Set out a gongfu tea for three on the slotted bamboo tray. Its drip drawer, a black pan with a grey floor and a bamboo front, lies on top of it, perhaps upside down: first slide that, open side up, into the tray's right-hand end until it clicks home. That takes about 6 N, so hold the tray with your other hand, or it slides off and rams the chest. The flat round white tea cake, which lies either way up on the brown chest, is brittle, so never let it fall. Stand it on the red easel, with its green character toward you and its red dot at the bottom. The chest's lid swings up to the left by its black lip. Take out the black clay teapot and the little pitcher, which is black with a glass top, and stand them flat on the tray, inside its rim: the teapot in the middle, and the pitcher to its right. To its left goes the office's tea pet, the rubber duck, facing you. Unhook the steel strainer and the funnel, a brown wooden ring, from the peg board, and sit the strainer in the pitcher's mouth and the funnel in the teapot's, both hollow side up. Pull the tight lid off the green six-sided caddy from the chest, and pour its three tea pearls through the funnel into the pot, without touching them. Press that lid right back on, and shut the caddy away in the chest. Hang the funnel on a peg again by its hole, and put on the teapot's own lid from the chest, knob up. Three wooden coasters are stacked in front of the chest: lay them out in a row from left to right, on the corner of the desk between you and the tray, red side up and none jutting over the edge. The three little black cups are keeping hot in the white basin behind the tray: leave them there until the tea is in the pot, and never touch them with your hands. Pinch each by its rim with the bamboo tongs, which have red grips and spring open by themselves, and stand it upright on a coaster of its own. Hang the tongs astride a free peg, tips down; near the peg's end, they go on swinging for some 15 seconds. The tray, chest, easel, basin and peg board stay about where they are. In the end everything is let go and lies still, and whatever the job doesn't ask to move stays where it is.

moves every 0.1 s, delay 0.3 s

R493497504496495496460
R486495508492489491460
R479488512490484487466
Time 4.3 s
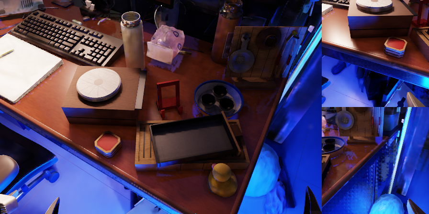C551 R583617294507518598600495494088 L440622294518532593598494483088

R477485513490482486485
R476486514489481485494
R475489513487479484500
R473491513485478483500
R472492513485477483500
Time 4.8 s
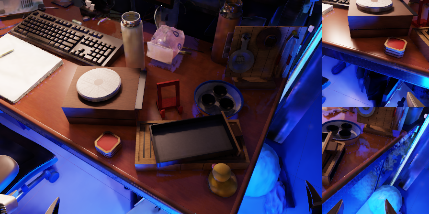C551 R575614299490537593596479518041 L440622294518532593598494483088

R472495512485476483500
R472497512485475484500
R471500512485474485500
R471503511485473487500
R471506510485472489500
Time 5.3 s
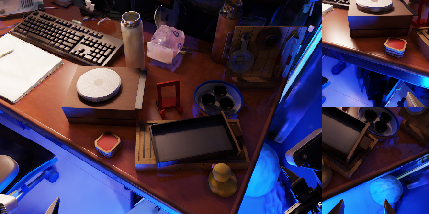C551 R562610307473563572575467557041 L440622294518532593598494483088

R471508510486471491500
R471511509486471493500
R471513508486471494500
R472513507487471495500
R474513506488472497500
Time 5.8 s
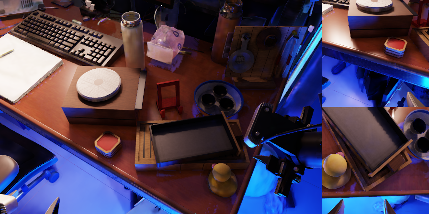C551 R550612314462581544542473587041 L440622294518532593598494483088

R477511504489476498500
R480509502490479498500
R484506500491483499500
R487505499492485499500
R489504498493488500500
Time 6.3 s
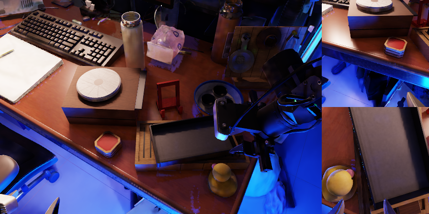C551 R538619321457590511502489599041 L440622294518532593598494483088

R490503497493489500500
R494500495495494500500
R497499494497497501500
R499497495
R499497496
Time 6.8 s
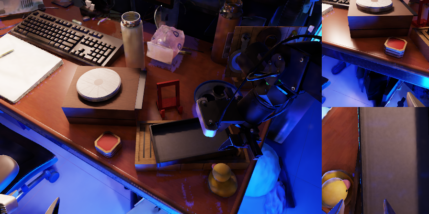C551 R533622323460591494482499598041 L440622294518532593598494483088

R499497496
R499497496
R499497497
R500498498
hold
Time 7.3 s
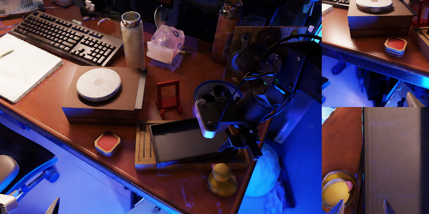C551 R532622323459591492481500598041 L440622294518532593598494483088

hold
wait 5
R495506499502500490490
R491513498504500479490
R488517497505501472494
R491520498505503471500
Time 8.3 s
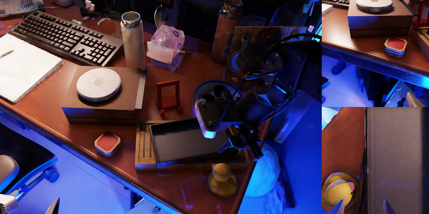C551 R532622322461592492480500598036 L440622294518532593598494483088

R497522500504503477500
R500523501504503483500
R503522503502502490500
R503521504502502495500
R502514504
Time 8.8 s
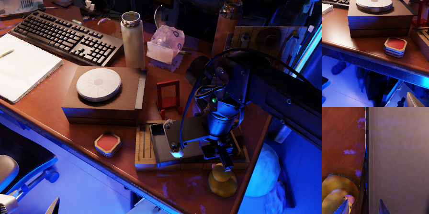C551 R526629320493600498479501598031 L440622294518532593598494483088

R502507504
R502503503
R502503502
R503503502
R503503502
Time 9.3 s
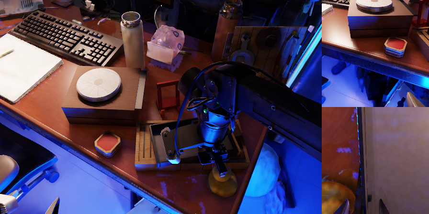C551 R526634320498600499480501598031 L440622294518532593598494483088

R502503501
R501503501
hold
hold
hold
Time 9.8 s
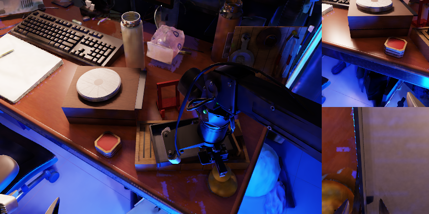C551 R527635321499600500481500598031 L440622294518532593598494483088

hold
R500500500500500500470
R500500500500500500470
R500500500500500500484
hold
hold
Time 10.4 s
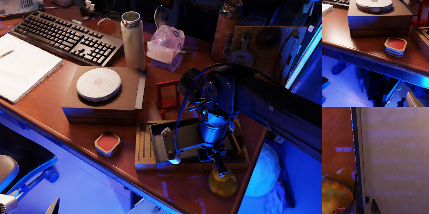C551 R527635321500600500481500598003 L440622294518532593598494483088

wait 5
R507482500 L508498504499506501460
R514465500500501499498 L516496508499512502460
R534469500500503497498 L522490511501517503460
R551480500501504495498 L523485512503518503460
R561491500501504493498 L523485513502518503460
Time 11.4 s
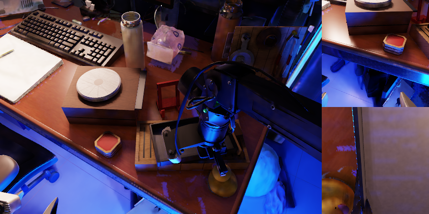C551 R528632321500600499481501598003 L441624294521535591598494480064

R560493501502503493498 L524486513502518503473
R558491502502502495498 L525487513502519503492
R557491504502502495498 L525488513502519502500
R558491503502503494498 L525489515503519502500
R559491502502503494498 L524491516503519501500
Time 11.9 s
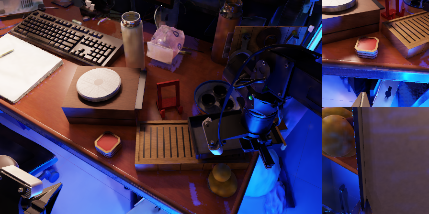C551 R552626320508600498489503599003 L451622299543540581589497455000

R557491502502502494498 L524493517503519501500
R555492502502502494498 L525494517504519500500
R542504502502501495498 L524497519504518499500
R529516502502501496498 L524498520504518499500
R509523503 L523500521505517498500
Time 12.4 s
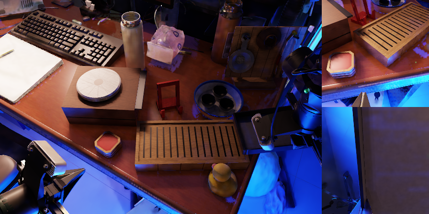C551 R582623321517599498498502600003 L463621308565542564571497430000

R498523504 L523501521505517497500
R494521505 L523502521504517497500
R494520504 L523501522504517496500
R497511503 L521502519504516496500
R499502503 L520502517504515497500
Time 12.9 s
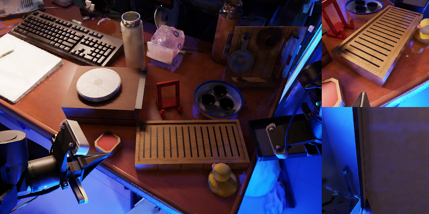C551 R588634321520598499498502600003 L473624319580538546551497414000

R500498502 L518501514504514497500
R501498502 L516502511502512497500
R501498502 L513502508501511498500
R501498501 L512501507501510498500
R501498501 L507500502500507498500
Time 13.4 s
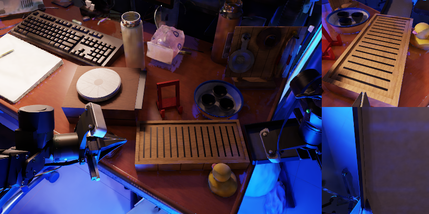C551 R587637321520598499499501600003 L481626328589533532534499406000

R500498501 L504500498500504499500
L503498497
L502498497
L502498497
L502498497
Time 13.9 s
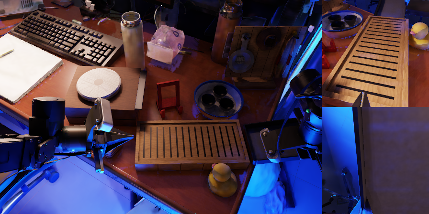C551 R587637321520598499499501600003 L484627331592532524526499403000

L502498498
L501498499
hold
hold
hold
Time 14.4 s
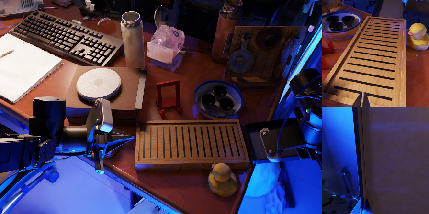C551 R587637321521598500499501600003 L485627330592532523524499403000

hold
L509504503496495510500
L517508506491489521500
R500501500 L521512508489486528500
L518515509488484530500
R499501500 L513521508488485528500
L510525507488486525500
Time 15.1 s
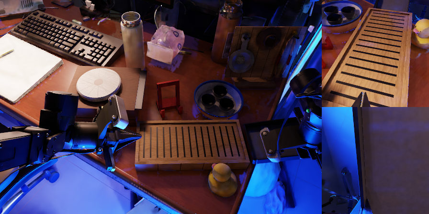C551 R587637321521598500499501600003 L490627331585547526530499405000

L502529503492490516500
R500501499 L497526501496494507500
R500501499 L496523502499497502500
R499502499 L496521504500497501500
R499501500 L496515503500497502500
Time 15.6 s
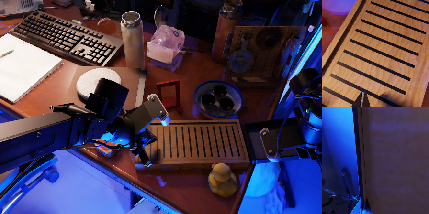C551 R587637321521598500498500600003 L498636333559576528544499410000

L494515501499497504500
L492515499498497505500
L492515499498497505500
L492515499497497505500
L492515499497497505500
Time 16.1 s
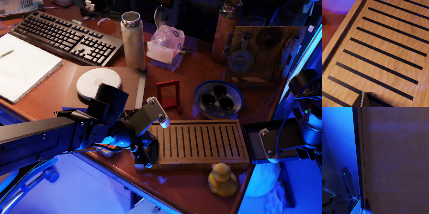C551 R587637321521598500499501600003 L498638334561573530545500410000

L492515498497497505500
L492514498498497505500
L492514498498497505500
R497500500501500500498 L492514498497497505500
R494500500 L492514498497497505500
R494500500 L492514497497497505500
R494499500500500502498 L492514498497497505500
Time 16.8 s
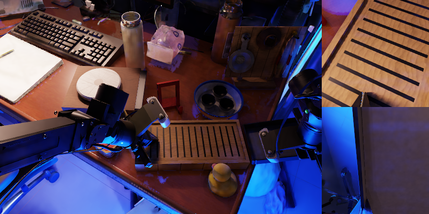C551 R586637321521598500499500600003 L498638335561573530545500410000

R493499500500500505498 L492514498497497505500
R494499499500500505498 L492514498497497505500
R494501500500500505498 L492514498497497505500
R494503500500499506498 L492514497497497505500
R493505500500499507498 L492514498497497505500
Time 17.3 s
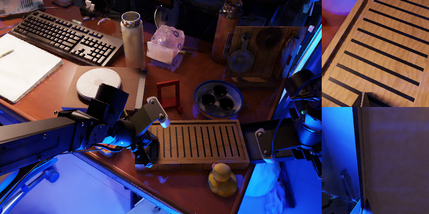C551 R584637321519598501498500600003 L498638335561573530545500410000

R491506500500499508498 L492514498497497505500
R490506501500499509498 L492514498497497505500
R491505501500499508498 L492514498497497505500
R490505502500499507498 L492514497497497505500
R488505502500498507498 L492514498497497505500
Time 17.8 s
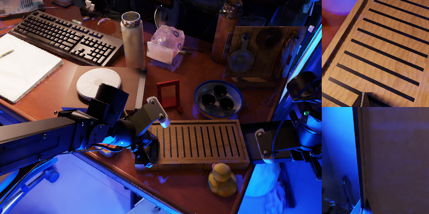C551 R583639321513599500499500600003 L498638335561573530545500410000

R488506502501498507498 L492514498497497505500
R488505501500499507498 L492514498497497505500
R489504501500499506498 L492514498497497505500
R488504501500499506498 L492514498497497505500
R487504501500499506498 L492514497497497505500
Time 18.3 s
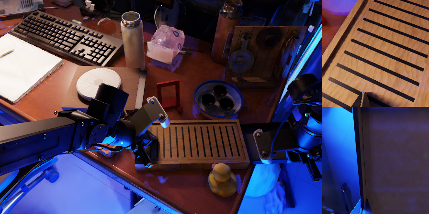C551 R581641321507600500499500600003 L498638335561573530545500410000

R486504501500499505498 L492514497497497505500
R487503501500499505498 L492514498497497505500
R488503501500499504498 L492514498497497505500
R486502501500499504498 L492514498497497505500
R486502501500499503498 L492514497497497505500
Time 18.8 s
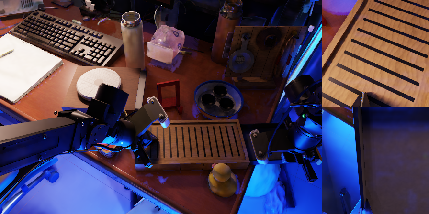C551 R578642321503600501499499600003 L498638335561573530545500410000

R486502501500499503498 L491514498497497505500
R486501501500500503498 L492514498497497505500
R487501501500499503498 L492514497497497505500
R487501501500499504498 L492514497497497505500
R487501501500499504498 L492514497497497505500
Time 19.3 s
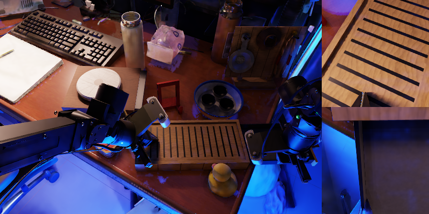C551 R575642321503600500499500600003 L498638335561573530545500410000

R486501501500499503498 L492514498497497505500
R486500501500499503498 L492514498497497505500
R486500501500499503498 L492514497497497505500
R488500501500499503498 L492514497497497505500
R490500502500499503498 L491514498497497505500
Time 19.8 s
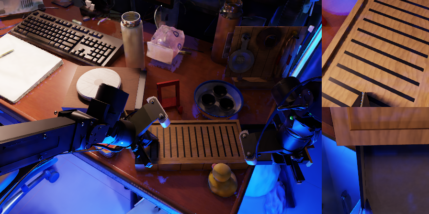C551 R571642321503600501499499600003 L498638335561573530544500410000

R493500502500499503498 L491514497497497505500
R494500501500499503498 L492514497497497505500
R495500501500499503498 L492514497497497505500
R495500502500499503498 L491514498497497505500
R495500501500499503498 L492514497497497505500
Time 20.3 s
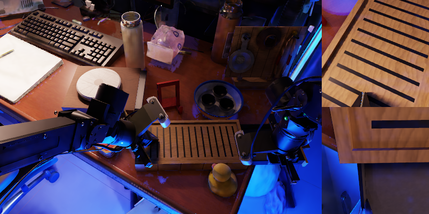C551 R569642321503600501499500600003 L498638335561573530544500410000

R496500501 L492514497497497505500
R497500501 L491514497497497505500
R497500501 L491514498497497505500
R498500501 L492514497497497505500
R498500501 L492514497497497505500
L491514497497497505500
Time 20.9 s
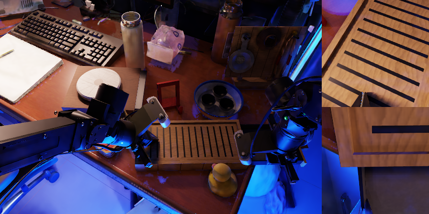C551 R568643321501600500499500600003 L498638335561573530544500410000

L492514497497497505500
R499499501500500501540 L492514497497497505500
R499500501500500501540 L491514497497497505500
R503501498499501498540 L492514498497497505500
R505502495498501497530 L492514497497497505500
R505502496498501497516 L491514497497497505500
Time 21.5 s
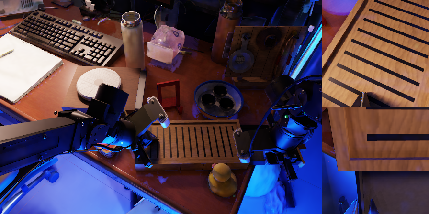C551 R566642322497600502498498600033 L498638335561573530544500410000

R504502497499501498506 L492514498497497505500
R503501498 L492514497497497505500
R502501499 L491514497497497505500
L491514497497497505500
R503484501500500501500 L492514497497497505500
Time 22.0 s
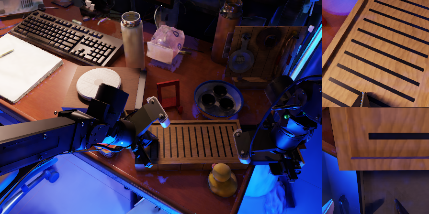C551 R567642321500600501498499600062 L498638335561573530544500410000

R505469502500500503500 L492514497497497505500
R520475510500499512500 L492514497497497505500
R532489516499499521500 L491514498497497505500
R543499522498498527500 L491514498497497505500
R542501524498496530500 L492514497497497505500
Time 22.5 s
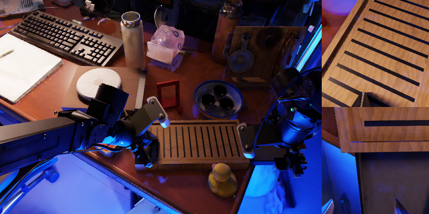C551 R570636323497600501499499600062 L498638335561573530544500410000

R536502521499495529500 L492514497497497505500
R530503517500496527500 L491514498497497505500
R513512509500496518500 L491514498497497505500
R500521502500497510500 L492514497497497505500
R482516501501497505500 L492514497497497505500
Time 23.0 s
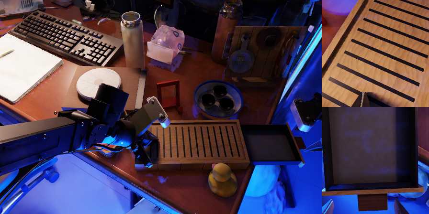C551 R594636335455589500501500600062 L498638335561573530544500410000

R472508502502499503500 L492514497497497505500
R464500502502499502500 L491514497497497505500
R461494503502500503500 L492514497497497505500
R456494502501500504500 L492514497497497505500
R459495501501501504500 L492514497497497505500
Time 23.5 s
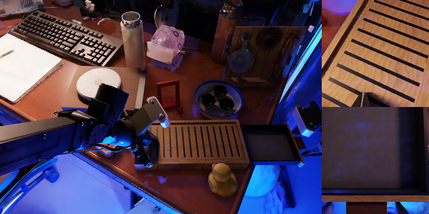C551 R590644334450587498498502600062 L498638335561573531545500410000

R460495502502501504500 L492514497497497505500
R461495502502501504500 L492514497497497505500
R461495502501501504500 L492514497497497505500
R461494501501501503500 L492514497497497505500
R474495501501501503500 L492514497497497505500
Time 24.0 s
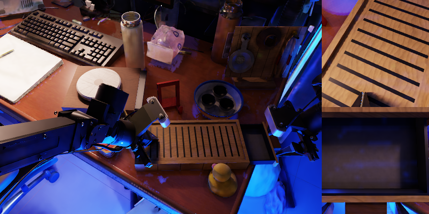C551 R573644334450586498497501600062 L498638335561573531545500410000

R487495502501501503500 L492514497497497505500
R496496502501501503500 L492514497497497505500
R497496501 L492514497497497505500
R497496501 L492514497497497505500
R497496501 L492514497497497505500
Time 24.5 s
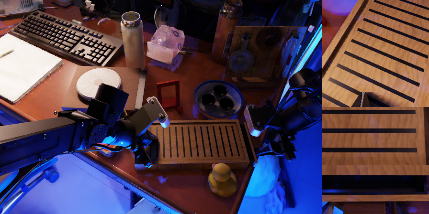C551 R562644335449586498497501600062 L498638335561573531545500410000

R498496501 L492514497497497505500
R498497500 L492514497497497505500
R499498500 L492514497497497505500
L492514497497497505500
L492514497497497505500
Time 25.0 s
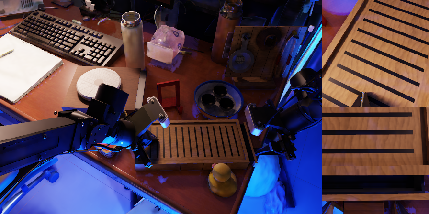C551 R562643335448585499498500600062 L498638335561573531545500410000

L492514497497497505500
R497500500 L492514497497497505500
R494500500 L492514497497497505500
R493500500 L492514497497497505500
R492500499 L492514497497497505500
R491500499 L492514497497497505500
R492500500 L492514497497497505500
R491500500 L492514497497497505500
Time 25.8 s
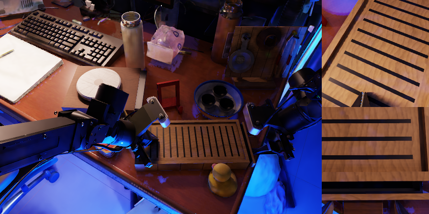C551 R560643335447585499498500600062 L498638335561573531545500410000

R488500500 L492514497497497505500
R487500500 L492514497497497505500
R484500500 L492514497497497505500
R481499499500499503500 L492514497497497505500
R481498500500499504500 L492514497497497505500
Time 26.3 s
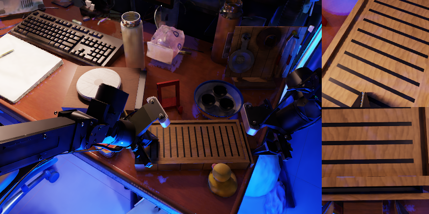C551 R559643335450586499499500600062 L498638335561573531545500410000

R483497499500499503500 L492514497497497505500
R482497499500500504500 L492514497497497505500
R481497499500499504500 L492514497497497505500
R478497500500499505500 L492514497497497505500
R475497499500498506500 L492514497497497505500
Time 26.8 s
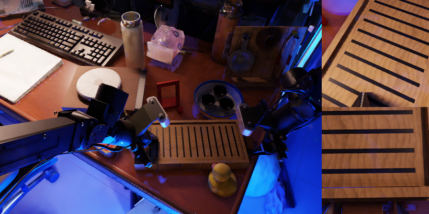C551 R557643335451587500499500600062 L498638335561573531545500411000

R500500500500500500500 L492514497497497505500
R500500500500500500500 L492514497497497505500
R498500500 L492514497497497505500
L492514497497497505500
L492514497497497505500
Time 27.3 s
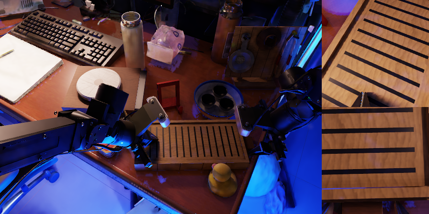C551 R558643335453588500500500600062 L498638335561573531545500411000

R503480499501501506500 L490493497497496505540
R508461499501502512500 L489471497497495505540
R496458500505511519500 L477459499496486503540
R485470499508518522500 L470450509500477500540
R476479502508522522500 L461455516501470500540
R477479507509523522500 L457460519500467500529
R479479509509522520500 L457467526501467499513
R481479509509520519500 L458472532502467498500
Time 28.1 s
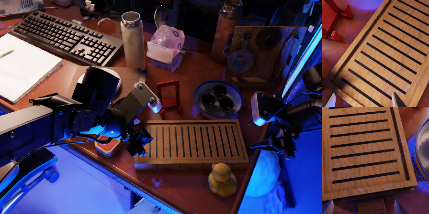C551 R554629333433572518520495598062 L487623336548577542565501424074

R484480509508519517500 L461481538503469498500
R485480509507518516500 L465489542503472497500
R488482510507517515500 L470496539503476497500
R491484510507516513500 L474495536504480497500
R493485510506515511500 L479492532505483498500
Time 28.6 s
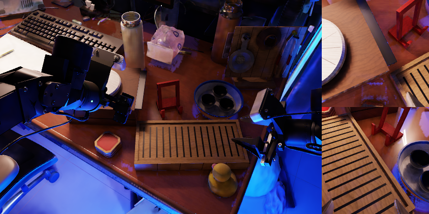C551 R544621333425547546550495586062 L469613352523576561593501464087

R494485509506514510500 L482492529505485498500
R496487508505513508500 L484493525505487498500
R497488508505512507500 L486493522504489498500
R500490508504509504500 L492492514504493499500
R503493507503506502500 L495492507503496499500
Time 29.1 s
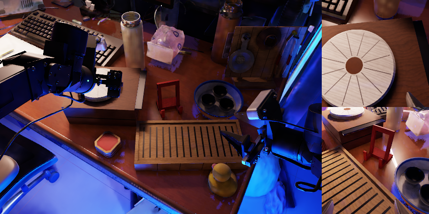C551 R539617334428531562566500575062 L459614365508574566599500488087

R504496506503504501500 L497493504503498499500
R503498505502503500500 L499493504
R503498505502503499500 L499493504
R504499505502503499500 L499494504
R503499504 L499494503
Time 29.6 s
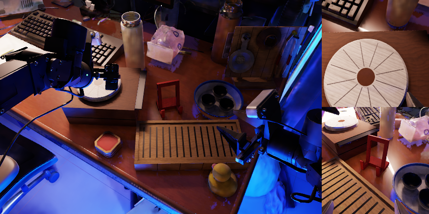C551 R538614335430526567569501572062 L457614368504573568600500494087

R501499503 L499495502
L499497501
L500497501
L500497500
hold
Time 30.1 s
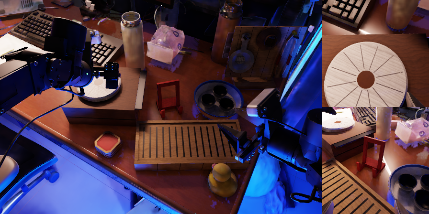C551 R539614336432526569571500570062 L457613369504572569600499495087

hold
hold
hold
hold
L500506515497500501500
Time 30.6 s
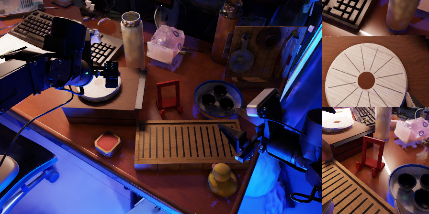C551 R539614336432526569571500570062 L457612369504572569600499495087

L501511531494500501500
L501520533492500501500
L500525526490501501500
L501520522491501501500
L502516519492501500500
L502516513493501500500
L501517509493502501500
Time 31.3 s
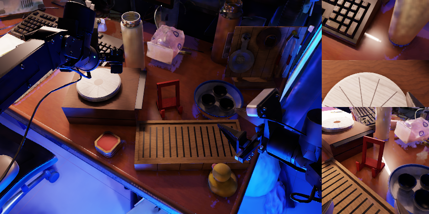C551 R539614336432526569571500570062 L458615385503576565600499496087

L501518506494502501500
L501519504494501500500
L501521502495501500500
L501523498496501500500
L501522498
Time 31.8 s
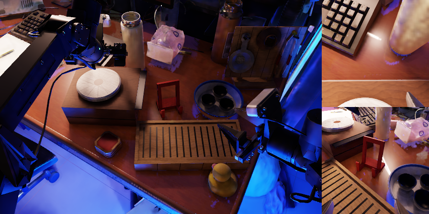C551 R539614336432526569571500570062 L458619392503579561600500496087

L502514500
L502502502
L502502501
L501502499
L501502499
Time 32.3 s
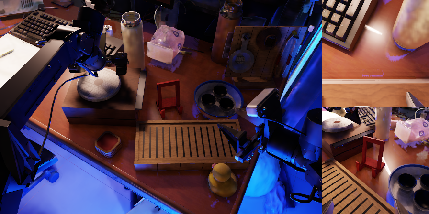C551 R539614336432526569571500570062 L458627391502581559600500496087

L501502499
L502502499
L502502499
L501502499
L501502499
L501501499
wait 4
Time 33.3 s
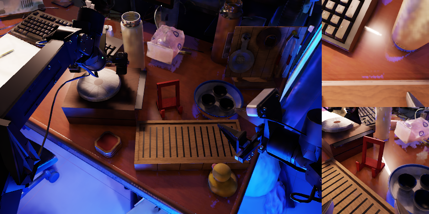C551 R539614336432526569571500570062 L458627391503581559600500495087

L500502491497500500500
L500502484494500500500
L498502479493500501500
L497503477492499501500
L497503477492499501500
L497504477492499501500
L498504476492499501500
L498504476492499501500
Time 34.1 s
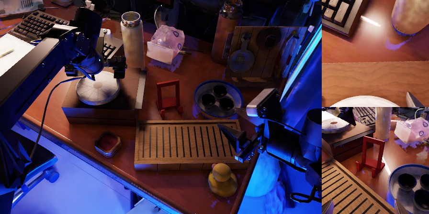C551 R539614336432526569571500570062 L458627385504585553600499494087

L498504476492499501500
L498505476491499501500
L498505483493499501500
L499505489495499501500
L499505493497499501500
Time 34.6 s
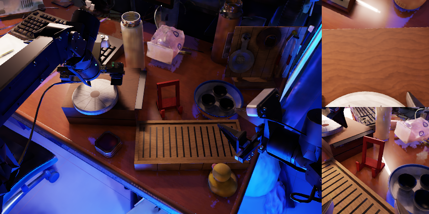C551 R539614336432526569571500570062 L457626375503590544600499495087

L499505494497499502500
L499505495497499502500
L499505495497499501500
L499505497
L499505498
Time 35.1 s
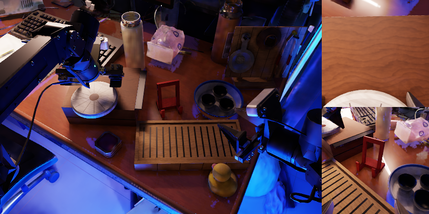C551 R539614336432526569571500570062 L457626373503591542600499495087

L499504498
L499504498
L499504498
L499504498
L499503498
L499496505503500500500
L499489512508500500500
L499473510515500500500
L499457507521501500500
L498453501523504502500
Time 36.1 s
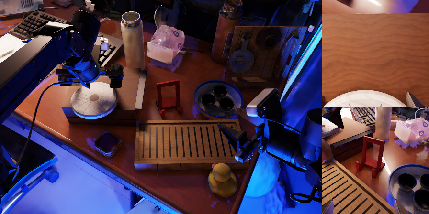C551 R539614336432526569571500570062 L457627373502591542600499496087

L499457499525506504500
L498469491523509507500
L498475486522511508500
L498475482523512510500
L497474481525513510500
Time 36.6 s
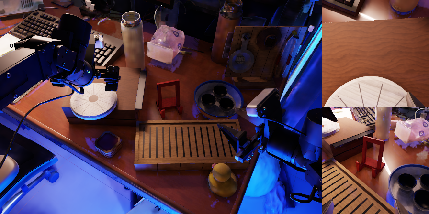C551 R539614336432526569571500570062 L455619366502580560599505490087

L498473477526515511500
L497472475527515512500
L498474474529518517500
L498476475531519522500
L500482485531520529500
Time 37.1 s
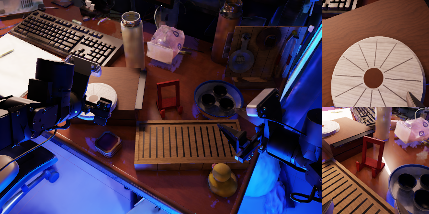C551 R539614336432526569571500570062 L453618351505565576594523474087

L501485495531519533500
L501488503530517536500
L501489506529516537500
L501488507527514534500
L502486506526513531500
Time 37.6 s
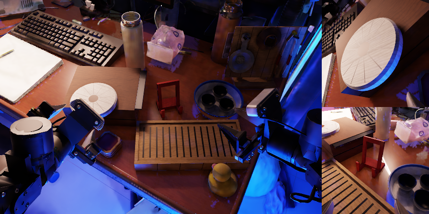C551 R539614336432526569571500570062 L451621339510540591564567463087

L501485506524510526500
L501485505521509522500
L501483504519508518500
L501484503517507516500
L502483503513504509500
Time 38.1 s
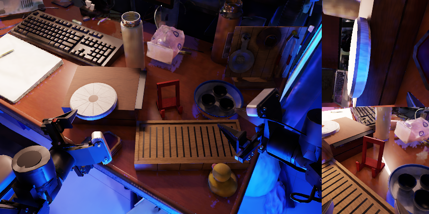C551 R539614336432526569571500570062 L452626340517521596517596476087

L502481503510502503500
L501481503508501500500
L500483503507500500500
L500483503507500500500
L500483503507500500500
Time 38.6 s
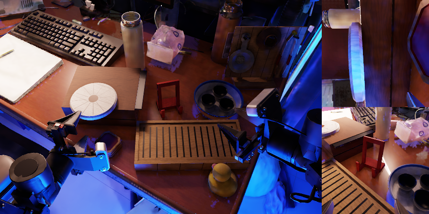C551 R539614336432526569571500570062 L452626340521513597499599486087

L500486502506500500500
L500491501504500500500
L500495501
L500498501
hold
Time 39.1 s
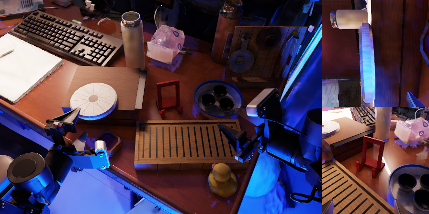C551 R539614336432526569571500570062 L452623340522509597499600491087

hold
hold
hold
L502503505499500500460
L503505509500500500460
L502507510499500500466
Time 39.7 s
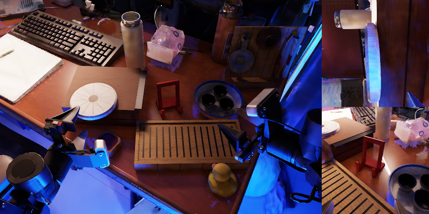C551 R539614336432526569571500570062 L452622341522507597499600493087

L501507508499500500485
L501504505500500500495
L501503505
L501501506
L502501507
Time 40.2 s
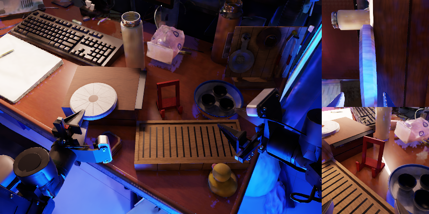C551 R539614336432526569571500570062 L453624345522507597499600493040

L502503507
L501503504
L500504501
L500504500
L500504500
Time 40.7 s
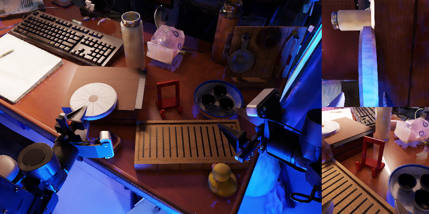C551 R539614336432526569571500570062 L454624348522506597500600494040

L499503500
L499502500
hold
hold
hold
hold
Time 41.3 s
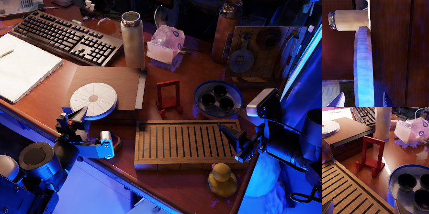C551 R539614336432526569571500570062 L454625348522507597499600493040

L500500500500500499460
L500500500500500500460
L500500500500500500475
L500500500500500500484
L500500500500500500484
L500500500500500500484
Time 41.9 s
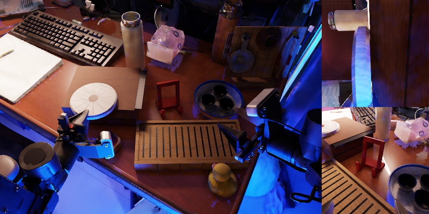C551 R539614336432526569571500570062 L454625348522507597499600493017

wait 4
L504484499499502499490
L507469498498503499490
L525467492495512496490
L542474487492519494490
L554481483489525493490
L554482483488525493490
L550481484488524493490
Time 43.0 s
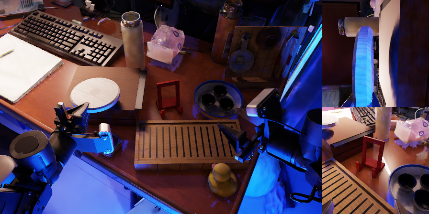C551 R539614336432526569571500570062 L461614345533513593501599486016

L548480484489523493490
L543482485491520493490
L538483486492518494490
L532484489494515495490
L528484490495514495490
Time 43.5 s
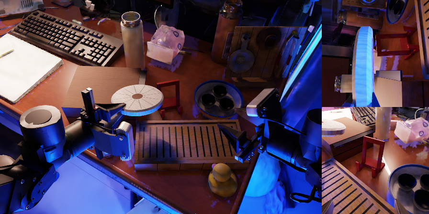C551 R539614336432526569571500570062 L484607337566523571502594467016

L524487492495512496490
L522489493496510496490
L514492495498506497490
L507494497500503498490
L502494500
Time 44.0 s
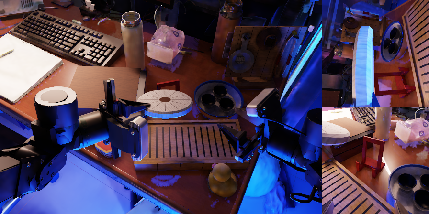C551 R539614336432526569571500570062 L496603333579525555500591458016

L502494501
L502494501
L502493501
L502495500
L501496500
L501497500
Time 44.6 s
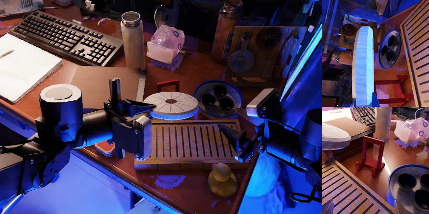C551 R539614336432526569571500570062 L498602332582525552500590456016

hold
hold
hold
hold
hold
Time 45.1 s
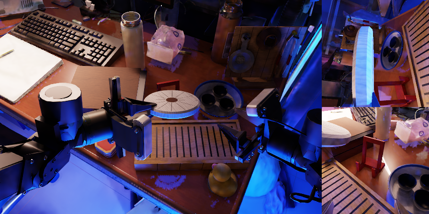C551 R539614336432526569571500570062 L498601332582524552501590457016

R498494495488502511483
R496489491475505522483
R494485488468506530490
R493486486465506531500
R492487486464506531500
R490487487464506531500
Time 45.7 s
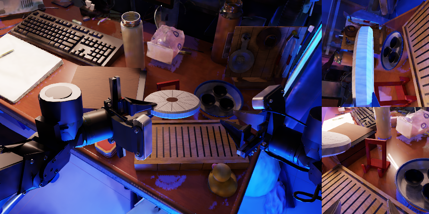C551 R538611334431526567572530563046 L498601332582524552501590457016

R489487489464506531500
R488487490463506530500
R487487491464506528500
R486488491464505527500
R487489492467505525500
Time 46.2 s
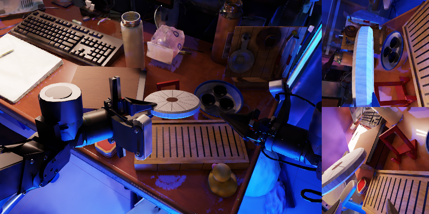C551 R535605330426526562551581529046 L498601332582524552501590457016

R488490493470504522500
R489491495475504518500
R491492496478503516500
R493493496482503513500
R494493496485502512500
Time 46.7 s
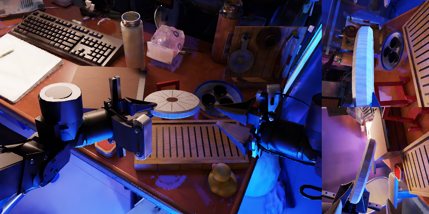C551 R528600327421525556514596477046 L498601332582524552501590457016

R496496497491501507500
R498496499496500503500
R499497499
R499498499
R499499498
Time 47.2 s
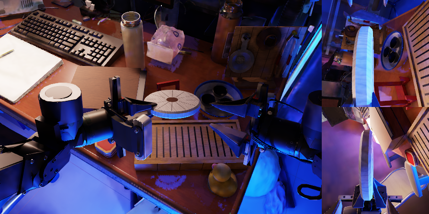C551 R526598326419524554499591459046 L498601332582524552501590457016

R499499498
R499499499
hold
hold
hold
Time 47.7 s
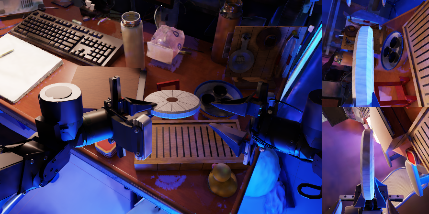C551 R526598326419524554499591458046 L498601332582524552501590457016

hold
R492502505
R485503509
R484505511
R489504511
R493503509
R494502508
R494502507
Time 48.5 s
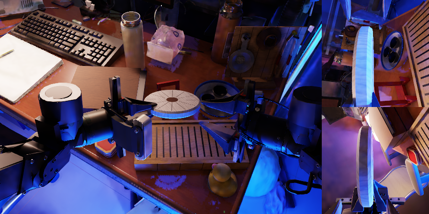C551 R521599328418524552499590457046 L498601332582524552501590457016

R494502507
R495502507
R495502507
R495502507
R498502505
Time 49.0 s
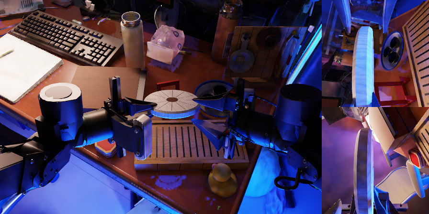C551 R517600330418524552499591458046 L498601332582524552501590457016

R500501504
R501500503
R501501503
R501501503
R501501503
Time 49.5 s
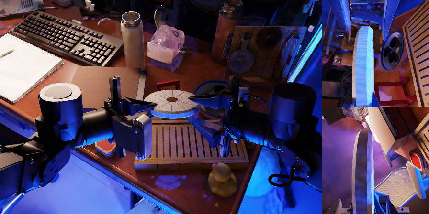C551 R515601331418524552499591458046 L498601332582524552501590457016

R501501502
hold
hold
hold
R500500500500500499460
R500500500499500499460
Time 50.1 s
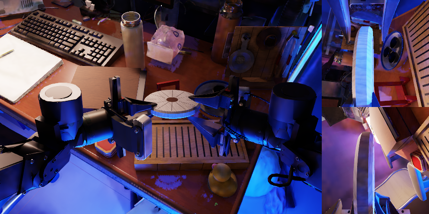C551 R516601332419524553499591458046 L498601332582524552501590457016

R500501500499500499469
R500500500500500500485
R500500500500500500485
R500500500500500500485
hold
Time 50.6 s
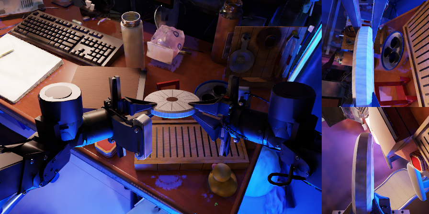C551 R516601332419524553499591458016 L498601333582524552501590457016

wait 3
L500500500500500500529
L500500500500500500529
L499501500500500500523
R500498499 L499502500499500501505
R500498499 L499502500
R500498500 L499503500
R499497500 L499502500
R500497500 L481497488
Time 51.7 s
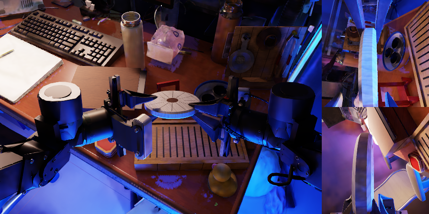C551 R516602332419525553500590457016 L498600333582523552501591458044

R500498500 L463492477
L468493480487497492500
L483499488474495485500
L494505493465493480500
L496504496462492478500
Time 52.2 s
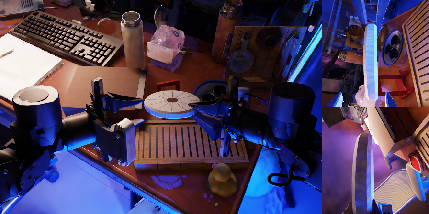C551 R516601332419525553499590457016 L488596327582523553504589455044

R500499500514496492490 L497503498462492477500
R500499500527492484490 L497502498462491477500
R500499500535490480490 L498501499462491477500
R500500500536489479490 L497502499462491477500
R500501501536489478490 L498501499462491477500
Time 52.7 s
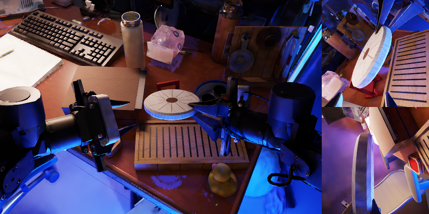C551 R516601332419524553509595471016 L486597325583524550535546419044

R500503500536489478490 L499501500462491477500
R500503501536489478490 L499502500462491477500
R500503501537489478490 L499502501462491477500
R500502501537490478490 L500501502462492478500
R500501501537490479490 L501501502463492478500
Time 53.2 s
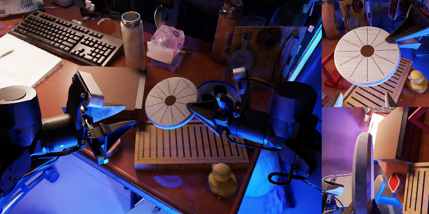C551 R515600332417522551538589523016 L485598325584524548552487416044

R501502501537490479490 L501502502462491478500
R501502500537489479490 L502502502462491478500
R500503500537490478490 L502502503462491478500
R500504500536490478490 L502501504463492478500
R500504501536490479490 L502500504464492479500
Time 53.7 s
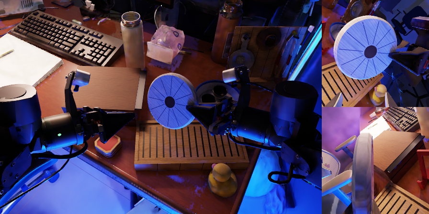C551 R516600332416521550554539575016 L486599325585524546546424455044

R500504500536490479490 L503500504465492480500
R500503500537490479490 L503500503469493482500
R500502501537490480490 L502500503472494483500
R500503501536490480490 L502500503476495486500
R500503500535490481490 L502501502479495488500
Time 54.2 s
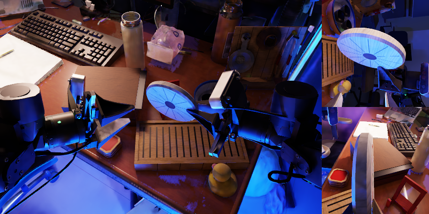C551 R516600332415521548545480587016 L486599326586523545524403505044

R500503500531492483490 L501501502483496490500
R500502500527493485490 L501501503485496491500
R500503500522494487490 L501502502491498495500
R500504500519494488490 L500502501496499498500
R500504500515495490490
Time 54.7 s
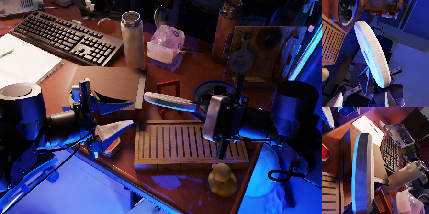C551 R516600332414520547516424562016 L487599327587522544502409541044

R500505500513496491490
R499505499507497495490
R499504499502499498490
R500504500
R500504500
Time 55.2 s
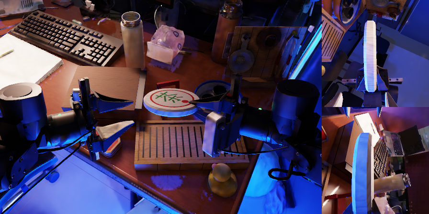C551 R516600332414521546500409541016 L487599327587521544500410544044

R500504500
R500504500
R500504500
R500503500
R501503500
R501502500
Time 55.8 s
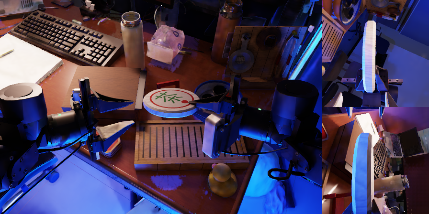C551 R516600333414521546500409541016 L487599327587521544500410544044

hold
hold
hold
hold
L509501505
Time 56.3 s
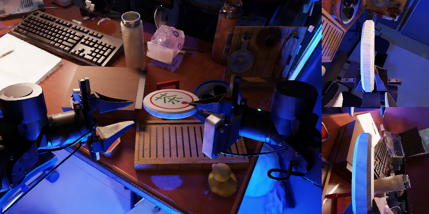C551 R516601332414521546500409542016 L487599327587522544500410544044

L515502508
L517501510501499499500
L513499510
L509498507
L508497506
L507498506
L507498505
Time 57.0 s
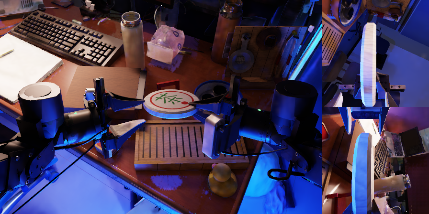C551 R516601332414521546500409542016 L493601330587521544499410544044

L507499505
L508498505
L507498505
L504497503
L501497502
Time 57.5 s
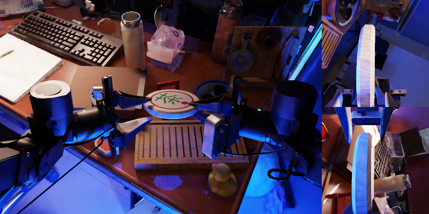C551 R516601332414521546500409542016 L497602332587521544499410544044

L500497502
L500497502
L500497501
L500497501
L500498501
L500498501
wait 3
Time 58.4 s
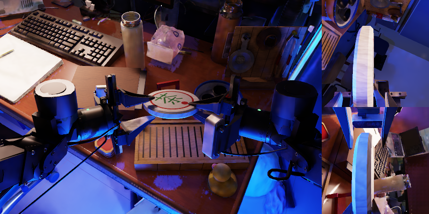C551 R516601332414521546500409542016 L498602333587521545499410544044

hold
L500500500501500500460
L500500500501500500460
L500500500501500500470
L500500500501500500484
L500500500500500500484
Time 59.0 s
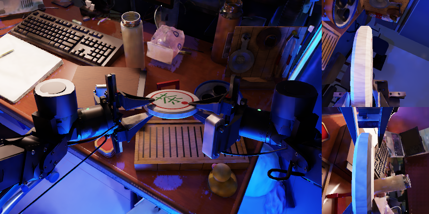C551 R516601332414521546500409542016 L498601333587521545499410543023

L500500500500500500484
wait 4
R500501500500500500530
R500501500500500500530
R500500500500500500523
R500500500500500500506
hold
hold
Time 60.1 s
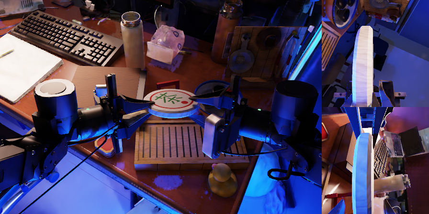C551 R516601333414521546500409542042 L498602333587521545499410543016

hold
R520497490497501501500
R541495480495502502500
R543499485484508509500
R533507493473512515500
R526513500467516519500
R523512503467517521500
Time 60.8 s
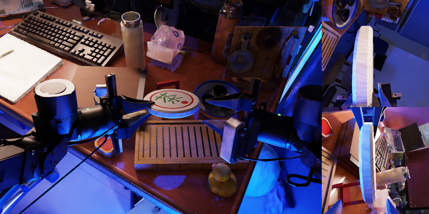C551 R526600329416522549504411546045 L498602333587521545499410543016

R517512508468518522500 L501501504512507508490
R513513511469518522500 L501503509524513516490
R508513512473517521500 L501504511531516521490
R505513512476516519500 L499505511532516522490
R502510512480514517500 L501506511533517522490
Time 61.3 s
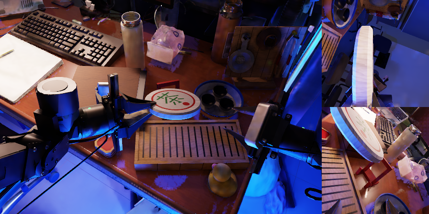C551 R537606329422524559541449575045 L498602334588522542506407535016

R500509511483511515500 L501507511533518521490
R500508509486509512500 L501509514533519520490
R501506507488509510500 L501509515533520519490
R500501505494506506500 L501510517533521517490
R500499503498503503500 L502510519534522515490
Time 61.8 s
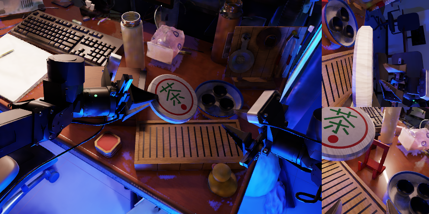C551 R539613334430526567567492573045 L499604342589532531541412474016

L502511520533523513490
L502511520532523512490
L502510517528521510490
L502508513525519509490
L501506511518515506490
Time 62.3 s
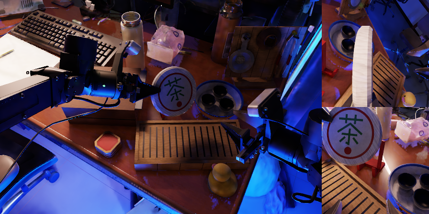C551 R539614335432526569571500570045 L500609354589539521540451422016

L499506511512512504490
L498506510505507501490
L496506510501504500490
L499502504
L501499497498502499490
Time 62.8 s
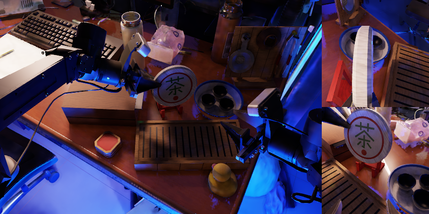C551 R539614336432526569571500570045 L500614363589544515526480406016

L501496495498502498490
L502496495498502498490
L502496495498502498490
L502496495498502498490
L501497496
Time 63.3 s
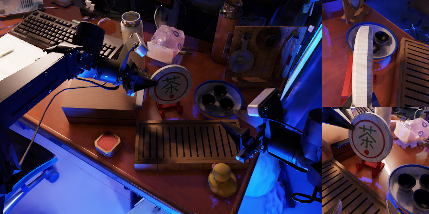C551 R539614336432526569571500570045 L498616366588545515526480406016

L501498498
hold
hold
hold
hold
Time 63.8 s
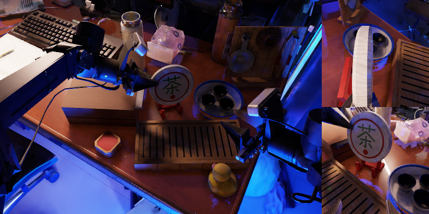C551 R539614336432526569571500570045 L498615365589543513525478406016

L498507505
L497513509499499500490
L497512507
L498511504
L498509503
L499507502
L499509501
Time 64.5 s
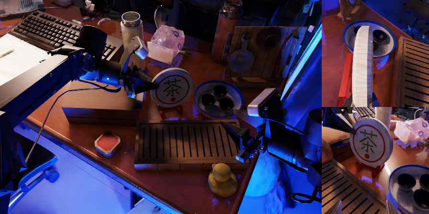C551 R539614336432526569571500570045 L499618366589543512524477406016

L499509501
L499510501
L500510500
L500510500
L499510501
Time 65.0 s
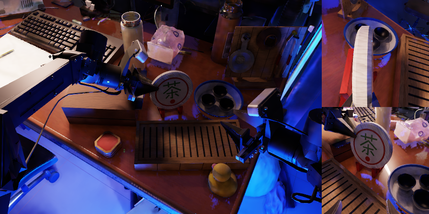C551 R539614336432526569571500570045 L498621366589543512524477406016

L499507501
L499505501
L499503501
L499503501
L499504502
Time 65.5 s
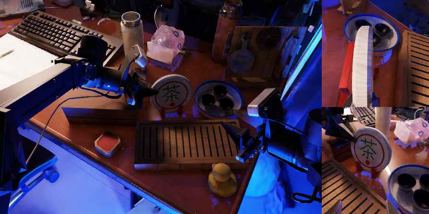C551 R539614336432526569571500570045 L498624366589543513524478406016

L499503502
L499503501
L499503501
L499503501
L499503501
L498503501
L498503501
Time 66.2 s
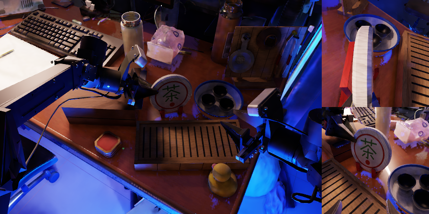C551 R539614336432526569571500570045 L498624366590542513524477406016

L499503501
L499502501
L499502501
L499502501
L499502501
L499502501
L499502501
L499502501
L499502501
L499502501
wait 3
L499501501500499500514
L500501501500499500510
L501498499500501499507
L503493496499503496500
L503493496499503496500
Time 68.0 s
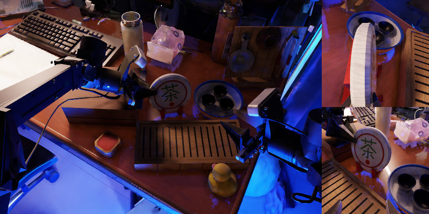C551 R539614336432526569571500570045 L497627367587546516528479406025

L504493496500503496500
L504494496500503496500
L503495497500502497500
L489490497
L476485496
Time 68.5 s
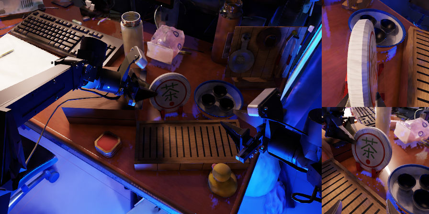C551 R539614336432526569571500570045 L497626367588545515527478406025

L471483488504498504500
L472481483508496508500
L482485478513495514500
L491491476516494518500
L493494475519492521500
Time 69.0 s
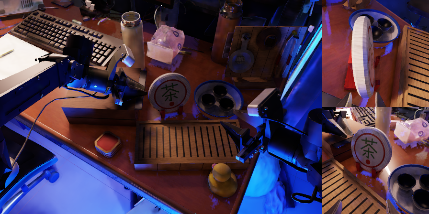C551 R539614336432526569571500570045 L488621363587546517529480406025

L493493476520491522500
L492495479522488522500
L493498482524485523500
L496504489525483521500
L499505496525482519500
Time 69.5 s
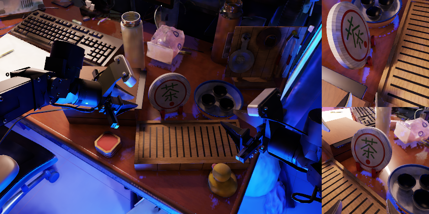C551 R539614336432526569571500570045 L484618348567563540540515410025

L500506502523482515500
L500505505522482512500
L499503506519484509500
L499502506517486507500
L499502505514488506500
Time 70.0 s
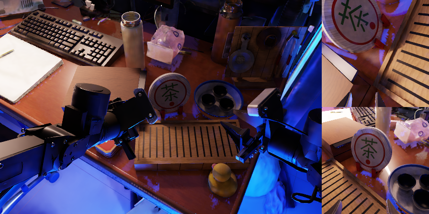C551 R539614336432526569571500570045 L485623342536558573547556432025

L499502504512489506500
L498499503508493503500
L496498502505495502500
L496497502503497501500
L496498502502498501500
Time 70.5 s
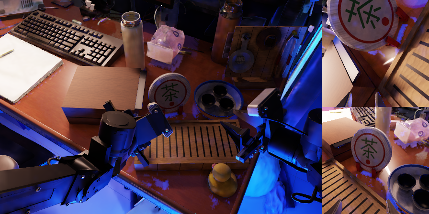C551 R539614336432526569571500570045 L487626343520546587550572451025

L497499501
L497499501
L497499501
L498500501
hold
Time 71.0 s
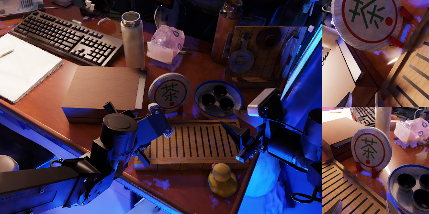C551 R539614336432526569571500570045 L486625344518544588550573453025

hold
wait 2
L500504510
L501507518
L502507519
L503503516
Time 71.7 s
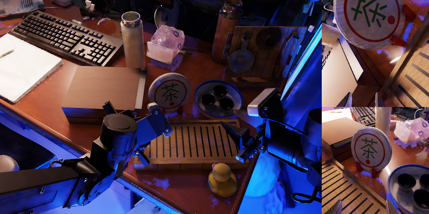C551 R539614336432526569571500570045 L486625344517544588550573454025

L503501513
L504500510
L503499509
L503499509
L503499508
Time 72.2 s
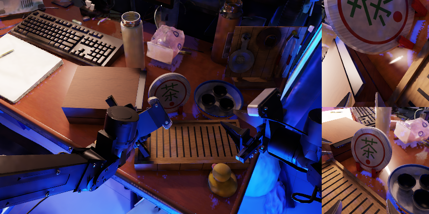C551 R539614336432526569571500570045 L485629352516544588550573454025

L503499508
L503500507
L503500504
L502500501
L502500500
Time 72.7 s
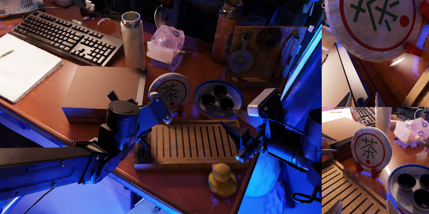C551 R539614336432526569571500570045 L486629356517543589550574455025

L502500500
L502500500
L502500500
hold
hold
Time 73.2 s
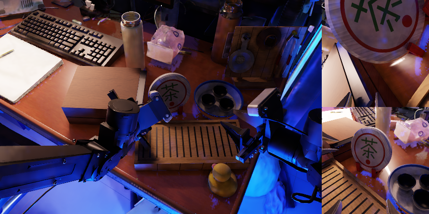C551 R539614336432526569571500570045 L486629356517543589550573454025

hold
hold
L498490500501498497488
L495480500503496495488
L489465501505494491494
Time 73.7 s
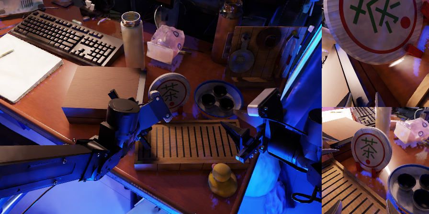C551 R539614336432526569571500570045 L486629356517544588550573454025

L483454502508492489500
L477448502510491487500
L470446503511489486500
L464448504511489485500
L459450505511489485500
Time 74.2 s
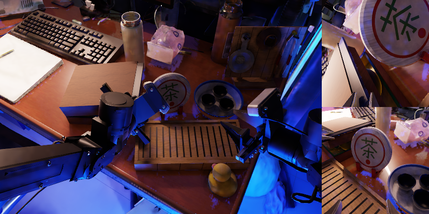C551 R539614336432526569571500570045 L483617356517538591560569460015

L453454505511488486500
L448457505511488486500
L445463505510488485500
L444469504509489483500
L445475503507491480500
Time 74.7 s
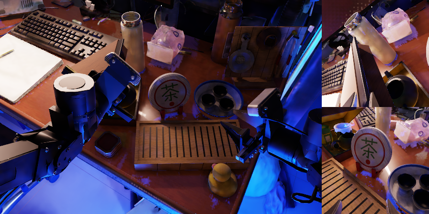C551 R539614336432526569571500570045 L470599357515524596576559473015

L445479502505492478500
L444486502502493475500
L444492501500494473500
L445499501499495471500
L447504501498496470500
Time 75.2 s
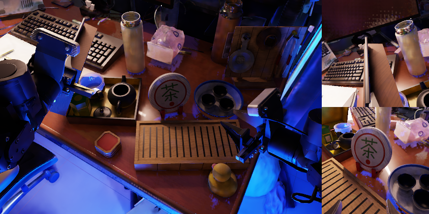C551 R539614336432526569571500570045 L443586359508511599594532489015

L449510501498497470500
L450514502499497469500
L452518502499497469500
L454521502499497470500
L473514501499498481500
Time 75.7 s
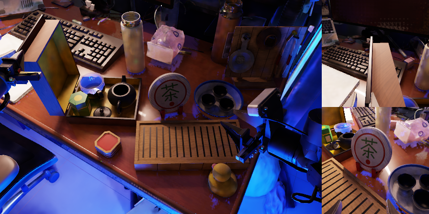C551 R539614336432526569571500570045 L420587360506511599600492495015

L492505500499500491500
L502498500
L501498500
L501498500
L501498500
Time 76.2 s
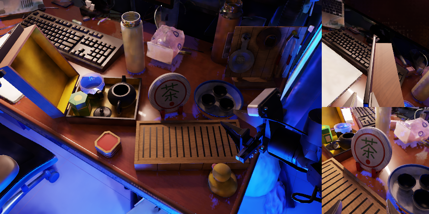C551 R539614336432526569571500570045 L405594361505512599592462500014

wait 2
L501498485501500501515
L502498470500500502515
L518501471492503507509
L531507479484504511500
L545516487475507513500
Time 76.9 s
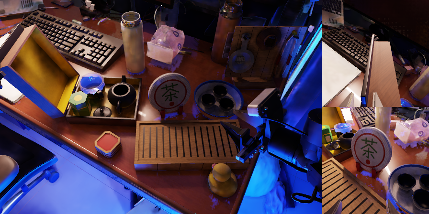C551 R539614336432526569571500570045 L406593358506512599592461499024

L548520492471507515500
L550523492468507517500
L552524490467507517500
L551527494468507516500
L549529498470506515500
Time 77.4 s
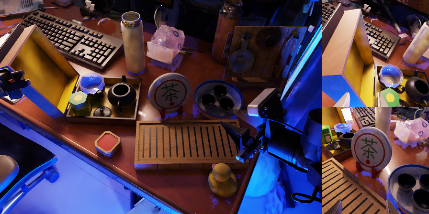C551 R539614336432526569571500570045 L427595350511545589598480497029

L539527508479503511500
L531524515487501508500
L521519520494499504500
L515515521498498502500
L512511518
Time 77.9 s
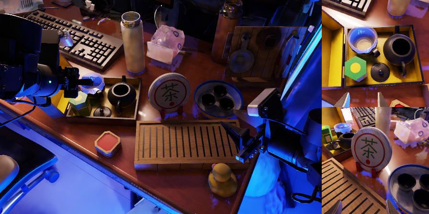C551 R539614336432526569571500570045 L452604353509575565599498490029

L512509517
L506505510
L501503504
L498501502
L498501502
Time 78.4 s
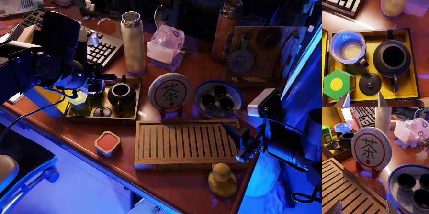C551 R539614336432526569571500570045 L458609361507577564600499491029

L498501501
L498502501
L499501501
hold
hold
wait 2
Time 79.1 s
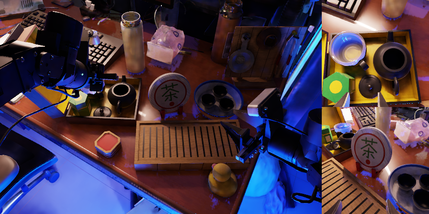C551 R539614336432526569571500570045 L458609361506577564600499492029

R500500494491503496530
R500500488483506493530
R500500483477509490518
R502504481473511488500
R503507478470512487500
R504507475469513486500
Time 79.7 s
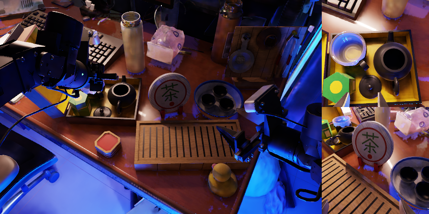C551 R539612333437538568574504567073 L458609361506577564600499492029

R504510471469514481500
R505513468469515476500
R507521466471514470500
R509523465474513467500
R510522468480510467500
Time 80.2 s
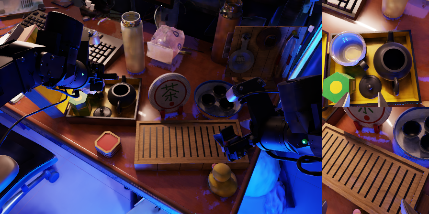C551 R537613322466580549588510546075 L458609361506577564600499492029

R510519472485508469500
R510515478489507473500
R509512481491506477500
R509508485493505481500
R508506487494504483500
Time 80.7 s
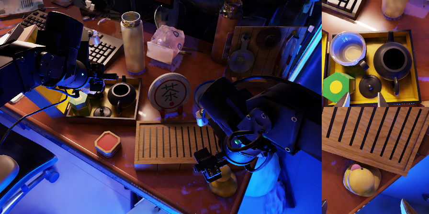C551 R537623310513597523591479536075 L458609361506577564600499492029

R507502492496502489500
R507499495498501494500
R506497498500501497500
R506497499
R506497499
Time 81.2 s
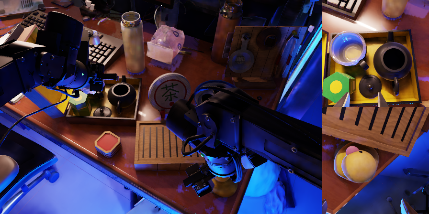C551 R538626305531594514587466535075 L458609361506577564600500492029

R505497499
R504498499
R503498500
hold
hold
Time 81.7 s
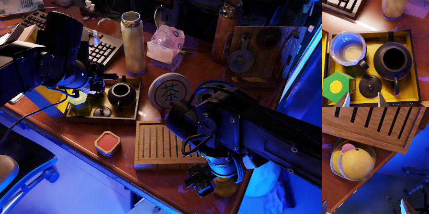C551 R538626305533593514587464534075 L458609361506577564600500492029

hold
hold
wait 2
R494509510500488500487
R489517521500477500487
R488523522501477500492
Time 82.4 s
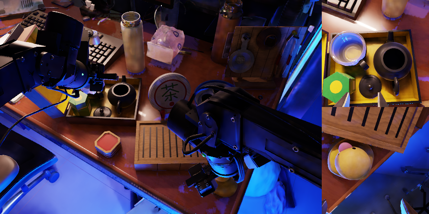C551 R539626305533593514587464534075 L458609361506577564600500492029

R490526517500482499500
R494524510500490499500
R497523505500495500500
R498515502
R498508501
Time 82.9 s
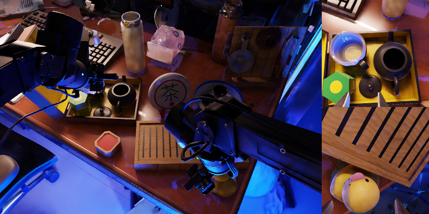C551 R536633312529593522576463554063 L458609361506577564600500492029

R499504500
R499503500
R499503500
R499503500
R499503500
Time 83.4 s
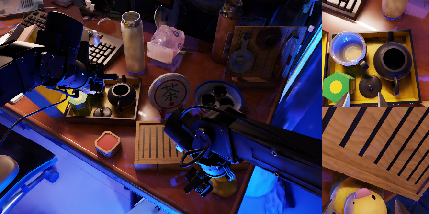C551 R535637313528593523575463556063 L458609361506577564600500492029

R499502500
hold
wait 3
R500500499499500500460
R500500499499500500460
R500500499500500500460
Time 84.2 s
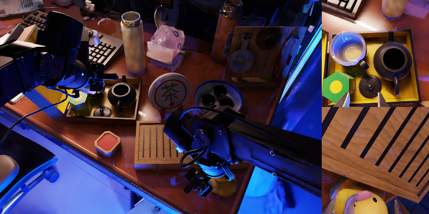C551 R535638313529593523574463556063 L458609361506577564600500492029

R500501499499500500469
R500501499499500500470
R500500498499500500470
hold
hold
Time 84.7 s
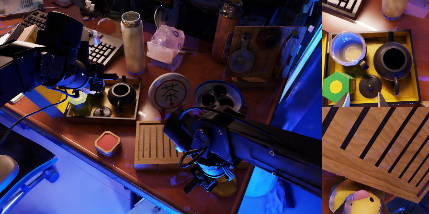C551 R535638313529593523574463556032 L458609361506577564600500492029

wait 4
R497478500499496501490
R494457501498491501490
R487462503497479501490
R482478504495469501490
R478492503493464501490
R477494506493463501490
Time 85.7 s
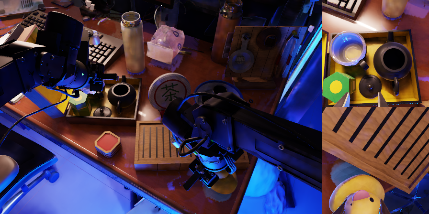C551 R532627313524594523568467566032 L458609361506577564600500492029

R476496507494463501490
R476496506494462502490
R476495506495462502490
R477495507496462502490
R479496508498462502490
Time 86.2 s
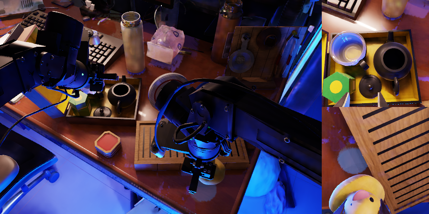C551 R522625314508598519521480596032 L458609361506577564600500492029

R480496509498462502490
R481496511500462503490
R482497511501462504490
R483497512503462505490
R483497513504462505490
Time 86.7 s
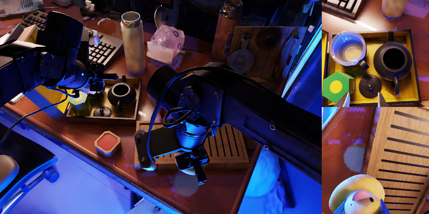C551 R512623317495599514470485594032 L458609361506577564600500492029

R483497515506462506490
R484497515506462507490
R484497516507462507490
R485497515507462507490
R486497514507462507490
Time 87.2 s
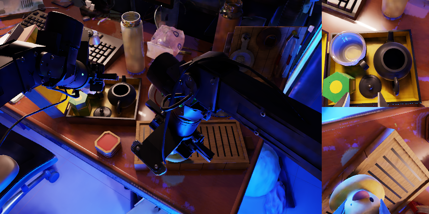C551 R504622322479597508421478557032 L458609361506577564600500492029

R486497513506462507490
R489508510505470506490
R493519506504478504490
R495521505503488503490
R497518505503495502490
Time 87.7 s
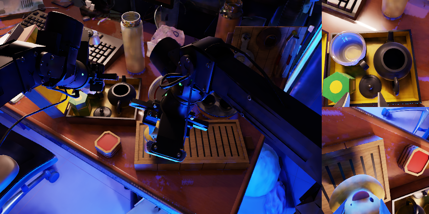C551 R498623328465594500406465505032 L458609361506577564600500492029

R498508505502498502490
R498500505
R499499504
R499499504
R499499504
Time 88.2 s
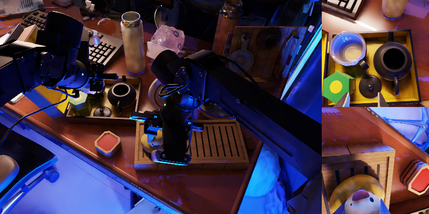C551 R497630328464593497407464494032 L458609361506577564600500492029

R499499504
R499499504
R499499504
R499499503
R499499503
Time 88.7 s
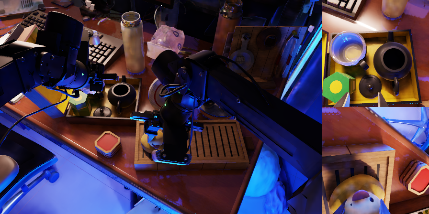C551 R497630328463593497407463494032 L458609361506577564600500492029

hold
hold
R502501499
R502501498
R502501498
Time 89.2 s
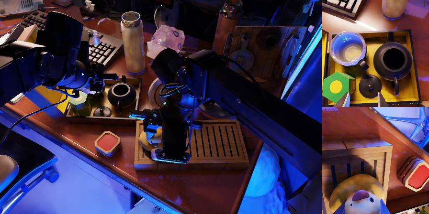C551 R496629330462592499408462493032 L458609361506577564600500492029

R502501498
R502501498
R502501498
R501501498
R501501498
hold
R500501499500500499529 L490505515503507499540
R500500499500500500529 L479509529506513498540
R501480499500501500524 L476513534507514499540
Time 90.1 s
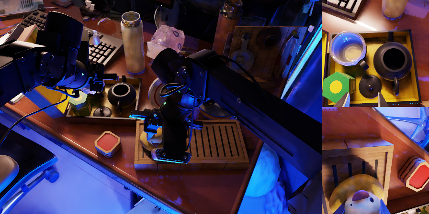C551 R497629330463593498408463493032 L458609361506577564600500492029

R503460500500502500506 L481513530508514500525
R510461501499510504500 L491512523508513499512
R518477499497517506500 L494512519507511499500
R521487504497523509500 L494512516506508500500
R520487509500525512500 L494512514505508500500
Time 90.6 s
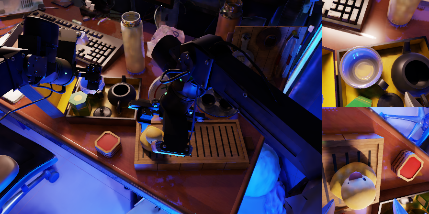C551 R497620330463593500407463495059 L448616373517572567597498477085

R522488509500529514500 L497506508504505500500
R523488509500531515500 L500500503503503500500
R525487511500533516500 L501497502
R526487512501534516500 L502498501
R527488511500534517500 L502498500
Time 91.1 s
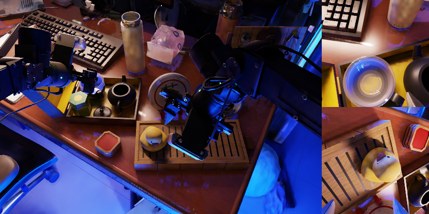C551 R511617329456589512417454532059 L445622378524568569595499468087

R528487512500534517500 L502498500
R530487514501533517500 L501498500
R531488515501533518500 L501498500
R531488515501532519500
R532488515501532520500
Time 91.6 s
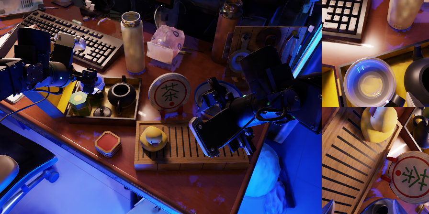C551 R529614332451578538461441571059 L446622379525567570594500466087

R532489516502531522500 L500498500
R533489516503530523500 L500498500
R533488517504529524500
R533487518504528525500
R534487518505527526500
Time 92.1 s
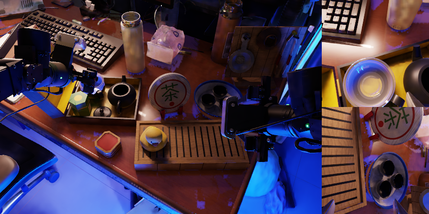C551 R546614336457566561518439578059 L446622379525567570594500466087

R534488518506526527500
R533488518508525527500
R533487519509525527500
R534486519509524527500
R534488518508524527500
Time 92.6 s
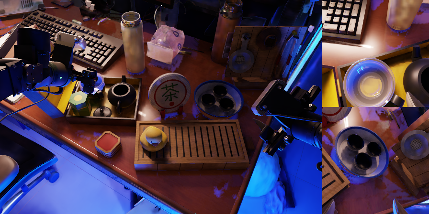C551 R562613341467551579565452559059 L446621379525567570594500466087

R530490516508521524500
R527490514508519521500
R522489512507515518500
R520489511506513516500
R516491509506511513500
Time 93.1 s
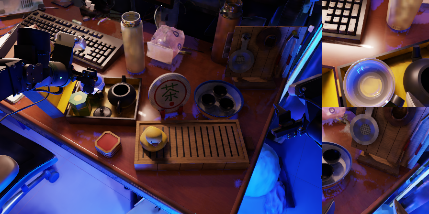C551 R578613347484535592595479524059 L446621379525567570594500466087

R514491508506510511500
R509491506505506507500
R504492504504503503500
R500492504504501501500
R500492503504500500500
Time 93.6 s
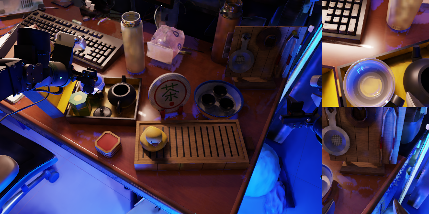C551 R587612350496529596600499504059 L446621379525567570594500466087

R500492503504500500500
R499492503503500500500
R499494502
R500496502
R499497501
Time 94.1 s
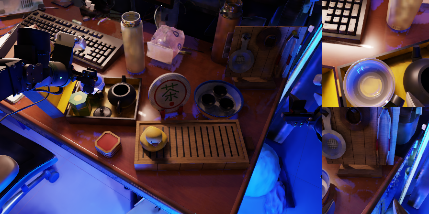C551 R587611351497527596600499503059 L446621379525567570594500466087

R499498501
hold
hold
hold
hold
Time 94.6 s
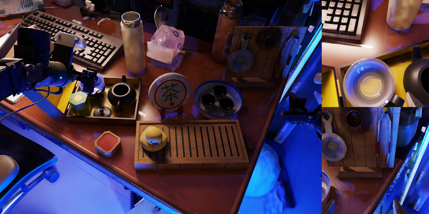C551 R587610351497526597600499503059 L446621379525567570594500466087

L502511506
L504520510
L504523511
L503522509
L502516509
L502514508
L501512507
L501509505
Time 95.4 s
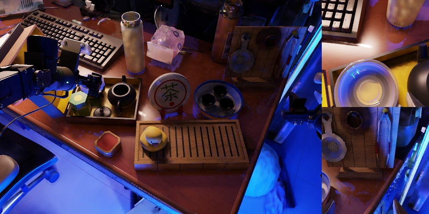C551 R587610351497526597600499503059 L447629382526567569594500465087

L500508504
L500509504
L500511504
L501512504
L500509503
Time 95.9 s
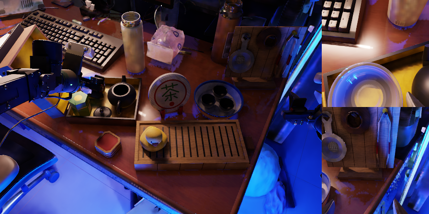C551 R587610351497526597600499503059 L448632384526567570594500465087

L500506503
L500504502
L500505501
L499504501
L499504501
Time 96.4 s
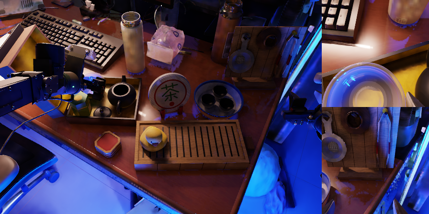C551 R587610351497526597600499503059 L448635384526567570594500465087

L500504501
L500502501
L500502500
L499502499
hold
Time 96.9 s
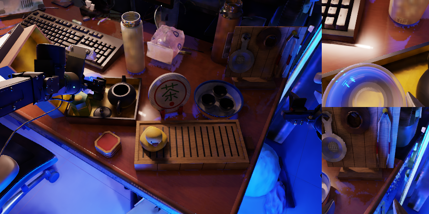C551 R587610351497526597600499503059 L448635385526567570594500466087

hold
L499501500499500500460
L499501500499500500460
L499501499499500500460
L500501499499500500460
L500501499500500500460
hold
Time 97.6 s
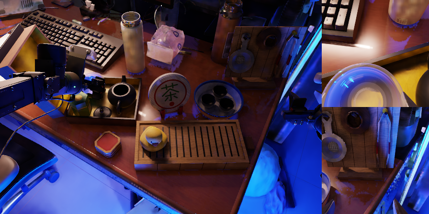C551 R587610351497526597600499503059 L448635385526567570594500466076

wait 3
L500478499
L500456498
L511443491500501500490
L521439487503503499490
L536459476503505499490
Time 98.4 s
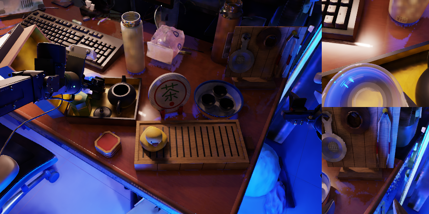C551 R587610351497526597600499503060 L448632383525570567594499466076

L545477468502506499490
L548485465501507499490
L547482468503506498490
L546479470504505498490
L546479470504505498490
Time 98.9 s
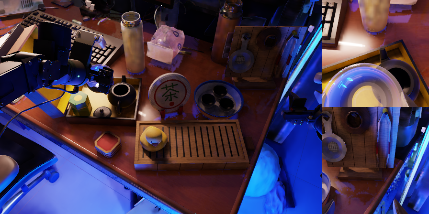C551 R587610351497526597600499503060 L463618370529570565591500459076

L548481471504506498490
L549482473503506498490
L552484477503506497490
L553486478503506497490
L554487482503506498490
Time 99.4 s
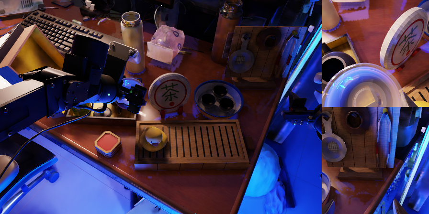C551 R587610351497526597600499503060 L483614355536570562587500450076

L556486486503506498490
L557489489502507498490
L557493489501507498490
L557495489501507498490
L557495489502506498490
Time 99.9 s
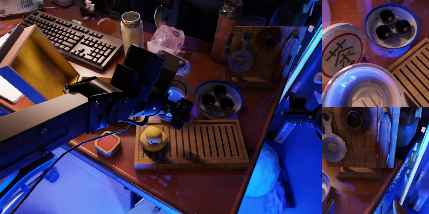C551 R587610351497526597600499503060 L512611344544568558579500439076

L553507489502506498490
L549518490501506498490
L532532496501503498490
L518537501502501497490
L509525505503499496490
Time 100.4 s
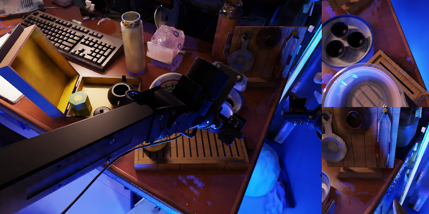C551 R587610351497526597600499503060 L538617336550570551571500430076

L506512506503499496490
L504502506503499497490
L502500504
L501500502
L500501502
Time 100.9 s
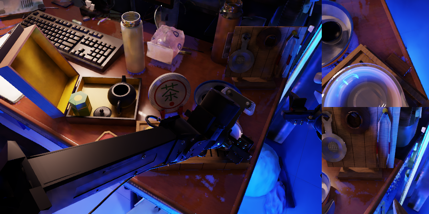C551 R587610351497526597600499503060 L542629336552568551571499429076

L500500502
hold
hold
L500501501500500500514
L500500501500500500512
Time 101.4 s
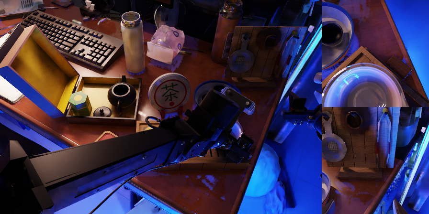C551 R587610351497526597600499503060 L542629336553567552571500429076

L500500501500500500510
L501498500
L501497500
L501497500
L501497500
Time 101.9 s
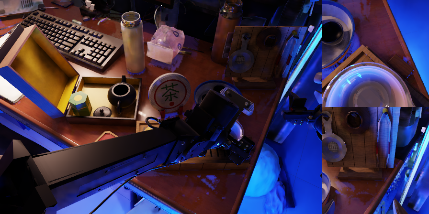C551 R587610351497526597600499503060 L542630337552567552571500430087

L496475495
L491453490
L476447485500497499500
L464455482501494498500
L448483491498487501500
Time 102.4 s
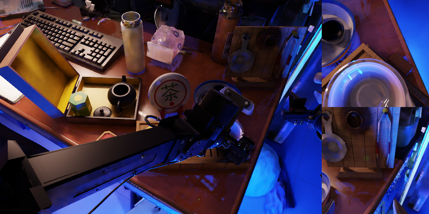C551 R587610351497526597600499503060 L541627336551569552571500430087

L440499503497482501500
L436505512497478501500
L437503514498478500500
L440505517499479500500
L443508520499480500500
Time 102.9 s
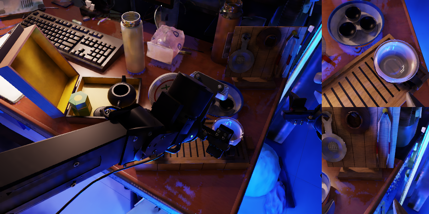C551 R587610351497526597600499503060 L517614333539569560584499446087

L446513525500481500500
L448514527501482499500
L455513526501484499500
L461512524501486499500
L468513521500488500500
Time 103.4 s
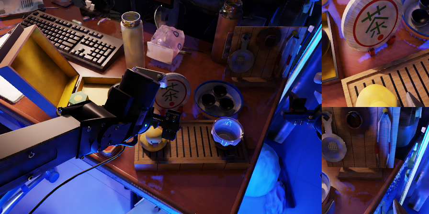C551 R587610351497526597600499503060 L492618342520571567596500472087

L473512517500490500500
L478508515500492499500
L481505514501493499500
L490502509501496499500
L496500504
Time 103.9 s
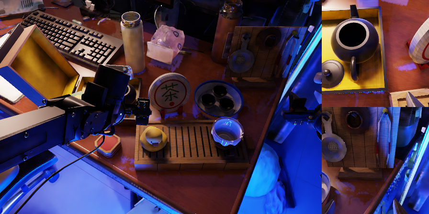C551 R587610351497526597600499503060 L473625352504572569600500494087

L501498502
L501499502
L501499502
L501499502
hold
hold
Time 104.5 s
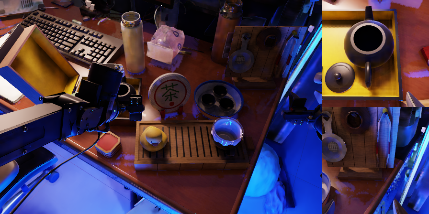C551 R587610351497526597600499503060 L470625354502572570600500497087

hold
hold
L500510505501500500460
L500518509500500500460
L500521509500500501460
L500518506500501500473
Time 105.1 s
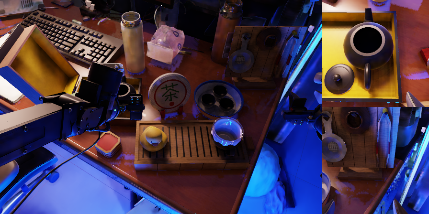C551 R587610351497526597600499503060 L471626355503571571600499497073

L500512506501501500486
L499510506
L500509505
L501507505
L501504505
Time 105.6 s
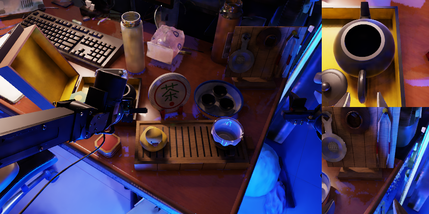C551 R587610351497526597600499503060 L471634359502570571600499498028

L500504505
L500505506
L500504504
L501502501
hold
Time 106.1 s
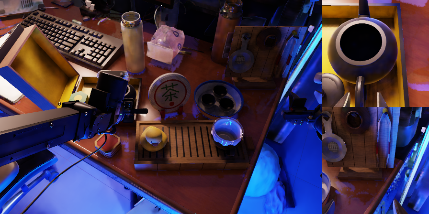C551 R587610351497526597600499503060 L471637361502571571600499498028

hold
hold
L500500500499501500472
L500500500499501500472
L500501499499500500486
L500502499499500500492
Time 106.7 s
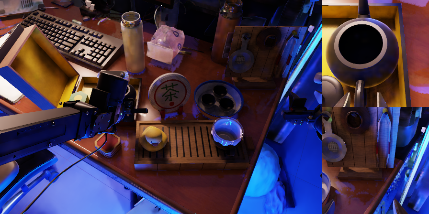C551 R587610351497526597600499503060 L472637362503571571600499497014

L499501499499500501492
L499501499500500501492
L499501499
hold
hold
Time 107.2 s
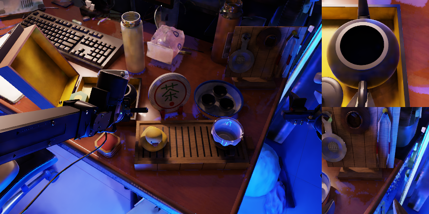C551 R587610351497526597600499503060 L472637362503571571600499497008

hold
L499478499
L499455499
L506442489500502500492
L514438483503505498492
L523457467502509499492
L530473456502513499492
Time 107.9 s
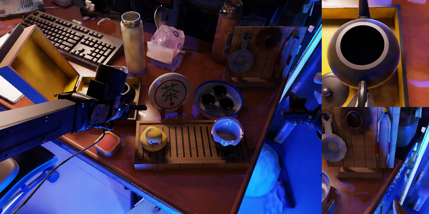C551 R587610351497526597600499503060 L471627360502573569600501496008

L534480452501515499492
L534479453502515498492
L538479458503516498492
L543482460502518498492
L550487465502521498492
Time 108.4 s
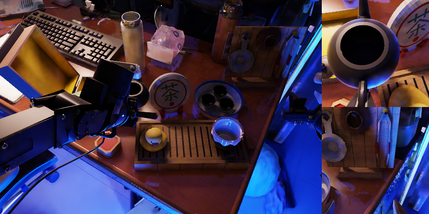C551 R587610351497526597600499503060 L483614339515573567597501477008

L553491469502523497492
L547508486502521497492
L542524502502518497492
L527539508502510498492
L515542508503505497492
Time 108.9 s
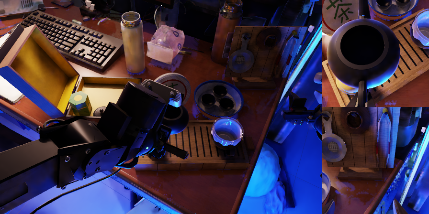C551 R587610351497526597600499503060 L503612323535573559586500449008

L509526508504502496492
L509511507504501495492
L506502504502501496492
L504501501
L503501500
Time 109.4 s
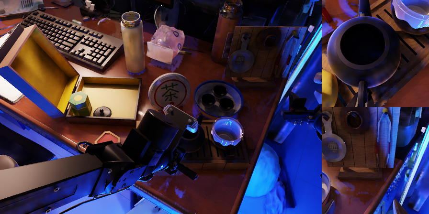C551 R587610351497526597600499503060 L510631325542572555579500439008

L503500500
L503500499
L503501499
L502501500
L502500499
hold
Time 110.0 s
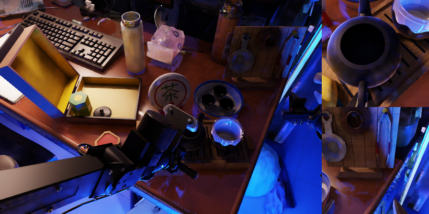C551 R587610351497526597600499503060 L511631325543571556579500439008

hold
R484503512505500500529 L501500499500500500522
R468506525510501499529 L501500499500500500522
R461508531512501499517 L491483488500500500516
R467505532513503500500 L480465478
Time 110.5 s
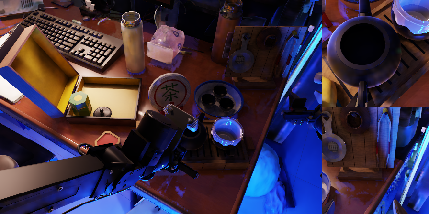C551 R586610352498525597600499503065 L511631325544571556579499439011

R475506531512503501500 L476451480501498500500
R479509528510503502500 L474451487501496500500
R484509524509502502500 L465467509499490502500
R486509521508502502500 L458479530498486502500
R488507518506502502500 L453488541498483503500
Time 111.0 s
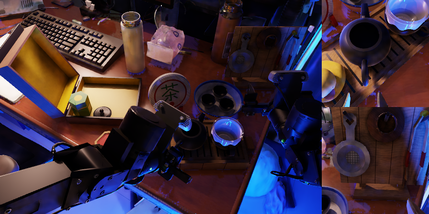C551 R570618367498511599600497502087 L506619318545571555578498438029

R488507516505501501500 L455491540498484502500
R490506514505501501500 L457492540498484502500
R492506512504501501500 L457493540498484501500
R496502506 L458495539499485501500
R499498502 L458497538499485501500
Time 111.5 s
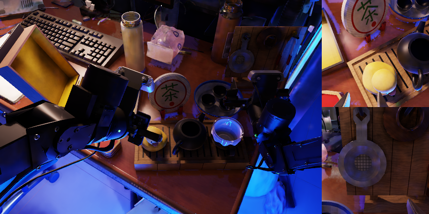C551 R563624377500502600600499500087 L487610333530574561590499457029

R501497500 L463498534499486501500
R500498500 L466499531499487501500
L472499525499489501500
L475499522499491501500
L478498518500492501500
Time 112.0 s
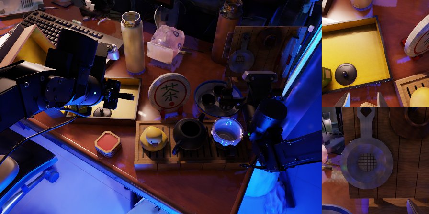C551 R561625379500500600600499500087 L468609351515576563598498478029

L480498516500493501500
L487497510500495501500
L493496504501497501500
L496496501
L497496501
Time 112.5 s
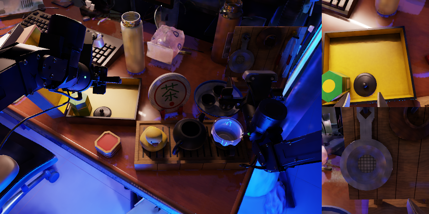C551 R561625379501499600600499499087 L459610360508577563599498489029

L497496501
L497496501
L498496501
L499497500
L499497500
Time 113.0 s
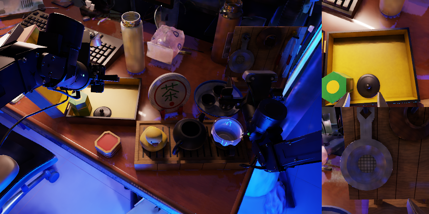C551 R561625379501499600600499499087 L458610361507577563600499491029

L500497500
L500499501
hold
hold
R500495511
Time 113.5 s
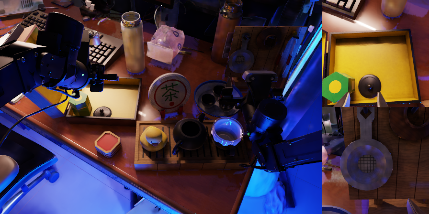C551 R561625379501499600600500499087 L458610361506577564600499491029

R500491521
R500492520
R501498516
R501500515
R500499513
R499499511
R500500508
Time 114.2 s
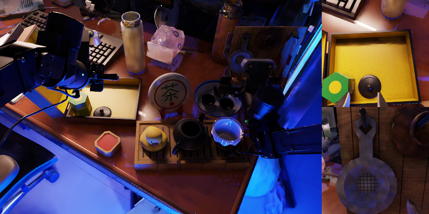C551 R561621387501498600600500499087 L458610361506577564600499491029

R500502507
R500501507
R500501508
R500501508
R500502506
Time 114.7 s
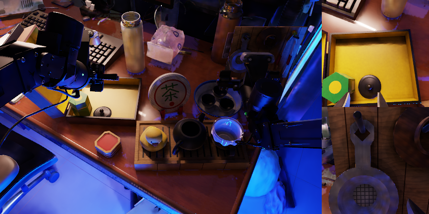C551 R561620392502499600600500498087 L458610361506577564600499491029

R500502503
hold
hold
hold
hold
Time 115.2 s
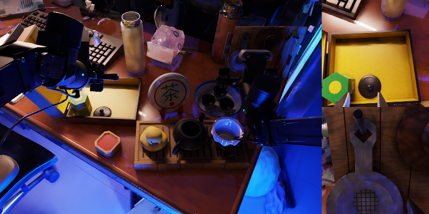C551 R561620394501499600600500499087 L458610361506577564600499491029

hold
R500500500500499500460
R500499500500499500460
R500499500500500500460
R500499500500500500460
R501499500500500500460
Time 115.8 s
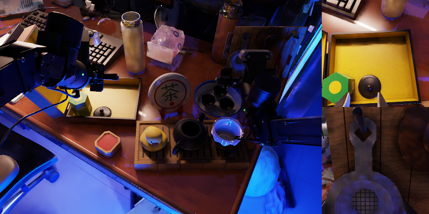C551 R561620394500500600600500500076 L458610361506577564600499491029

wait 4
R499495493
R499490487
R501487480
R501486476
R498484471496500499490
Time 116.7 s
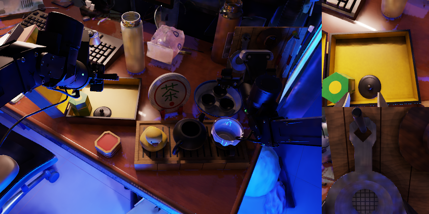C551 R561619392499501600600499501076 L458610361506577564600499491029

R496484468491499498490
R492485466484497497490
R491489465479495496490
R489492463476494496490
R489496462475494495490
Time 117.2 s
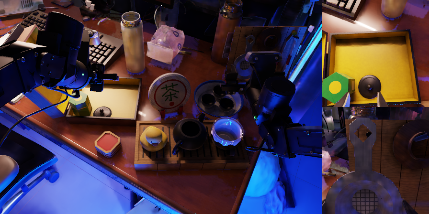C551 R560613380498510600600498502076 L458610361506577564600499491029

R489497461475494495490
R489495461476494495490
R489497459475494496490
R489501457473493495490
R489508454471493495490
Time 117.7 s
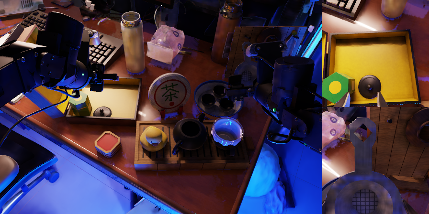C551 R555606361491548587599494513076 L458610361506577564600499491029

R488513451470493494490
R489518453472494495490
R490521458475494495490
R493522465478495496490
R493518469481495497490
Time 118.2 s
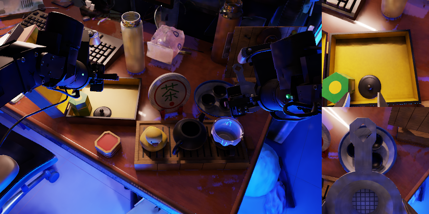C551 R550606343488578562597496525076 L458610361506577564600499491029

R494513475484496497490
R494512478486497497490
R496509486492498498490
R498505493496499499490
R500502498
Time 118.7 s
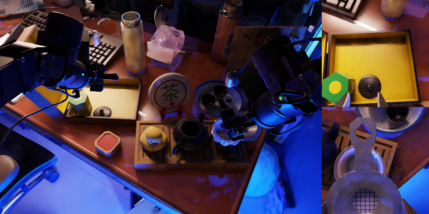C551 R546614327489594533594500533076 L458610361506577564600499491029

R500502498
R499502499
hold
hold
hold
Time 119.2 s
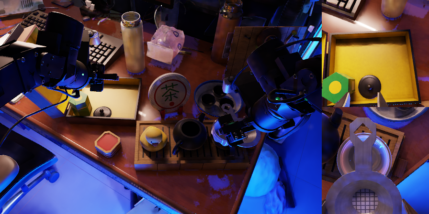C551 R546615326489595530594500533076 L458610361506577564600499491029

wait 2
R495504511
R491508520500499501490
R489510521
R492506516
R495506512
R497508508
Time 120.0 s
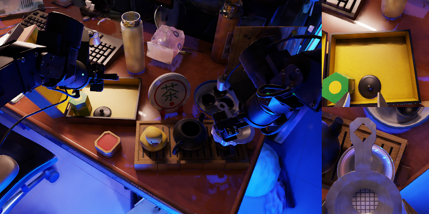C551 R543617330489595528594501534076 L458610361506577564600499491029

R498509506
R498508505
R499506503
R500506502
R500507501
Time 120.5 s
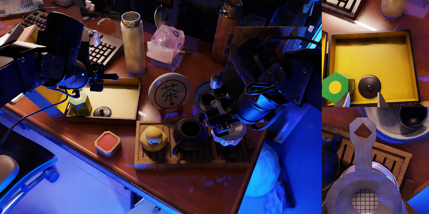C551 R541621334488595529594501534076 L458610361506577564600499491029

R500509501
R500508501
R500505501
R500502501
hold
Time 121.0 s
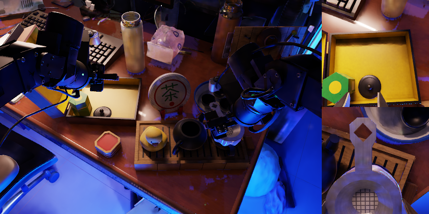C551 R541624335488595529594501534076 L458610361506577564600499491029

hold
hold
hold
hold
hold
hold
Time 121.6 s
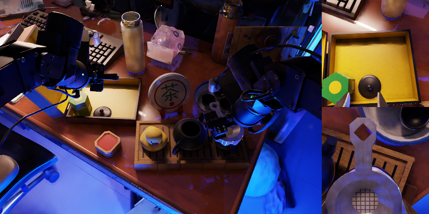C551 R541624335489595530594501534076 L458610361506577564600499491029

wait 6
R499500499500500501514
R500501499500500501513
R500501499500500501511
hold
hold
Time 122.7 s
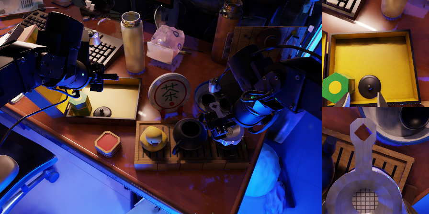C551 R541625335487595530594502534086 L458610361506577564600499491029

hold
hold
R505481505505501501500
R509463510509502502500
R518462523521505504500
R527471534530508506500
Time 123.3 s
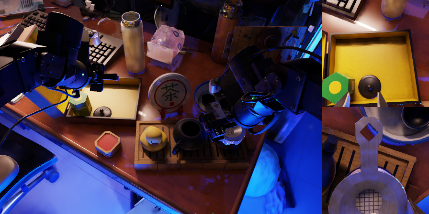C551 R541624334487595529594503534088 L458610361506577564600499491029

R530481540534509506500
R529480543535509506500
R528477544535509506500
R527476543535508506500
R526478541534508505500
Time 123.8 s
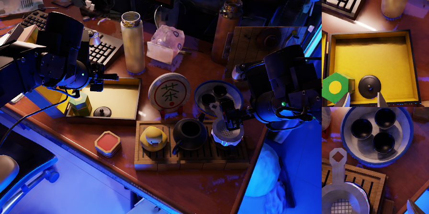C551 R550617343482580558596502527088 L458610361506577564600499491029

R525478540533508504500
R524480540532508503500
R524483539531508503500
R524483537530508502500
R525482535530509502500
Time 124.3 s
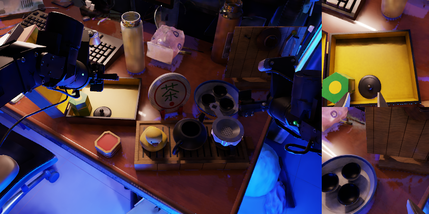C551 R563615361486541590599500516088 L458610361506577564600499491029

R522482530527508502500
R521481526524507502500
R519479521521507502500
R517482517518507502500
R515484514515506502500
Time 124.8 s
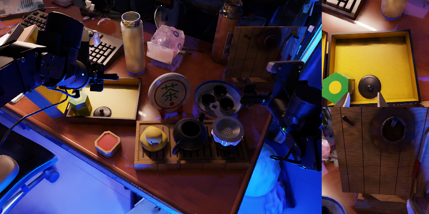C551 R571616375493507599600499508088 L458610361506577564600499491029

R514485512514506502500
R511485507510505501500
R509486502507504501500
R507486501505504501500
R506488501505504501500
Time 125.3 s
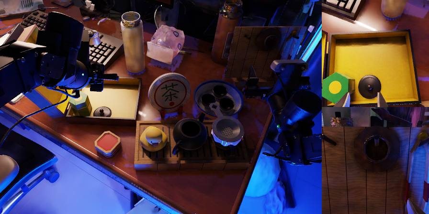C551 R575615381496490599600499503088 L458610361506577564600499491029

R507489501504504501500
R507489501504504501500
R505492500503502501500
R503494500
R501496500
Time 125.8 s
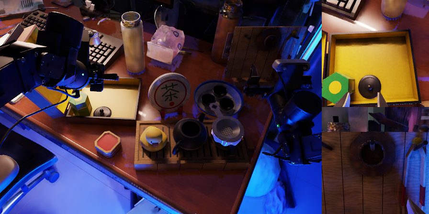C551 R577613381499488599600499501088 L458610361506577564600499491029

R501498500
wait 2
R500491512500500500496
R501482524
R501487525
R501499519497499500500
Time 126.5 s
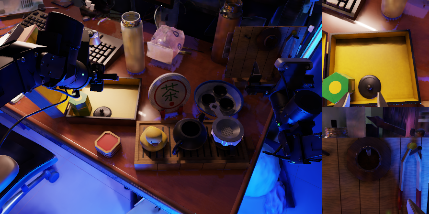C551 R577611382500485599600499500087 L458610361506577564600499491029

R500505514496499500500
R499503511
R499502509
R499504508
R498506508
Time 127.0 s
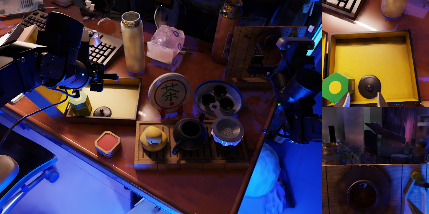C551 R578603391500484599600500500084 L458610361506577564600499491029

R498506508
R498505508
R498504507
R498505504
R498506502
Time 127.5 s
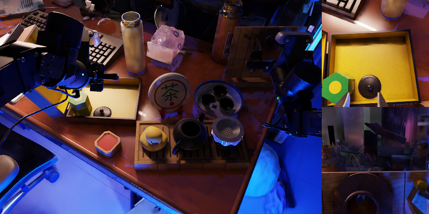C551 R578602395500484599600500500084 L458610361506577564600499491029

R498506501
R499506501
R499505501
R498505501
R499504500
R499502500
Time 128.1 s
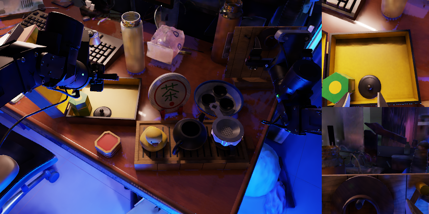C551 R578603396500485599600500500084 L458610361506577564600499491029

hold
hold
R500501500500500500460
R500501500500500500460
R500501500500500500460
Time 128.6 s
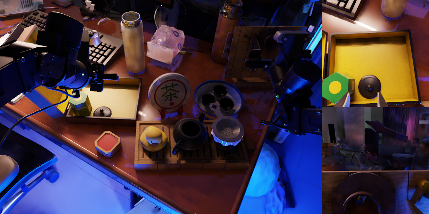C551 R578603396500486599600500500084 L458610361506577564600499491029

R500500500500500500460
R500500500500500500461
R501500500500500500466
R500500500500500500466
R500500500500500500466
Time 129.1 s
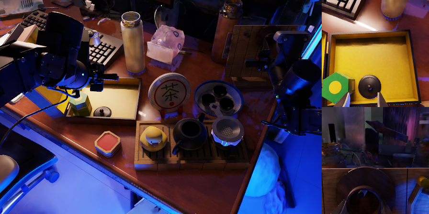C551 R578604396499486599600500501035 L458610361506577564600499491029

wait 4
R500498497 L512494492498499490540
R500497495 L524487483497499480540
R500493487 L532482477497498473540
R500489481 L534481476497498471525
R500484476 L534483478496498471513
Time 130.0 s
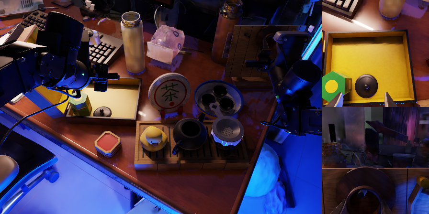C551 R578604396499486599600500501035 L460609360511577563599492492052

R500482473 L534482479496498471500
R487482464498493513490 L535482479495498471500
R474482457495486525490 L536482480495499470500
R464483454493481533490 L537484481493500471500
R462487454491480536490 L537485482491502471500
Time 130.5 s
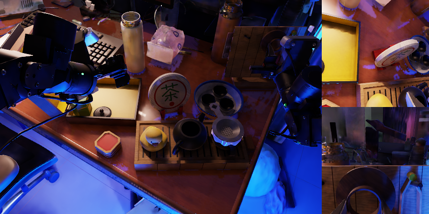C551 R578600383498490599600504502035 L476600348544568559585447499087

R461491455489480537490 L537488483489504472500
R460492455488480537490 L537490483487505473500
R457495457485481536490 L535492485487505476500
R455497459484482536490 L533495487487506478500
R453500463482483534490 L528498489487506481500
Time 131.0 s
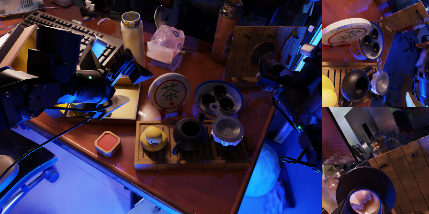C551 R562595364476495597582552523035 L492596341569553550558419507087

R454502466481483532490 L526498490488506483500
R458502471482485528490 L523498491490506485500
R463502475483487525490 L521498491491506486500
R469502479486489520490 L518498492492505487500
R473501481488491518490 L517498493493504488500
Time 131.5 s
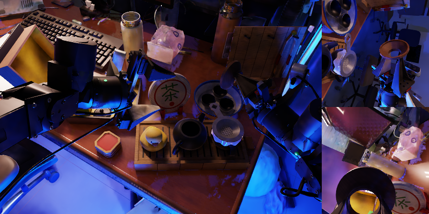C551 R538595345450500586531593518035 L506594336587536534530407522087

R477500484491492515490 L515498493494504490500
R480497486493493513490 L513498494495504492500
R489496492496496508490 L508498495497503495500
R495498496499498504490 L503499497498502497500
R499498499 L501500498
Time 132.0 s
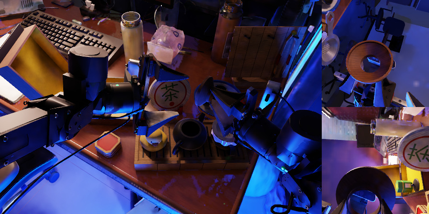C551 R526596337438501578503600502035 L513594333593524526516406531087

R499498499 L501501498
R499498499 L500501498
R499498499 L500501498
hold
hold
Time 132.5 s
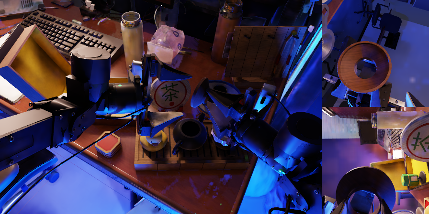C551 R525596336437500578500600500035 L514593333594523525514406533087

hold
hold
L505502507500504500500
L509504513500508500500
L510505514500509500500
L508504511500508500500
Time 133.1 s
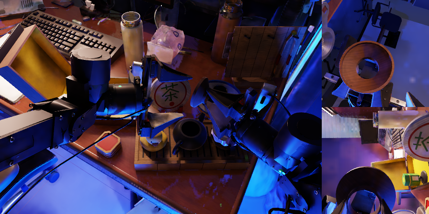C551 R524595336437499577499600501035 L515594333595522522514406532087

L505502506501505500500
L505501502501503500500
L507501501
L509501501
L509500501
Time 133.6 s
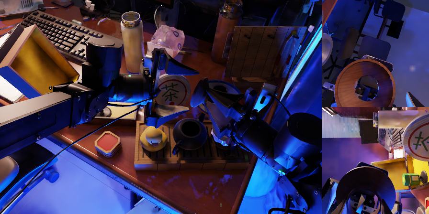C551 R524595336437499577499600501035 L518596339597521513516406531087

L508499502
L507499503
L505499503
L503499502
L501498502
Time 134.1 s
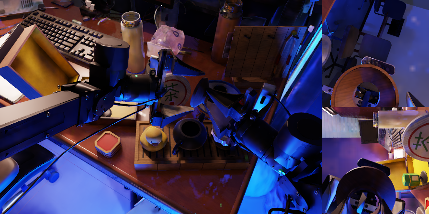C551 R524595336437499577499600501035 L522597339597521512517406531087

L501498501
L501498501
L501498501
L501498501
hold
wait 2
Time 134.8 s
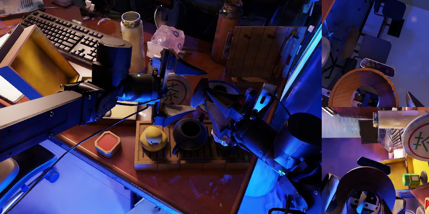C551 R524595336437499577499600501035 L522597339597522512517406531087

hold
L500500500500501500460
L500501500499501500460
L500501499499501500460
R499502499 L500500499500501500460
L500500499500501500460
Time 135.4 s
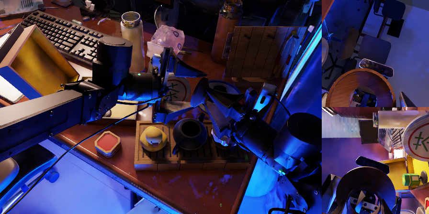C551 R524595336437499578499600501035 L523596339597521512517406530070

L500500499500501500460
hold
hold
hold
hold
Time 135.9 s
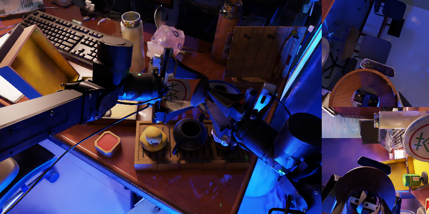C551 R524595336437498578499600501035 L523597339597522512517406531067

R500501500499500500516
R500501500499500500516
R500501500500500500514
R502498501
R502497502
R502497502
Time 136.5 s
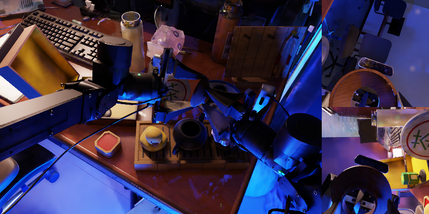C551 R524596336436500577500600500050 L523596339597521511517406531067

R501498501
R510498491
R519499481
R523500478506498490500
R522502480512494479500
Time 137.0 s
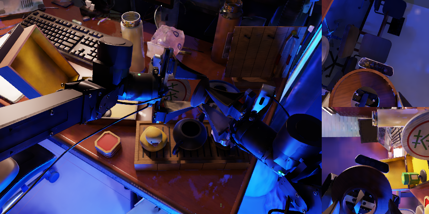C551 R525596334436499577500600500050 L523596339597521511517406531067

R519507485517492470500
R516510489519491466500
R515511491520490465500 L498505498512500509490
R515509492522489465500 L496510496524500519490
R516508492523488466500 L495512493530501525490
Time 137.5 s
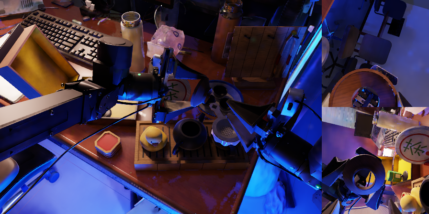C551 R536597327432506573530593520050 L523597339597522511517406531067

R516508491524487467500 L494510492533502526490
R516508491525487470500 L493513493532504527490
R515507490525486473500 L493515493531506527490
R513506491522486477500 L492517493528508529490
R511504492520487480500 L492516494527510530490
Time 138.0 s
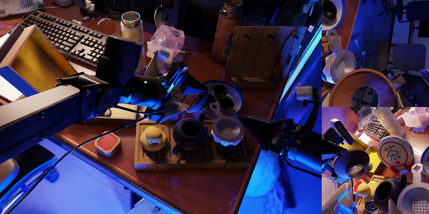C551 R544600324427518566562559552050 L521601337587543523546411494067

R509504493517489483500 L492516494525512529490
R508504494514490485500 L492514495523513528490
R507504494511491488500 L493512495519512526490
R506504494510492490500 L494511496517510523490
R502503495505494494500 L494511497514508520490
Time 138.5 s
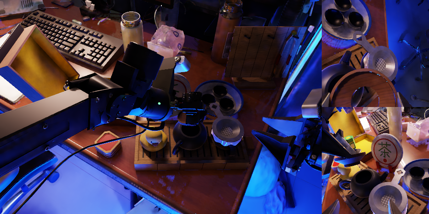C551 R550602321423523560563515576050 L519609334567566534573451452067

R499501497502497498500 L494510497512507517490
R498501498 L494510497509506515490
R499501498 L495509497508505513490
R499501498 L496506498505503508490
R498501497 L497504499501501504490
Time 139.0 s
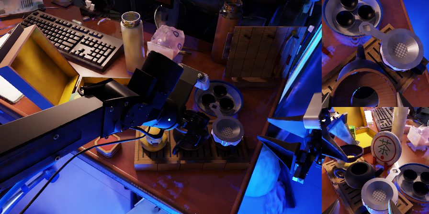C551 R552602320422526557558498581050 L517614333550575543573491432067

R499501498 L498501500
hold
L498501500
L498501500
hold
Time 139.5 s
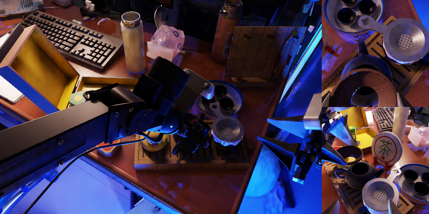C551 R552603320421525556558499582050 L516615332546576545571499429067

hold
hold
hold
hold
L505506505
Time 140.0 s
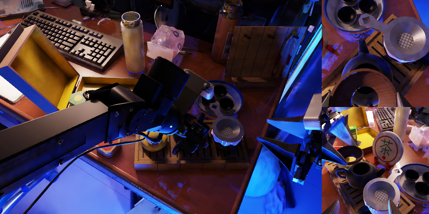C551 R552603320421526556558499582050 L516615332546577545571499429067

L508510510501500500490
L509511510
L509507509
L508503508
L506502506
L504503503
L503504501
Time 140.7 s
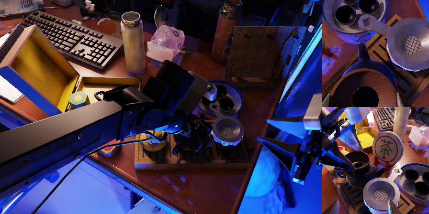C551 R552603320421526556558500582050 L519620336545577545571500430067

L502505501
L501508500
L501507500
L501504500
L502501500
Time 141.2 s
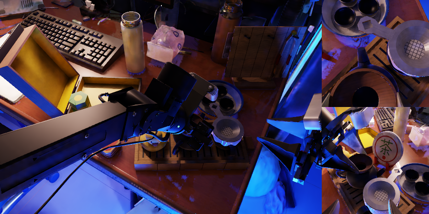C551 R552603320421526556558500582050 L520622337545577545571500430067

hold
hold
L501501500501500500514
L501501500501500501514
L501500499500500501512
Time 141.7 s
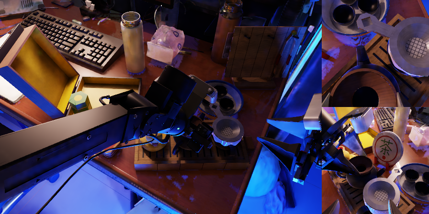C551 R552603320421526556558500582050 L520623337545577546571500430067

hold
hold
hold
hold
L491481498499496500500
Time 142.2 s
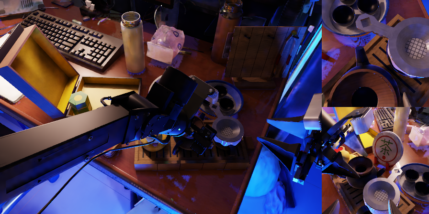C551 R552603320421526556558500582050 L520623337545577546571500430080

L482462497499491500500
L468465502498479500500
L458479508496470500500
L451496509493465502500
L448498510493463502500
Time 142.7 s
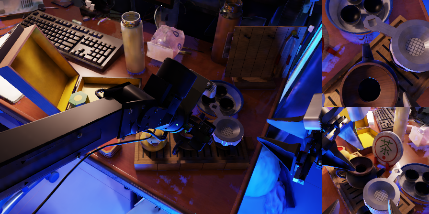C551 R552603320421526556558500582050 L516616336541577548576500435080

L450495511496462501500
L450495511497462500500
R476498499501497501500 L449500512498463501500
R452496499502494502500 L448504514499463502500
R441497501503493503500 L446508516501462503500
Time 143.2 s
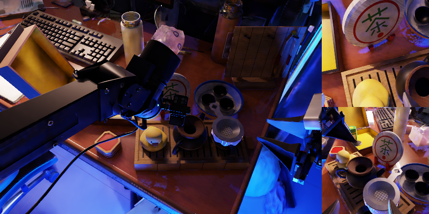C551 R552603320421526556558500582050 L495612341510582557599500483080

R443499504503495503500 L446509517503462503500
R444502506503496504500 L447511518505463503500
R445503508504496505500 L448512519507465504500
R452505511504497505500 L453511518507469504500
R458505511504497505500 L458509516506472504500
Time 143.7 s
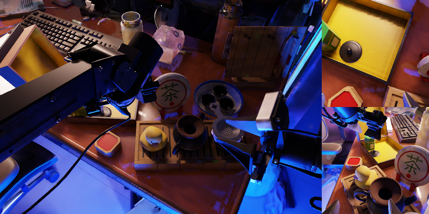C551 R525603319413521545546500589050 L470615350472580553590502544080

R466504510503498505500 L464507512506476504500
R471503508503499505500 L468506509505479504500
R476502508503499504500 L474505507504483504500
R479502507503499503500 L476504506503485504500
R488499505502500502500 L483502502501490503500
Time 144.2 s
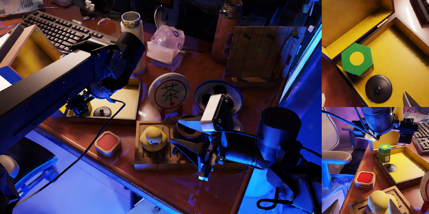C551 R507608322409515538539501592050 L454619358450574544566500575080

R496498503 L490499499500495503500
R500496503 L494498498500498502500
R500498502 L497498498
R500498502 L497499498
R500498502 L497499498
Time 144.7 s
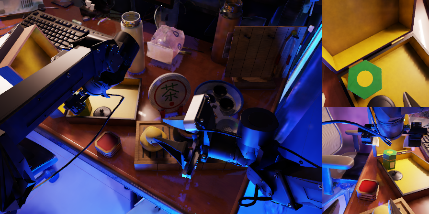C551 R500609324407511536536501593050 L447621361442572538554498584080

L497499498
L498499498
hold
hold
hold
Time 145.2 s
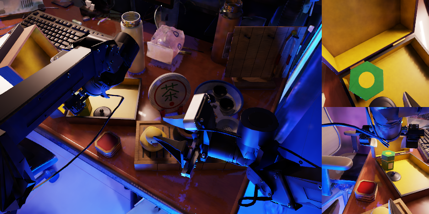C551 R500608325408511537537500593050 L447621361441571538554499584080

hold
L497509503501500500481
L494518505501499500481
L494520507501499500489
L495518507
L496517506
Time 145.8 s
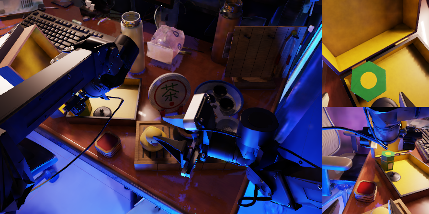C551 R500608325408511537537500593050 L446623361441571538553500585068

L496514505
L496511505
L495510505
L495509505
L495510505
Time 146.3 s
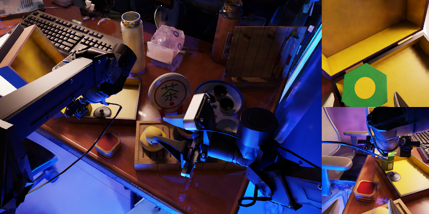C551 R500608325408511537537500593050 L444629362440571538552499585062

L496511505
L498509503
L500507502
L500505502
L500505502
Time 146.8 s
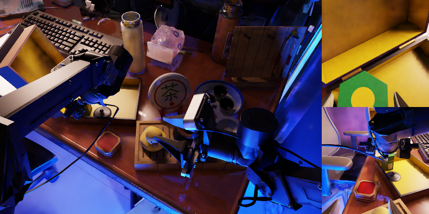C551 R500609325408511537537500593050 L442632364440570538552499585062

L501505502
L501505501
L501503501
hold
hold
hold
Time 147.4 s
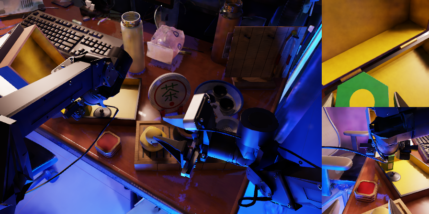C551 R500609325408511537537500593050 L442633364440570538553499585062

hold
hold
hold
L500500500500500500460
L500500500500500500460
L500500500500500500460
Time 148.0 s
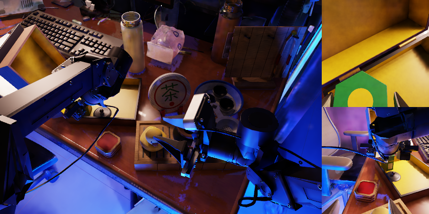C551 R500609325408511537537500593050 L442633364440571538553499585062

L500500500500500500460
L500500500500500500460
L500500500500500500460
hold
hold
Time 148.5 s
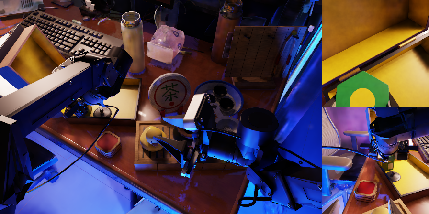C551 R500609325408511537537500593050 L442633364440571538553499585047

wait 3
L501477499500501500490
L502453498499503499490
L510450489496515498490
L519458479493527496490
L529472476491538494490
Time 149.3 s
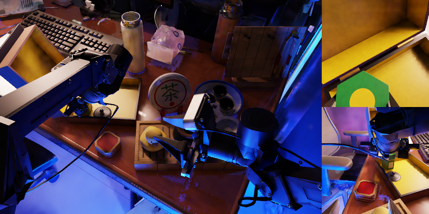C551 R500609325408511537537500593050 L443629365441572538554499584047

L538480477491544493490
L541483476493547493490
L541483476496548494490
L542483476500549495490
L543483476504549496490
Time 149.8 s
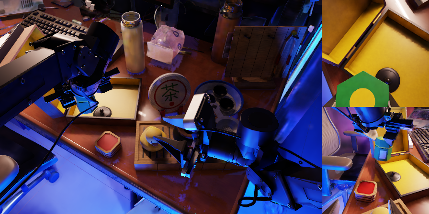C551 R500609325408511537537500593050 L455614353476583550590501543047

L543484477508548497490
L543484478512547496490
L539485481513542496490
L536485484513538496490
L531487487511532497490
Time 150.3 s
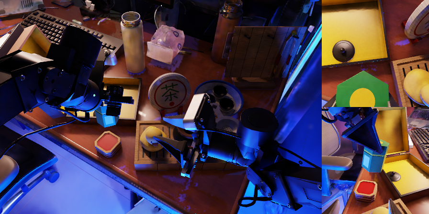C551 R500609325408511537537500593050 L471610341517583553597495477047

L527488487510528497490
L523489488509523497490
L520489489508520497490
L514490494506512497490
L508492498504506497490
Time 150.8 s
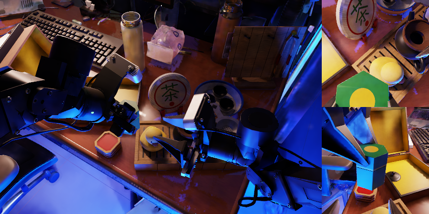C551 R500609325408511537537500593050 L485606333549575545570498429047

L504493500502503497490
L504494500502502498490
L504494499502502498490
L503494500
L503495500
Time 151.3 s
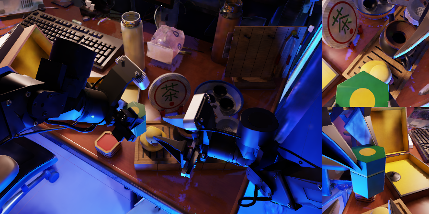C551 R500609325408511537537500593050 L487605331554573543563499422047

L502496500
hold
hold
hold
hold
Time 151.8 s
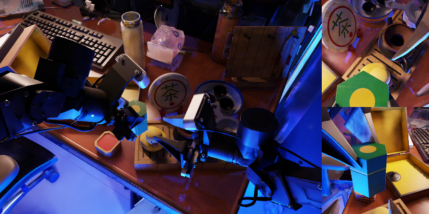C551 R500609325408511537537500593050 L488604331555571543562500421047

hold
hold
hold
hold
hold
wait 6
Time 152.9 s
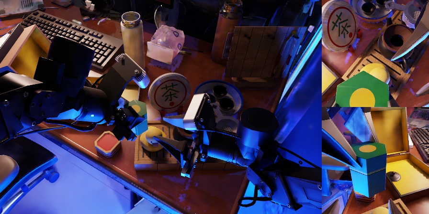C551 R500609325408511537537500593050 L488604331555571543562500421047

R489502505500501500514
R479503509500501500514
R479503509500500500508
R483503509
R486503509
R487504507
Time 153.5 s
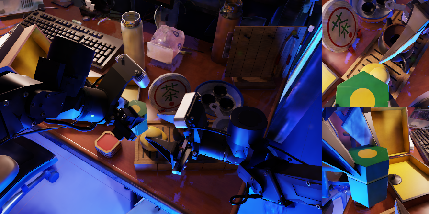C551 R494609327408510537537499593064 L488604331555571543562500421047

R489504505
R492503504
R493503504
R493503504
R492503504
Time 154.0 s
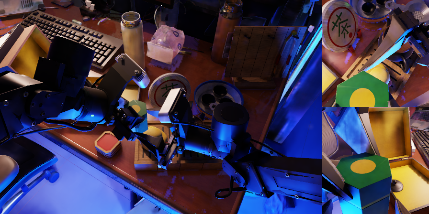C551 R489610329408510537537499593064 L488604331555571543562500421047

R492503503
R494503503
R497503502
R499502501
R499502501
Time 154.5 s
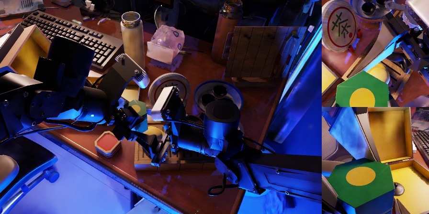C551 R485610331408510537537499593064 L488604331555571543562500421047

R499502501
hold
hold
hold
R500500500500500501460
R500500500500500501460
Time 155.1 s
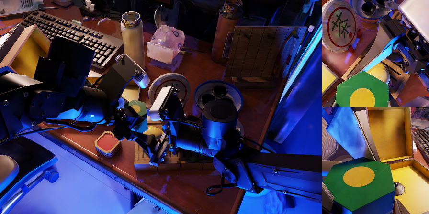C551 R485610331408511537538500593064 L488604331555571543562500421047

R500499500501500501460
R500499500501500500460
R500499500501500500460
R500500500501500500460
hold
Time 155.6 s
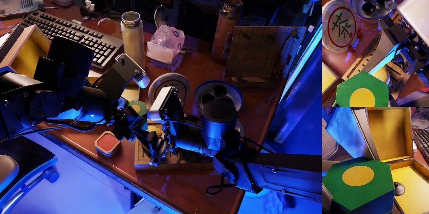C551 R485611331408510538538500593047 L488604331556571543562500421047

hold
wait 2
L500492500
L500483500
R500502500 L499478499
R501507500497500498490 L499476499
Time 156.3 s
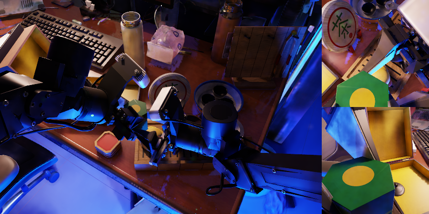C551 R485610331408509538538499593047 L488603331555571543562500421047

R501503499 L490485492
R500497500 L482495485
R523494505504504495490 L478498481497499501490
R546491509508509489490 L477499480497500501490
R559489513511512486490 L479499482
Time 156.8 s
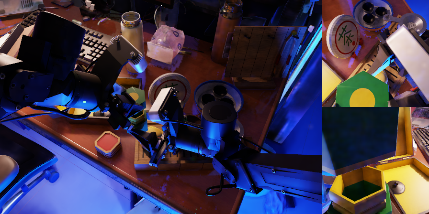C551 R485612331408511538538500593047 L486592329557569544561501421047

R559490514511512485490 L481500484
R557496512511511481490 L489503489
R556498513513510477490 L496505494
R547503514515507472490 L499507498
R538509513515503468490 L499507498
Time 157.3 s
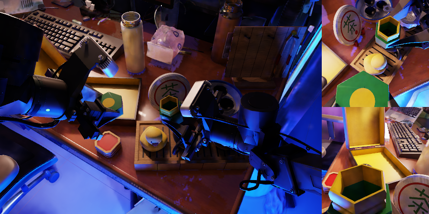C551 R507608335418521552549481585047 L477589323557569544562500421047

R529510511516501467490 L499507498
R525509511516500467490 L499506498
R518508509515500470490 L499505498
R514507507513500473490 L499504499
R508505504511500478490 L500502500
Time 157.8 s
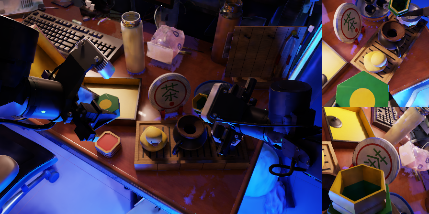C551 R528611341439543566534439571047 L476590322556570544562500421047

R505503503510500481490
R504502503509500485490
R504503502507500487490
R503501502505500492490
R501499502503500496490
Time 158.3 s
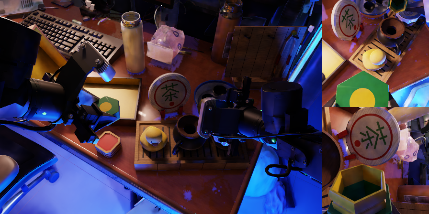C551 R532615343454551573511422561047 L476591322556571543562499421047

R500498501
R499498501
R499498501
R499498501
R499498501
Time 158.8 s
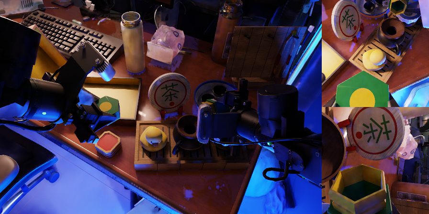C551 R533616343459552575502418558047 L476591322556571543562499421047

R500498501
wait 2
R499500500503501494490
R498502499507501486490
R497503498509500482490
R498504498509500481490
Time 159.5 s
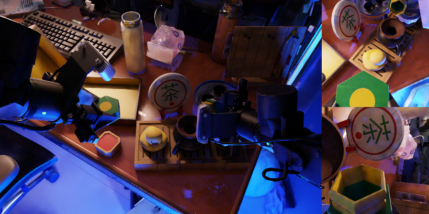C551 R533615344461551576501417556047 L476591322556571543562499421047

R500504499506501485490
R500502499505501488490
R501501499504500491490
R501500499503500492490
R501501499503500492490
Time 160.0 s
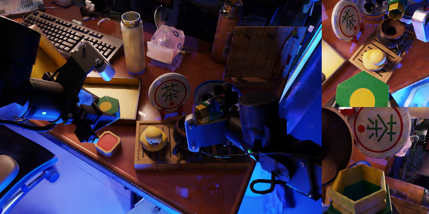C551 R531616343472550582481414547047 L476591322556571543562499421047

R500501499503500492490
R500501499503500492490
R500501498503501492490
R500500499503501492490
R500500499503501493490
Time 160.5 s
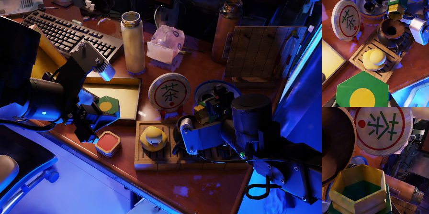C551 R530615343478548585470414541047 L476591322556571543562499421047

R501500499503501493490
R500500499503500492490
R501501499501500494490
R502502499
R502502499
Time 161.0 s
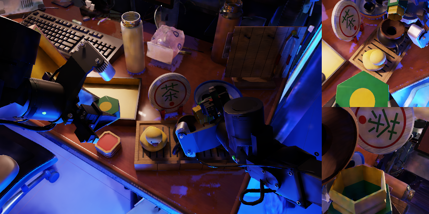C551 R530614343483546587462416537047 L476591322556571543562499421047

R502502499
R502502500
R501502500
hold
hold
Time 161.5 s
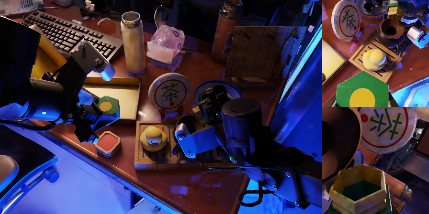C551 R530614343485546587458417537047 L476591322556571543562499421047

hold
R500500500501500498490
R499499499502500496490
R498498499503500495490
R497498499504500495490
R498498500503500495490
R499498499503500494490
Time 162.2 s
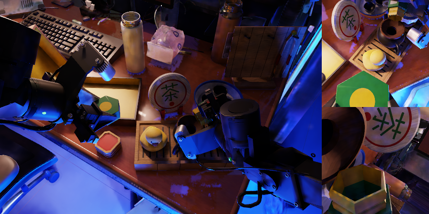C551 R530614342487546588455418536047 L476591322556571543562499421047

R499498499503500494490
R498497500504500494490
R498498500503500494490
R499498499503500495490
R499498499503500495490
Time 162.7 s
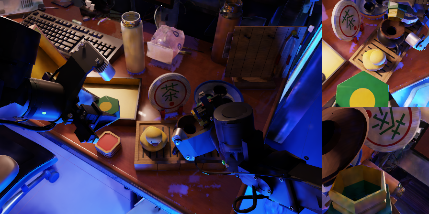C551 R529613342490543590448421533047 L476591322556571543562499421047

R499497499504500494490
R499498499503500496490
hold
hold
hold
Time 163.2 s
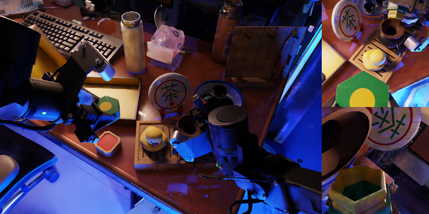C551 R528612342494540592441425529047 L476591322556571543562499421047

hold
hold
hold
R500501500497502498490
R500501500494504496490
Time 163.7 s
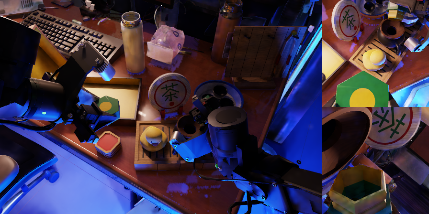C551 R528612342494539592441425528047 L476591322556571543562499421047

R501501499492506495490
R502502499491506495490
R502503498491506495490
R502503498492506495490
R502503497493506494490
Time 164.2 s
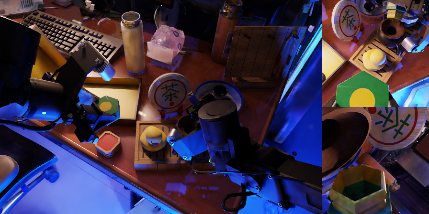C551 R528612342500545589438430536047 L476591322556571543562499421047

R502502497494506494490
R502501497495505493490
R502501497496505493490
R502500498498505493490
R502500498498504493490
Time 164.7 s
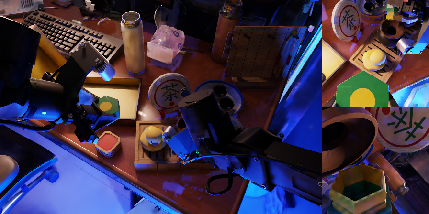C551 R528612342511553584436439547047 L476591322556571543562499421047

R502499498499504493490
R502498498499504492490
R502498497499504492490
R502499497498504492490
R503499498499503495490
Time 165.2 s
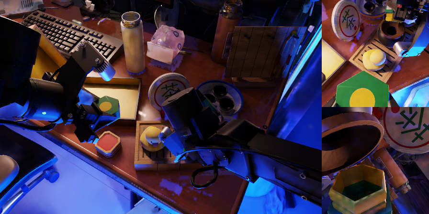C551 R527612341522554581432449552047 L476591322556571543562499421047

R504500498499502497490
R503499499
R503499499
R503499499
R503499499
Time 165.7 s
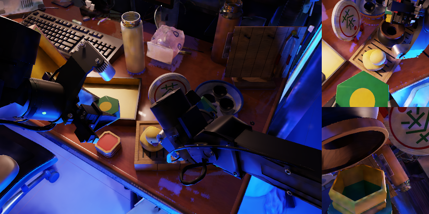C551 R527612341527554580430454555047 L476591322556571543562499421047

R502499500
hold
hold
hold
hold
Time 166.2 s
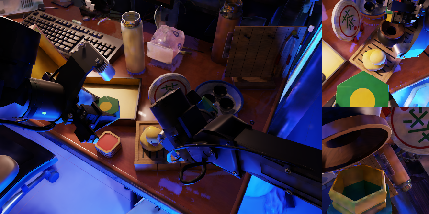C551 R527612340528553580430454555047 L476591322556571543562499421047

R504501502501496517490
R507501505502491533490
R505497508503490544490
R498494508503490547490
R491496503497493546490
R489495501492495546490
R489494499490497542490
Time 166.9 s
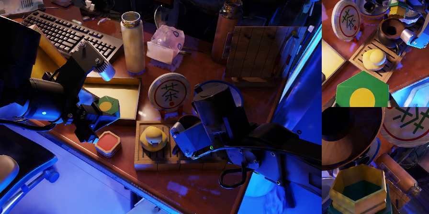C551 R532614342497558582454427550047 L476591322556571543562499421047

R489494497490497538490
R490494497492498532490
R490493497494498528490
R491493497495497523490
R492493498496497521490
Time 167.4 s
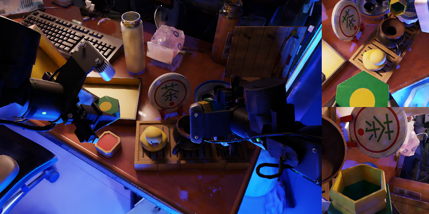C551 R531613342465556575498420560047 L476591322556571543562499421047

R493493498498497514490
R494494498500497507490
R495495498501497503490
R495496498501497503490
R495496498501497503490
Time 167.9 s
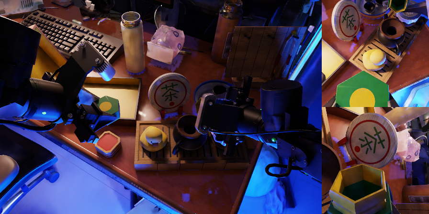C551 R530613342451550571520427565047 L476591322556571543562499421047

R495496498501497503490
R496497498
R498498499
R499498500
R500498500
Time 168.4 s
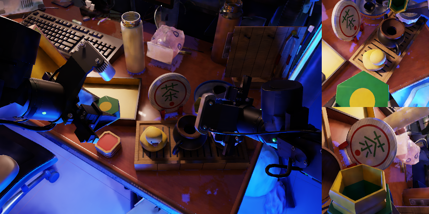C551 R529612342449549571520427565047 L476591322556571543562499421047

hold
hold
hold
hold
R490496495492500515490 L505503504
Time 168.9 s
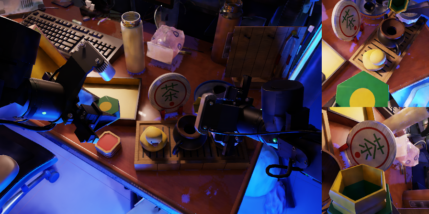C551 R529612342448548570521427565047 L476591322556571543562499421047

R481492491485499531490 L511505509
R464493487481496537490 L514505512
R452496486480494536490 L514503512
R444501485481491530490 L512503511
R442502486483490526490 L512503510
R449501489486491522490 L510502510
R455498491488493520490 L510502509
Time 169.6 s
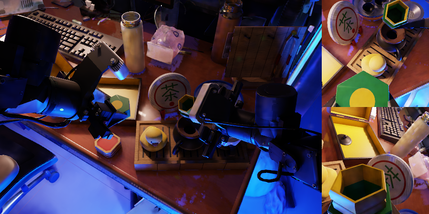C551 R512610337423532556544463582047 L482594326556572542561499421047

R463497493491494516490 L509502509
R467498493492495514490 L509502508
R473499495493496512490 L508501508
R477499496494496510490 L508501507
R487499498497498506490 L505500505
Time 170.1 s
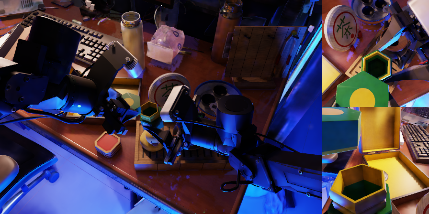C551 R491611332410516541540491591047 L486596330556572542561499421047

R494499499 L502499503
R498499501 L501498502
R499501501 L501498502
R499502501 L501498501
R499502501
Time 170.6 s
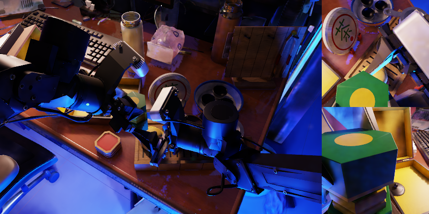C551 R485610331408510537538500593047 L488597331556571542561499421047

hold
hold
hold
hold
hold
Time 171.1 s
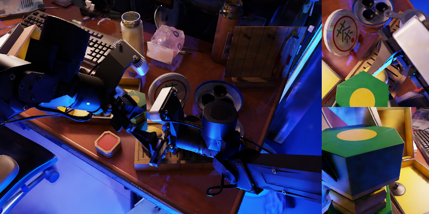C551 R485611331408510537538500593047 L488597331556571543562499421047

hold
L500504499
L501509499
L500513499
L500512499
L499511500
R500498499 L499511498
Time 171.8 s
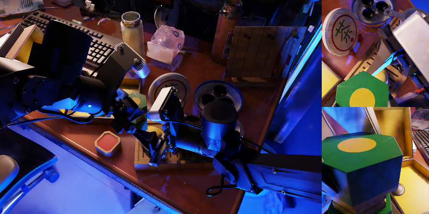C551 R485611331408510538538500593047 L488599331556571543562499421047

R499496499 L500511497
R499495498 L500510497
R499497499 L501509498
R499497498 L501512497
R499496498 L500511497
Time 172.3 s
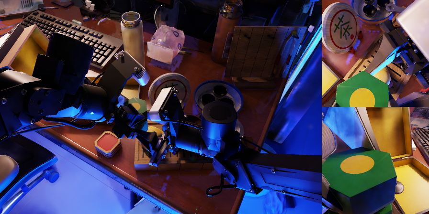C551 R485612332408511538539500592047 L488603332556571544562500422047

R498495498 L500509496
R499497498 L500506497
L500505497
L500505497
L500505497
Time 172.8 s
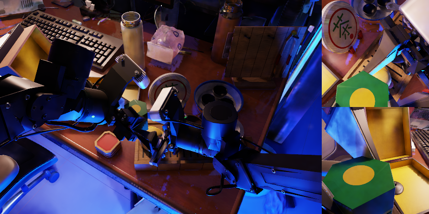C551 R485611332408510538539500592047 L488604332556570544562500422047

L500505498
L500504498
L501503498
L500503498
L500503498
R499498500 L500502499
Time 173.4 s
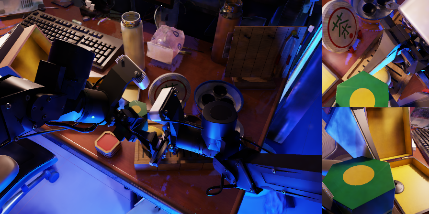C551 R485612331408511538538500592047 L488605331556570544562500421047

R499498500
R499498500 L500502499
R499498500501500501529
R499498500501500501529
R500499501500500500524
R506514507495503497506 L500492503503499499490
R506514506495503497500 L500492504503499499490
R504511505497503497500 L500492504503499499490
R503510503498502498500 L500493503
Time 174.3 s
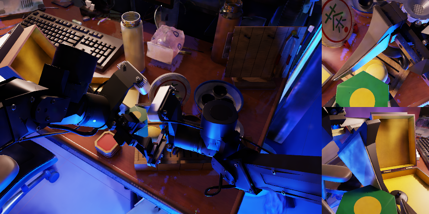C551 R484608330407507535535497594075 L488608330555573541561497421047

R523506493 L500495502
R544501484498501499500 L500497502
R545494488495505493500 L492499505
R534492494491508487500 L483499509
R523503499485510481500 L480503525500496500490
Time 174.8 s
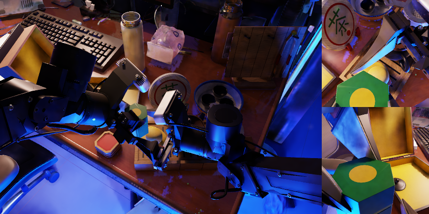C551 R490612329408512538538501592075 L488606331556571543562499421047

R520511503481512479500 L481508537499493501490
R520512505480514477500 L484513546499489500490
R520510503479514476500 L485512551499487500490
R521510502478515475500 L485511554500485500490
R523511501477515474500 L485511554500485499490
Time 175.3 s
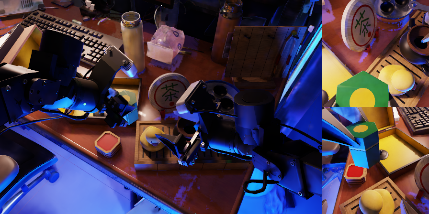C551 R504609328420539546553508584075 L481607342552571548567500426047

R524514500476515474500 L484511553499485499490
R524513498477515475500 L483511553499485499490
R521511497480513479500 L486523544499487500490
R519509496483511482500 L488537535498489500490
R516507496486509485500 L493548520498493500490
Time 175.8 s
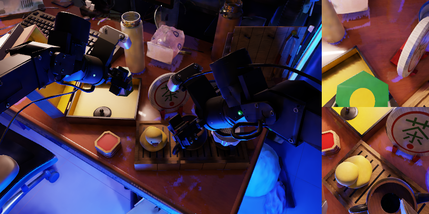C551 R514611332458581540576508564075 L474611371540569560583500445047

R513505495489507488500 L497549508499497500490
R510504495491506491500 L500535502
R508503496492505492500 L501524502
R505502497495503495500 L500510502
R503502496497501497500 L500505501
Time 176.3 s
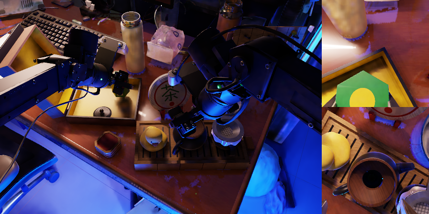C551 R520613332481594527586503552075 L471631380533572562589499454047

R502500497 L500504499
R501500498 L500505499
R501501498 L500505499
R501501498 L500504499
L500503499
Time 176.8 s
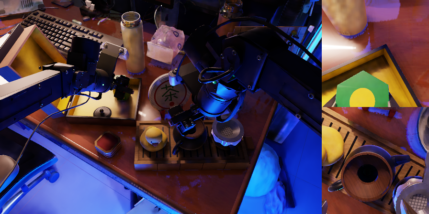C551 R521614332485596524587502549075 L471632380533570563589500454047

hold
hold
hold
hold
R495511509500500500509 L500500500500500500518
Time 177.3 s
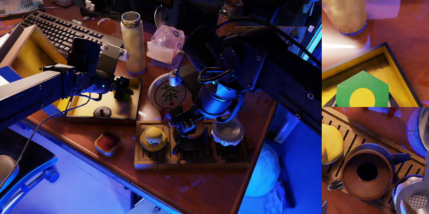C551 R521614331485596523587501549075 L471633380533571562589499454047

R490521518500500500509 L500500500500500500518
R492518515501500500505 L500500500500500500514
R497514508 L498490496
R499511504 L497482493
R500509503 L496480493
R500501503 L496480494
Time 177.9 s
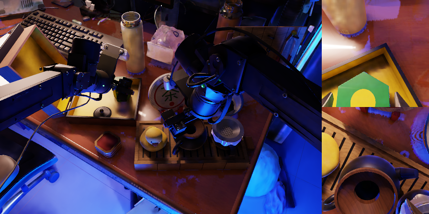C551 R518622335486597522587501549083 L471633380533571562589499454063

R500496503 L497484494
R501495502 L497484494
R501496502 L498486496
R501495502 L498487496
R501496502 L498488496
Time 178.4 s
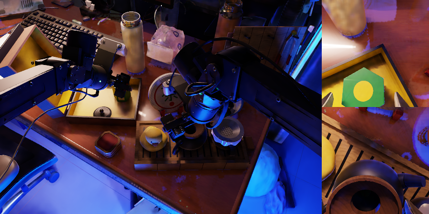C551 R518625336486597522587501549083 L470626378533571562589499454063

R500497501 L498487496
L498487497
L498489497
L498492498
L499494498
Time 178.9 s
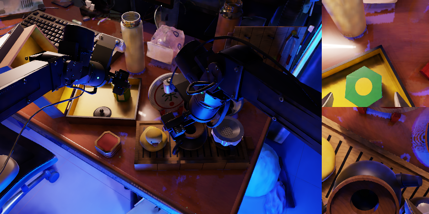C551 R518624336486596524587501549083 L470622377533571562589499454063

L499495498
L499495499
L499495499
L499495498
L500495499
L500497500
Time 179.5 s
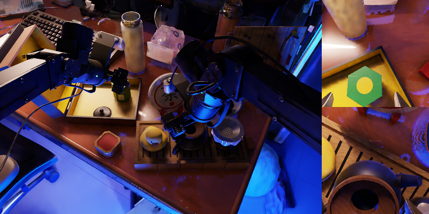C551 R518624336486596524587501549083 L470621376533571562589499454063

hold
hold
hold
R500500500500500500460
R500500500500500500460
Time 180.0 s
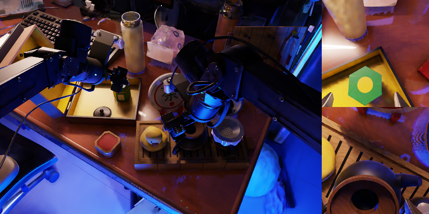C551 R518624336486596524587501549083 L470620376533571562588499453063

R500500500500500500460
R500500500500500500460
R500500500500500500460
R500500500500500500460
hold
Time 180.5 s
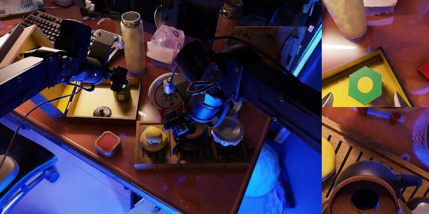C551 R518624336486596524587501549068 L470620376533571562588499453063

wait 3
R504478504504501501490
R509457507507502502490
R518457516516505505490
R525473521522507506490
R529484530528509507490
R529482536532510508490
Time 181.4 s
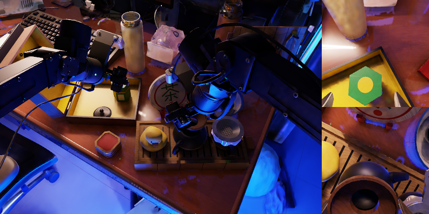C551 R521612338483593534588499547068 L470620376533571562588499453063

R528478540534510510490
R528477542535510510490
R528479543534509509490
R528479544533509509490
R528479544533509509490
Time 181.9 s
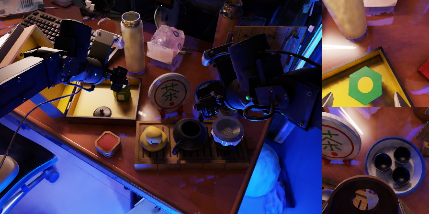C551 R537607351483566573595491530068 L470620376533571562588499453063

R527480544533509509490
R528483544532509509490
R530482544533509509490
R529483542531508508490
R526484540529508507490
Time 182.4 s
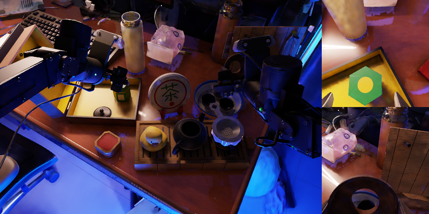C551 R549602369489526596599492513068 L470620376533571562588499453063

R515489533520504505490
R506497526510501503490
R500503524504500501490
R499508524
R499513518
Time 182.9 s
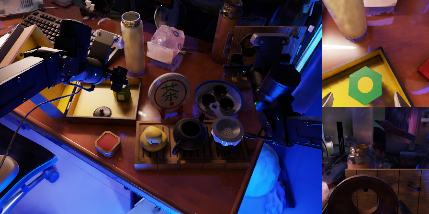C551 R562599388501487599600499499068 L470620376533571562588499453063

R499514512
R499509506
R500503503
hold
hold
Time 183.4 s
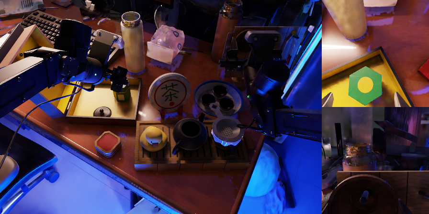C551 R561604395501487599600499499068 L470620376533571562588499453063

hold
hold
hold
hold
hold
hold
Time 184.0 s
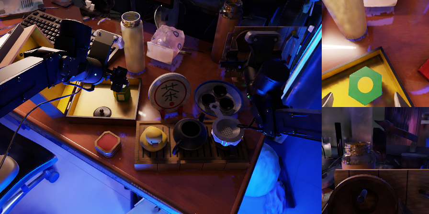C551 R561604396501486599600499499068 L470620376533571562588499453063

R500500500500500500516 L491504486491495503477
R499500500500500500516 L482508473481490506477
R499503486500500500514 L477514468478487508487
R500506473 L479518470480488508500
R499503469 L482521474483490507500
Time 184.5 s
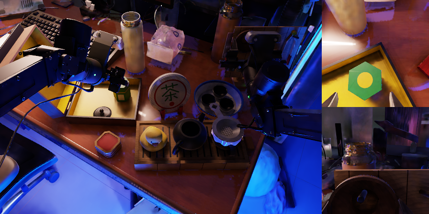C551 R561604396501486599600499499075 L468621374530576558590498456047

R499496471 L485522478485492506500
R500496475 L487522482488493505500
R501499478 L489519484489494505500
R501498487 L492512491493496503500
R501496495 L495507495496497502500
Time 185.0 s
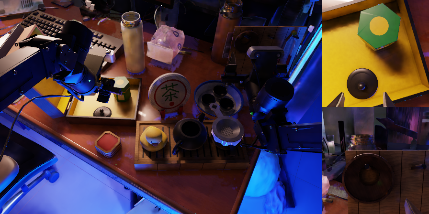C551 R561607383499487599600499501083 L459628361513592538595499470040

R501496498 L498503498
R501497498 L498502499
R501497498 L498503499
R501497498 L498503499
R500498499 L499503499
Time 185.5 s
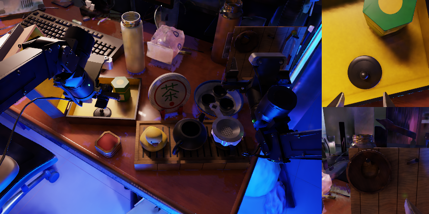C551 R561607381499486599600499500083 L458630359510594533596499473040

L499502499
hold
hold
hold
L500510502500500500487
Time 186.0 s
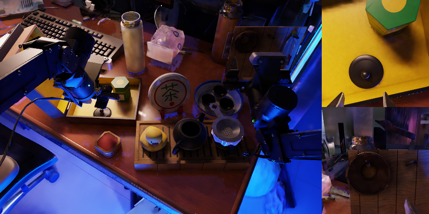C551 R561607380500486599600499500083 L457631359509594533597500474040

L500517504500500500487
L500519505500500500493
L500515505
L500510505
L500507504
L500507504
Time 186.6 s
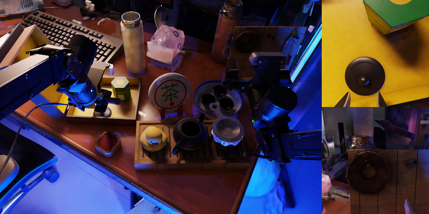C551 R561607380500486599600499500083 L457637360509594532597500474028

L501507504
L501508504
L501507504
L501506504
L501503502
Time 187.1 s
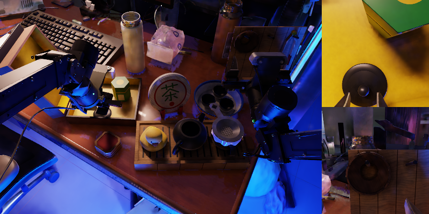C551 R561607380500486599600499500083 L457641361509594532597500474028

L501501502
hold
hold
L500500501501501500472
L500500501501501500472
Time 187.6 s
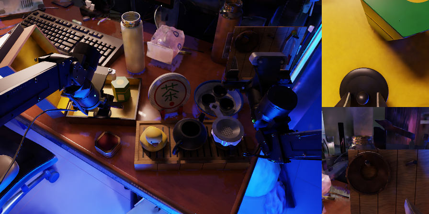C551 R561607380500486599600499500083 L457642362509594532597500474028

L500499501501500500486
L501499501501500500489
L500500500501500500489
L500500500500500500489
hold
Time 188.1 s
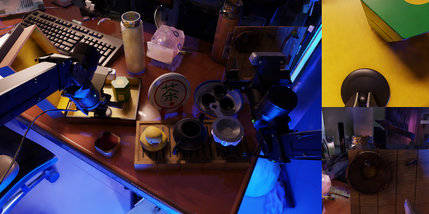C551 R561607380500486599600499500083 L457642362509594533597500474011

hold
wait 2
L500478499
L500456499
L511448492501503500490
L522451484500506500490
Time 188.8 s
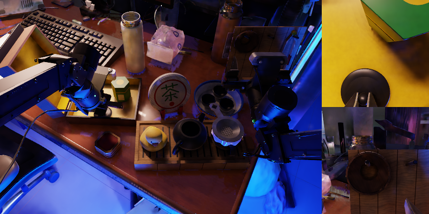C551 R561607380500486599600499500083 L457642362509594533597500474011

L536465476499509500490
L546477471499511500490
L548482470499512500490
L546482471500511500490
L545483471500511500490
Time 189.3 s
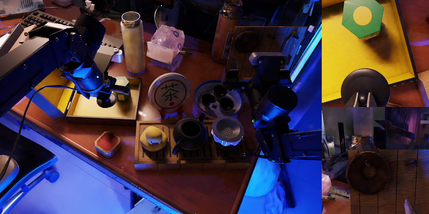C551 R561607380500486599600499500083 L469622356512594532594500465011

L546483472501511500490
L546488473501510499490
L544492473501510499490
L538496477501509500490
L534497480501508500490
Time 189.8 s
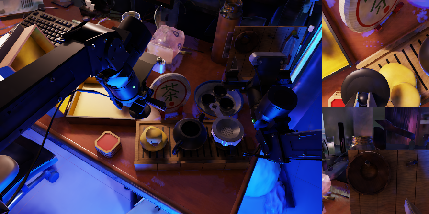C551 R561607380500486599600499500083 L490616343517594529586500448011

L528499484500506500490
L524503486500505500490
L520503488500504500490
L519502490500503500490
L511501495
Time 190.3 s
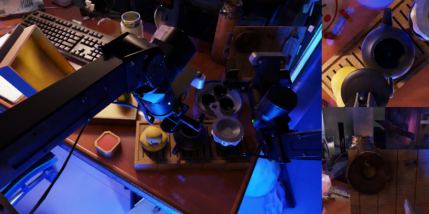C551 R561607380500486599600499500083 L508615332522594526576500436011

L503500498
hold
hold
hold
hold
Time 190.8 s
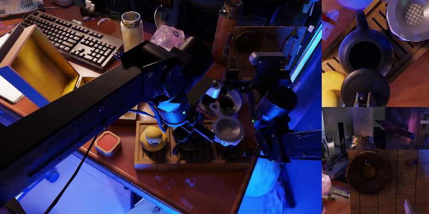C551 R561607380500486599600499500083 L513616329523594525574500433011

hold
L506503508
L511506514
L512509514
L507507508
L505506505
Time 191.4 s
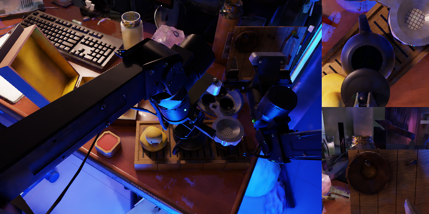C551 R561607380500486599600499500083 L516616332523594526575500434011

L504508504
L503509503
L504508504
L504507504
L502508502
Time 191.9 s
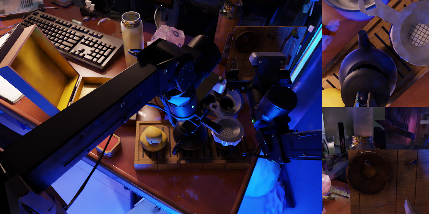C551 R561607380500486599600499500083 L518620335522594525575500434011

L501509501
L501504501
hold
hold
hold
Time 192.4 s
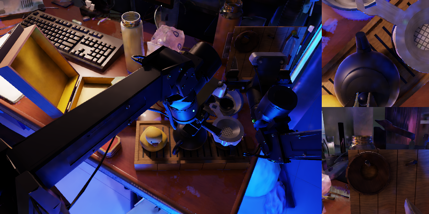C551 R561607380500486599600499500083 L518624336522594525575500434011

hold
L501500500500501499514
L501500500500501500513
L500500500500500500510
L500500499
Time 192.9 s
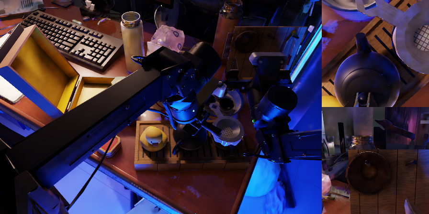C551 R561607380500486599600499500083 L519624336522594526575500434013

hold
hold
hold
L494480496501500499500
L488462493501500498500
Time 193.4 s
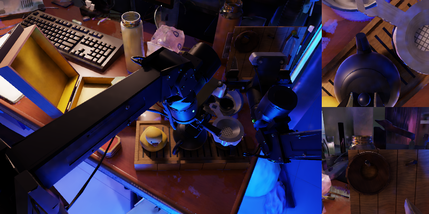C551 R561607380500486599600499500083 L519624336523594525575500434023

L479466493502499496500
L474481495503498495500
L470496498503497494500
L469497500505497492500
L465494499507497489500
L461493499508496488500
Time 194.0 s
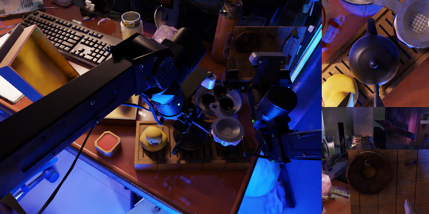C551 R561607380500486599600499500083 L510614332526593527576498435023

L454493498508496487500
L450493498509496487500
L447493499510496487500
L447494500510496487500
L447495501511497488500
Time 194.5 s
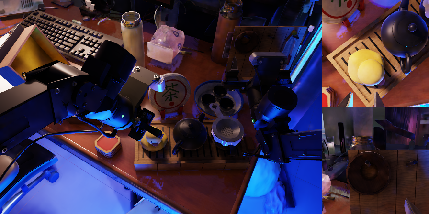C551 R561607380500486599600499500083 L489614329538585536580489441023

L447496502512497489500
L447496504513498491500
L446497506514498492500
L446498507515499494500
L446499509515499495500
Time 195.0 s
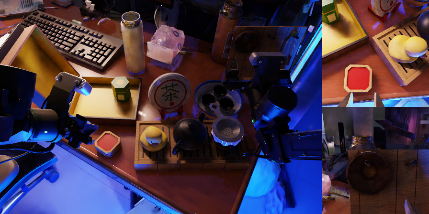C551 R561607380500486599600499500083 L458613329549569553583482448023

L447499511516500496500
L446501512517500497500
L447502513517499498500
L447502514518499499500
L446502514518499500500
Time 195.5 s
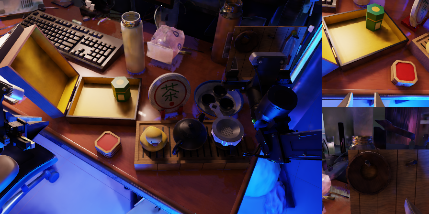C551 R561607380500486599600499500083 L429614333550551570585485450023

L445502514518499500500
L454498525516500500500
L462494536515500500500
L483491548510501500500
L498490554505501500500
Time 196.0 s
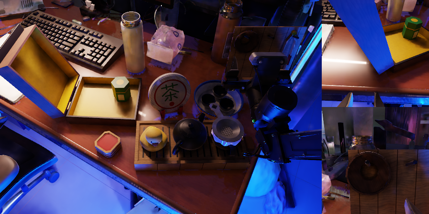C551 R561607380500486599600499500083 L405617340547534582588494452023

L515482543
L521477527499499500500
L526473512497498500500
L529469503497498500500
L537469499495497502500
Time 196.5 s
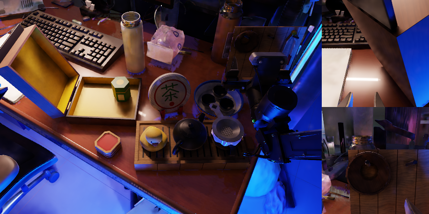C551 R561607380500486599600499500083 L402613361547525584587500451023

L549469498492498503500
L562474498491498503500
L562481498489497504500
L562494498488496503500
L563502497488496503500
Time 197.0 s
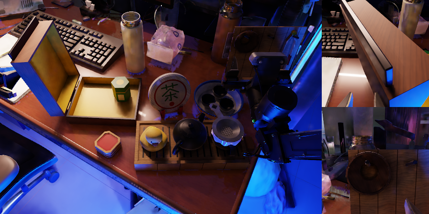C551 R561607380500486599600499500083 L422598362540536584590500457023

L561513497487496503500
L559519497487496503500
L553530498487495503500
L549539498486494503500
L542546498486494503500
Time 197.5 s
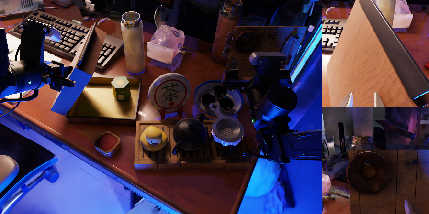C551 R561607380500486599600499500083 L448598360532553579592501462023

L536550499487493503500
L524544500489494503500
L516537500492495502500
L508525502495496501500
L504519503497497501500
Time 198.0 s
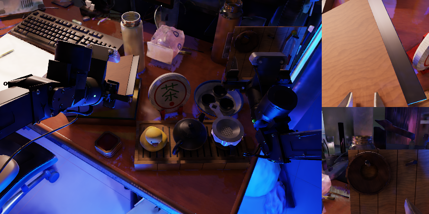C551 R561607380500486599600499500083 L472620358523571566595500468023

L501509504499497501500
L500505502
L500505501
L500505501
L499505501
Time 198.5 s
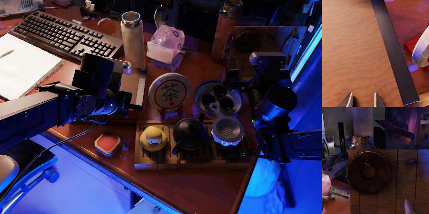C551 R561607380500486599600499500083 L474627359519574564596500471023

L499505500
L499504500
L499504499
L499504499
L499504498
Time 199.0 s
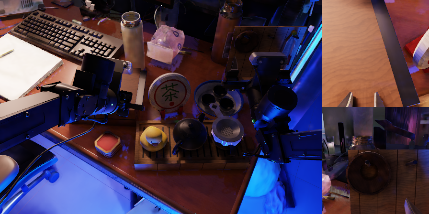C551 R561607380500486599600499500083 L474627359519574565596499472023

L494488485498502501540
L490472472498503501540
L485480456495506503537
L485491453496509504518
L486506453494510504507
L488507458494510504500
L491508473495512503500
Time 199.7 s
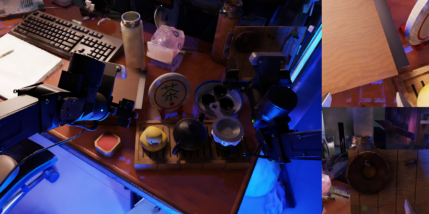C551 R561607380500486599600499500083 L470623344520579558594501467073

L493512484493514503500
L494514493493514503500
L496514496493513502500
L500504500498509501500
L502497502501505499500
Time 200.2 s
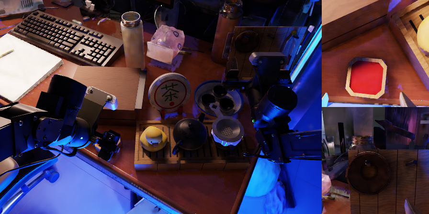C551 R561607380500486599600499500083 L464631331522587543588501453074

L502493504502502499500
L503493504502502499500
L502493503
L502494503
L502495502
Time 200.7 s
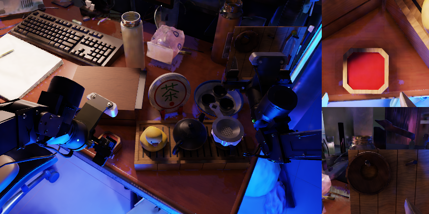C551 R561607380500486599600499500083 L463634330523590536584500446074

L501495502
L501496501
L501498501
hold
hold
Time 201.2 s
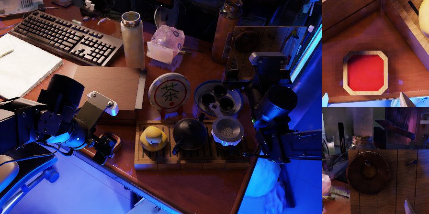C551 R561607380500486599600499500083 L463633331525590537583500445074

hold
L503505505501500500496
L505510509
L506512510
L505511508
L504508507
L502506505
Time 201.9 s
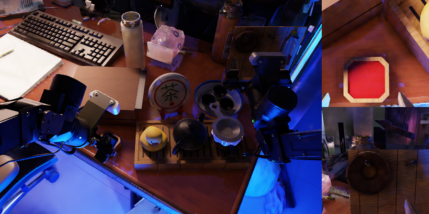C551 R561607380500486599600499500083 L464636333525589537583500444070

L502507503
L501508503
L501510502
L500510502
L500508500
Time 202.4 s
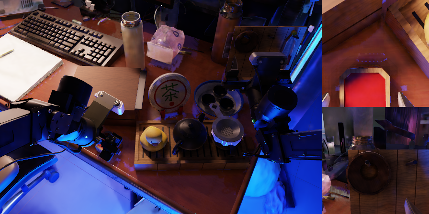C551 R561607380500486599600499500083 L466638335525589538583500444070

L499506499
L499504499
L499504499
L499504499
L499504499
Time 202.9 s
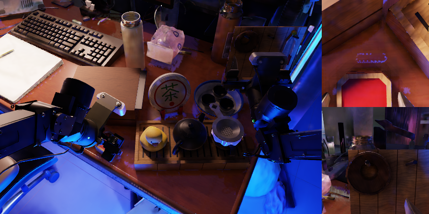C551 R561607380500486599600499500083 L466640336525589538583500444070

L499503499
L500502499
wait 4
L500500500500500500460
L500500500500500500460
L500500500500500500460
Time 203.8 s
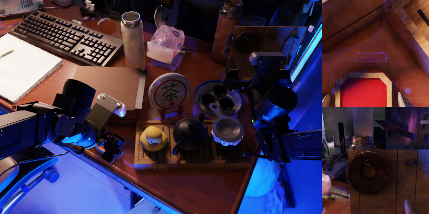C551 R561607380500486599600499500083 L466641336525589538583500445070

L500500500500500500460
L500500500500500500460
L500500500500500500460
hold
hold
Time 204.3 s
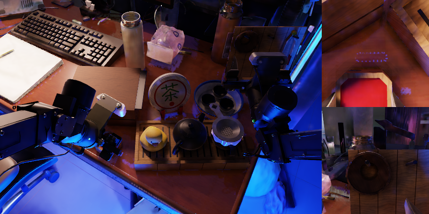C551 R561607380500486599600499500083 L466641336525589538583500445055

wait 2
L503487493
L507474486
L516472468500499499490
L522479455
L526486446
L526487447498497500490
L535492457499496500490
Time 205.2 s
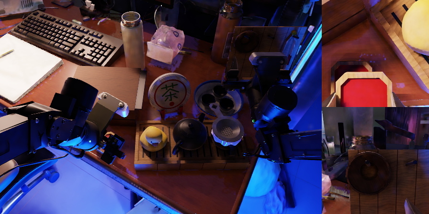C551 R561607380500486599600499500083 L472632325525589539583500445055

L543499465499495500490
L549510483499495500490
L552517499500494500490
L546519509501495499490
L540518512502496499490
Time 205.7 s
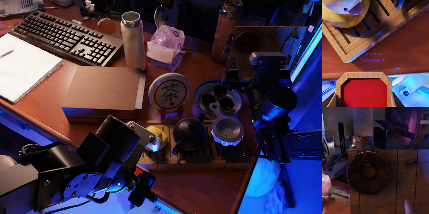C551 R561607380500486599600499500083 L492631305524590537584500445055

L522518512502497499490
L508518510
L500516507
L499515505
L499508504
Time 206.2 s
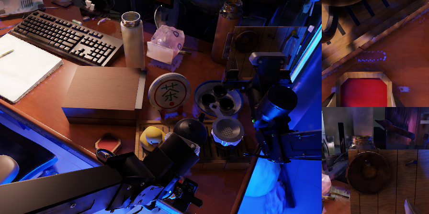C551 R561607380500486599600499500083 L507641308523590538586499449055

L500502503
L499501501
L498501501
L498501501
L498501501
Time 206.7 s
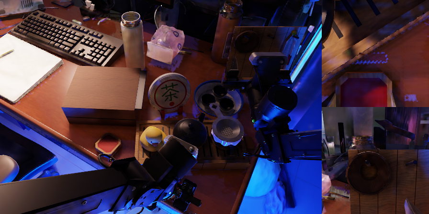C551 R561607380500486599600499500083 L507645309523589539587499450055

hold
L499501500500500501514
L499501500500500501506
hold
hold
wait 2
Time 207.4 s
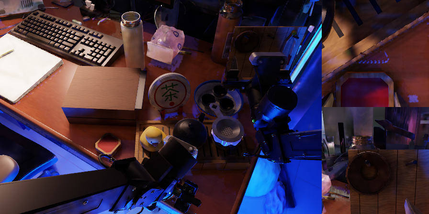C551 R561607380500486599600499500083 L506646309523589539587500450061

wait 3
L497484497
L494470493
L478469489
L462479485499501500500
L450493485497502502500
L447498489497503501500
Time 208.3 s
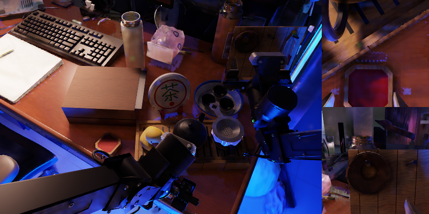C551 R561607380500486599600499500083 L504639308523589540587500450061

L451499504498504500500
L455499518499504500500
L465500531501504500500
L473501536501505499500
L482500536501505498500
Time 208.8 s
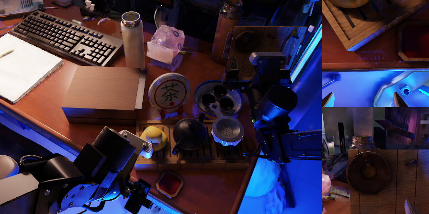C551 R561607380500486599600499500083 L478635308522590537586500449061

L486499533501504498500
L488499528501503498500
L489500524501503498500
L491501520501503498500
L493500517
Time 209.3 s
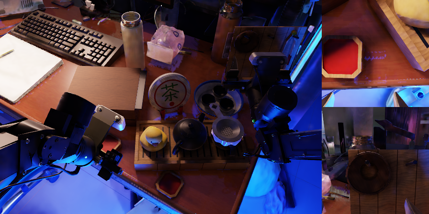C551 R561607380500486599600499500083 L466635324523590538585501447061

L498500510
L502499504
L503500501
L504500500
L504500500
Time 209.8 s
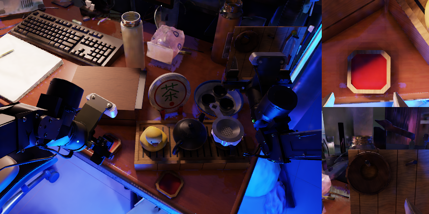C551 R561607380500486599600499500083 L462635331523589538584501446061

L503500500
L502500500
hold
hold
hold
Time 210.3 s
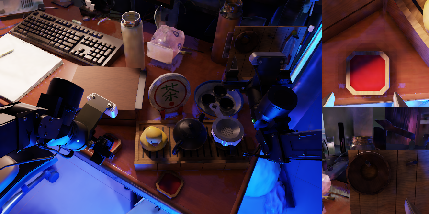C551 R561607380500486599600499500083 L463635331525589538584500445061

L504506505500500500509
L506510509500500500509
L506511509500500500505
L505507508
L504505507
L503503505
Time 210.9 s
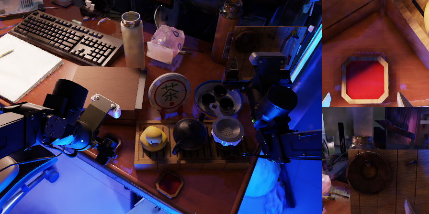C551 R561607380500486599600499500083 L465639333525590537583499444069

L502504504
L501506504
L501507504
L501507503
L500504502
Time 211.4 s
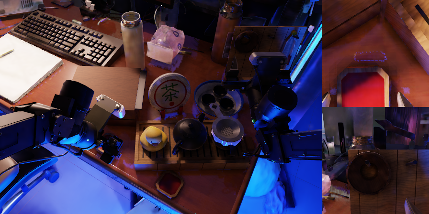C551 R561607380500486599600499500083 L466641335526589537583499444069

L499502500
hold
hold
hold
hold
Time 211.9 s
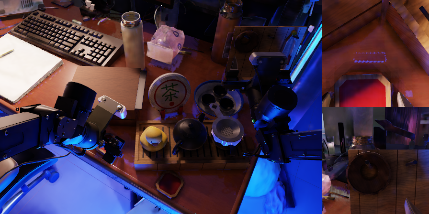C551 R561607380500486599600499500083 L466643336526589537583499444069

hold
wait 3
L500500500500500500460
L500499500500500500460
L500499500500500500460
L500500500500500500460
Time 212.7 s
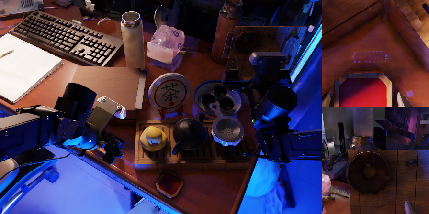C551 R561607380500486599600499500083 L466643336525589537583500445062

L500500500500500500460
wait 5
L504486494
L509472488
L520470475
L527476465
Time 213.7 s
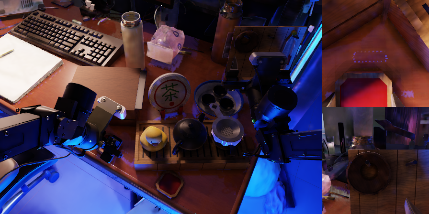C551 R561607380500486599600499500083 L466642335525589537584500445055

L531483457498498500490
L530484456498497500490
L533486460499496500490
L536488463499496500490
L542496472499496501490
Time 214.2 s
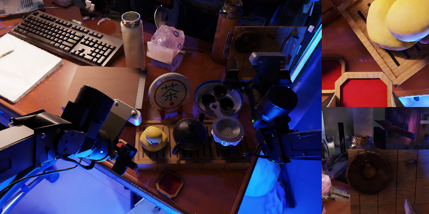C551 R561607380500486599600499500083 L478630321526589538583500444055

L546501480499496501490
L549510493500496500490
L549517500499496500490
L549519507500495500490
L551518509501496500490
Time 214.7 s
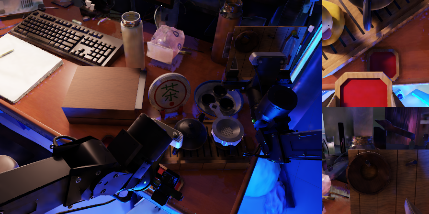C551 R561607380500486599600499500083 L500627306525589538584499446055

L541519509501497500490
L530521509
L514520510
L505519509
L500516507
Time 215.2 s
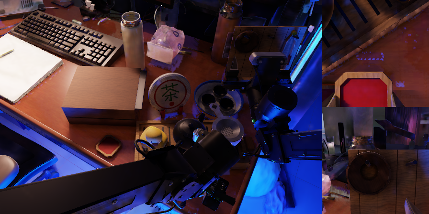C551 R561607380500486599600499500083 L522637307524590537586499449055

L498516505
L499511503
L500505503
L499502503
L499502502
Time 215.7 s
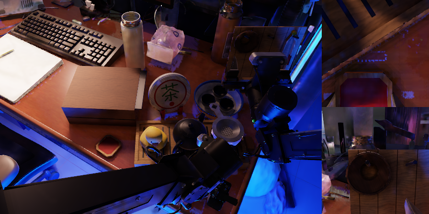C551 R561607380500486599600499500083 L525645309523590538586499450055

L499502502
L498502502
L499501502
hold
hold
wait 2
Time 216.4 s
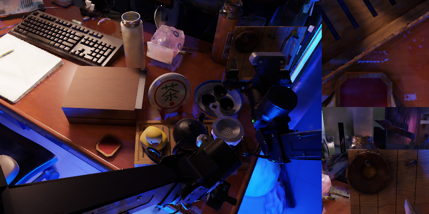C551 R561607380500486599600499500083 L524645310523589538587499450055

L500500500501500500514
L500500500501500500507
hold
hold
hold
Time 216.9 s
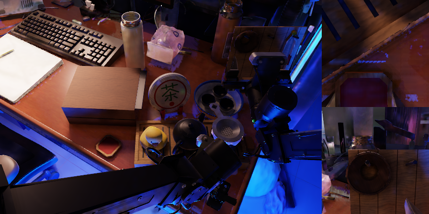C551 R561607380500486599600499500083 L524646310523589539587500450060

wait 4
L497484497
L493469493
L477465485
L464470480499500500500
L453479477497500502500
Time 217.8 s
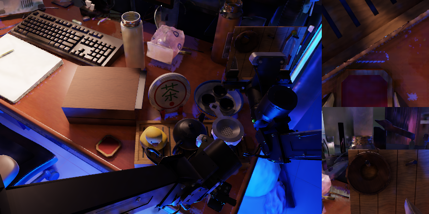C551 R561607380500486599600499500083 L524643309523589539586500450062

L451482477497501502500
L449485481498502501500
L448487485498502501500
L449494500498502501500
L449500512498503501500
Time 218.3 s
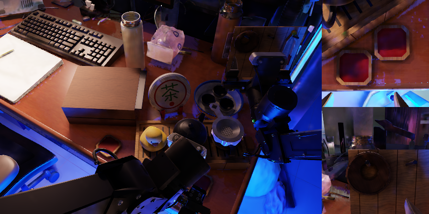C551 R561607380500486599600499500083 L505629300523589539586500449062

L455508526499503501500
L464512535500504500500
L471514540501504499500
L474516539501504499500
L479513535501504498500
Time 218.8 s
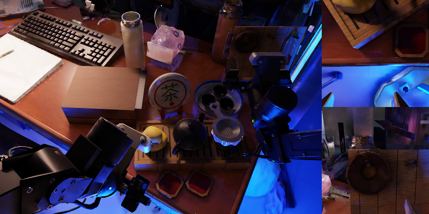C551 R561607380500486599600499500083 L480628306521590538586501449062

L482510533501504498500
L486507528501503498500
L488507524501503498500
L490506520
L492505518
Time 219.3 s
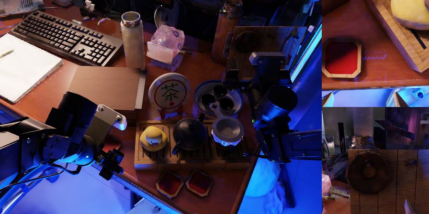C551 R561607380500486599600499500083 L466635324522590538585501447062

L497503511
L501501504
L502499501
L503499501
L503499501
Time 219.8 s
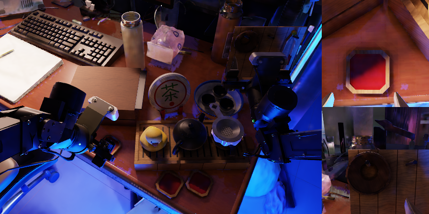C551 R561607380500486599600499500083 L462638331523590538584501446062

L503499501
hold
hold
hold
hold
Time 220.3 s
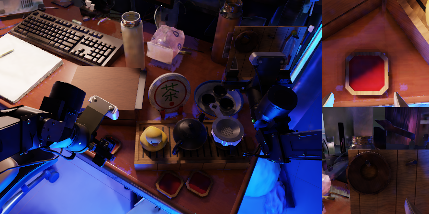C551 R561607380500486599600499500083 L463637331525589538584500445062

hold
L502506504500500500508
L505511508500500500508
L506511509
L506507509
L504505508
L503504506
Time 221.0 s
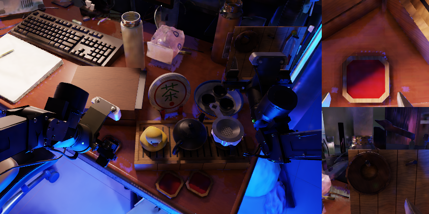C551 R561607380500486599600499500083 L464641333525590537583500445069

L502504504
L502505503
L501507503
L501507503
L500505501
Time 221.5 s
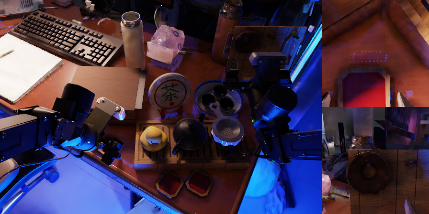C551 R561607380500486599600499500083 L466643335525589537583500444069

L500503500
hold
hold
hold
hold
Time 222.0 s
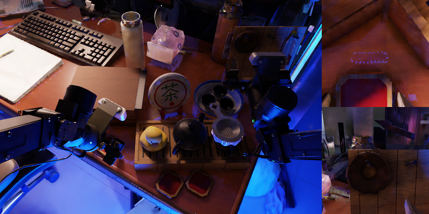C551 R561607380500486599600499500083 L466645336526589538583500444069

hold
hold
hold
L500500500500500500460
L500500500500500500460
L500500500500500500460
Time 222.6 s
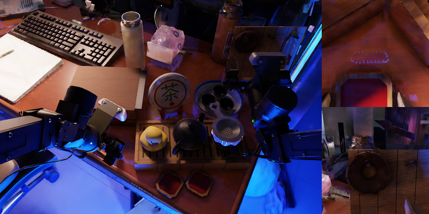C551 R561607380500486599600499500083 L466645336525589538583500445069

L500500500500500500460
L500500500500500500460
L500500500500500500460
hold
hold
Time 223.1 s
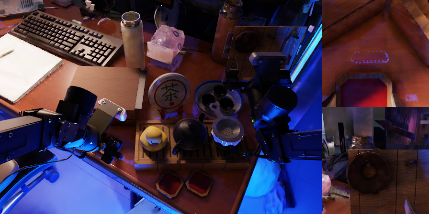C551 R561607380500486599600499500083 L466645336525589538583500445055

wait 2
R520506500491500499472 L503480489
R540512501483500498472 L505461478
R551515504479500498484 L518464464
R547520505478500499500 L527481456
R535520506480498500500 L534494451497499500490
R529515507483498501500 L535494454498497500490
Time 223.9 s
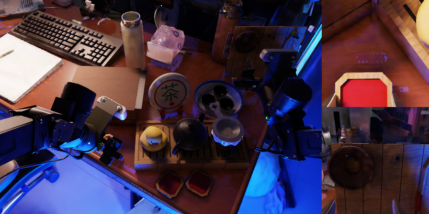C551 R571608380501498600600497499057 L468637331525589539583501445055

R525512507486499502500 L541494464499496500490
R523510506488499502500 L546496471499496500490
R519509506490499502500 L550499483500496500490
R516510506490499502500 L553501493500496500490
R509511503493499501500 L554502501500495500490
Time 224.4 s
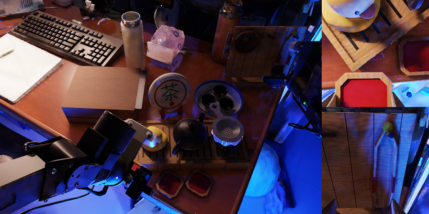C551 R590614384502526597600498499056 L490633308525589537583500444055

R502508500496499501500 L554502504500496500490
R499505500 L553503504500496500490
R498503501 L553503504500496500490
R498503501 L553503504501497501490
R498503501 L552503504501497501490
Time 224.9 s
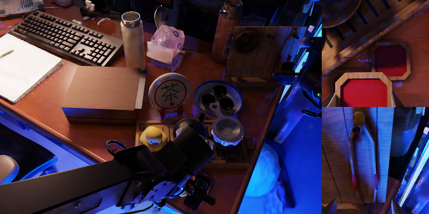C551 R595616385501533594600500499056 L515634307525589538584499447055

R498502500 L541507505500497501490
L530510505
L512514506
L501517506
L498515506
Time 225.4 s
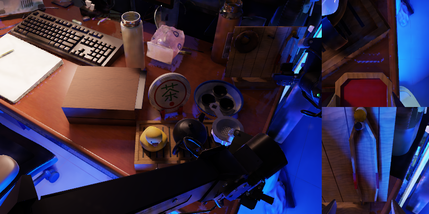C551 R594617385501534594600500499056 L541638308525589538586498449055

L498514506
L499507504
L500501503
L499499503
L499499502
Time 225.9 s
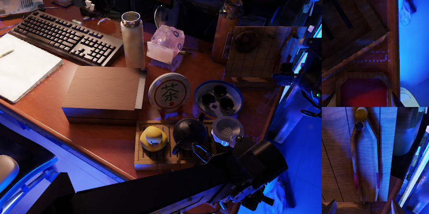C551 R594617385500534594600500499056 L543645309523590538587499450055

L499500502
L498500503
L498499502
L499500502
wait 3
R500505516500500499494 L500500500500500500514
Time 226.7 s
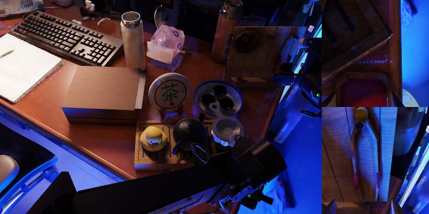C551 R594617385500534594600500499056 L542645310523589539587499450055

R499510533500499499494 L500500500500500500506
R499514532
R500514523
R501506512 L496484496
R501502504 L493469493
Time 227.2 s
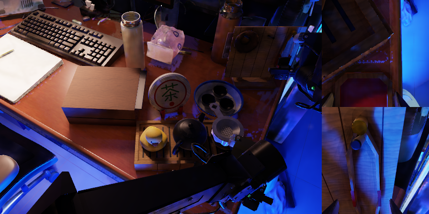C551 R594618393500533594600500500051 L542646310523589539587499450062

L482464487500503497500
L474467483500506494500
L469475482499509491500
L469477484499512488500
L469476484500513487500
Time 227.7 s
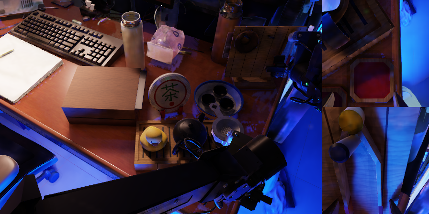C551 R594621397500534594600500501051 L537637307525589538586499448061

L468474484501514486500
L464473488502515485500
L462472491504517485500
L460470502508517485500
L459470509510517485500
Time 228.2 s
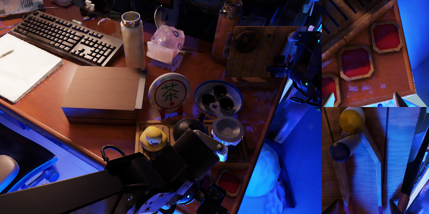C551 R594621397500534594600500501051 L517625299547583530572483433061

L462472518513517485500
L465474523516516485500
L468475527517515486500
L471474528518515487500
L475476525516513488500
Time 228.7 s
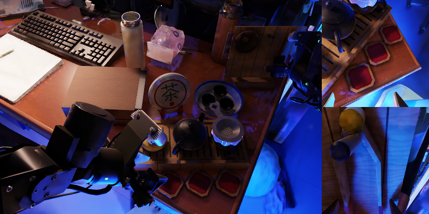C551 R594621397500534594600500501051 L497614306568567530556480419061

L479478522515512490500
L483481517513511491500
L486483514511510491500
L488486511509508492500
L490486510508508493500
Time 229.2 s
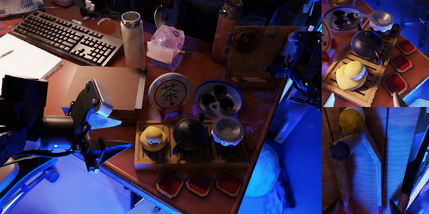C551 R594621397500534594600500501051 L481604321583546532539493408061

L496489504505506495500
L501494498502504497500
L504496495500503497500
L504496495500503497500
L503497496500503497500
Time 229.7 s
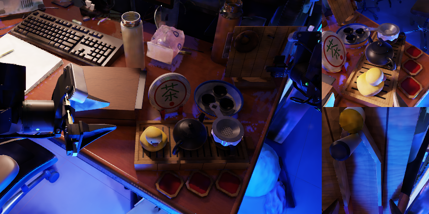C551 R594621397500534594600500501051 L476601327587538531534500406061

L503497496500503498500
L502498497
L501499498
hold
hold
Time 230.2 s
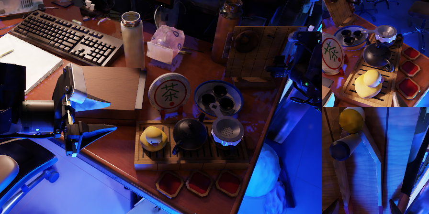C551 R594621397500534594600500501051 L477600326588537529532499405061

R500500500500500500478
R500500500500500500478
R500500500500501500487
hold
hold
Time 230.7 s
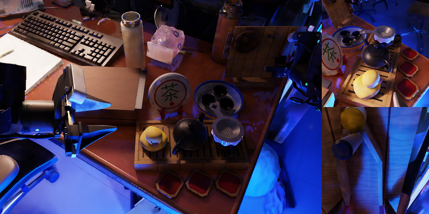C551 R594621397499534594600500501032 L477600326589537529531499405061

hold
hold
hold
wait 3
R500494496
R500489493
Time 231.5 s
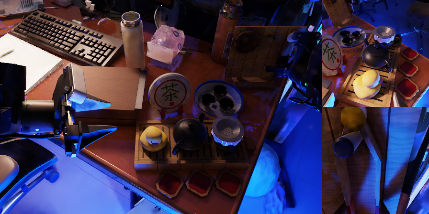C551 R594621397500534594600499500031 L477600326589537528531499405061

R500484483
R500480476
R493479473501497501500
R486482473501495502500
R469489476501491505500
R454494478500487507500
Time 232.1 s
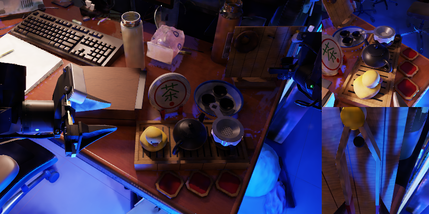C551 R594617390501535594600499499031 L477600326589537528531499405061

R445497479500484509500
R447497479500484509500
R454495481500487508500
R458495483500488507500
R465495486501490506500
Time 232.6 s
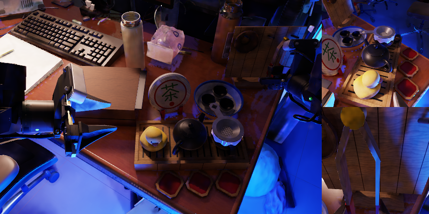C551 R577615379484536592599507514031 L477600326589537528531499405061

R469496487501491506500
R474495489501492505500
R476495490500492504500
R486495494501495503500
R493496497501497502500
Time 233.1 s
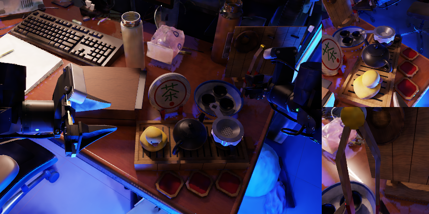C551 R560615371467535588594517529031 L477600326589537528531499405061

R497496499
R497495499
R497496499
R497496499
R498496499
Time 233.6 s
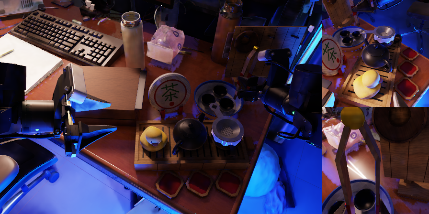C551 R557615370464534587593518532031 L477600326589537528531499405061

R499497499
hold
hold
hold
hold
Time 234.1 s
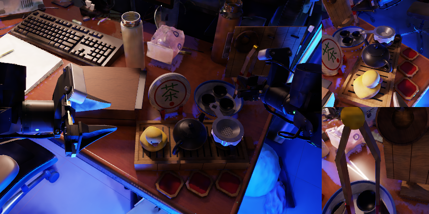C551 R556614370462533586592519533031 L477600326589537528531499405061

R499508503
R499514506501499500500
R499519507
R499517505501499500500
R499512504
R500508503
R500509501
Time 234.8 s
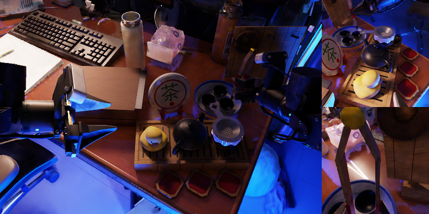C551 R555618371461532586592519534031 L477600326589537528531499405061

R499510500
R499512499
R499513499
R500510499
R500507500
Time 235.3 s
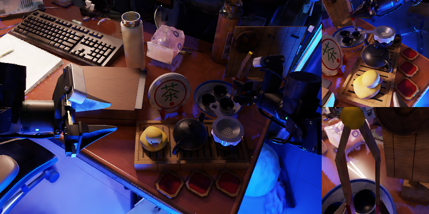C551 R555621372461531587592519535031 L477600326589537528531499405061

R500505500
R500505500
R500505500
R500505500
R500504500
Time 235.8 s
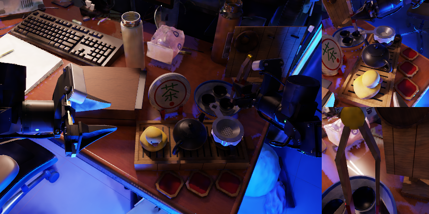C551 R555623372461530587592518535031 L477600326589537528531499405061

R500502500
hold
hold
hold
R500501500500500500470
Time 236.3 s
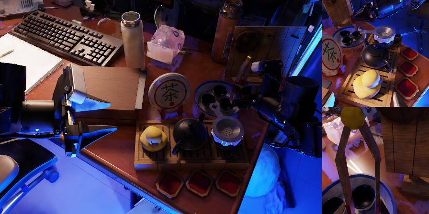C551 R555624372461531587592519535031 L477600326589537528531499405061

R500501500500499500470
R500501500500499500476
R500501500500499500476
R500501500500499500476
hold
hold
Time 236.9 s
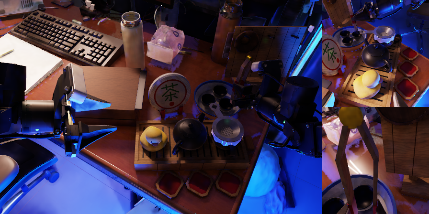C551 R555624372461531587592518535025 L477600326589537528531499405061

hold
hold
R499478498
R499456497
R491444488501498500490
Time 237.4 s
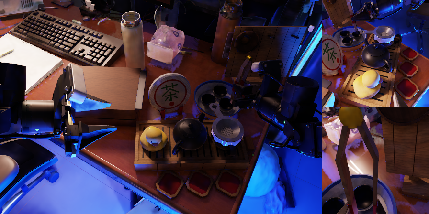C551 R555624372460530587592518535025 L477600326589537528531499405061

R482444479503497500490
R474457469501495500490
R473463465500495500490
R472471461500494500490
R470475459500494500490
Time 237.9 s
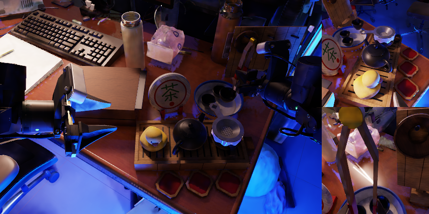C551 R550605366457531585590518539025 L477600326589537528531499405061

R468484457500493500490
R468489456500494500490
R468495456500494500490
R467496457501494501490
R468501458501494501490
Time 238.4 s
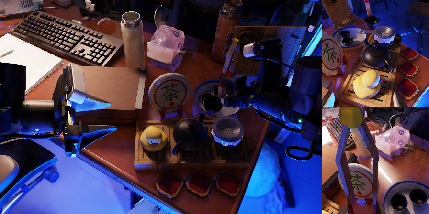C551 R533594344446532578584518551025 L477600326589537528531499405061

R468504458501494502490
R473514465501495502490
R477523472502497502490
R484527481502499502490
R487525486502499503490
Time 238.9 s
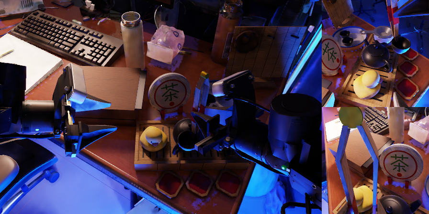C551 R516599323436533569576518562025 L477600326589537528531499405061

R492521493502500503490
R495519497503501503490
R498515501503501503490
R499512502502501503490
R499503503502501503490
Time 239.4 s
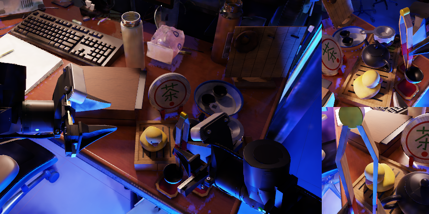C551 R510615315433534566574518565025 L477600326589537528531499405061

R499497502502501503490
R500493502502501503490
R500494502
R500495501
R500495501
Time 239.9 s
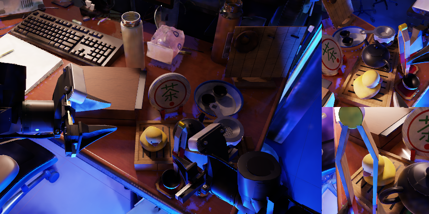C551 R510619315433533567574517565025 L477600326589537528531499405061

R501497501
R501498501
R500498501
hold
hold
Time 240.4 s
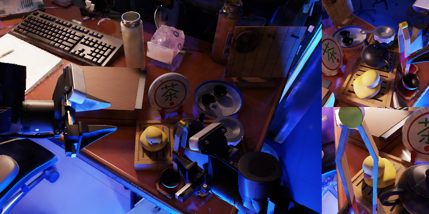C551 R510619316433531567574518565025 L477600326589537528531499405061

R500503500
R500506500
R500509500
R500509500
R500508500
R500509500
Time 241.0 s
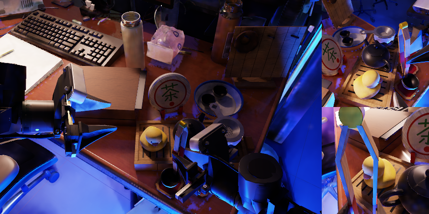C551 R510620316433531567574518565025 L477600326589537528531499405061

R500508500
R500505500
hold
hold
R500502500
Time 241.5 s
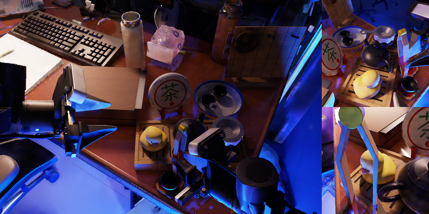C551 R510622316433530568574518565025 L477600326589537528531499405061

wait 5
R500501500500500499514
R500501500500500499506
hold
hold
hold
hold
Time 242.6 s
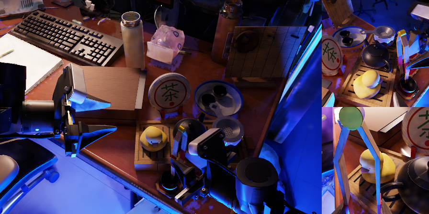C551 R510623316433531567574518565034 L477600326589537528531499405061

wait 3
R501489502
R501478505
R507463508500502501500
R512457508499504500500
R519457513499506500500
R523461519498508499500
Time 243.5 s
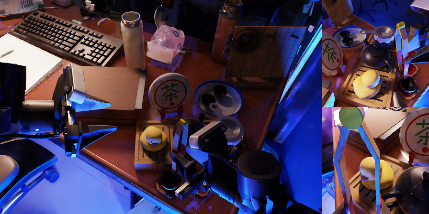C551 R510617317434531568575518564033 L477600326589537528531499405061

R528478531498510499500
R530490539498510499500
R531500544498511500500
R529500545499510500500
R528499546500509501500
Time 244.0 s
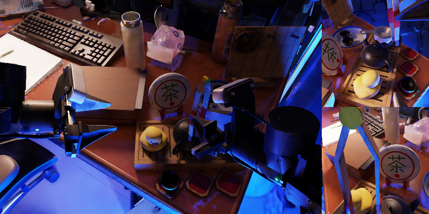C551 R521598329443530577582517554033 L477600326589537528531499405061

R528499547501509501500
R526504546501509501500
R525507546501509501500
R524512544501508501500
R523514542501508501500
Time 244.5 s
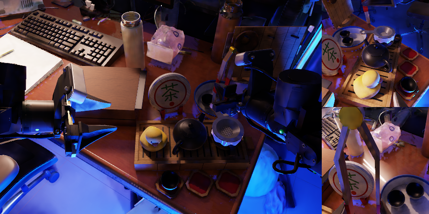C551 R538601354460532586592517536033 L477600326589537528531499405061

R519514536501507501500
R517513532502506501500
R513511527502505502500
R511509524502505502500
R510506520502504501500
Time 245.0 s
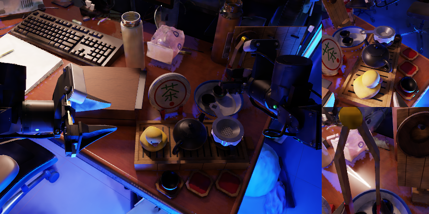C551 R549609373471533590595517525033 L477600326589537528531499405061

R509505518502503501500
R505501510
R502498504
R500495501
R499496501
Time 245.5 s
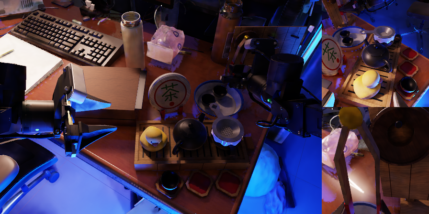C551 R553615381476532592597517520033 L477600326589537528531499405061

R499496501
R499496501
R499497501
R499498500
hold
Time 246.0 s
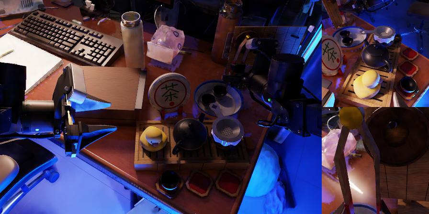C551 R554614381476531592597517519033 L477600326589537528531499405061

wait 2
R500507503
R500514506499501500500
R501518506
R501515505
R501509505
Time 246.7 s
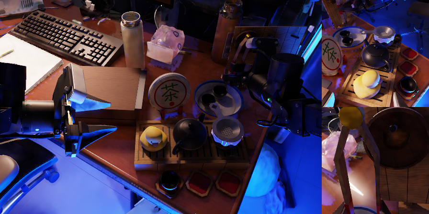C551 R554616383476531592596518519033 L477600326589537528531499405061

R501505504
R501505502
R501506500
R501509499
R500511499
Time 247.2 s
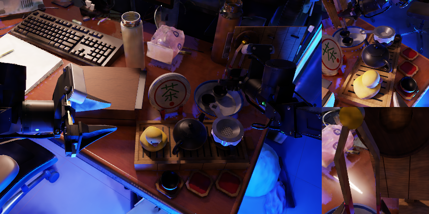C551 R553621384476531592597518519033 L477600326589537528531499405061

R500510499
R500506499
R501503499
R501504499
R501504499
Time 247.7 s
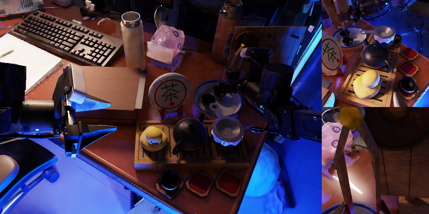C551 R553623384476531592597518519033 L477600326589537528531499405061

R501503499
hold
hold
hold
hold
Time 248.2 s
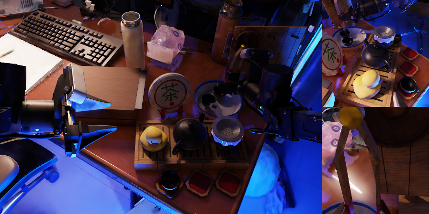C551 R553624384477531592597518518033 L477600326589537528531499405061

R500500500500500501468
R500500500500500501468
R500500500500500500476
R500500500500500500476
R500500500500500500476
hold
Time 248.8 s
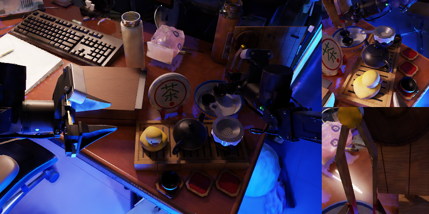C551 R553624384477531592597519518025 L477600326589537528531499405061

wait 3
R499478499
R499456497
R495443485501497500490
R490442474502494500490
R485457463500491500490
R481468456498489500490
R479474452499488500490
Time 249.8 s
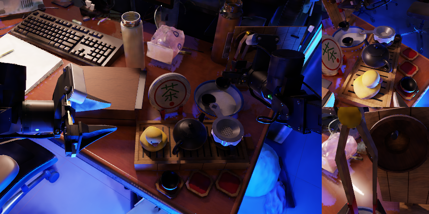C551 R553606379475530592596519520025 L477600326589537528531499405061

R479476450500487499490
R479485447500487499490
R479492446500486499490
R478497445499486500490
R477498445500486500490
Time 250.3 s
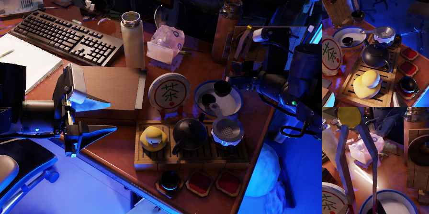C551 R545595359461531587592519534025 L477600326589537528531499405061

R478503446500487500490
R479508446500487499490
R482521454500488499490
R484530461501490500490
R488533472501493500490
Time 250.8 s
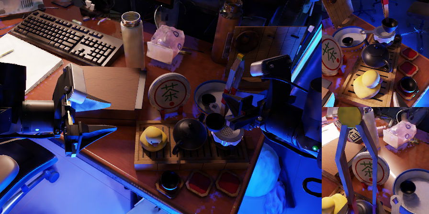C551 R534595331443532576582519554025 L477600326589537528531499405061

R490528479502494501490
R493522488503496501490
R494521492503496501490
R496519496502497501490
R497516498
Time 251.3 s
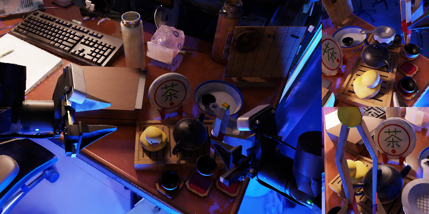C551 R529612317436533569576520561025 L477600326589537528531499405061

R497507500
R498500500
R498496500
R498498499
R498499499
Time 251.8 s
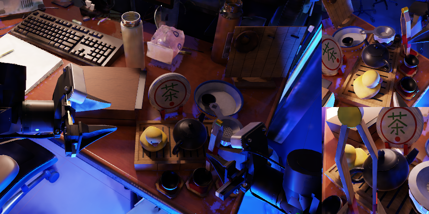C551 R528619316435532568575519563025 L477600326589537528531499405061

hold
hold
hold
hold
hold
R500503500
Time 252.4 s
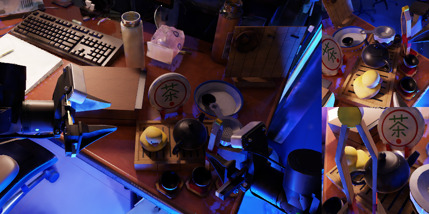C551 R528619316434532568575519564025 L477600326589537528531499405061

R500506499
R500508499
R499507500
R499506500
R500506500
R500505500
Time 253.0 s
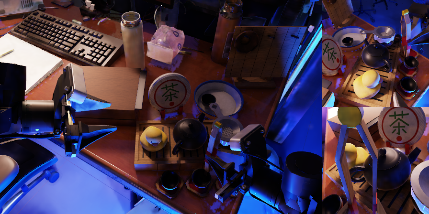C551 R528621316434532568574519564025 L477600326589537528531499405061

R500502500
hold
hold
hold
R500501500500501500514
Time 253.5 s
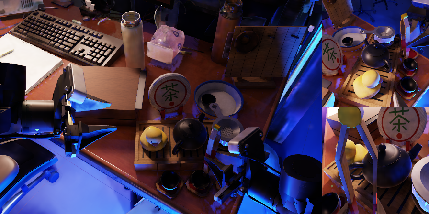C551 R528623316434532568574519564025 L477600326589537528531499405061

R500501500500501500506
hold
hold
hold
hold
hold
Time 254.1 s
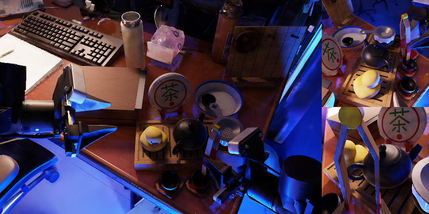C551 R527623316434531568575519564033 L477600326589537528531499405061

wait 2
R501489502
R501478505
R502463511
R504458515
R505456519499501499500
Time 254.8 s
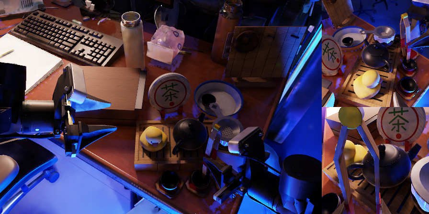C551 R528621316434532568575519563033 L477600326589537528531499405061

R505456522
R508465532499502499500
R510475541499503499500
R511490548498503499500
R511495550499503499500
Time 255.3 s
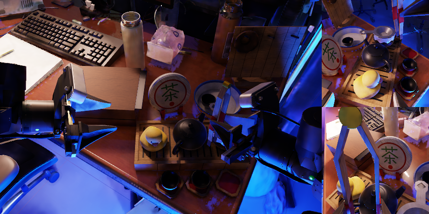C551 R530599327436530571577519562033 L477600326589537528531499405061

R511502551500503500500
R510505551501503500500
R510512547502503500500
R510516542502502500500
R508519534502501500500
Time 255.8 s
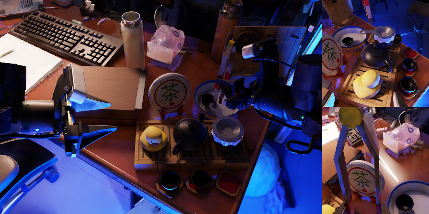C551 R536598354442533575582520554033 L477600326589537528531499405061

R507520528502501500500
R505516522
R504513519503501500500
R504509516503501500500
R504508515
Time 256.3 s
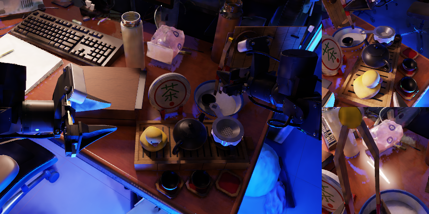C551 R541610370446534577584520550033 L477600326589537528531499405061

R503502510
R502497504
R501494502
R501494502
R501494501
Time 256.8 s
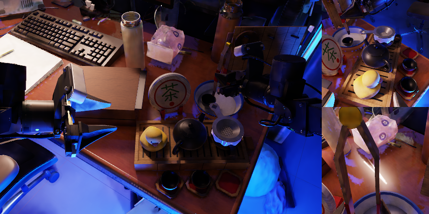C551 R542616375447533578585520549033 L477600326589537528531499405061

R501494501
R500495501
R500496501
R500498500
hold
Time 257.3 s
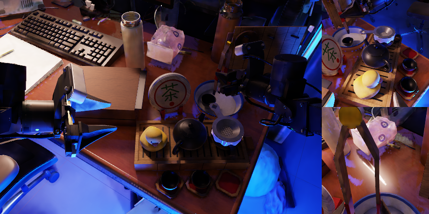C551 R542615375447532579585519549033 L477600326589537528531499405061

hold
R499507502
R499513505
R499518505
R499517504
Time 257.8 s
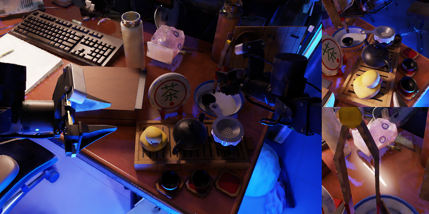C551 R542614375447531579585519550033 L477600326589537528531499405061

R499512504
R500509503499501500500
R500508501
R500508500
R500511499
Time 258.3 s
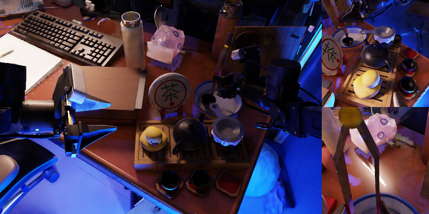C551 R541620377447531579585519550033 L477600326589537528531499405061

R500514499
R500512499
R500508499
R500506500
R500506500
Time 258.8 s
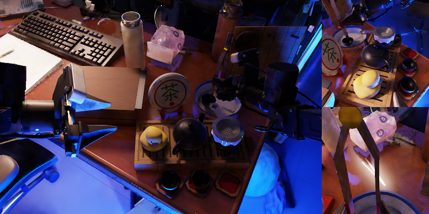C551 R542622377447531579585518550033 L477600326589537528531499405061

R500506500
R500506500
R500505499
R500503499
hold
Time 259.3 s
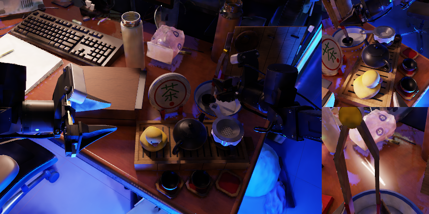C551 R542623377447531579585518550033 L477600326589537528531499405061

hold
hold
R500500500500500500468
R500500500500500500468
R500501500500500500476
R500501500500500500476
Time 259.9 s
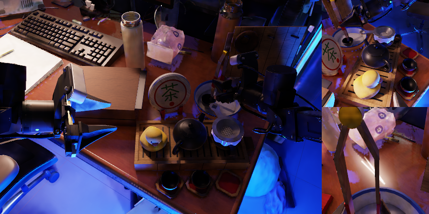C551 R542624377448532579585519549029 L477600326589537528531499405061

R500500500500500500476
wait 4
R500478498
R501455497
R502442485
R503440474
R503455462
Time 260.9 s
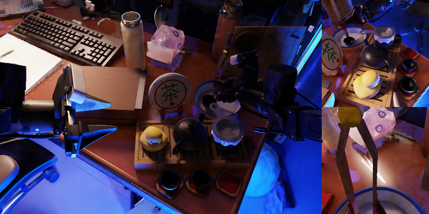C551 R542619376448534578585520548025 L477600326589537528531499405061

R504464456
R505472450
R506477447499500500490
R506488445
R506495444
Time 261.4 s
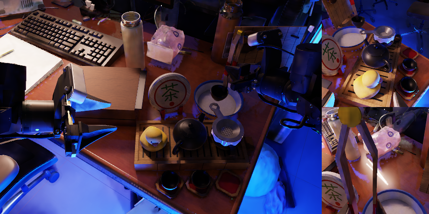C551 R543598361448532579585519549025 L477600326589537528531499405061

R507502444
R507504445
R505517453
R504529461
R504535472
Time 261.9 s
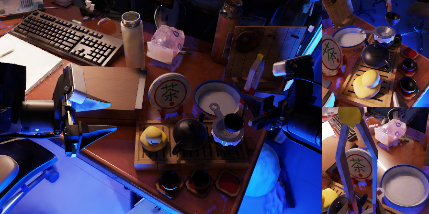C551 R546595330448533579585519549025 L477600326589537528531499405061

R503530481
R501524490
R500521494
R500517499
R500515501
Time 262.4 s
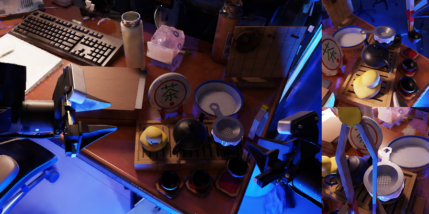C551 R547612316448535578585519549025 L477600326589537528531499405061

R500506502
R500498502
R500495502
R500497501
R500497501
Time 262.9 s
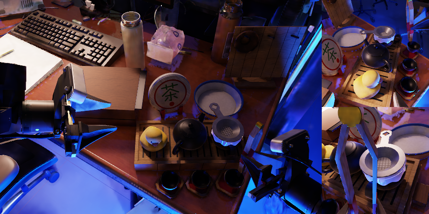C551 R547620315448534578585519549025 L477600326589537528531499405061

R500497501
R499498501
hold
hold
hold
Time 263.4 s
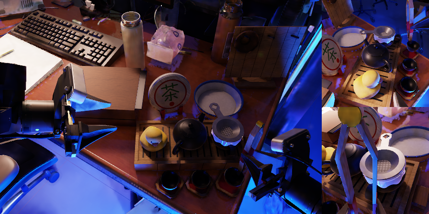C551 R547619315448533579585519549025 L477600326589537528531499405061

hold
R500503501
R499506501
R499508500
R499508500
R500507500
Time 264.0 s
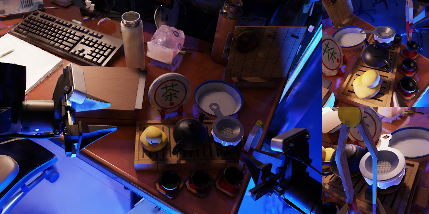C551 R547620316447532579585519549025 L477600326589537528531499405061

R500507500
R500506500
R500503500
hold
hold
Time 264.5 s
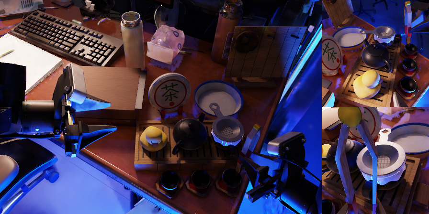C551 R547623316447532579585519549025 L477600326589537528531499405061

hold
R500502499
hold
hold
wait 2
R500500500499500500514
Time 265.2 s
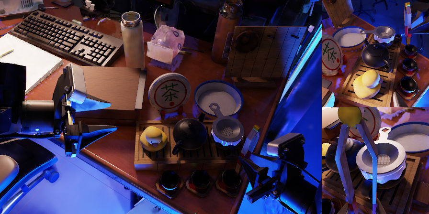C551 R547623316447532579585519549025 L477600326589537528531499405061

R500500500500500500506
hold
hold
hold
hold
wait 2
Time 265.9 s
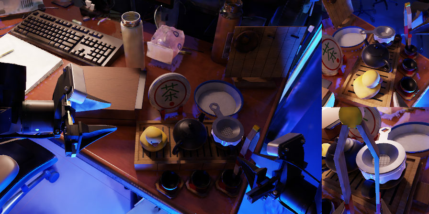C551 R547623316447532579585519549033 L477600326589537528531499405061

hold
R502489502
R503477505
R513467515500503499500
R522467521499506497500
R530472529499509496500
R534477534499511495500
R535489541499511495500
R534498545500511495500
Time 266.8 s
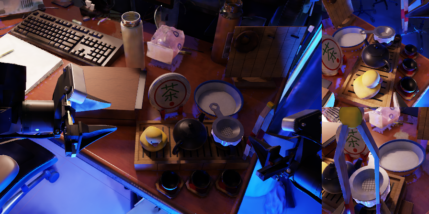C551 R553610323453531582588517544033 L477600326589537528531499405061

R532504548501511495500
R531502550502510495500
R532500551503510496500
R533501550503511496500
R532501549503511496500
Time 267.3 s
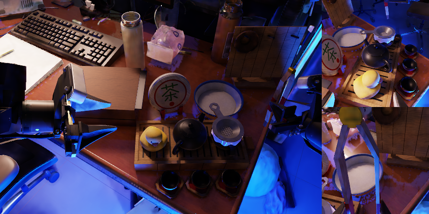C551 R569607344470535589595511528033 L477600326589537528531499405061

R531500548503510495500
R528499542503509496500
R525500537502508496500
R521500531502507497500
R518500526501506497500
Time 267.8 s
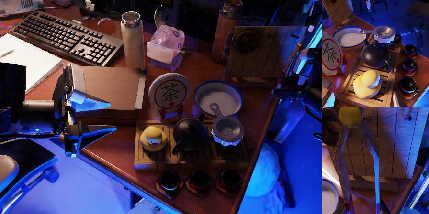C551 R583610367487534593599505512033 L477600326589537528531499405061

R516500521500505498500
R515500519500505498500
R510500511500503499500
R505500503
R503499500
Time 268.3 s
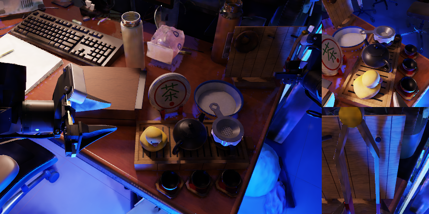C551 R591611381497533594600501503033 L477600326589537528531499405061

R502498500
R502498500
R502498500
R502498500
R501498500
R500498501
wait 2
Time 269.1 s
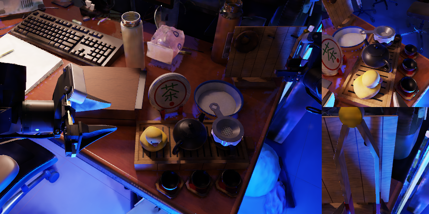C551 R593611383499533594600501501033 L477600326589537528531499405061

hold
hold
R501506512503500500500
R502510523505499500500
R501510519505499500500
R500508515
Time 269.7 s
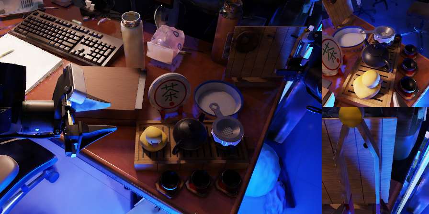C551 R594611384499532595600500501033 L477600326589537528531499405061

R499503516
R499504512
R499506509
R499505510
R499505509
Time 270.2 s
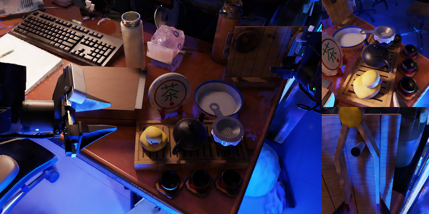C551 R594616392499528596600500501033 L477600326589537528531499405061

R499505507
R499504506
R499505504
R499508503
R499508503
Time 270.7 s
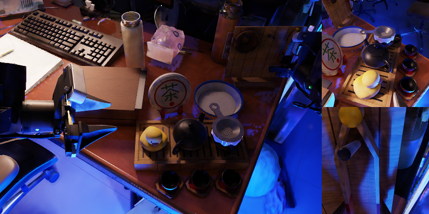C551 R595618396499528596600500501033 L477600326589537528531499405061

R498505503
R499502502
hold
hold
hold
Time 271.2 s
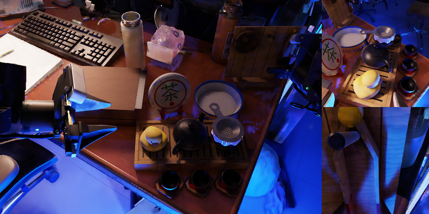C551 R595620397499528596600500501033 L477600326589537528531499405061

R499501500500500500523
R499501500500500500523
R499501500500500500513
hold
hold
hold
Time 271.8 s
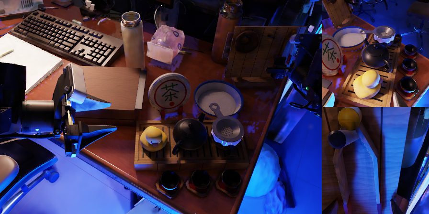C551 R595621397499528596600500501054 L477600326589537528531499405061

hold
R500495478
R500490456499499500500
R493479448499497500500
R486472450500494499500
R480477450498492499500
R476483449495491499500
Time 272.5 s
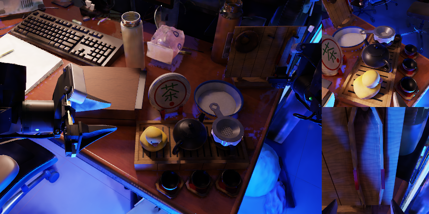C551 R593619384498531595600500502055 L477600326589537528531499405061

R475486450494490499500
R476487451494491499500
R478490456495492499500
R481492460495492499500
R484494466495493500500
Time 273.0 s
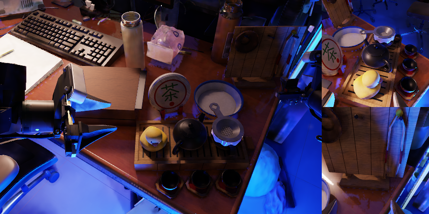C551 R584609362488535593599499513055 L477600326589537528531499405061

R486495470495494500500
R488497475496495500500
R489498478496496500500
R493501486497497500500
R497502493
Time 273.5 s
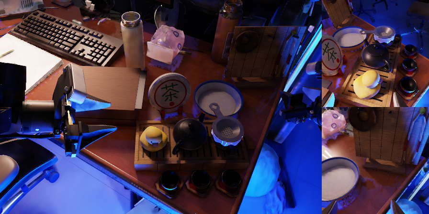C551 R576604346479540589597500523055 L477600326589537528531499405061

R499504497
R499503498
R499502498
R499502498
R499502499
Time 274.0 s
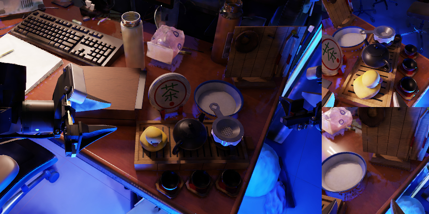C551 R574603342477542588597500525055 L477600326589537528531499405061

hold
hold
hold
hold
hold
hold
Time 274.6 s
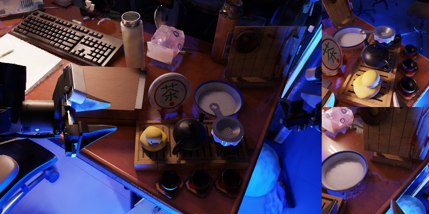C551 R574603342476542588597500526055 L477600326589537528531499405061

hold
hold
hold
hold
hold
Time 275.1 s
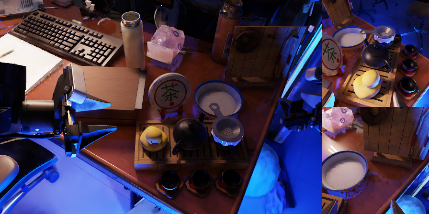C551 R574603342476542588597500526055 L477600326589537528531499405061

hold
hold
hold
hold
hold
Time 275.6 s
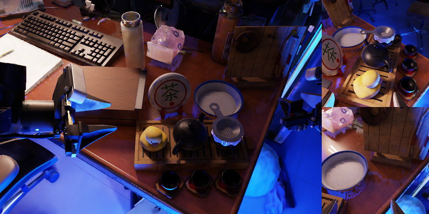C551 R574603342476542588597500526055 L477600326589537528531499405061

done
